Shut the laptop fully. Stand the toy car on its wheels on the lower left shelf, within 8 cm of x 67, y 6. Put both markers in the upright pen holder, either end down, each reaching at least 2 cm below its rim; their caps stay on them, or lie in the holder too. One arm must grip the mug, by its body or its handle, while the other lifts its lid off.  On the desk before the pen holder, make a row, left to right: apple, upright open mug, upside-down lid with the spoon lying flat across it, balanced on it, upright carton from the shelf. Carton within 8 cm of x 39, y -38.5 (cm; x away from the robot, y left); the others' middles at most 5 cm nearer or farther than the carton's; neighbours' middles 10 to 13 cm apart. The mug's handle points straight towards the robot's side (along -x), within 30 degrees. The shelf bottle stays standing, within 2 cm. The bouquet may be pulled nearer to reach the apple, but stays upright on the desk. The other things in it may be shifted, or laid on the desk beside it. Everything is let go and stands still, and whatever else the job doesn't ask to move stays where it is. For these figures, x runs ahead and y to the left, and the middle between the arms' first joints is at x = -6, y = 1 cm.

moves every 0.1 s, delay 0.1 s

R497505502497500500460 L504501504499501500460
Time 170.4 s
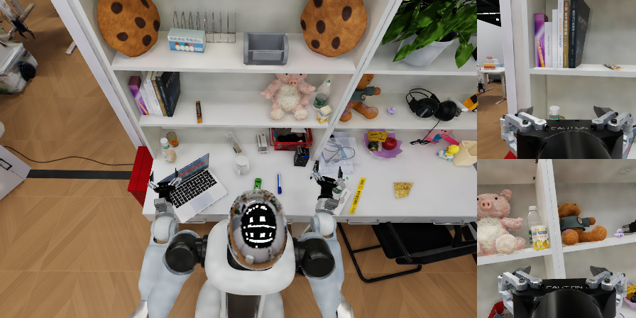C558 R612754411524493597597511477101e595779246 L417762397480512597598501520102e424765237

R493510504493499500460 L507502508497501500460
R485517509488497501460 L515504516495503499460
R481523513484497501464 L523504523493505499460
R475528516480496501475 L527504528491505500460
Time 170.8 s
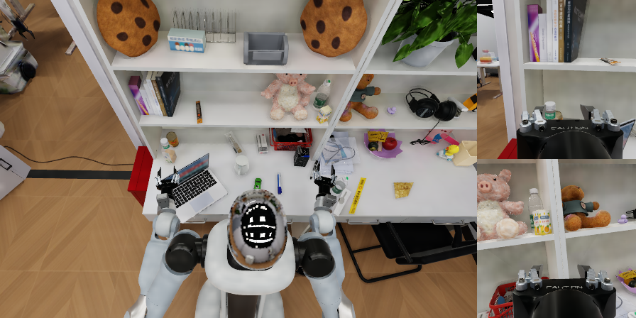C558 R608764414522511597597508477050e599780253 L422765402484521596599502516049e418769247

R472532518477496502487 L530504531491506500460e459514559
R471531519476496501500e550497564 L532504533491506499468e458508565
R471531520477495501500e586466577 L530508532490506500482
R472535519475494499500 L525509532489507500500
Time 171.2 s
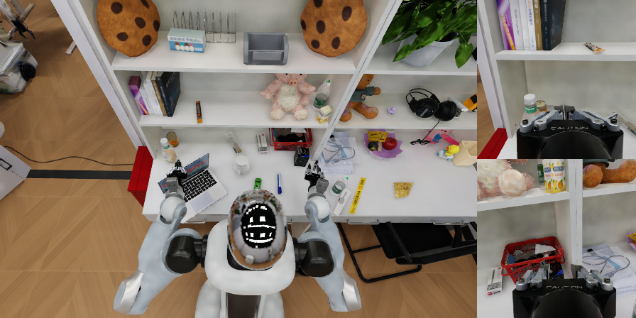C558 R596781420515546588598507480038e613780275 L434767414491535593600503508000e404772270

R473538518474495499500 L518513532488507500500e446465564
R471536518476495499500e531464587 L502519530487506501500
R471538516476496499500e515468581 L493526529486507500500
R469540514475496499500 L486532522488505500500e471458526
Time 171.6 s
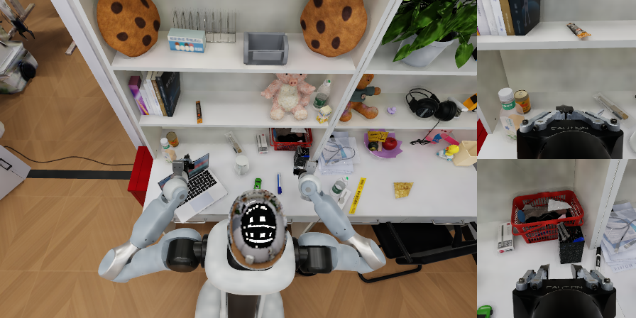C558 R583799425508576565599503485038e631765308 L440775425502553585600502496000e389762292

R467540514475496500500 L484536516489504501500e480466516
R468541513476496500500e486473568 L496537501492503501500
R473541511477497499500e486465564 L503533492496501500500
R483538509481498499500 L517529478e493484491
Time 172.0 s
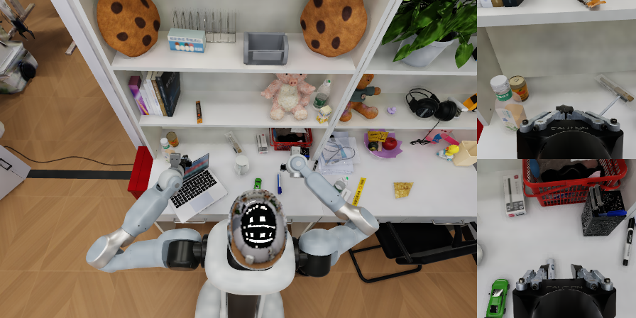C558 R568817427502594533600501491038e629755334 L437788428505561579600503492000e382751296

R491533508485498499500 L523522470e490478491
R498525504489499499500e494468529 L531520462
R504515504494500498500e497473520 L534521459
R505507502 L534522460e500498491
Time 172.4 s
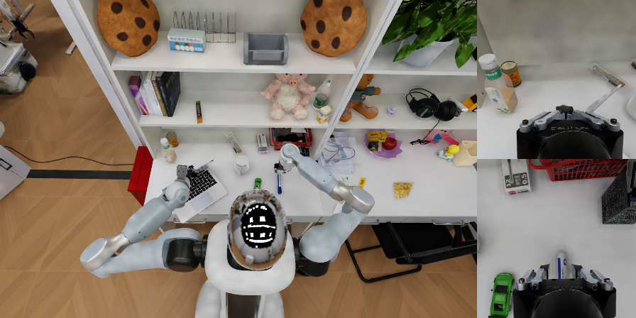C558 R565827429501598518600501492038e626744348 L446795415504561579600503492000e381748292

R502503501 L533525462e502502493
R500500500e502485505 L530532464
Re503480507 L528536466
R504499501 L523541470
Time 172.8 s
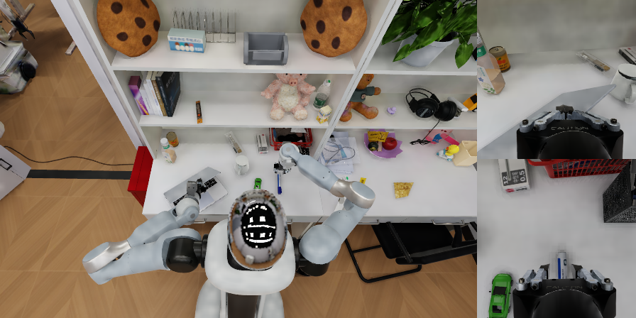C558 R565828429501598517600500492037e626739351 L456806401505560580600503492000e383751288

R502500500 L521545473
Re501484505 L515547479
Re501480506 L512547482
R504499501 L507541488
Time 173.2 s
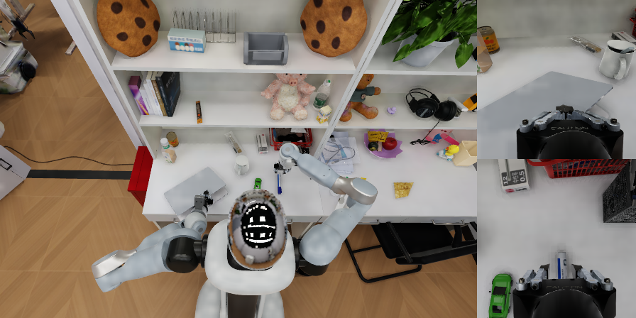C558 R565828429501598517600500492037e627734352 L463822393505560579600503491000e388758283

R502501500 L505537490
L502527495e510512492
Re500484505 L500521496e508509493
Re500481506 L499513498
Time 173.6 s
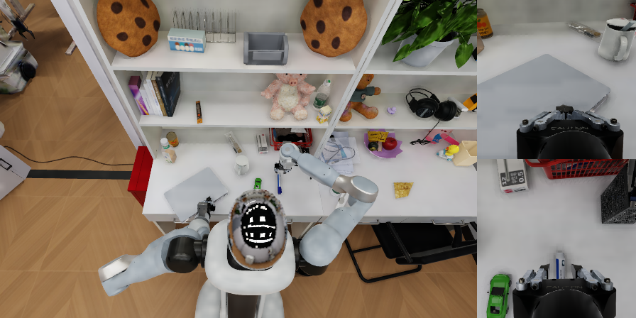C558 R564828428501599517600501492037e627731353 L464833391506561579600502491000e391763281

R504499501 L499508499
L500505499
L500504499
L500499499501500500500
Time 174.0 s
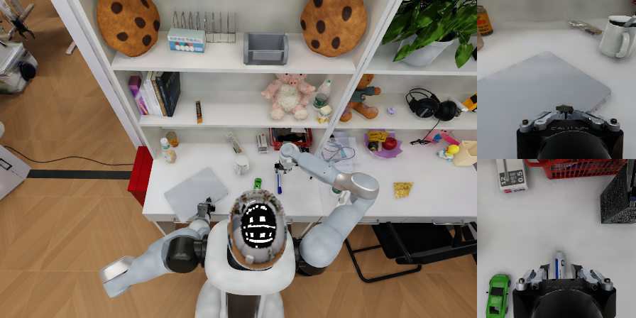C558 R565828429502598517600500492037e627727354 L464834391505561579600502491000e392763280

L500494499502501500500
Re499490503 L500482501504503500500
Re499487504 L501472504506504500500
L501468505507505499500
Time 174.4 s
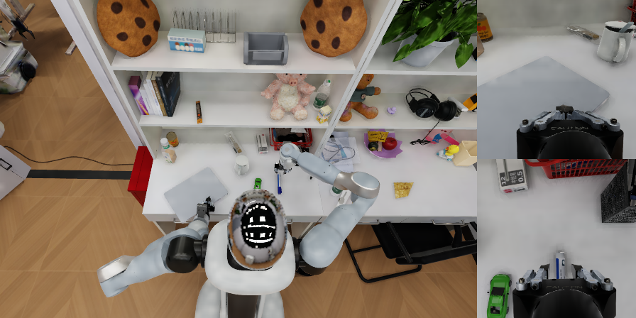C558 R565828429501598517600500492037e627726354 L464828392508557582599503488000e389759280

L501468504507505499500
L500475503505503500500
L501483502503502500500
Re498492503 L501492501
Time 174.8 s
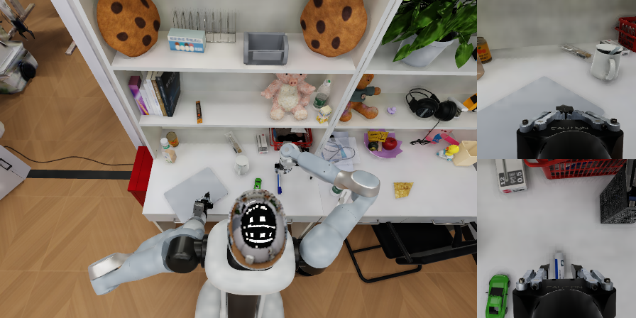C558 R565828429502598517600500492037e626724355 L464819394513551585599503484000e385753281

Re499492503 L501497500
hold
hold
hold
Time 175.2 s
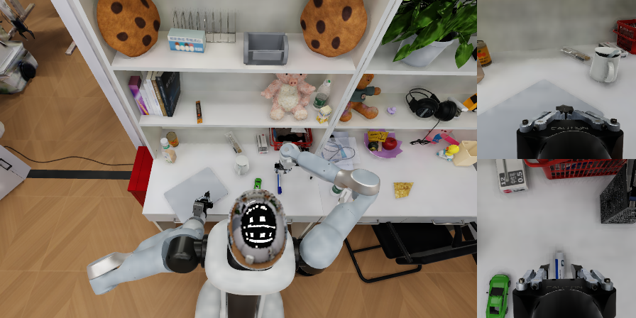C558 R565828429502598517600500492037e626723356 L464818394513550585599503483000e385752281

hold
R500503501500499500500
R500507502
R501514503499498500500
R502520503
R503520503e493499506
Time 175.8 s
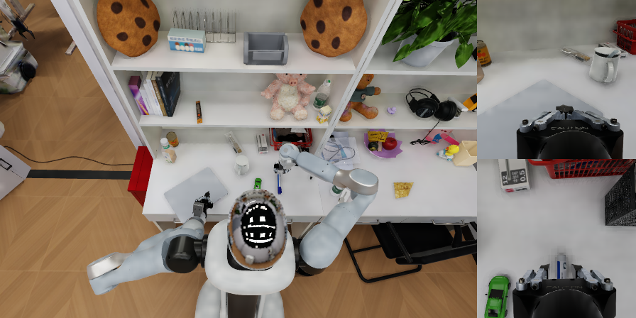C558 R565832430500598517600500495037e625723357 L464818394513550585599503483000e385752281

R503519503500499499500e493497507
R504512504
R503508502
R502505501500501500462
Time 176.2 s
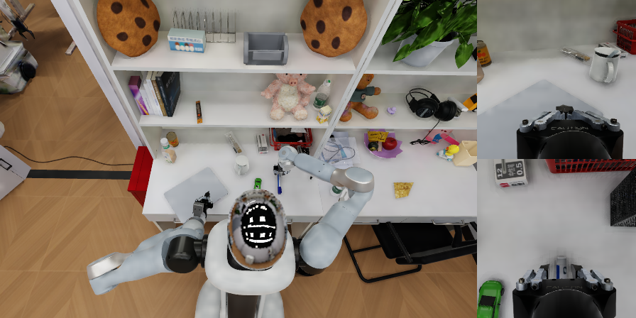C558 R565837431501598517600500496037e623723359 L464818394513550585599503483000e385752281

R502503500499501500462e498496502
R502501500500500500474e499495502
R502501500500500499483
R502501499500500500483
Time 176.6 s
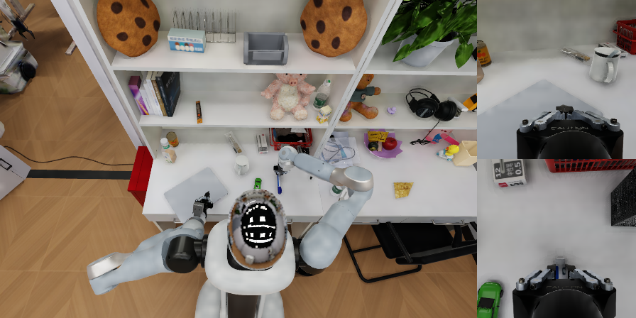C558 R565838431501599517600500495017e622723359 L464818394513550585599503483000e385752281

R501501500500500500483
R502495499
R502489498
R501480497
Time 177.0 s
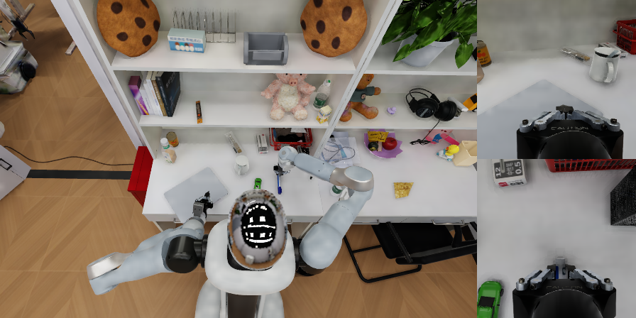C558 R565836431501599517600500495017e623721359 L464818394513550585599503483000e385752281

R501475496
R500477498e505483498
R500482498e503484499
R502491499
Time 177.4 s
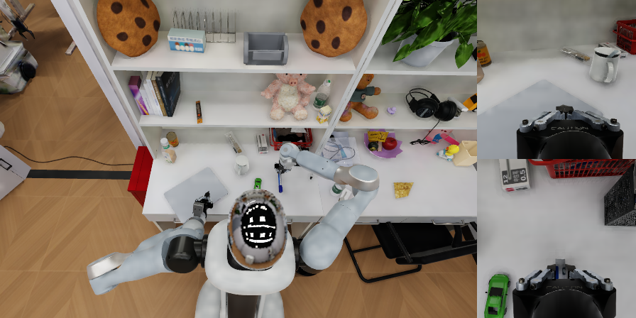C558 R565828429501599517600500495017e625717358 L464818394513550585599503483000e385752281

R502497500
R502500500
R502500500
R502500500
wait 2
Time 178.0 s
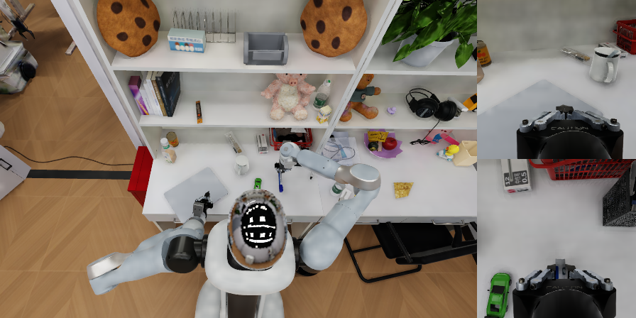C558 R565827429501599517600500495017e625715357 L464818394513550585599503483000e385752281

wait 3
R503495501503500500490
R505491503507500499490
R508481504513501499490
R510474504518501499490
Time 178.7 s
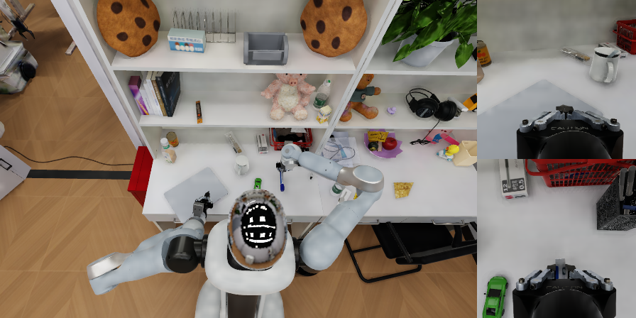C558 R568823432503596528600498494017e629714353 L464818394513550585599503483000e385752281

R513467504522500499490
R513464504524500499490
R514463503525500499490
R514464503525500499490
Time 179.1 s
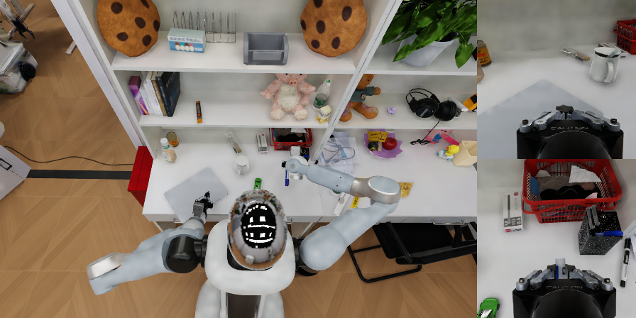C558 R576807437507579561600497492017e639713341 L464818394513550585599503483000e385752281

R515466502524501499490
R516467502524501498490
R518470505524501498490e512512476
R520473507524501499490e509514479
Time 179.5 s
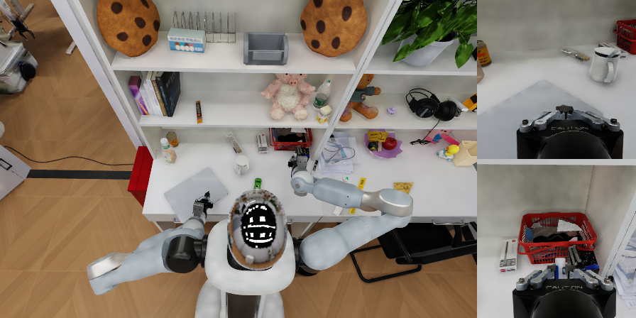C558 R583790441511550586599496490017e645715330 L464818394513550585599503483000e385752281

R525477512525502499490
R527480516525502498490
R531485519523502498490
R532486521523502498490
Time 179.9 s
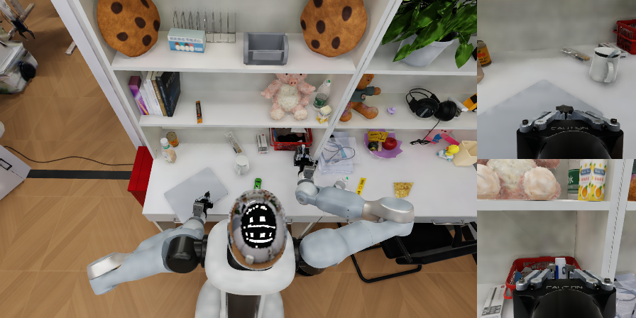C558 R593777448513514598599499487017e646721326 L464818394513550585599503483000e385752281

R528491524521502498490e493524508
R523498526517502498490e490529511
R516503525512502498490
R510507524508502499490
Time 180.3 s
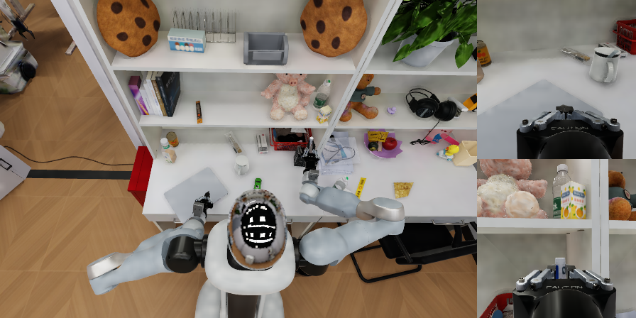C558 R602772458515488598599499485017e643728330 L464818394513550585599503483000e385752281

R504508518505501499490
R502506513e494520501
R501504507e498515495
R502502502
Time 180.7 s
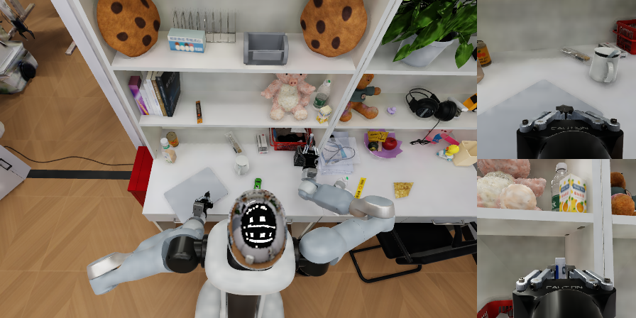C558 R604775463516483597599499484017e640734333 L464818394513550585599503483000e385752281

hold
hold
hold
R500504501
R501507502
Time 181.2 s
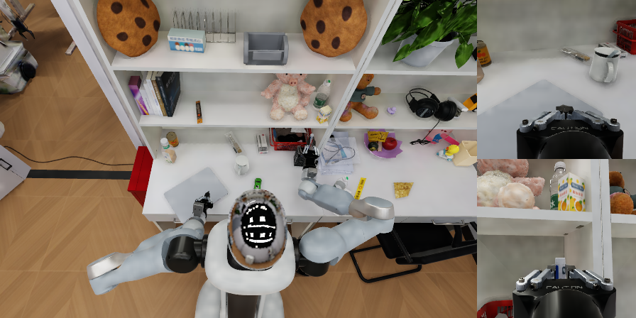C558 R604775463516483597599499484017e640736332 L464818394513550585599503483000e385752281

R502513502
R502518502e496521495
R502525501e494527492
R505529501
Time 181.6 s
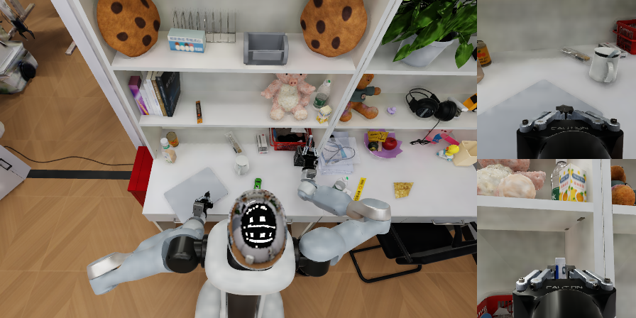C558 R604782464515483597599499484017e638741332 L464818394513550585599503483000e385752281

R503530501
R502531501
R501531500e489530492
R501530500e489532487
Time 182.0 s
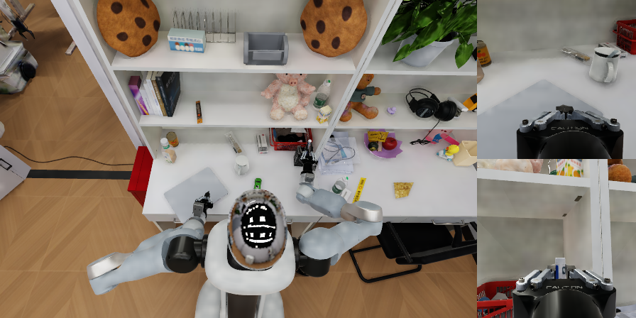C558 R604793464515483597599499485017e634749332 L464818394513550585599503483000e385752281

R505523499
R503514500
R501505501501500500516
R500502500500500500516e498508494
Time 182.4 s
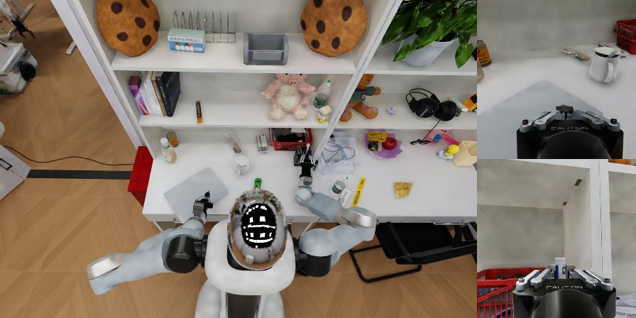C558 R605800464516483597599499484018e632756330 L464818394513550585599503483000e385752281

R500500500500500500514e500506493
R501500499500500501505
hold
hold
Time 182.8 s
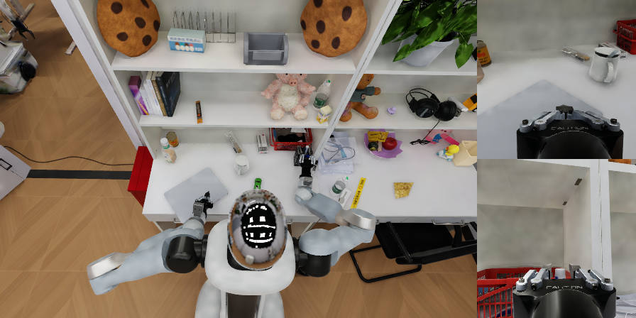C558 R605800464516483597599499484032e632757328 L464818394513550585599503483000e385753281

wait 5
R499496493 L507499503500501500540
R498492486 L515497505499502500540
R496488474499499498500 L530493510498503500540
R494484466499498497500e519493468 L542490513498503500538
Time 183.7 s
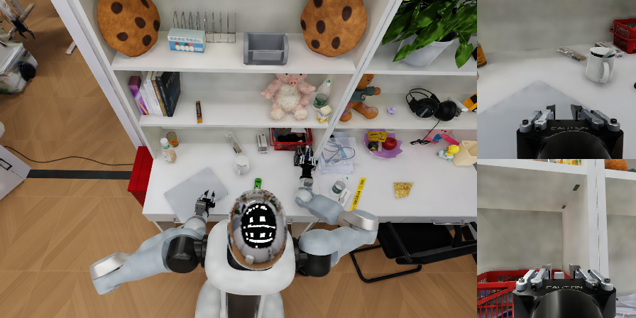C558 R604796459515483597599498484032e635754324 L470817395515552584598504481040e390760283

R495487465497494491500e522487463 L554487517497504500525
R498490469495491485500 L560487518496505500514
R503496478494488478500 L562489520497505499500
R502502484493485474500 L561496520497505500500
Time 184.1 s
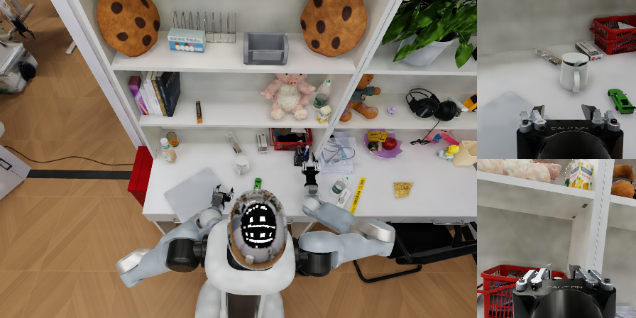C558 R602793447499488599597477498032e643745312 L494812401520556580597503474065e406779293

R505505488492485471500 L561504519497505501500e545531547
R507504489492485470500e515465479 L561508519497504501500e543522550
R506503489492484471500e512468479 L556514518497504501500
R508503490493484471500 L552517517498503501500
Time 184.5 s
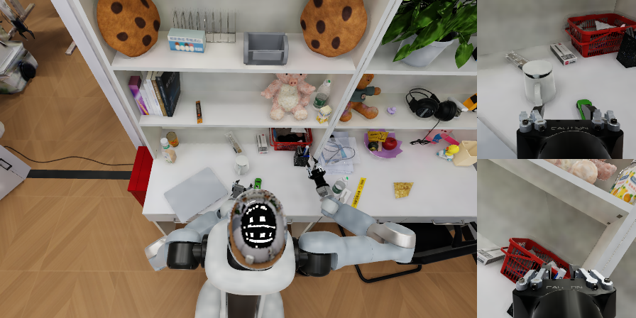C558 R602797441474508596576440526032e650731304 L519814408524560576595502468065e424790309

R507503491493484471500 L537523512498502502500
R507501491493485471500 L527525508e509497530
R507500492494485471500 L512521505e494491528
R506500492494484472500 L502516504
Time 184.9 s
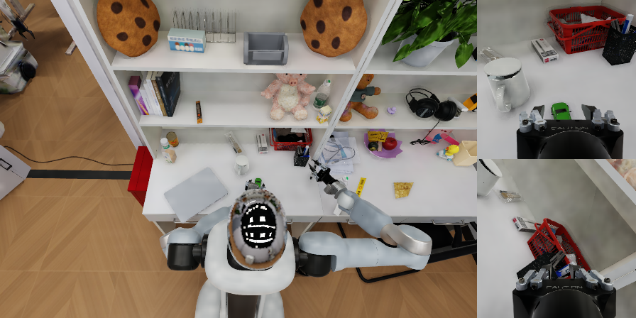C558 R603801435460535585536421549032e652720298 L531822411525561575594502467065e433792318

R507502494493484472500 L498511501
R508503496493484471500 L498505501e490491514
R507507498494484471500 Le488489519
R506509500494484472500 L498500502
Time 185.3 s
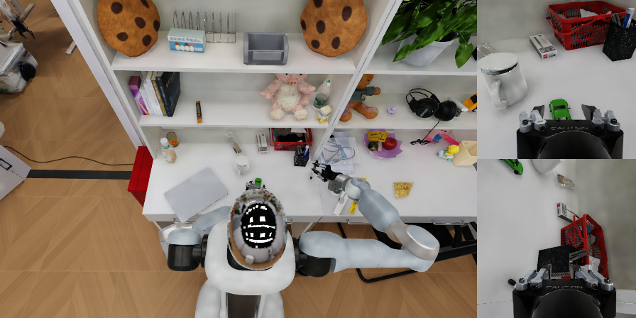C558 R607806430462563568487423563032e652718298 L531824411525561575594502467065e431790324

R504513501494484472500
R505512502494484472500 L498501500e492492512
R504514501493484472500 L498501501e491490515
R503514502493484473500 L498500502
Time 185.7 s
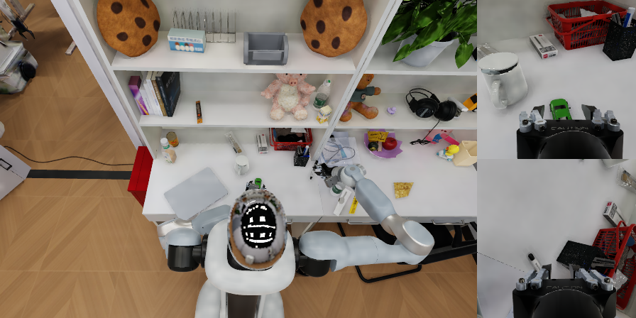C558 R611814428480584551443448563032e651723305 L531824411525561575594503467065e429787328

R502516502493483473500e491523528
R502519501493483472500e488525530
R500522501494486476500 Le493491512
R498524500494487479500 Le493490515
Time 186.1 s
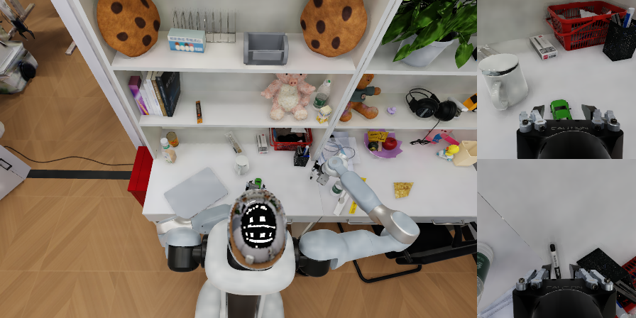C558 R614822427505592539415483550032e647730316 L531825411525562575594502467065e428786330

R499520500495491485500
R498515501497494490500
R501507501499497495500
R499503500 Le497497504
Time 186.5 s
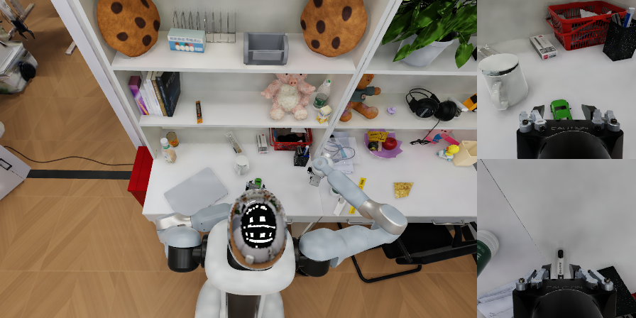C558 R614828427516593534409500542032e644735323 L531824411525561575594503466065e427784333

Le497497504
hold
hold
hold
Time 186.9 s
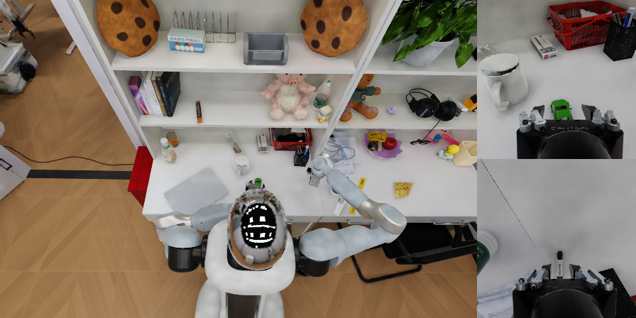C558 R614828427516593534409500542032e644735324 L531825411525561575594503466065e426783334

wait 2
R500503502 L501503502
R501507504 L501507504
R501513505 L503513506
R502518506 L503518507
R502520505 L502520506e501499503
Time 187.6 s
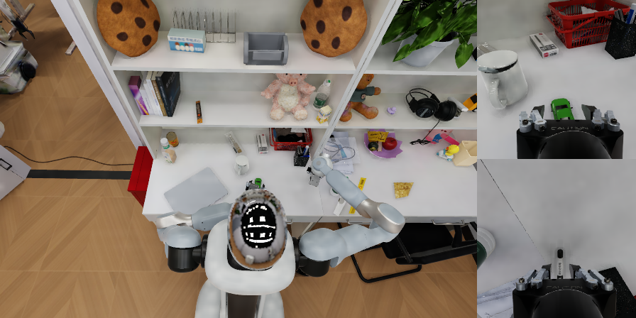C558 R615832430516592535409500542032e643736325 L531829413525561575594503467065e427783335

R502518505 L501520504e501499502
R501513503 L501514502
R501509501 L501510500
R500505500500500500467 L502505500500501500460
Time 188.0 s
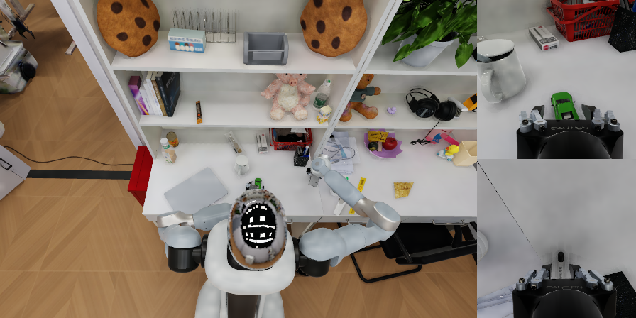C558 R617837431516592535409500542032e642738327 L531835415524561575594503467065e428783335

R499503499500500500467 L502502499499501500460
R498502500500500500478 L501500499500501500466
R498502500500500500487 L500500499500500500481
R498502499500500500487 L500500499500500500481
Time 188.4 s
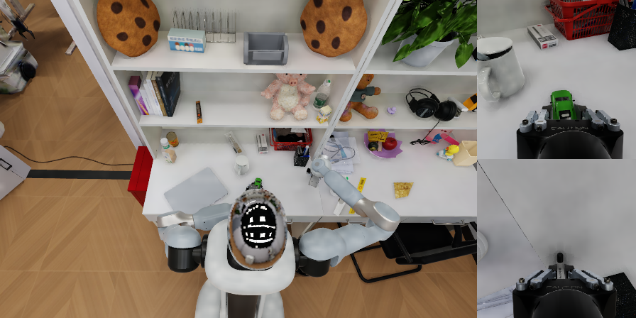C558 R617838431516592535409500542013e642738327 L531836415525562575594503466040e427783335

R498501499500500501487 L501500499500500499481
R497496497 L502494499
R496490495 L501488499
R495482494 L502478500
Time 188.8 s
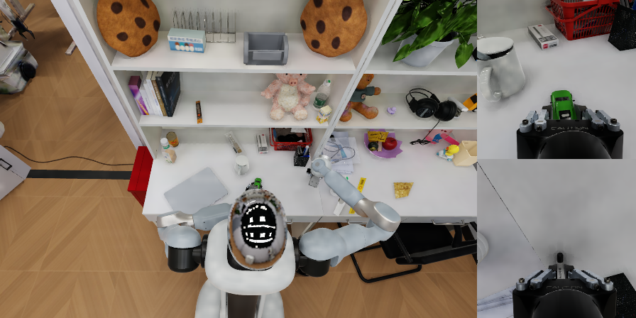C558 R616836430516593534409500542013e642738326 L531835414525562575594503466040e427783335

R494476494 L502472501
R494478494 L502474501
R495482496 L502480500
R497491498 L501489500
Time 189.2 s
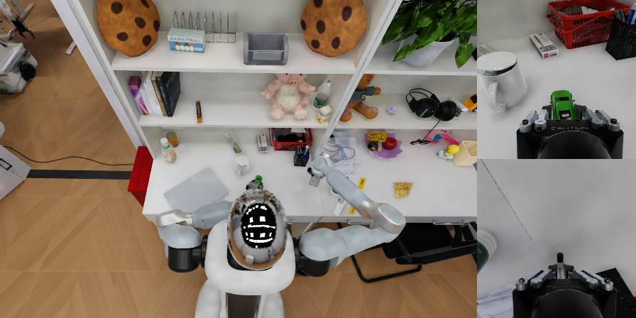C558 R615829427516593534409500542013e644735324 L531826414525562575594503466040e427782336

R498496500 L502494501
L501498500
L501498500
L501498500
L501498500
L501498500
L501498500
hold
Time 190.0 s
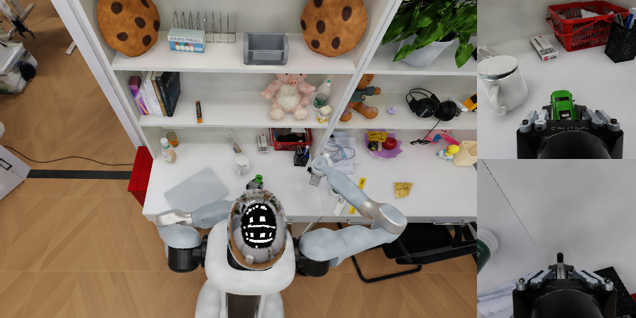C558 R614828427516592535409500542013e644734323 L532825414525562575594502466040e427782337

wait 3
R499496500500504504490 L500491501500502500490
R498492501501508507490 L500483501500504500490
R498482503503515514490 L499465504500507500490
R495476502504521521490 L499453504500509500490
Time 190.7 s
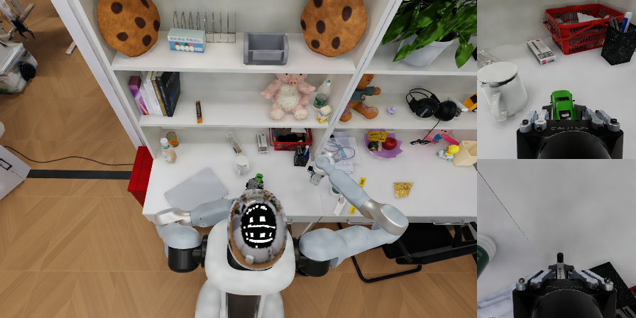C558 R612825427508593535416488553013e646733320 L532819414529563572592503460040e424778340

R496469504505525525490 L494439511502509499490e476466526
R494467504505527527490 L489438513501508499490e472459528
R495466504505528527490 L480437521502506500490
R494467504506528527490 L477440525502504500490
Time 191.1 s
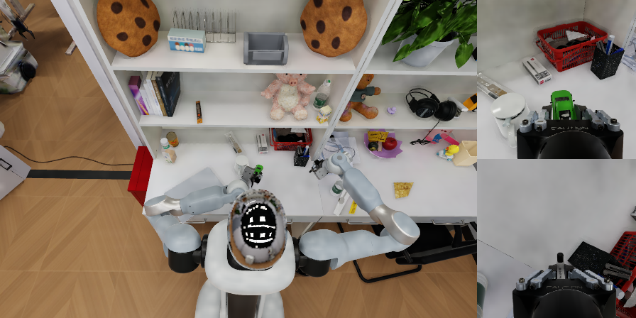C558 R608811429487589543454456577013e649727311 L527795419538563568586502450040e415765348

R494468503506528528490 L472442527
R494468501505528528490 L471442525e475455513
R495469502504528527490 L468442522501501499490e469443510
R493470502505527527490 L465442520
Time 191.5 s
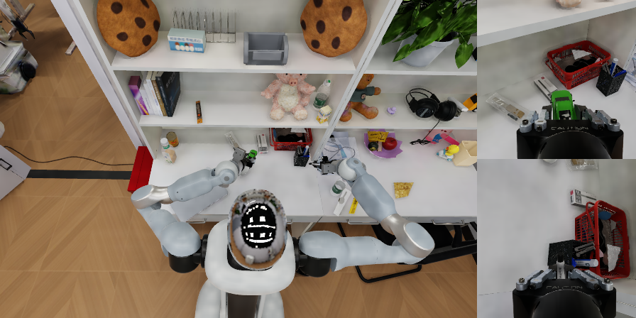C558 R604797432473575560512441580013e652720300 L516773429540562567585502447040e405748352

R492473505505527527490 L463444516
R491477507504527527490 L463444515e470430491
R488480512504527528490 L465450519e475430488
R487482515505527528490 L467455523
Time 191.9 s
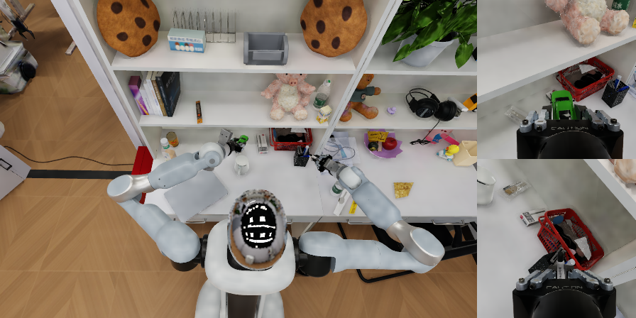C558 R601784437475557578566451557013e652716295 L503750435541562567584502446040e395724352

R485485516505527528490 L477470532
R483485516504526528490 L485481540e504462504
R484489519504523525490 L494496548e513473516
R486491523504520522490e492543520 L498501555
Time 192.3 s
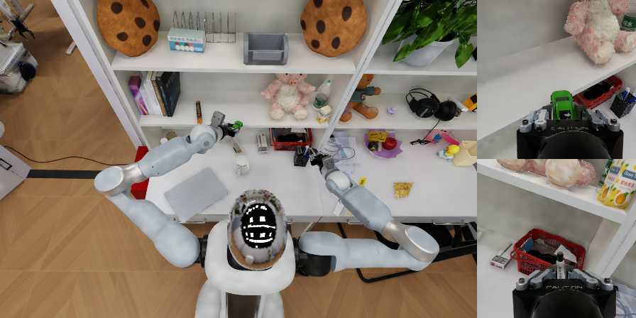C558 R598777445489543590596481521013e651723299 L499741449541561568584503446040e395708353

R489500523503514516490e489544520 L502507554
R495504524503510511490 L501507550
R500506519501507507490 L499512540e518489516
R500506514501504504490 L498515531e514487511
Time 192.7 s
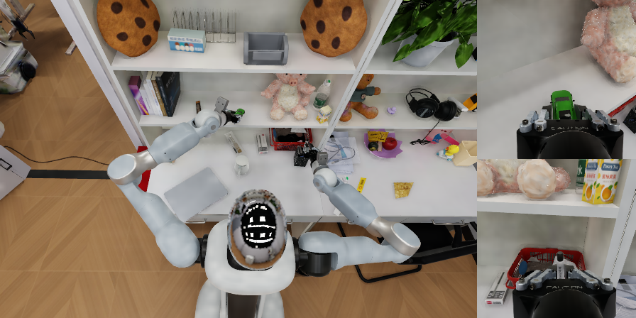C558 R595778454496538592600498505013e648735306 L502744468541561567585502447040e402705361

R502501508 L495514520
R501500504 L496514512
R501500502 L497512507
L499510504e503484500
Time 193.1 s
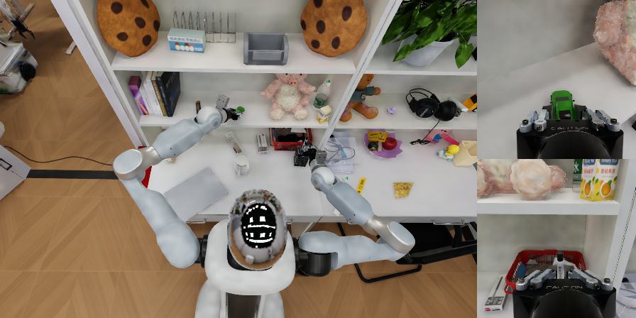C558 R595779456497537593600499503013e647738308 L502749473540562568585503447040e406702363

L499504503500500500522e502482499
L496501503501500501522
L497501502500500500518
L497501501500500500505
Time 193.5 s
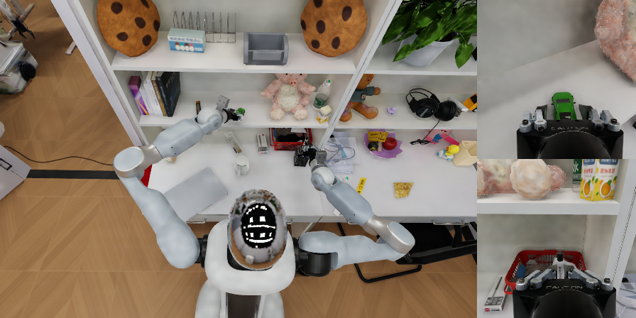C558 R595779456497537593600499503013e647738308 L502750474541561568585503447060e406699363

L497501501
L497501501
L498501501
L498501501
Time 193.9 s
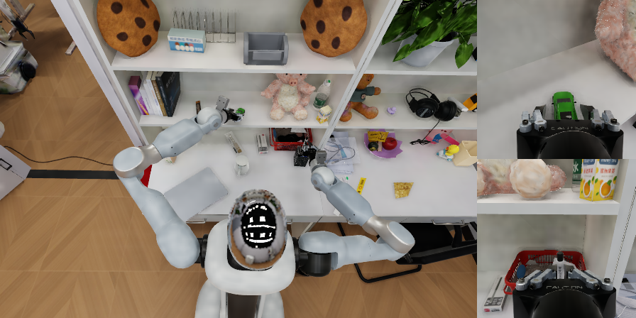C558 R595779456497537593600499503013e647739308 L502750474541561568585503447060e406699363

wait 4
R500502499
R499505499
R499511498
R498516498
R498521497
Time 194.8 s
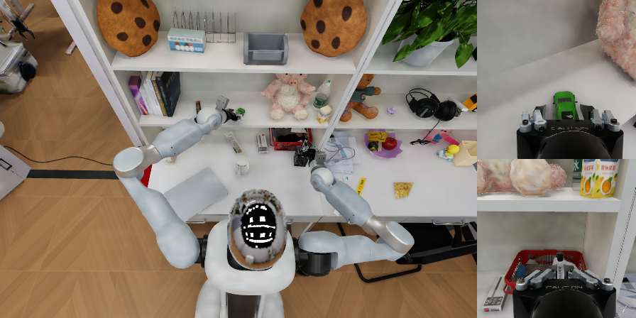C558 R595781456498537593600499503013e647740308 L502750474540561568585503447060e406699363

R497524497
R498528497
R498529498
R500531498
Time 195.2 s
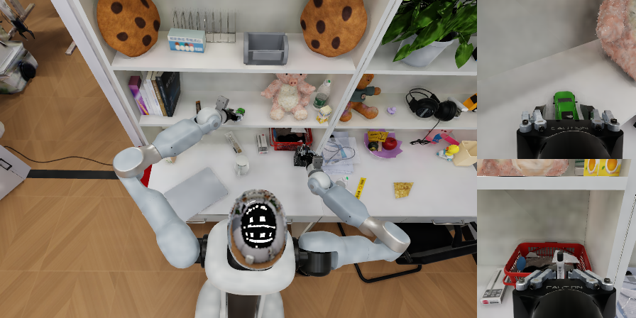C558 R594791456498537593600499503013e645743309 L501750474540561568585503447060e406699363

R500531498
R501529498
R501525499
R500518499
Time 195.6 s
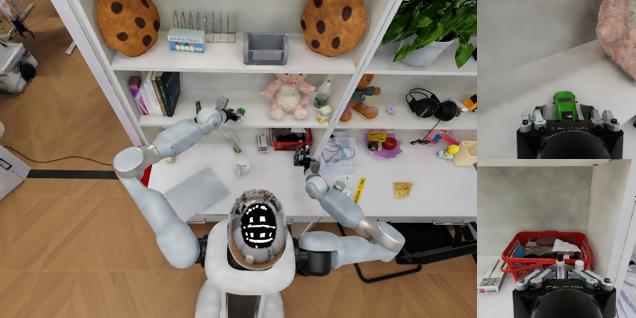C558 R594801456497537593600499503013e644747309 L501750474540561568585503447060e406699363

R500513499e496509497
R500507499499500500520
R501503499499500500520
R501500500500500500517
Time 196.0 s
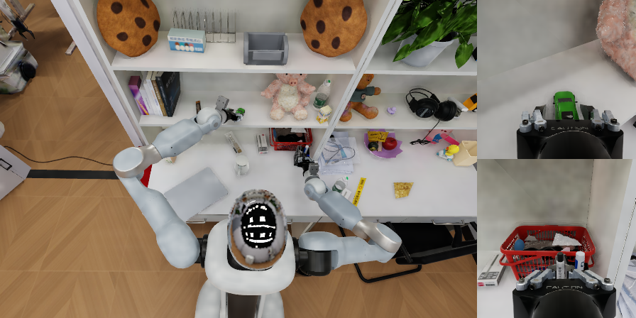C558 R594804455498537593600499503026e642749309 L501750474540561568585503447060e406699363

R500501499500500500506
hold
hold
hold
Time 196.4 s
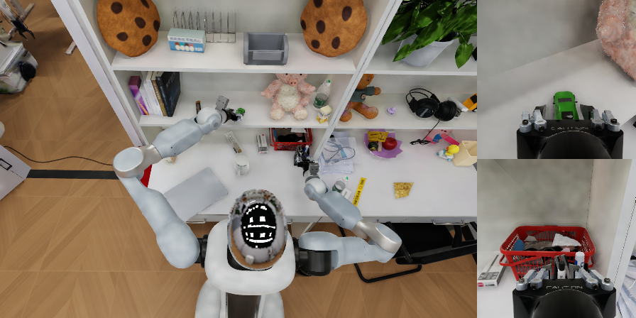C558 R594804455498537593600499503032e643748308 L501750474540561568585503447060e405698362

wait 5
R500496493 L499494495
R501491485 L498487490
R500481474 L497479477e489481485
R497472467499500500500 L496476467e483478478
R489459470498502500500 L492486457503501499500
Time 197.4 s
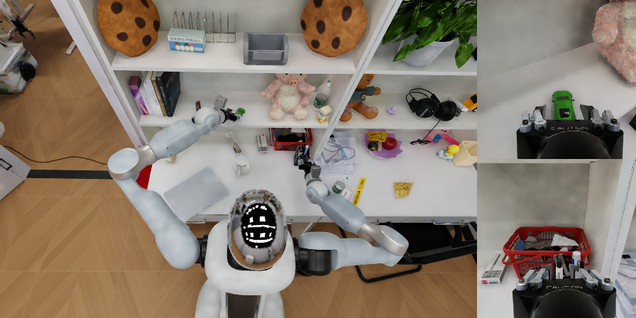C558 R595798446499538593600499502032e646743305 L499743467540561568585502448060e400696357

R483451475497504500500 L492499448504502498500
R474441485498504501530 L492519444504503498500
R470435493498505501530 L494528445506503497500
R470432500498507501521e482532533 L493545453505503496500
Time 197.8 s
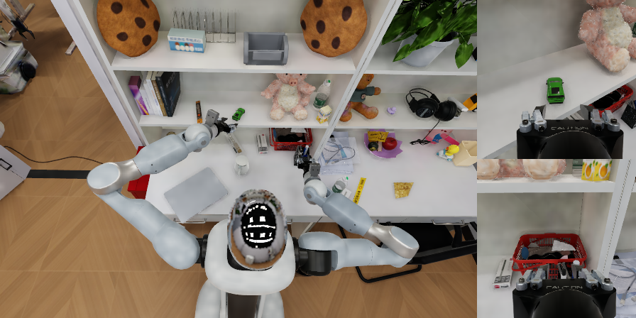C558 R588778438507544589600499492055e646740307 L493746448543553573585503447060e389699344

R473430503498508501506e474536548 L495552462505503496500
R480429508498510502500 L494561474505502496540
R486427512498511502500 L494566481504503496540
R493430516498513502500 L493570486504503496531
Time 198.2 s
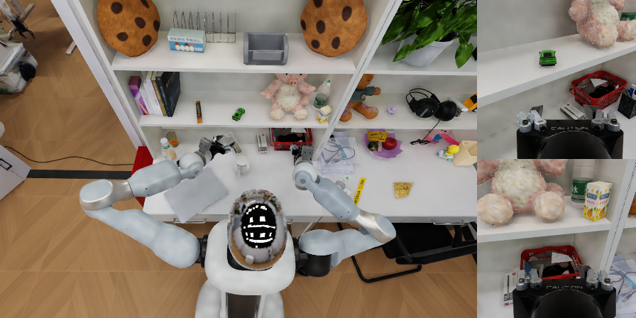C558 R580754440519551584598501478061e639741327 L490768438550542576583503444090e382710334

R504430519497516499500e501322545 L491569490505502496512e499534497
R524438522496521498500e488321526 L495572490504502496500e503537503
R543435527497527497500e476336514 L498569492505503495500
R563443533500531497500e471368506 L505567493505504496500
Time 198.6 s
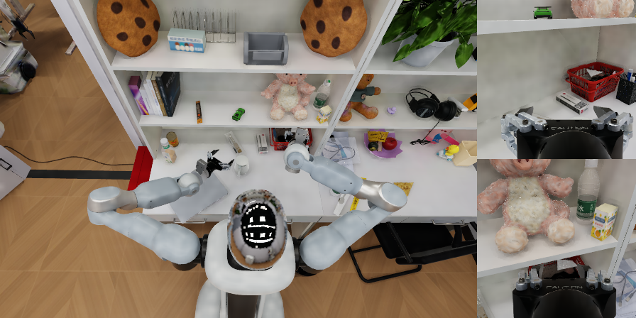C558 R575741445525556579595501469061e636707343 L489793435557530577580503440101e384723335

R575453538503532496500e471403502 L506569494504504497500
R567469535504526496500e476448504 L512561494503502498500e519543515
R546491527502517497500 L513555495502500499500e519545509
R528499518501511499500 L517539496502498498500
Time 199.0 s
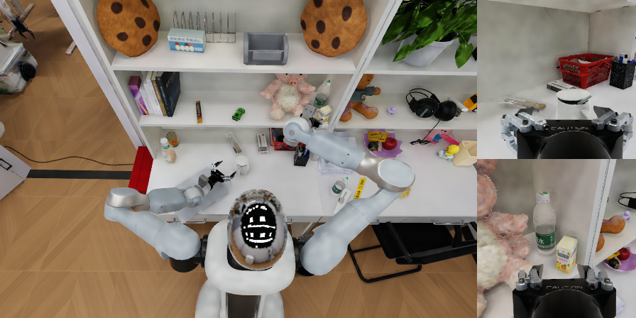C558 R600728457553552567579499438061e628680346 L494818432561524576578503437101e391737342

R518500512500507500500 L517529497501496499500
R509501506500504500500e490482500 L515518497500497500500
R504501502e490477496 L511511497e507517498
R503496500 L504505500e502511495
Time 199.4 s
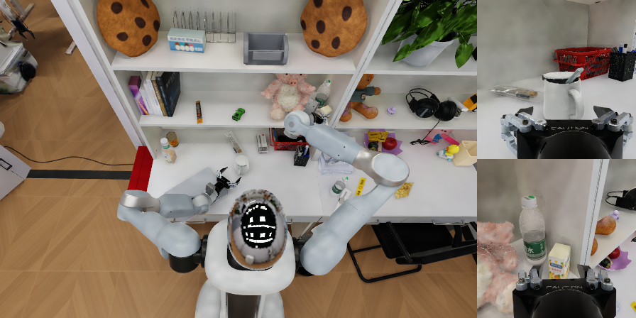C558 R604729460557552563574500433061e624677348 L500826431558522578580504440101e396747344

R503498500 L501502500
hold
hold
hold
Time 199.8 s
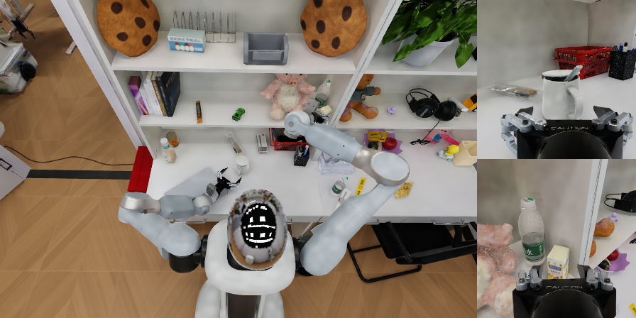C558 R605729460558552563574500433061e623674348 L500827431558523578580503440101e396748343

R502501503500501500500
R503504505499502500500
R506509509498505501500e485491508
R509513512498507502500e481490511
R513510515500506500500
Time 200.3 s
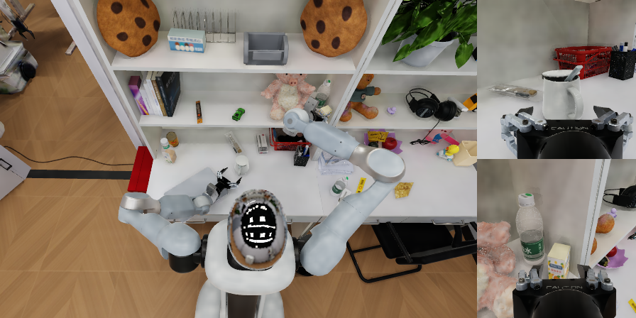C558 R606732463560554559570500429061e620673350 L500827431558523578580503440101e396748343

R514512515499505500500
R513514512499503500500
R512511511
R509508507
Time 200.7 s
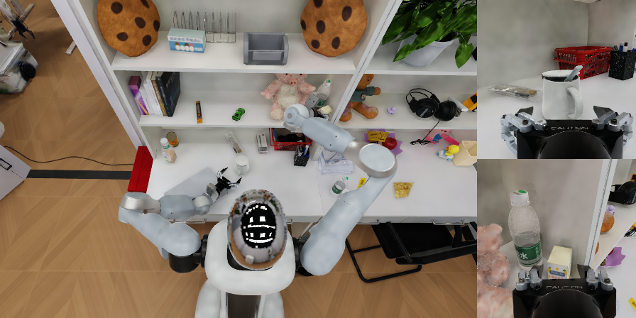C558 R611737468562554556567500426061e616674354 L500827431558523578580503440101e396749343

R507506505e497497500
R504503503500500500461e497495500
R503499501500500500461
R501498500500500500471
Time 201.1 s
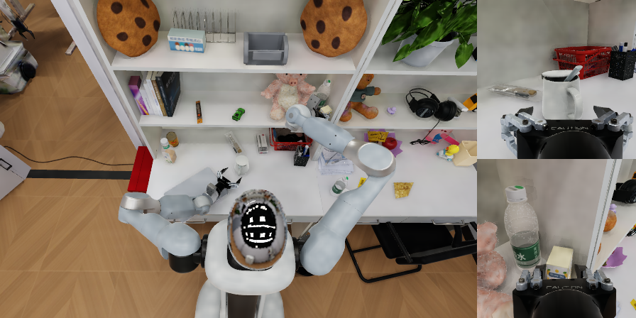C558 R613738469562555556567500426039e616673354 L500827431558523578580503440101e396749343

R501499500500500500483
R501500500500500500483
R501500500500500500484
hold
R500497498
R499495497
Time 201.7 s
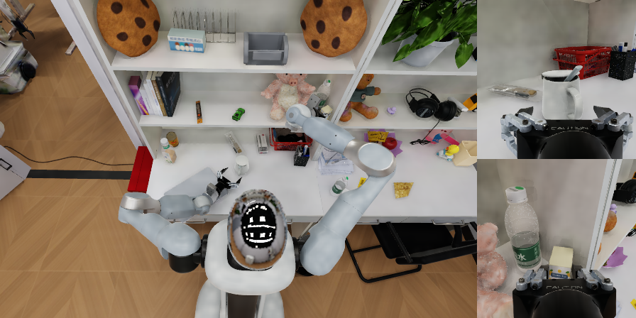C558 R613738469562555556567500426037e616673354 L500827431558523578580503440101e396749343

R496491496
R495488495
R494489496
R494491497
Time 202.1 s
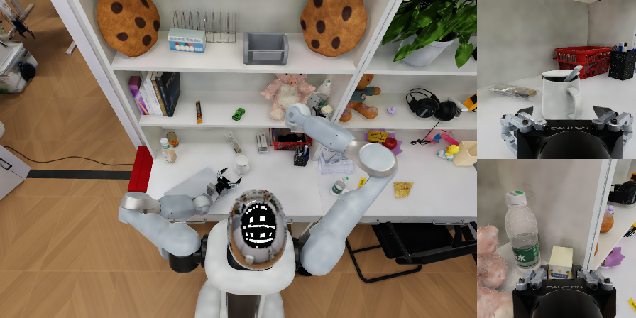C558 R612735467562555556567500426037e616672353 L500827431558523578580503440101e396749343

R496495498
R497496500
R498498500
R498498500
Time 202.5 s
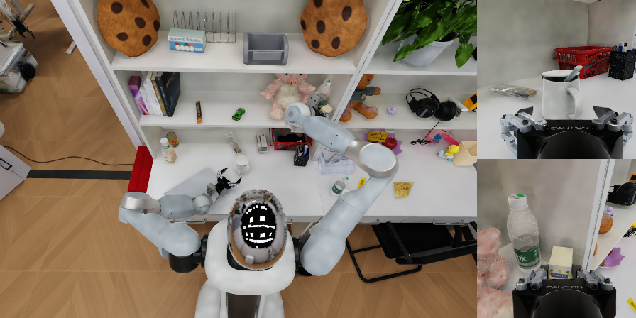C558 R611734466562555556567500426037e616671352 L500827431558523578580503440101e396749343

R498498500
R498498500
R498498500
R498498501
R499499501
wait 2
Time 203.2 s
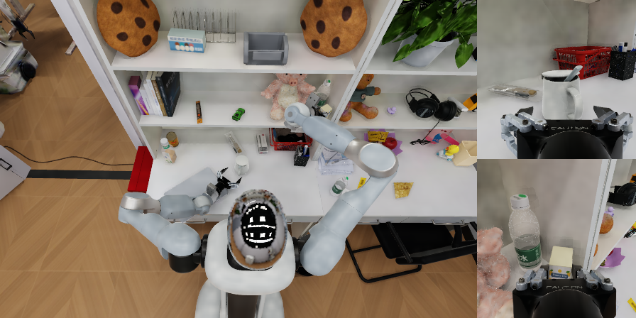C558 R611734466562555556567500426037e617671352 L500827431558523578580503440101e396749343

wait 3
R500500494
R499500488500498500490
R498499477501494499490
R497498469501492499490
R495502461501490499490
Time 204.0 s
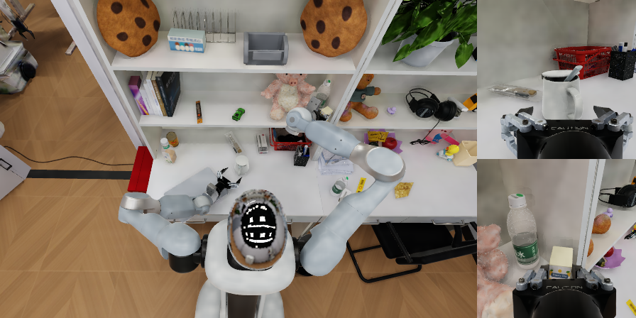C558 R610733459559554560572499430037e622671345 L500827431558523578580503440101e396749343

R495504459501489499490
R497520461500487500490e531504462
R499531466500485500490e531511462
R504549470498484499490
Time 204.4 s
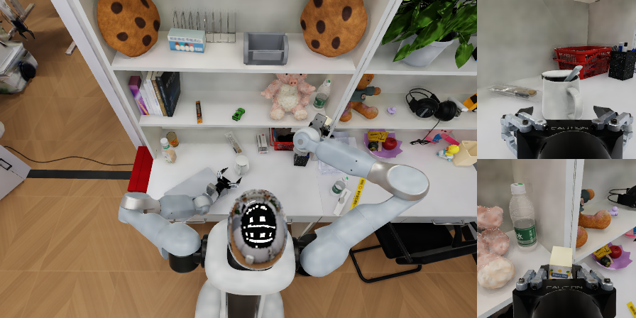C558 R608738445547551572583500445037e635674330 L500827431558523578580503440101e396749343

R505561475497483500490
R506569476497483501490
R507571475497484501490e532558456
R506571473496486501490e526558456
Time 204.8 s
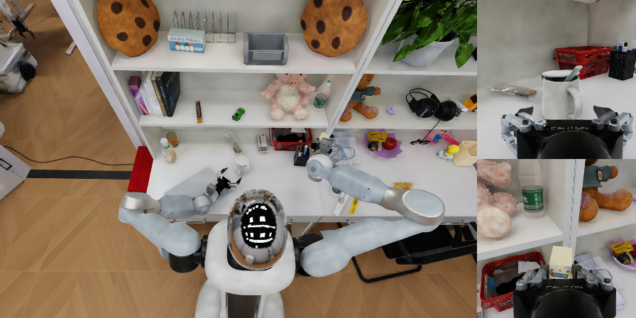C558 R609761438528552581595498469037e646689314 L500827431558523578580503440101e396749343

R506570472496487502490
R503567471498490502490
R504567468498493501490
R502566467498494501490
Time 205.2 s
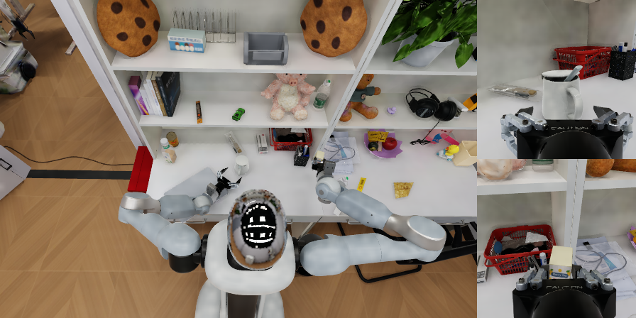C558 R609787428513553584599499485037e652705302 L500827431558523578580503440101e396749343

R503566466498496501490
R502561469498496500490
R501556472497496499490e498504517
R501544480498497500490e497506519
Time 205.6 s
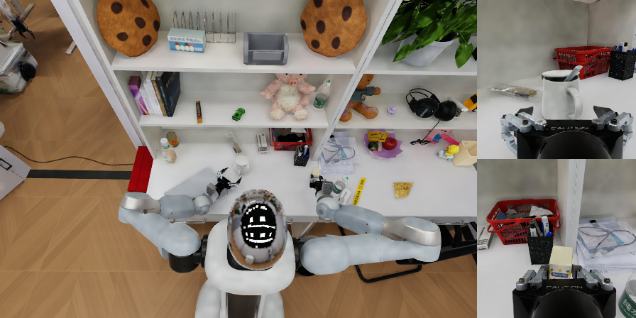C558 R609810416508554584600499492036e652707305 L500827431558523578580503440101e396749343

R501535486
R500525493
R500522494
R500514496
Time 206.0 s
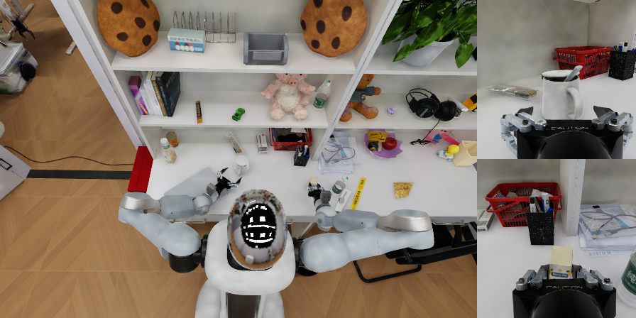C558 R608821413506555584600500493036e650709312 L500827431558523578580503440102e396749343

R500509498e500507501
R500504499500500500524e501506496
R502501499500500500524
R501500499500500500519
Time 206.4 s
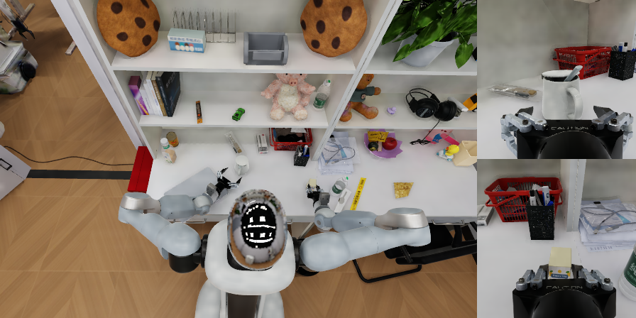C558 R608823413506555584600499493054e650710314 L500827431558523578580503440102e396749343

R501501499500501500506
hold
hold
hold
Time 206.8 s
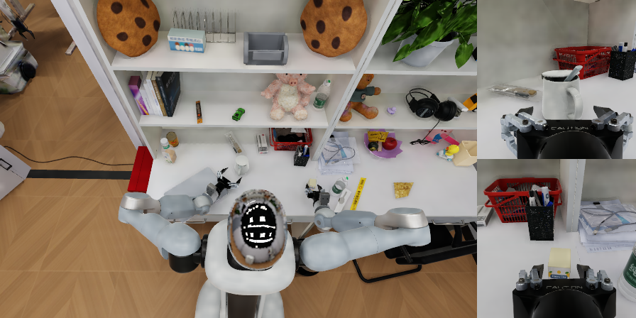C558 R608823413506554584600499493059e650710313 L500827431558523578580503440102e396749343

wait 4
R500491498503500500500
R500483496505500500500
R496472494510499500500
R492461496514498500500
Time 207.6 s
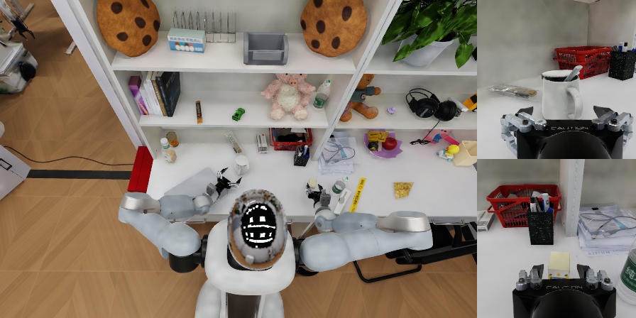C558 R608816412506547588600499494059e651711311 L500827431558523578580503440102e396749343

R479466500516496501500e501508494
R468470508517494501500e496512518
R452484516516490501536
R444492523516489501536
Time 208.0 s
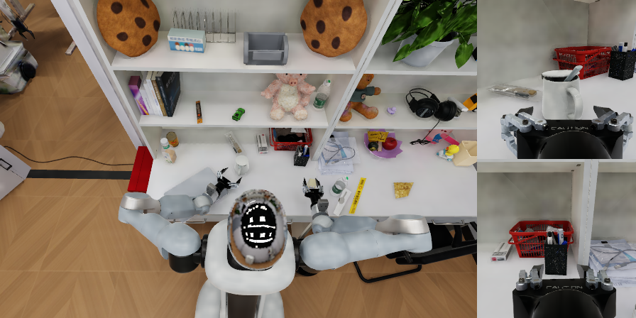C558 R595802416498523597600500502069e649716314 L500827431558523578580503440102e396749343

R439497523511490501526e482533541
R440497522507492501509e484533528
R439493521502494500500
R438493519498496499500
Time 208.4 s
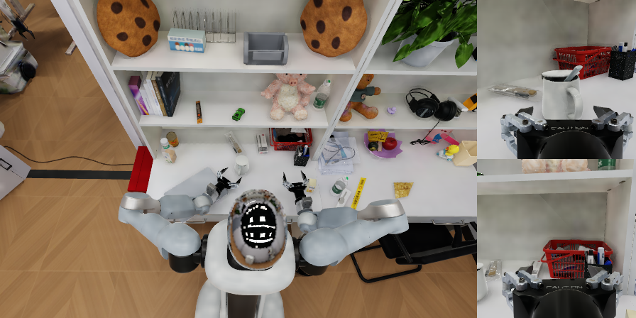C558 R571800426486513598599499514095e642726331 L500827431558523578580503440102e396749343

R434489517496497499500e480521526
R433488517495498499500e478524524
R435490515494499501500
R434491514493499500500
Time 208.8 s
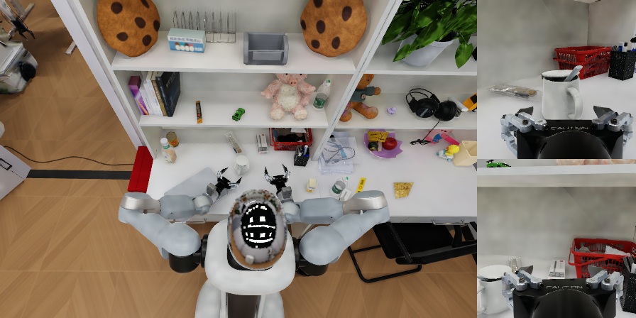C558 R545798433485522596599499516095e632734344 L500827431558523578580503440102e396749343

R438495511492500499500
R440497509492501499500e459523528
R448506506491503498500e459529521
R453512503490504499500
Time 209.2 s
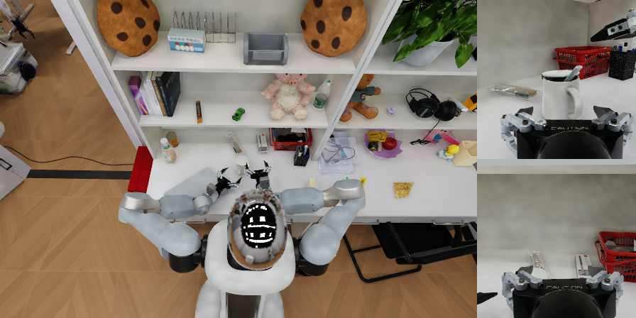C558 R522800436488535593599499514095e617741357 L500827431558523578580503440102e396749343

R464514504493503500500
R473515505496502500500
R488516504e485516500
R493512504e494515496
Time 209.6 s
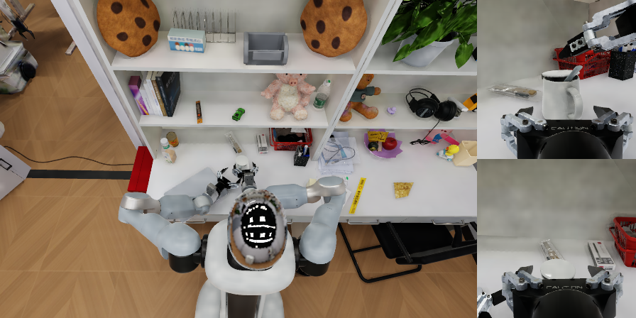C558 R510806438490542590599500511095e605748363 L500827431558523578580503440102e396749343

R499507503
R500502501
hold
hold
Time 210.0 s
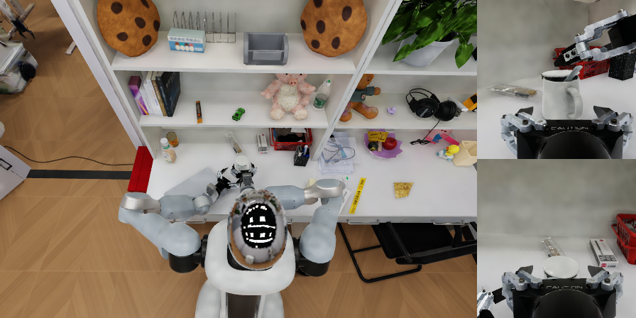C558 R510808438491543590599500510095e604751362 L500827431558523578580503440102e397749343

hold
L502501503
L504502506
L507504513
L509505518
L510505519e511514504
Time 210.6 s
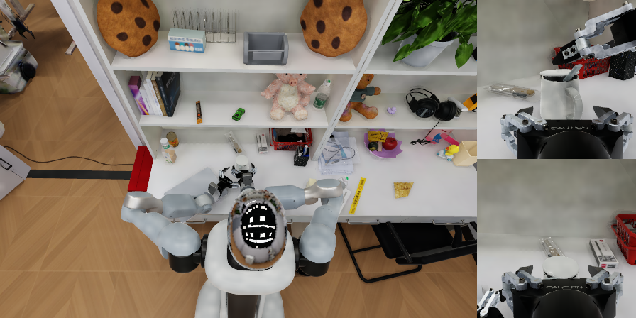C558 R510808438491542590599500510095e604751362 L504828435558523578580503440102e399751345

L508504518e510513501
L505504513
L504503511
L503503510
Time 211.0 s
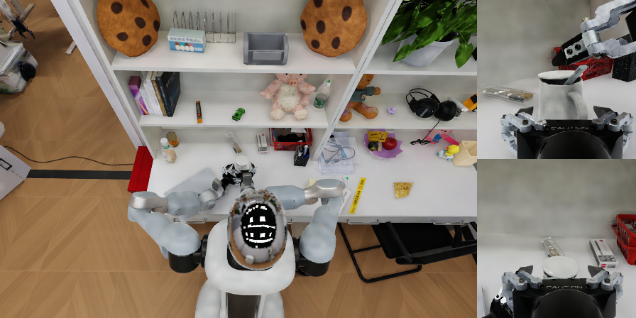C558 R510808438491542590599500510095e604751362 L507830440558523578580503440102e403754347

L503502509
L502502508
L502501507
L502501507e504506498
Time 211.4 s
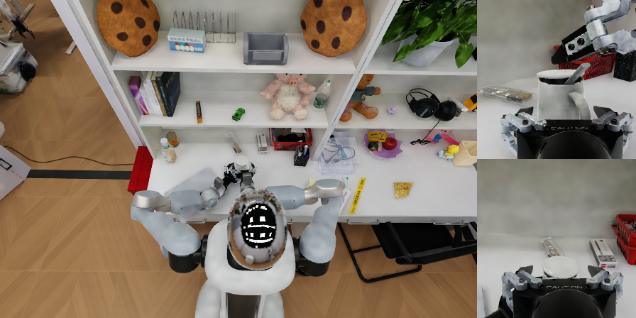C558 R510808438491542590599500510095e604751362 L509831442558523578580503440102e405756348

L503501508e504507498
L501501505
L499501503500500500460
L498501501500500500460
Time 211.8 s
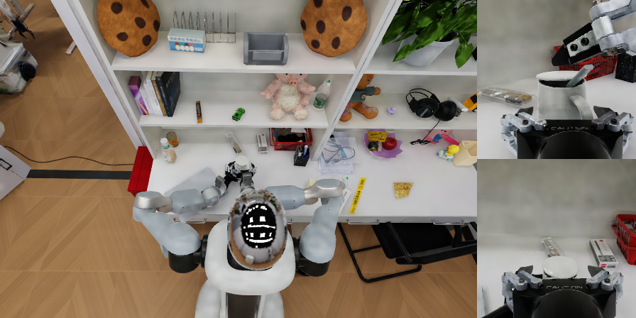C558 R510808438491542590599500510095e604751362 L510830444558522578580503440092e406757348

L498501501500499500468
L499501501500499500479
L499501500500500500479
L499501500500500500479
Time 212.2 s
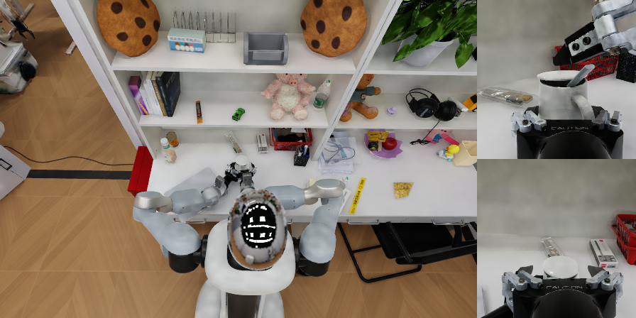C558 R510808438491542590599500510095e604751362 L510831444558522579580503440083e406757348

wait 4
R500502502
R500504504
R500508509
R499511512
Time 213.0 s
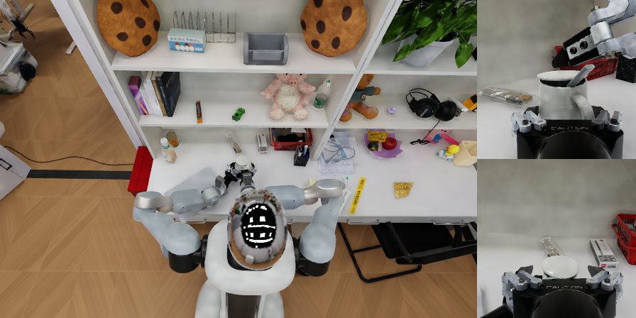C558 R510809440490542590599499511095e604751362 L510831444558522579580503440083e406758348

R499512514
R500512514e497509496
R499510514e497509496
R499510512
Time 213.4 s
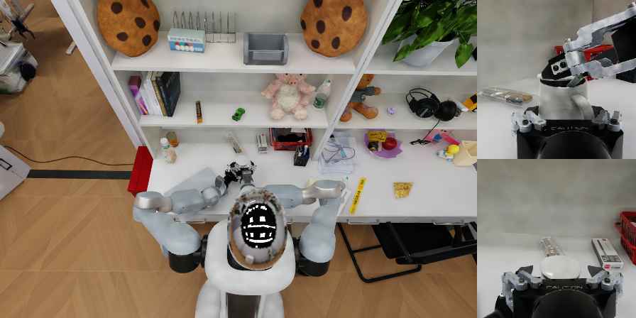C558 R510814445491543590599500511095e602753361 L510831444558522579580503440083e406758348

R498506509
R499505506
R499502503500500500494
R499501501500500500494
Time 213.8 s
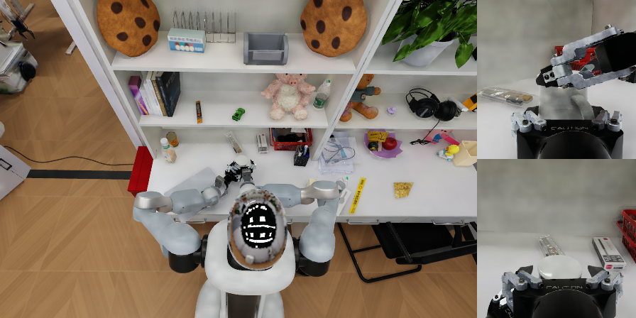C558 R510816448491542590599499511094e601754361 L510831444558522579580503440083e406758348

R499500500500500500488
R499500500500500500488
R499500500500500500488
R499500500500500500488
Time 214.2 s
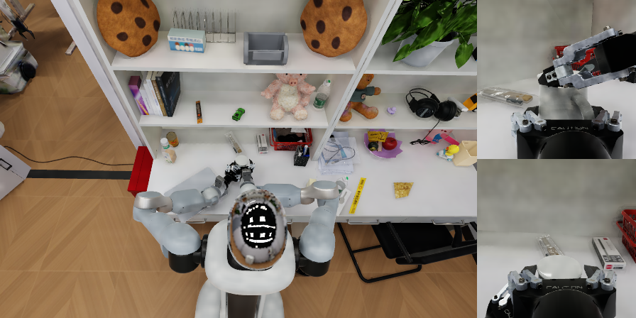C558 R510816448491542590599499511079e601754361 L510831444558522579580503440083e406758348

R499500500500500500488
R500500500500500500488
R500500500500500500494
R500500500500500500494
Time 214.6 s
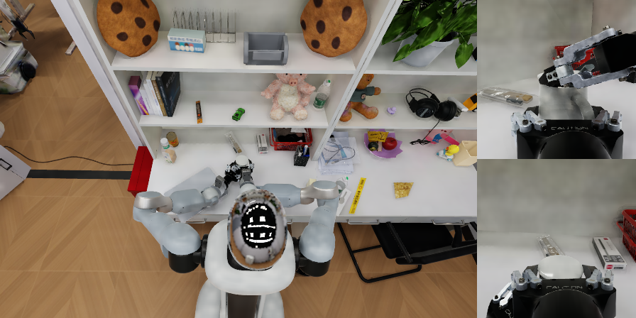C558 R509816448491542590599499511076e601754361 L510831444558522579580503440083e406758348

R500498500500500500494
R500496501500500500504
R500490502
R499484502
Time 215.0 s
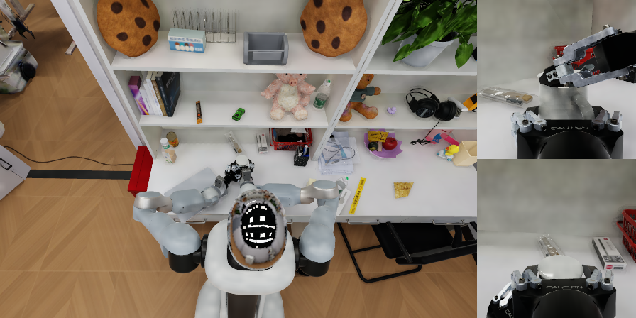C558 R509815448491543590599499511076e601754362 L510831444558522579580503440083e406758348

R499479503
R499479503e506499498
R500482503e505501497
R500487502
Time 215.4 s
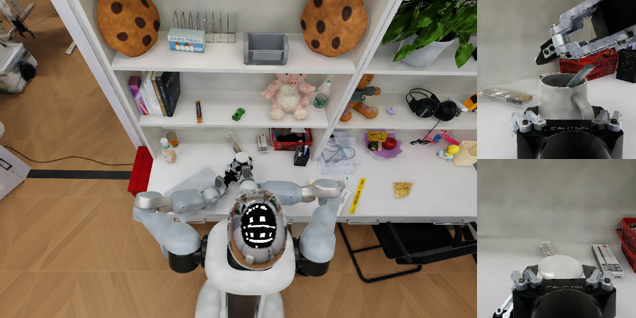C558 R509808450491542590599499511076e602752362 L510831444558522579580503440083e406758348

R500493501
R500495501
R501497500
R500498500
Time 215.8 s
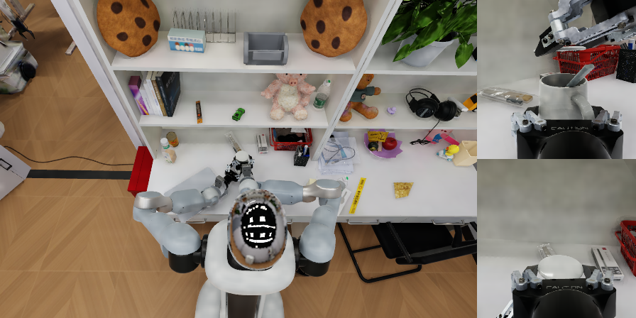C558 R509806450491543590599499511076e603752362 L510831444558522579580503440083e406758348

R500498501
R500498501
R500498501
R500498501
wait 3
R507498499
R513497499
R525495498
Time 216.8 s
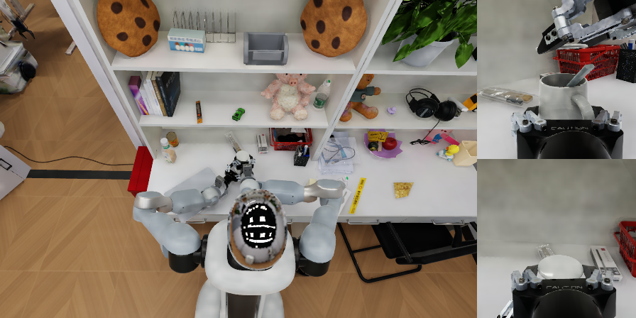C558 R512806450491542590599499510076e607751360 L510831444558522579580503440083e406758348

R533493497500499499500
R539493494502494493500
R538494490503489487500e543482476
R536498486504483479500e543476474
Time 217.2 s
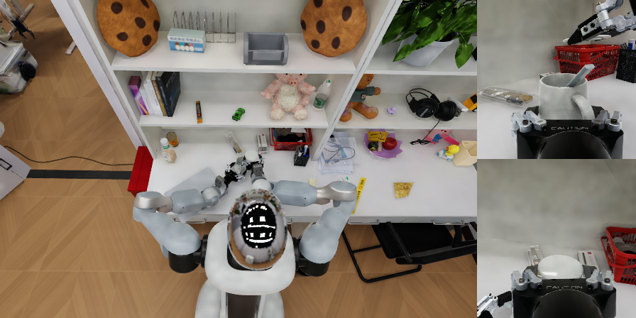C558 R526802447487541590597488519076e620744354 L510831444558522579580503440083e406758348

R531500483506479473500
R530502481507476469500
R528503480507474468500
R531503482509475467500 L500497500
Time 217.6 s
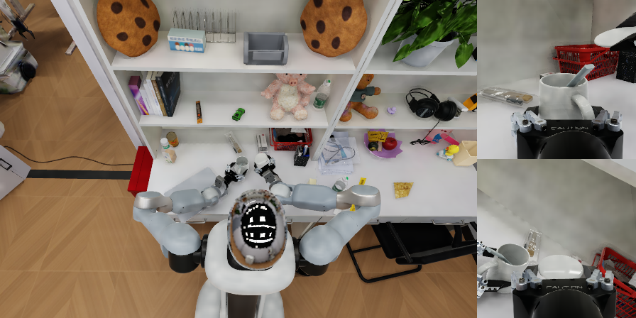C558 R537802440473542587571447547076e634731344 L510831444558522579580503440083e406757348

R531503483511476467500e525470473 L500494500
R532505483512477466500e522474472 L505491497
R533505484513477467500 L510487495
R533505485514477467500 L520485490
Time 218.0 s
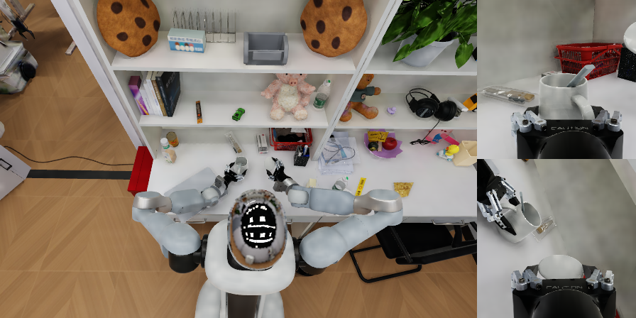C558 R548803433463542583516415551076e643719333 L509830443556524579581503442083e406758347

R534505486515477467500 L527482487502500499490e503507497
R534507486516479466500 L536483482e509513497
R536507486517481466500 L541484479501500497490
R535509485519483466500e510496473 L542485478501499497490
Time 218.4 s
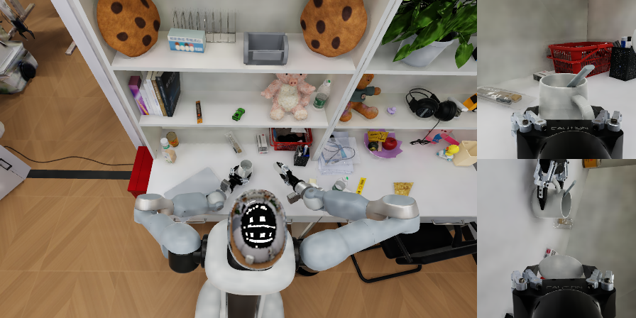C558 R561804427458543580457413524076e647711323 L519830436554526580582504443083e408761346

R536510487520485466500e509501473 L543485477502499497490
R534515485520486466500 L544488475502500497490
R532515486521486466500 L542489476501500497490
R525523485522488467500 L541488477e522522496
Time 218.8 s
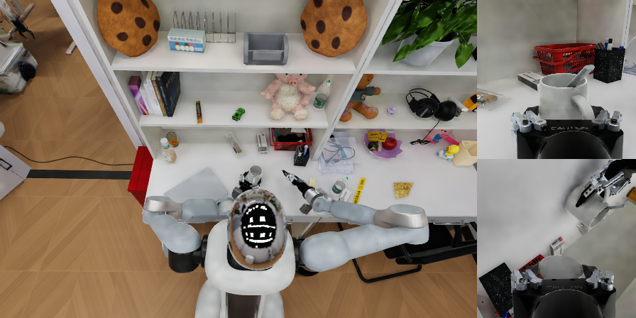C558 R573807421461539583417446486076e649711317 L532829426552525582584504446083e416768347

R519528486522490467500e496515514 L542487477502499498490e524523494
R507539484518492472500e498536504 L537489480502498497490
R505541489517495478500 L535489483501500497490
R502541492511497487500 L525495488
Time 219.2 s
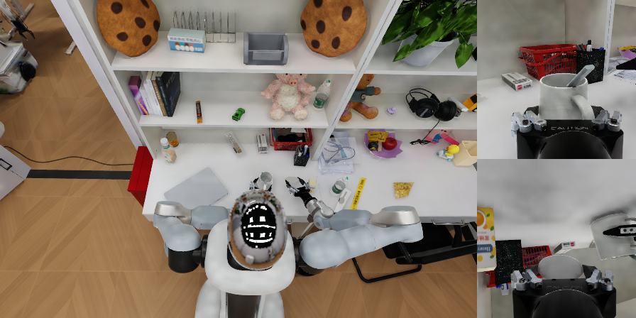C558 R577818417465529589407494465076e648720318 L545829416550525583585504447083e425775345

R503538495506499494500 L520496492502500498490
R503529497503501498500 L513499497
R504525497501502500500 L509499500
R502518497 L504500501e503505495
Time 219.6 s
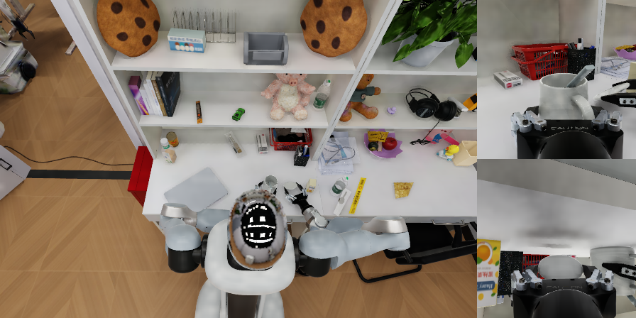C558 R578830416465525590407500464076e647735314 L550830414550523583585504448083e429779344

R503514497 L503501500e502505495
R502509498 L502501500500500499520
R502509497 L502500500500500499520
R502509496 L502498500500500499517
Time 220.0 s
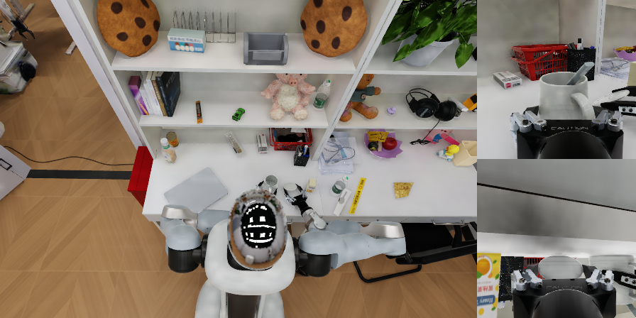C558 R578832416466524591406500465077e646739312 L550832413550523583585504448097e430780343

R501508496 L503493501501500499505
R501508496498500499516 L503493501
R501507496498500499516 L504493501
R500504497499499499513 L505492501
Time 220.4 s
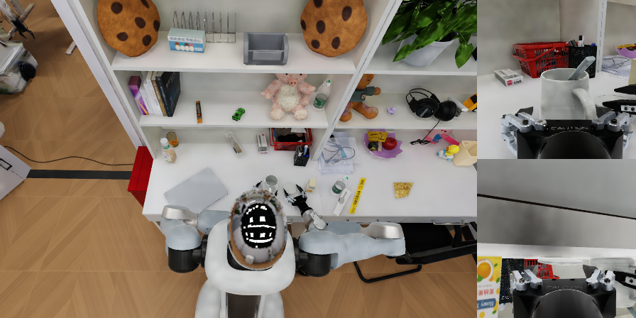C558 R578833415466525591406500465088e646740312 L550833414549524584586504448102e430780343

R500504497 L505492501
R501503498 L504493501
R501503498 L504493501
R501502498 L504493501
R501502498 L504492501
R501502498 L503492502
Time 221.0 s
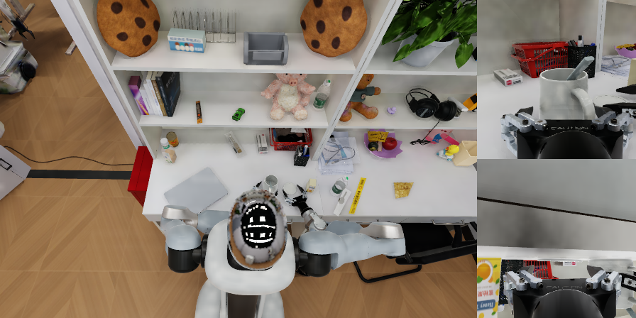C558 R578834415465525590407501464092e646740312 L550832413550523584585504448102e430780343

R500503498 L503493502
R500503498 L503494501
R500502499 L503494501
L503494502
L502494502
L502494502
L502494501
L502494501
L502494502
L502494502
L502494502
R501495499 L500492498
R502490497 L498489495
R503478495 L494483488500501499500
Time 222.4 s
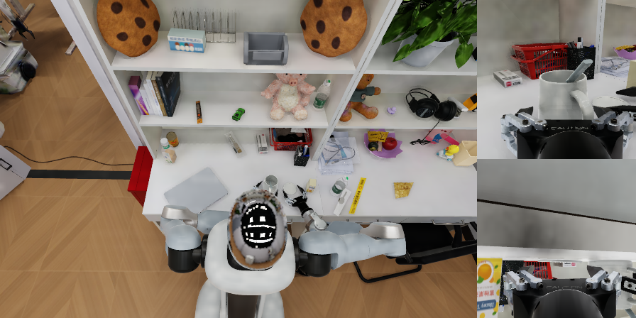C558 R579833414465526590407501464092e647737310 L549831413550523584586504448102e428779342

R503470493e510481479 L491479483500502499500
R501463492496503500500e512472474 L487466483499505500500
R499460490491505500500 L485456484499508500500
R490456489487506500460 L480445489500510499500e453469493
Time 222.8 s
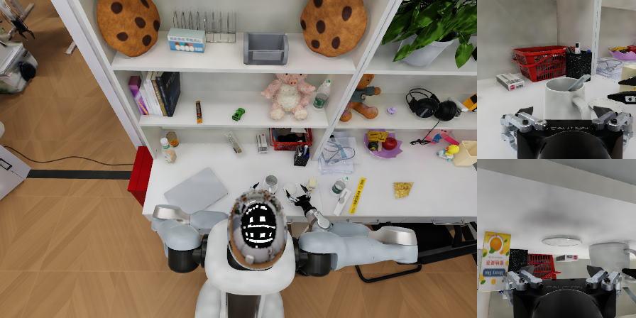C558 R580822410469534589405499467092e650728302 L543820407554525580582504443102e417772341

R486457490483508498460 L476446491499510499500e450464487
R479456490480509499460 L464451496500509499500
R477455491480509499476 L458458497500508499500
R475458493480509498488 L448470498500506500500
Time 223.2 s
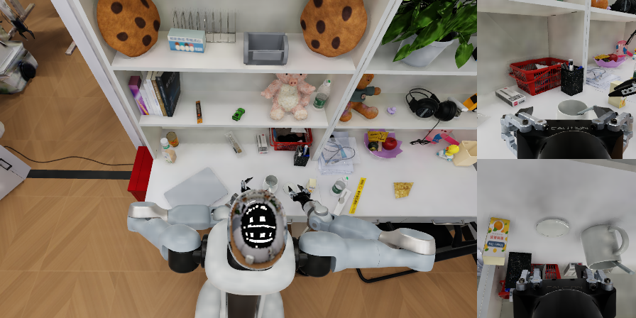C558 R577810404484562577402494484044e652719299 L528804404565527571573503432102e397756334

R474461494481508498495 L445474498501506499500
R468469496482507498500 L441480499501506499500e463453453
R467478499482508498500 L440481500502505500500e470455451
R460490500483508498500e471543573 L439482501501505500500
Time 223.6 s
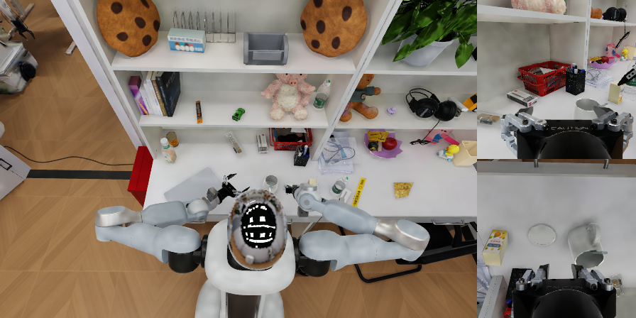C558 R567802398495584554400494500040e648726313 L505796404571526565567503426102e380736319

R460497503483508498500e461537576 L440483501501505500500
R462503501484507499500 L444484504502504501500
R469502504487507498500 L450487502501504501500
R478503501490505498500e477470545 L464489503
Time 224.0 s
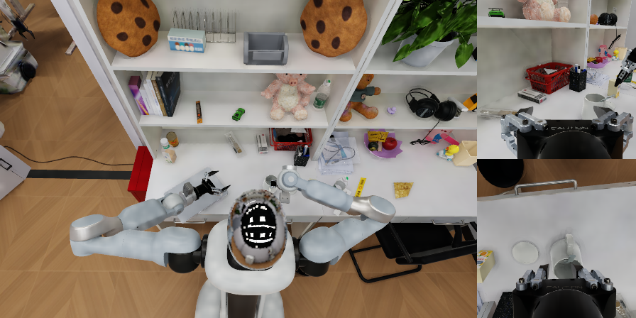C558 R552804396501595531401497512040e636735338 L483791403577526559560502420102e374721306

R490500504494503497500 L475492504501501500500
R496501502497502499500 L490494501
L496496503
L501496501
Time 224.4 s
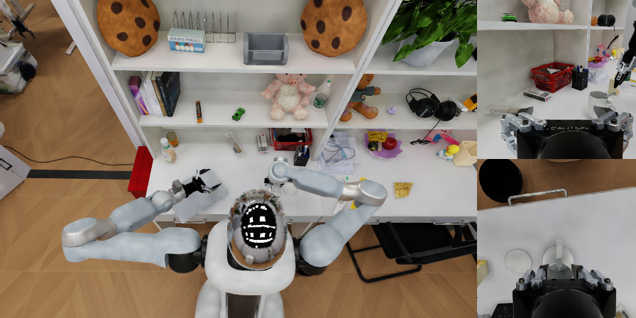C558 R549804397504596526401500514040e631729349 L476790404577527558560502420102e374717302

L501496501
L502496501
L501496501
L501496501
L501496501
L502496501
L502496501
L501497501
L501497500
L502498500
L501498500
L502498500
L502498500
L502498500
L502498500
L502498500
L501498500
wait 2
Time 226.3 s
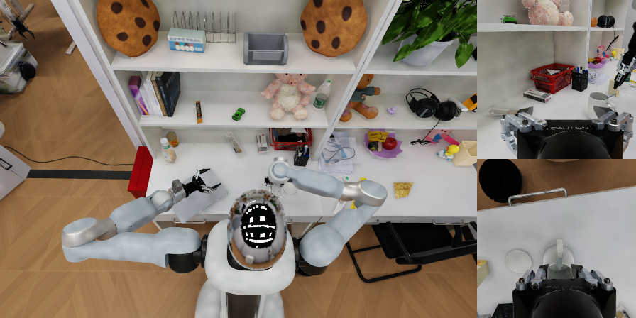C558 R549804397504596526401500514040e631728349 L476789405577526558560503420102e374716302

hold
R501503501
R501507501
R501514502e500489503
R500519502499498500500e499486504
R503518505
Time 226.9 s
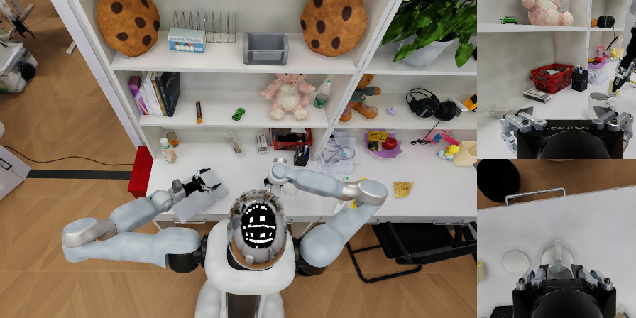C558 R549809399503596526401499514040e631727349 L476789405577526558560503420102e374716302

R503518504
R500514502
R499510499e497487506
R499505499500499500460e498485506
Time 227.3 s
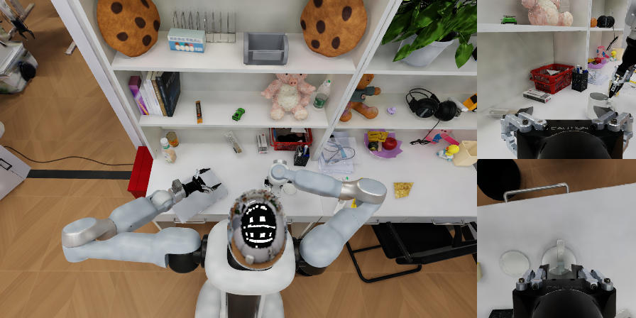C558 R549814400502597526401499513040e631726350 L476789405577526558560503420102e374716302

R502501501500499499460
R500500499500500499472
R500500499500500500488
R498500499500499500488
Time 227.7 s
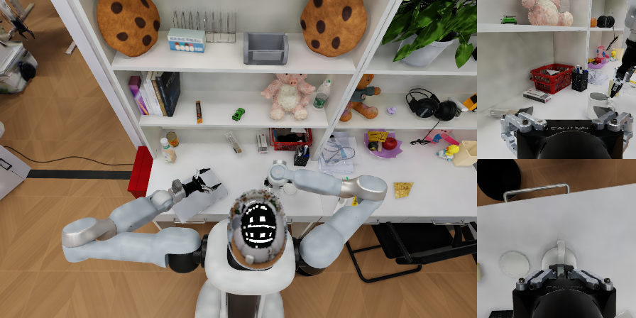C558 R550814400503596526401500513012e631723351 L476789405577526558560503420102e374716302

R499500499500499500488
R499497497
R499493496
R498485493
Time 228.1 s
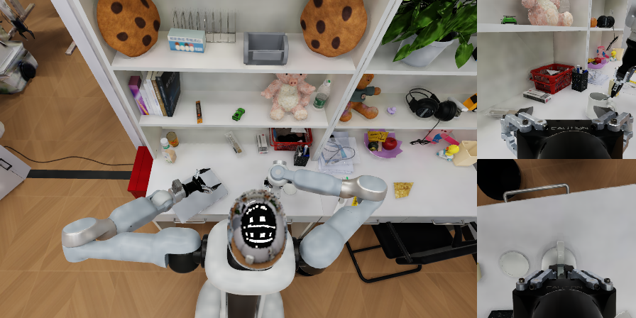C558 R550814399503596526401500513012e631721351 L476789405577526558560503420102e374716302

R498479491e501477502
R497476491e501472502
R500477491
R499483492
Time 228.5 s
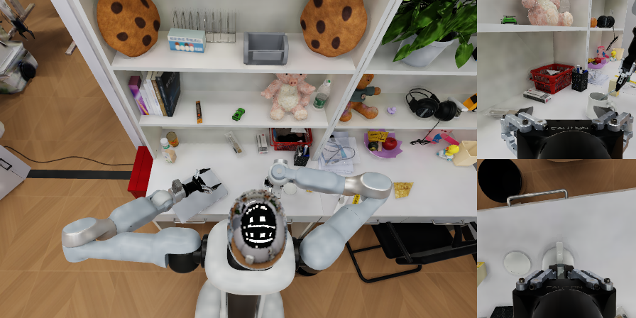C558 R549805396503596526401500513012e632714351 L476789405577526558560503420102e374716302

R498488494e499481501
R499494498e498483502
R500498500
R499500498
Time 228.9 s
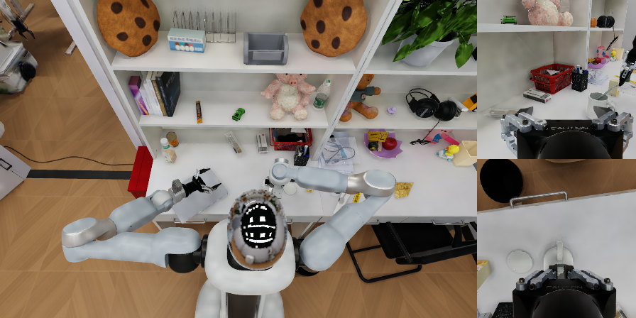C558 R549802395503596527401500513012e632709351 L476789405577526558560503420102e374716302

hold
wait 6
R500494499501500500490
R500488498503499500490
R503481499507497501490
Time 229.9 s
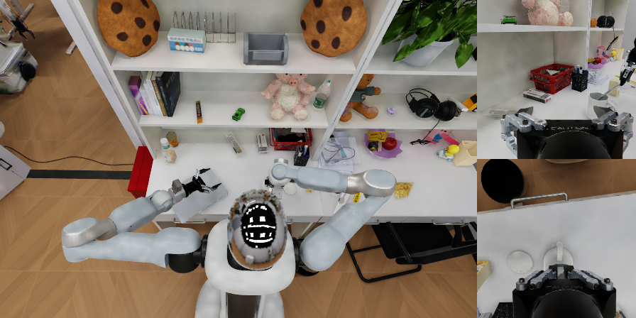C558 R549800394503596528401500512012e633708349 L476789405577526558560503420102e374716302

R507477499510496501490e514479481
R518484503515494502490e525485465
R529493508519492501490
R540513506519491501490
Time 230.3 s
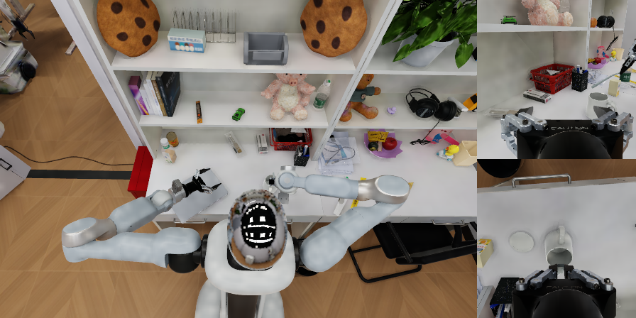C558 R556792399499587550400497503012e641706335 L476789405577526558560503420102e374716302

R544525508521490502490
R544540500517492501490
R539546497516493501490
R533553493513495501490
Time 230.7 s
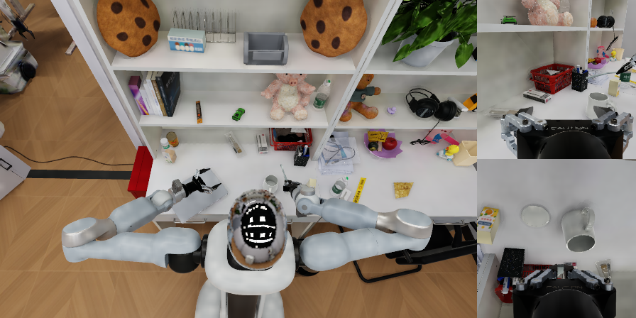C558 R569800405487565575401497486012e651712310 L476789405577526558560503420102e374716302

R531558490511496501490
R526558490510495500490
R526557490510495499490
R519548492508496499490e495522517
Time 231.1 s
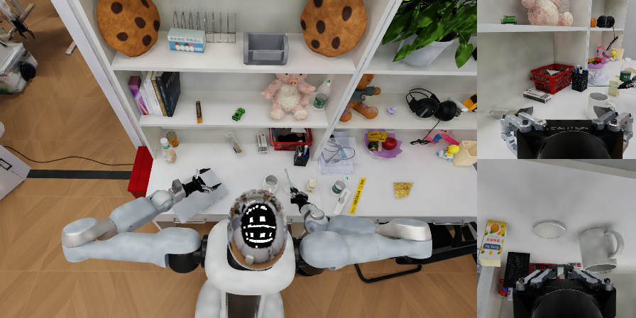C558 R578818404480548585402498478012e651717307 L476789405577526558560503420102e374716302

R516543492505497499490e495523513
R509529497503499500490
R506524498
R502516500
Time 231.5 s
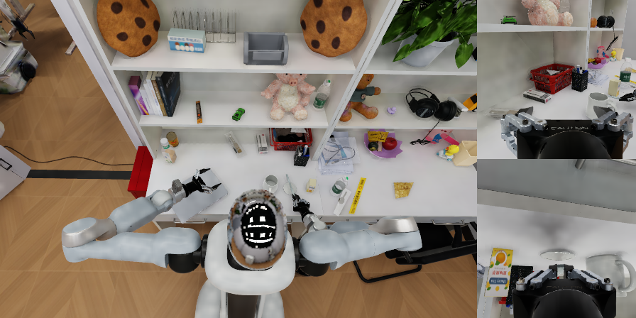C558 R582831402479544587403500476012e649724313 L476789405577526558560503420102e374716302

R501514499
R501511499e500509496
R501508499e501508492
R503504500
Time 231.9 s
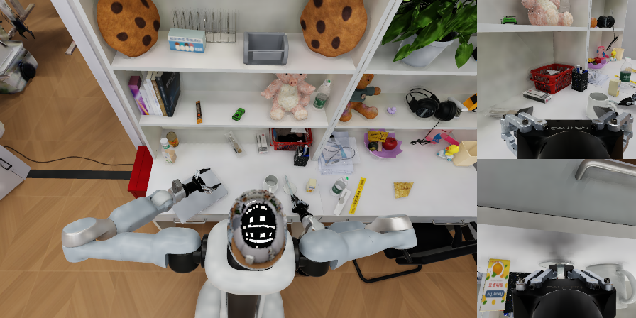C558 R581835402479545587403500476012e649727315 L476789405577526558560503420102e374716302

R503502500
R502502499500499499516
R502502499500499499516
R503502499500500499514
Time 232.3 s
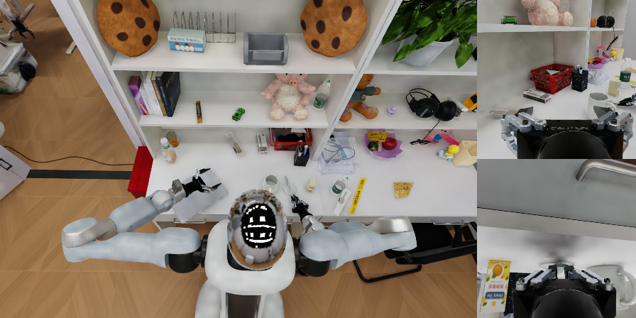C558 R581835402478544587403500475022e649728314 L476789405577526558560503420102e374716302

R503502499499500499505
R502502498
hold
hold
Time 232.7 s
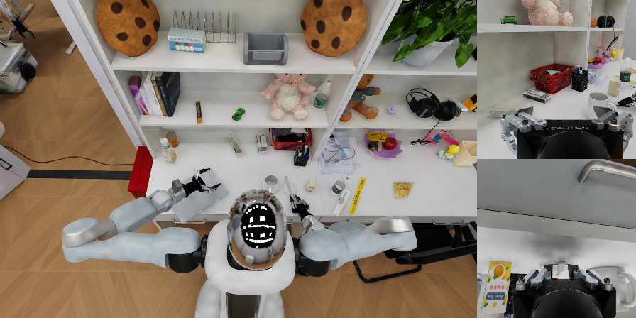C558 R582835402478545587403500475027e649727313 L476789405577526558560503420102e374716302

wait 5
R501496499
R501491497
R502481496501501501500
R502473495
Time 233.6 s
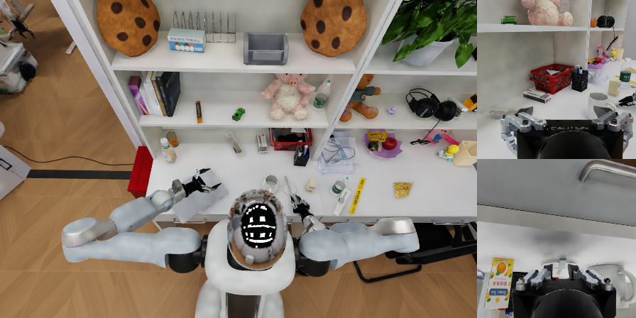C558 R583832400479545587403501476027e650724309 L476789405577526558560503420102e374716302

R505463500501503504500
R507454507501506507500
R510447516502509510500
R510443522503511513500
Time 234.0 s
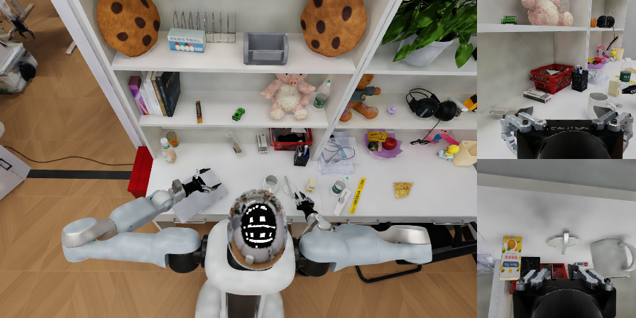C558 R587816402483543589402492484027e652716299 L476789405577526558560503420102e374716302

R516444525503513514500
R521446526502515515500
R532452524502517517507
R538456522502517518507
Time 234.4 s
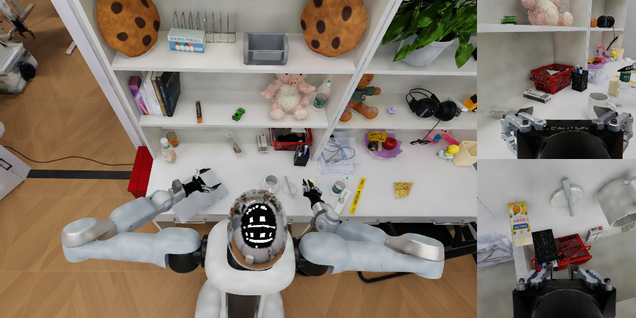C558 R597796411494538592405470506029e652710288 L476789405577526558560503420102e374716302

R549463520501519518506
R552464520501519518500e497486481
R554467519501520519500e497487484
R556468519500520518500
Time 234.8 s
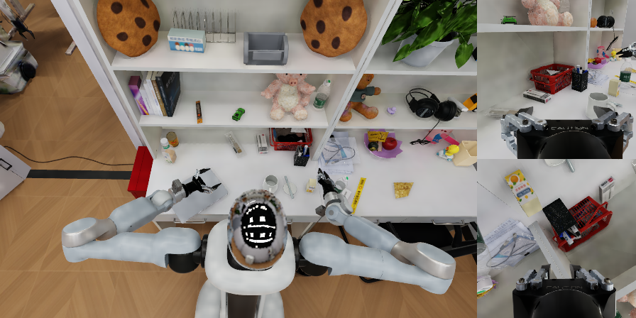C558 R618783417510539592423444532034e651706279 L476789405577526558560503420102e374716302

R556475521501519517500
R558479523502519516500
R558493525501518515500
R557501528502516514500
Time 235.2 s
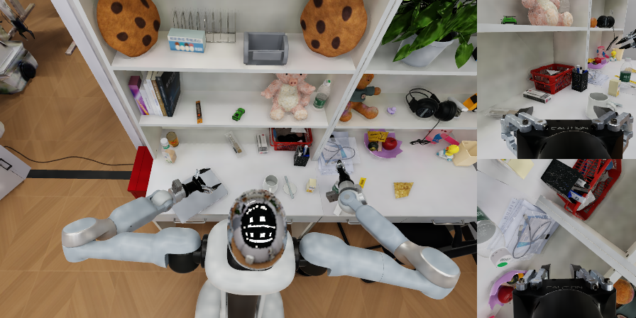C558 R641777424524543587451428549034e651707279 L476789405577526558560503420102e374716302

R558510528502515513500
R560514528502516513500
R559517528502516513500
R559516528502516512500
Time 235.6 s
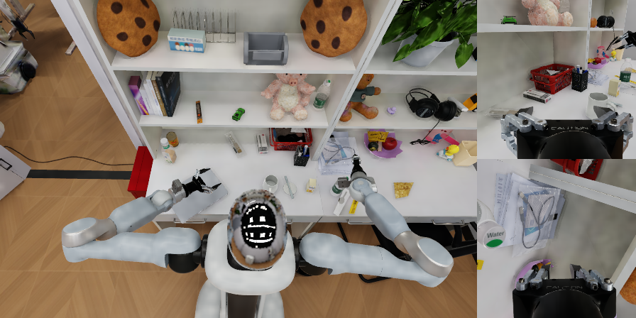C558 R664783434533546582479419554034e652711288 L476789405577526558560503420102e374716302

R560517527502516512500
R560516527502516512500
R558517527502515512500
R555517527502515512500
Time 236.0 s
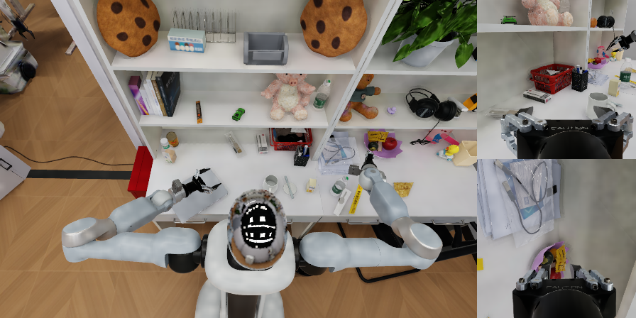C558 R687791444541551576507416553034e652716302 L476789405577526558560503420102e374716302

R545524524503516511500e492525536
R536529523504516511500e489530536
R523538520504516511500
R517539519505516510500
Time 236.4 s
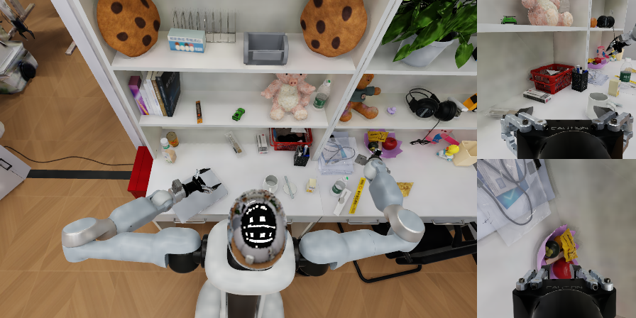C558 R701802453548554569532416544034e648725316 L476789405577526558560503420102e374716302

R510539517505513509500
R509536514504512507500
R509525509503509505500
R505517506502506503500
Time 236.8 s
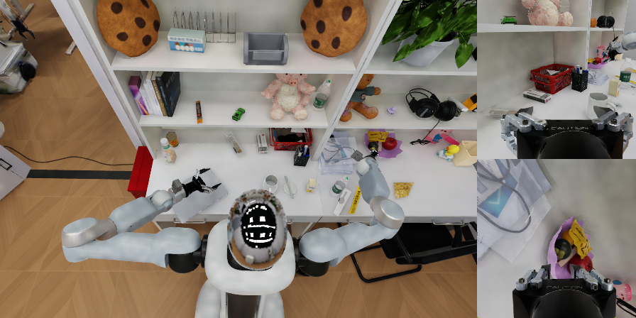C558 R703816460552556565547418532034e642734328 L476789405577526558560503420102e374716302

R506507502501504501500
R502503501
hold
hold
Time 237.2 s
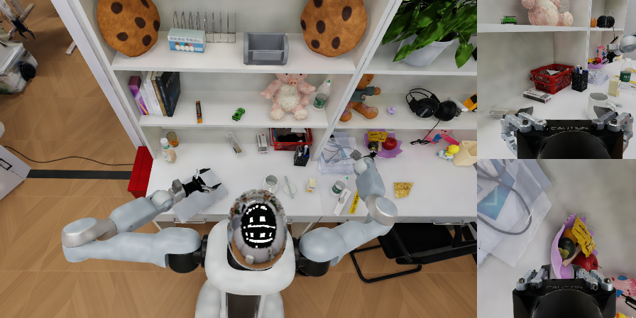C558 R705818460554555563549418530034e640737331 L476789405577526558560503420102e374716302

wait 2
R501502501500499501500
R503504503
R506507506501498501500
R507510509501497501500
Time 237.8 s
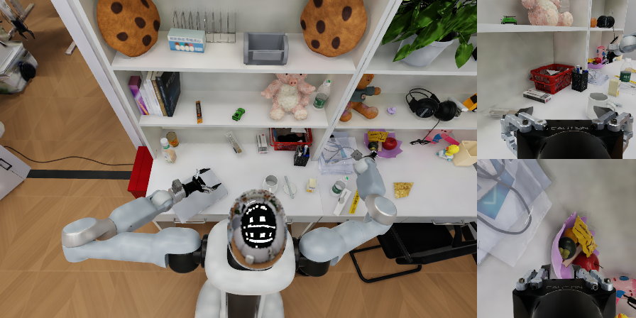C558 R705819462552556565550419530034e638738333 L476789405577526558560503420102e374716302

R511512508501498501500
R513513509
R512511509
R510508508500500500500
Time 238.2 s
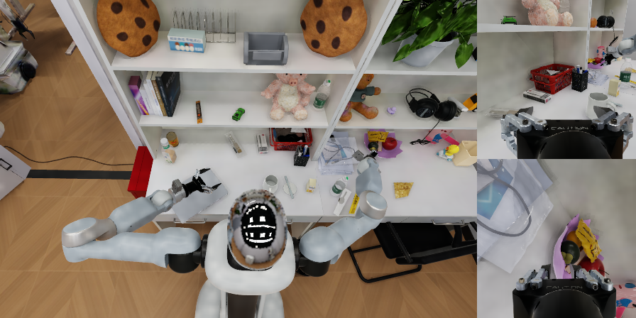C558 R708824467549556567550419530034e633742340 L476789405577526558560503420102e374716302

R509505505
R509503501
R505501500500500499495
R502500500500500499495
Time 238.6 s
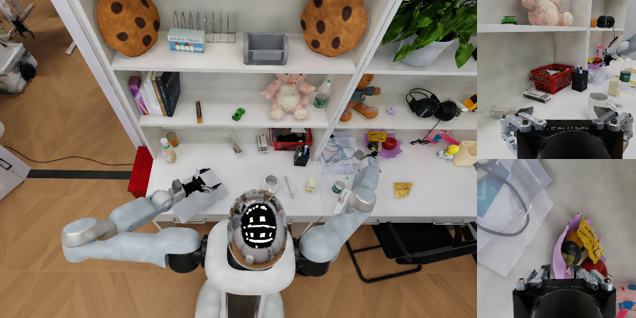C558 R711826468549556567551419530033e627744346 L476789405577526558560503420102e374716302

R501500500500500500491
R500500500500500500491
R500500500500500500491
R500500500500500500491
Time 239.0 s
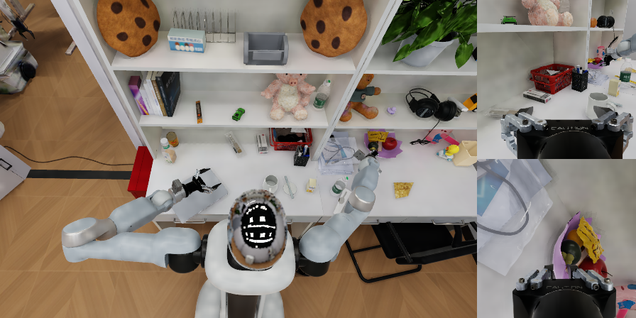C558 R711826468549556567551419530022e627744347 L476789405577526558560503420102e374716302

R500500500500500500491
R500500500500500500491
R500500500500500500494
hold
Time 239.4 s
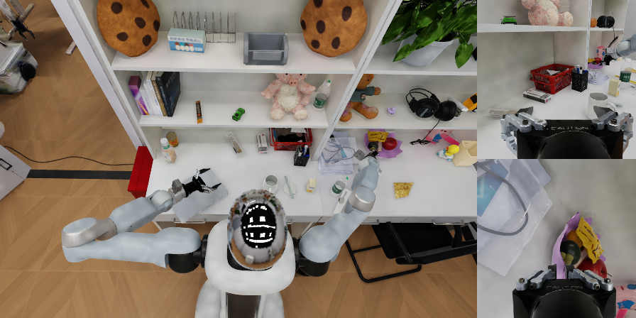C558 R711826468549556567551419530012e627744347 L476789405577526558560503420102e374716302

hold
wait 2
R500500498499499500500
R499500497498499501500
R500501493496499502500
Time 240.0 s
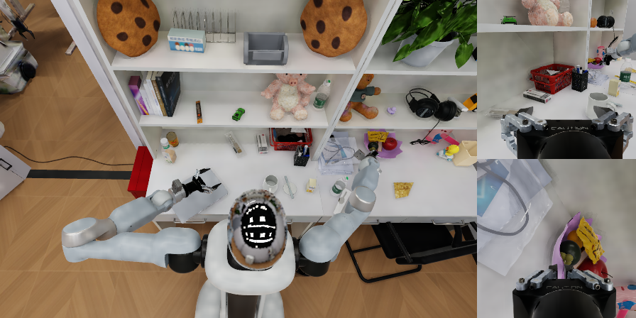C558 R711826467548557566551420531012e628743346 L476789405577526558560503420102e374716302

R499500492495498502500
R499499487493497503500
R498499484491496505500
R499498481490495506500
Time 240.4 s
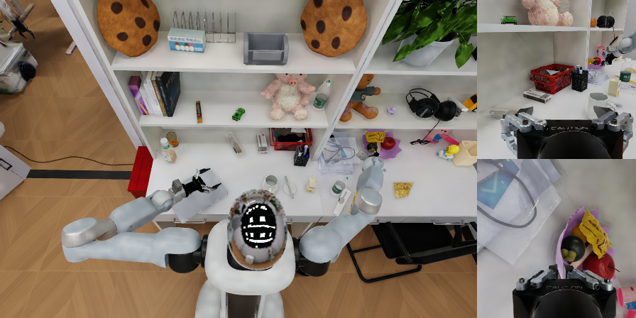C558 R710827462542566562554427541011e632740342 L476789405577526558560503420102e374716302

R499498478490495505500
R499499474491495504500
R498500472491494505500
R497500470492493504495
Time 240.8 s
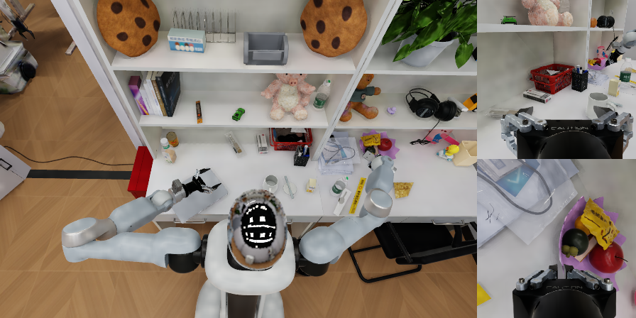C558 R708828451532578555557438555011e638734336 L476789405577526558560503420102e374716302

R498498468494493502495
R497500466496493501495
R496502465497493501495
R495504463498492501495
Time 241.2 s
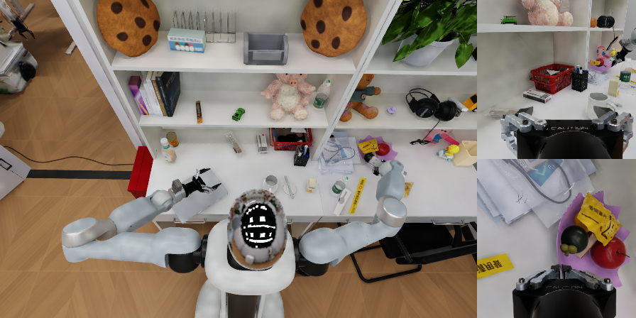C558 R707826439525581553553442563005e645729324 L476789405577526558560503420102e374716302

R495505461498492501495
R495506460498493500506
R494506461499493500500
R494506463499493500500
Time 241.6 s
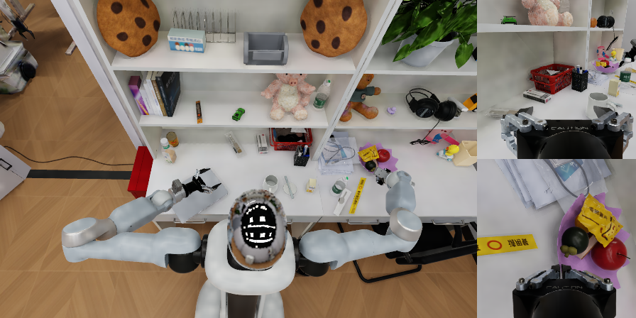C558 R706826425519581556546442567005e650723311 L476789405577526558560503420102e374716302

R495505465498493500500
R495505471498495500500
R497505475498496500500
R496505482499496500500
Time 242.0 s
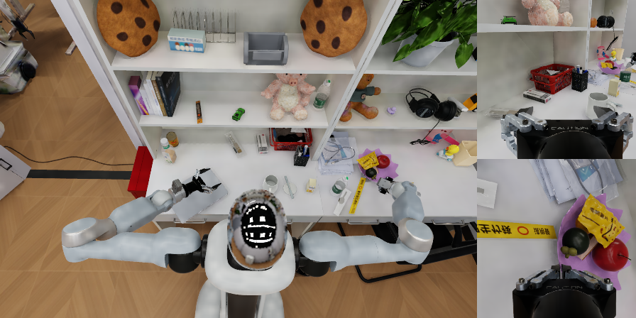C558 R704826414515581556541443571005e652719302 L476789405577526558560503420102e374716302

R498504486
R498504491499499500523
R498504494498499500523
R499503497499499500517
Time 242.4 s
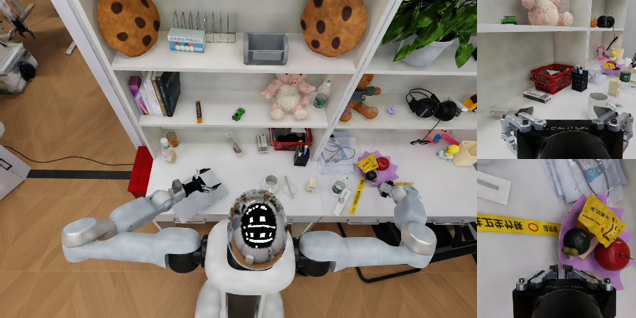C558 R703827411514582556540443572022e652717300 L476789405577526558560503420102e374716302

R500501499500500500505
hold
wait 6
R500496498
R500492496
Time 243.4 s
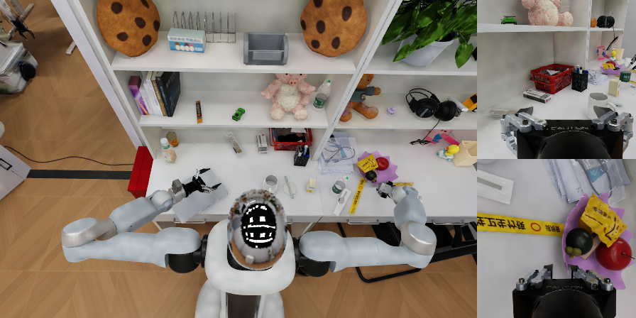C558 R703827410514582556540444572027e652717298 L476789405577526558560503420102e374716302

R500483493501501501500
R499477492501502502500
R500476497504509506500
R499477503507516510500
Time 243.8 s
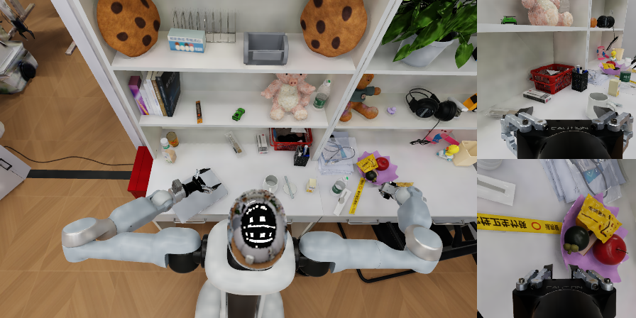C558 R703820407515581557547444568027e652713294 L476789405577526558560503420102e374716302

R499483510510524515535
R500487517512529519535
R499492519512531520525
R500493520513533521508
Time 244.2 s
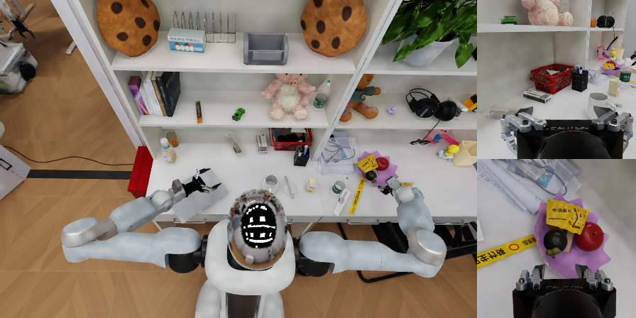C558 R705814412520575563582452531060e652712292 L476789405577526558560503420102e374716302

R498493522513533522500
R499494521513533521500
R499492523514533521500
R498493522513532521500
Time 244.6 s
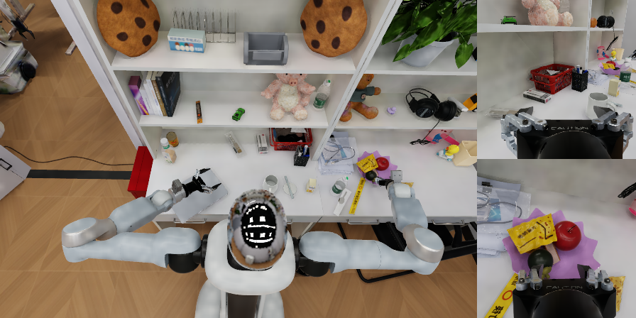C558 R706812420531569565595481475061e652714295 L476789405577526558560503420102e374716302

R499492523513532521500
R499492523514533521500
R501496524514534521500
R502500524514533521500
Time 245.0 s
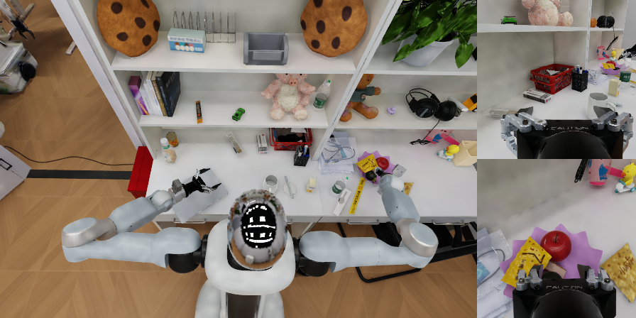C558 R707810428541568560570518431061e652719302 L476789405577526558560503420102e374716302

R504504522513530519500e494526522
R506507518511527516500e492528521
R506507512508520512500
R504504509505513508500
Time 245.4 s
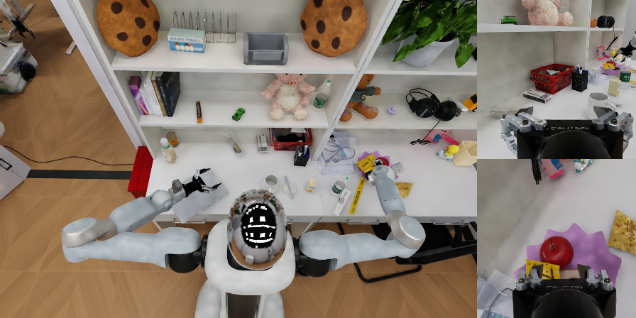C558 R708813435547570554534543416061e650727309 L476789405577526558560503420102e374716302

R505500504503507504500
R502498503
R502497502
R502498502
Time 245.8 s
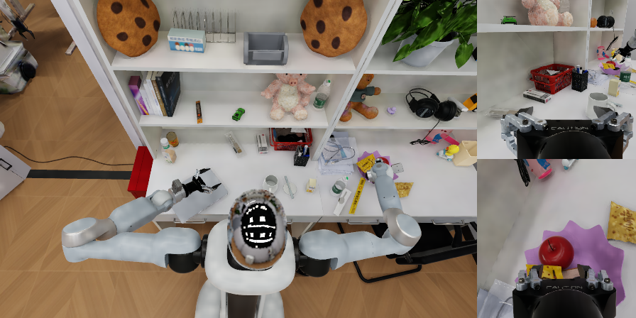C558 R709814436548570553527545415061e649729312 L476789405577526558560503420102e374716302

R502498501
R501498502
R501498502
R501498502
R501497502
R501498502
R501498501
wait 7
R502502503
R505505506
R508511510
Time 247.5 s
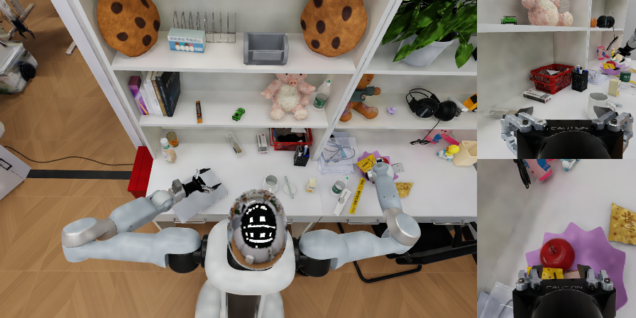C558 R711814437548570553527546416061e648730314 L476789405577526558560503420102e374716302

R511514512
R510513509
R509510506
R507508505499500500512
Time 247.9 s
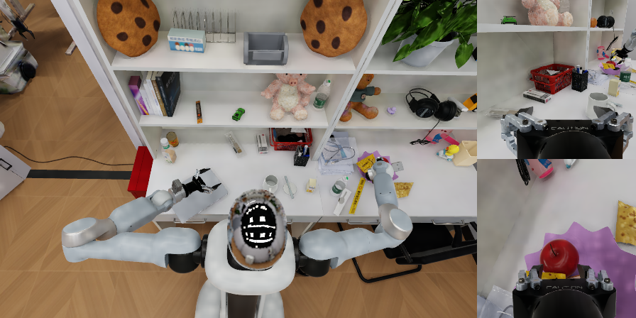C558 R714818442548570554527546416061e646734320 L476789405577526558560503420102e374716302

R505507504499500500512
R505508505500500500519
R506510506500500500513
R507512506499500500515
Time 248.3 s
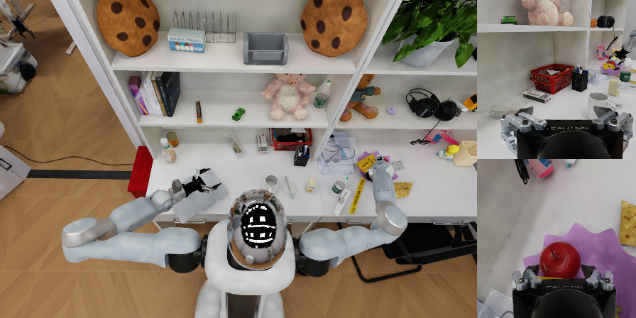C558 R716821444548569554527546416081e643736324 L476789405577526558560503420102e374716302

R507511506499500500510
R508511506500500500508
R509512507
R508512506
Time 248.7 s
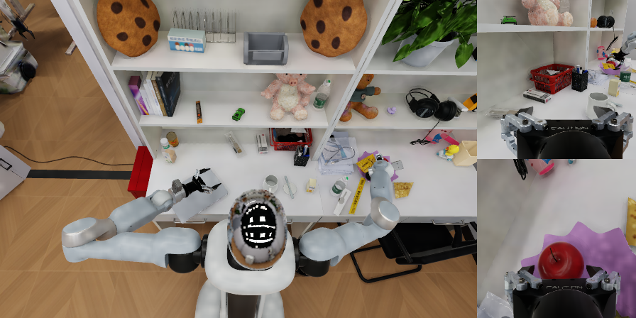C558 R719825447547569554528547416091e639739331 L476789405577526558560503420102e374716302

R507511505
R505506501499501499463
R503503498499501499463
R501501499500500500472
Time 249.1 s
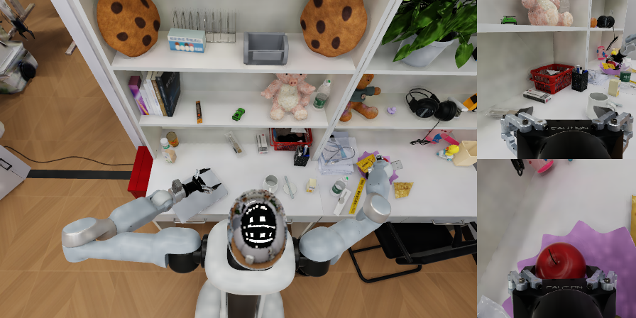C558 R721828449548569554527546416081e636741336 L476789405577526558560503420102e374716302

R500501499499500500474
R501501499499500500475
R500502500500500500475
R501499499
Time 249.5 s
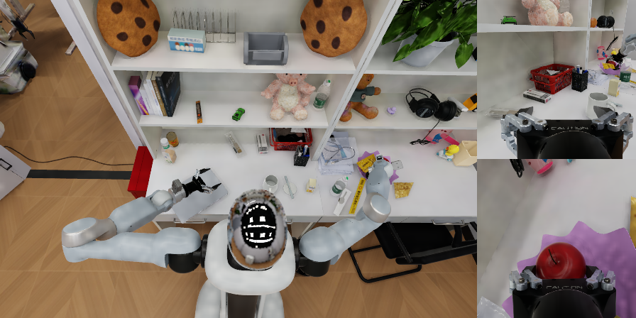C558 R721828449548569554527546416080e636741336 L476789405577526558560503420102e374716302

R502497498
R504490496
R505485495
R504477495
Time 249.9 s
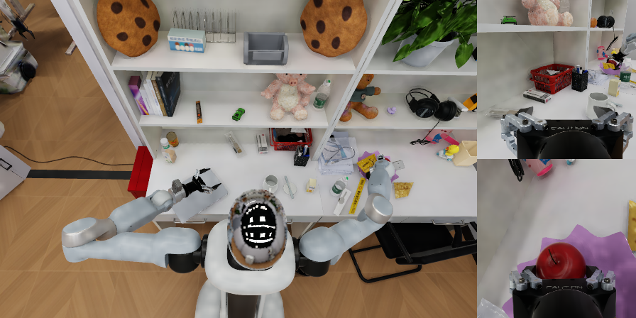C558 R723824447549569553527546415080e638739333 L476789405577526558560503420102e374716302

R501473494
R499472495
R498474495
R497481497
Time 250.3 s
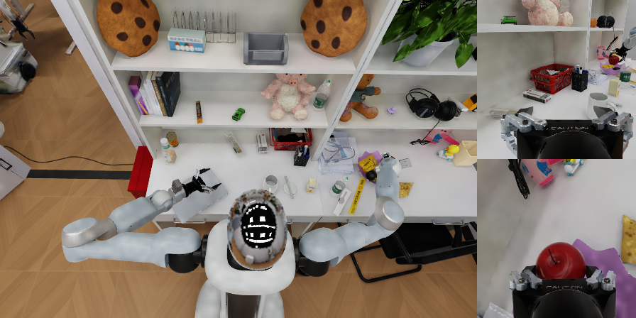C558 R723814444548570553527546415080e643735327 L476789405577526558560503420102e374716302

R498487498e504499491
R497494500e501503496
R497499500
hold
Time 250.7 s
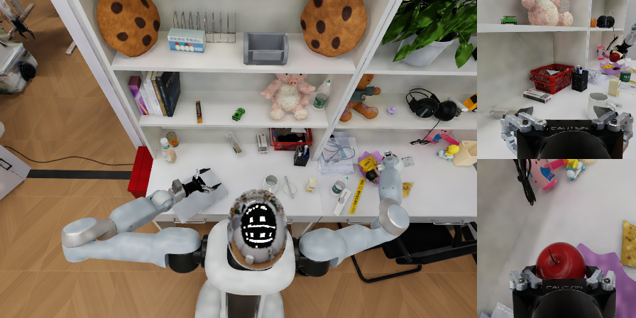C558 R723810444548569554527547416080e644734323 L476789405577526558560503420102e374716302

R500502499
R500502499
R500501499
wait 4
R494497497500498499490
R487492494501496498490
R474483489502492497490
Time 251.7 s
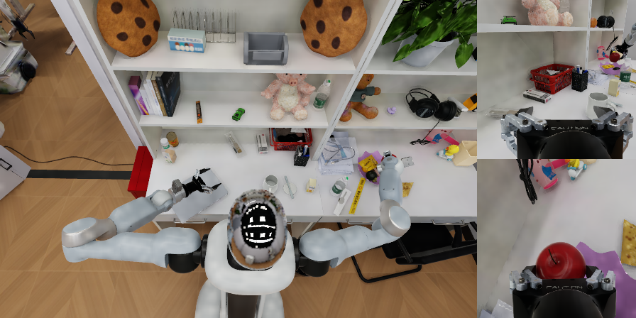C558 R721809443548568555530546417080e646731318 L476789405577526558560503420102e374716302

R463476487503489495490
R452470484504486494490
R444469482505484494490
R440473482504484494490
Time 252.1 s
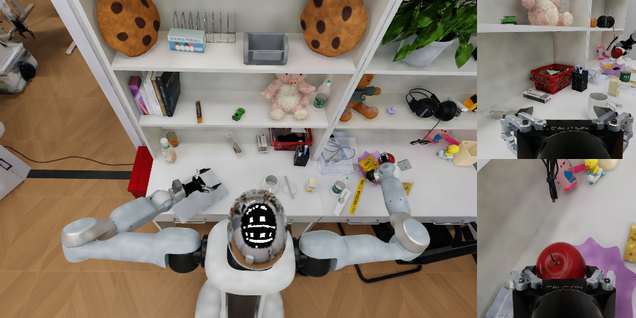C558 R705796437543560567548548426080e651721302 L476789405577526558560503420102e374716302

R438478484503485495490
R434485490502485496490
R434490493501485497490
R432495496501485498490
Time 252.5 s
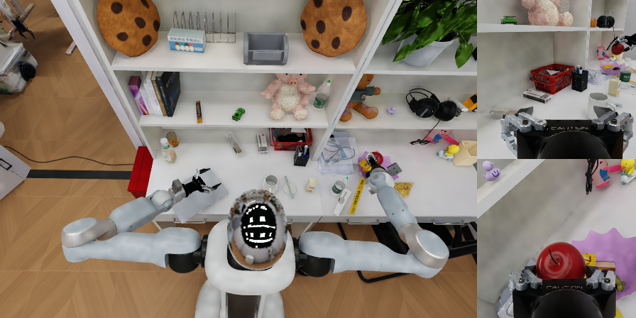C558 R679788434532555577565547440080e652710290 L476789405577526558560503420102e374716302

R433497497501486498490
R431498498500486499490
R431497498500486499490
R433498497500487499490
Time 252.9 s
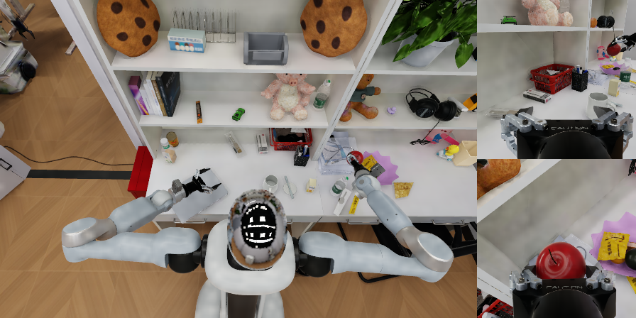C558 R652786434517554583577545455080e652708288 L476789405577526558560503420102e374716302

R433500495499488499490
R433504493498490500490
R431506491497490501490
R432507489497491501490
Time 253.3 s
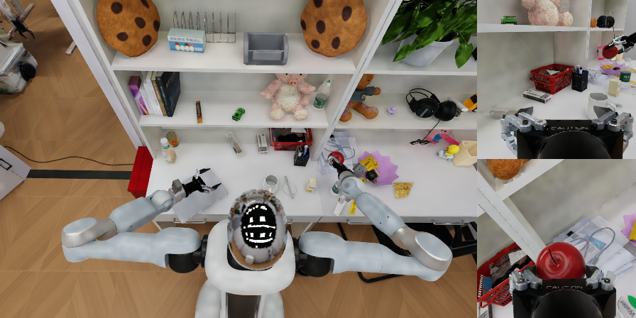C558 R625788432506556582583543465080e652710290 L476789405577526558560503420102e374716302

R433507488497492501490
R432507488496492501490
R432507488496492501490
R431507489497492501490
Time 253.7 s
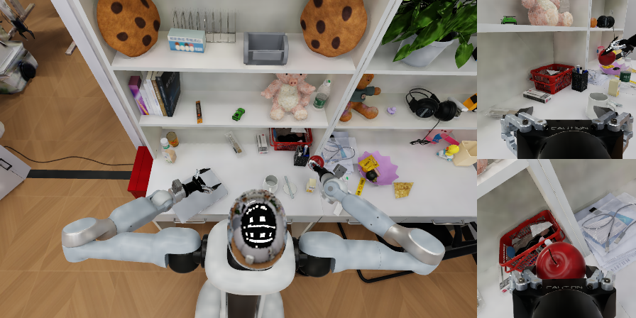C558 R599792428498561579586541471080e652718296 L476789405577526558560503420102e374716302

R431508488496492501490e493544521
R432509487496493501490e489553523
R434509488496495502490
R432512489495495502490
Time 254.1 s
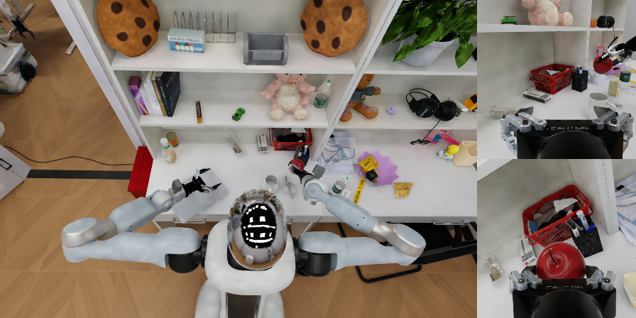C558 R573796424491566575589539476080e647735307 L476789405577526558560503420102e374716302

R433512491495496501490
R433515491494498501490
R433516492494498501490
R435518493494499501490e450548538
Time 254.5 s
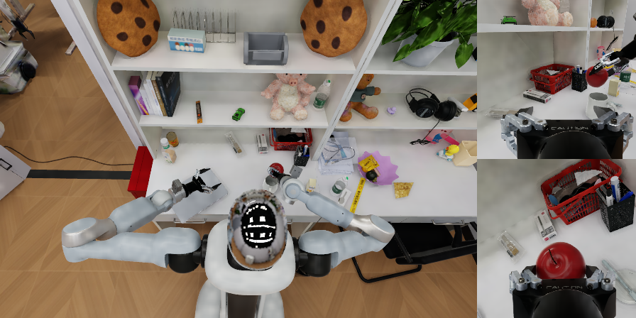C558 R547802421488572569589538475080e635755323 L476789405577526558560503420102e374716302

R437519493494499501490e447542535
R447525491494499501490
R459530493495500500490
R474537493497500499490
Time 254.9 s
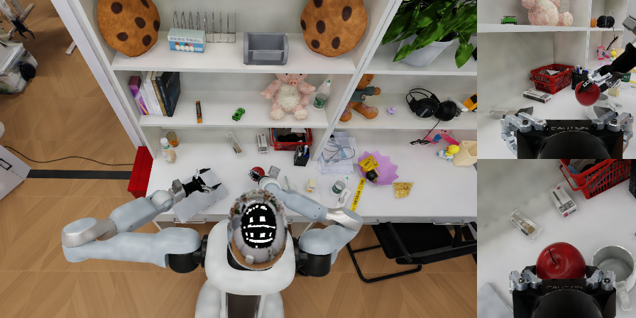C558 R526811419487576563589537473080e619768333 L476789405577526558560503420102e374716302

R483541492
R492540492
R495534494
R499525497
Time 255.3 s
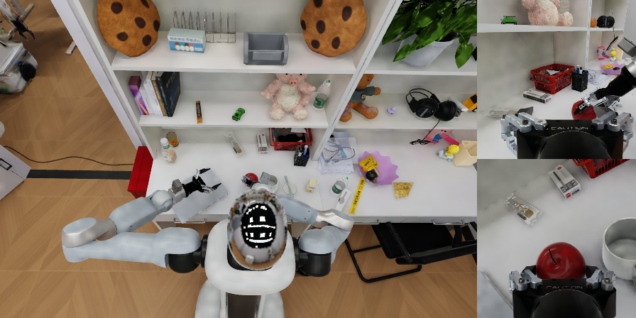C558 R521825417487577563589536473080e614773333 L476789405577526558560503420102e374716302

R500520497
R499512498
R499509498
R499505499499500501514
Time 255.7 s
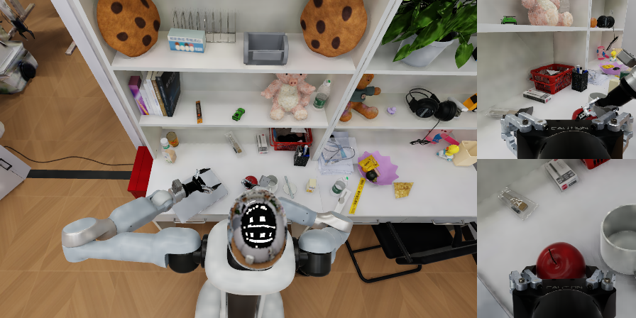C558 R521830417488577563589536473080e613774331 L476789405577526558560503420102e374716302

R500505498499500500514
R500504498499500500511
R500502499
R500502499
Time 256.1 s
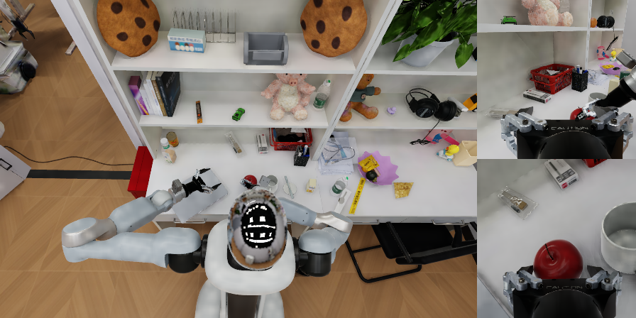C558 R520831416487577562589537473092e613774331 L476789405577526558560503420102e374716302

R500502499
R500502499
hold
hold
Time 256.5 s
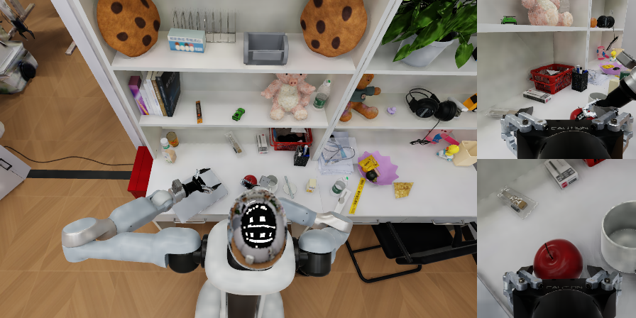C558 R521831416487577562589537473092e614774331 L476789405577526558560503420102e374716302

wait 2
R500496498
R501492496
R502481494
R502473493
R503461492502496497500
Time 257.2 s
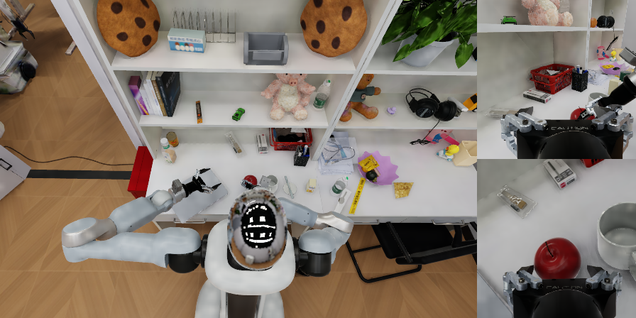C558 R521826413488578561589536472092e615772332 L476789405577526558560503420102e374716302

R505454491502492495500
R512447491504486492500
R520446491505482488500
R534455489505480486500
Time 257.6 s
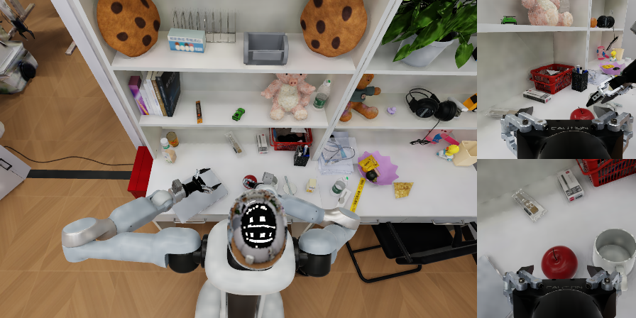C558 R527809408487579560597524490092e623763332 L476789405577526558560503420102e374716302

R544463488505479486500
R552475486504482487500
R551481486504484488500
R539489489502488491500e534451466
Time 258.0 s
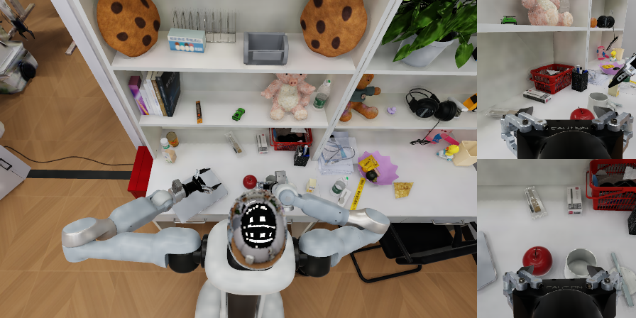C558 R545799401484579559598505519092e639745324 L476789405577526558560503420102e374716302

R526491493502492494500e521462477
R513495497502496497500
R504498499
hold
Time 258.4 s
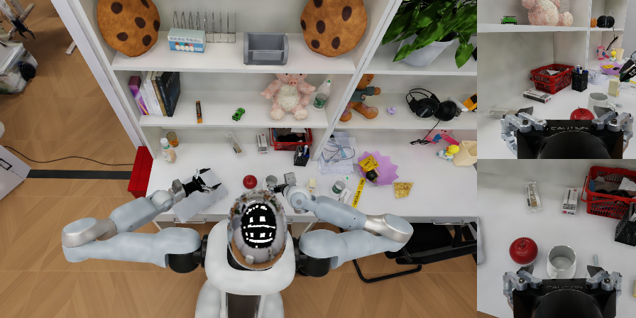C558 R552797399484579559597500526092e647734315 L476789405577526558560503420102e374716302

hold
hold
hold
hold
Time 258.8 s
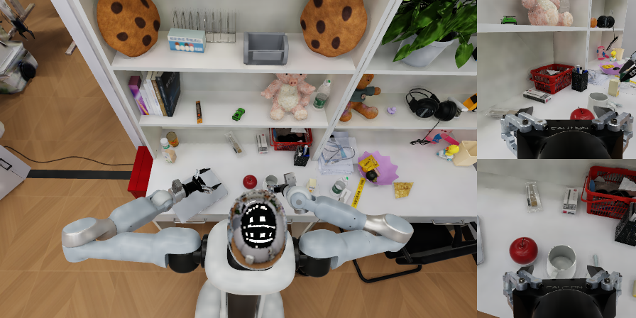C558 R552797399484579560597500526092e647734315 L476789405577526558560503420102e374716302

hold
hold
hold
hold
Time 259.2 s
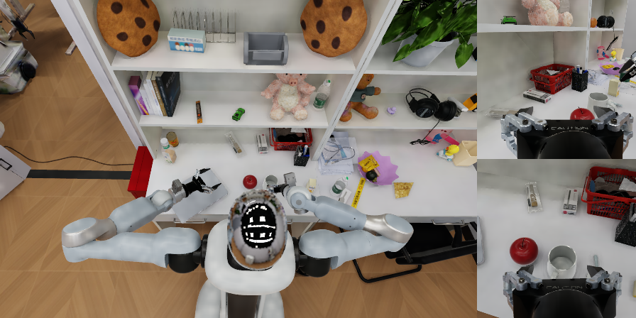C558 R552797399484579560597500526092e647734315 L476789405577526558560503420102e374716302

hold
hold
hold
hold
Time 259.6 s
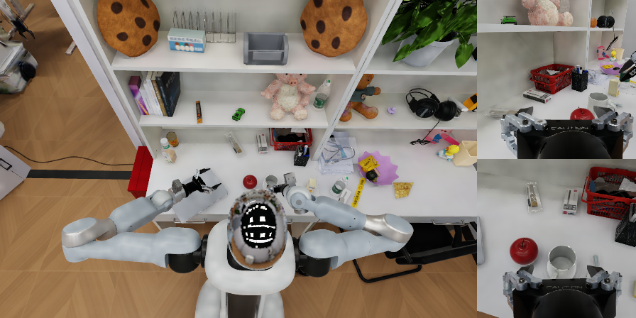C558 R552797399484579560597500526092e647734315 L476789405577526558560503420102e374716302

done
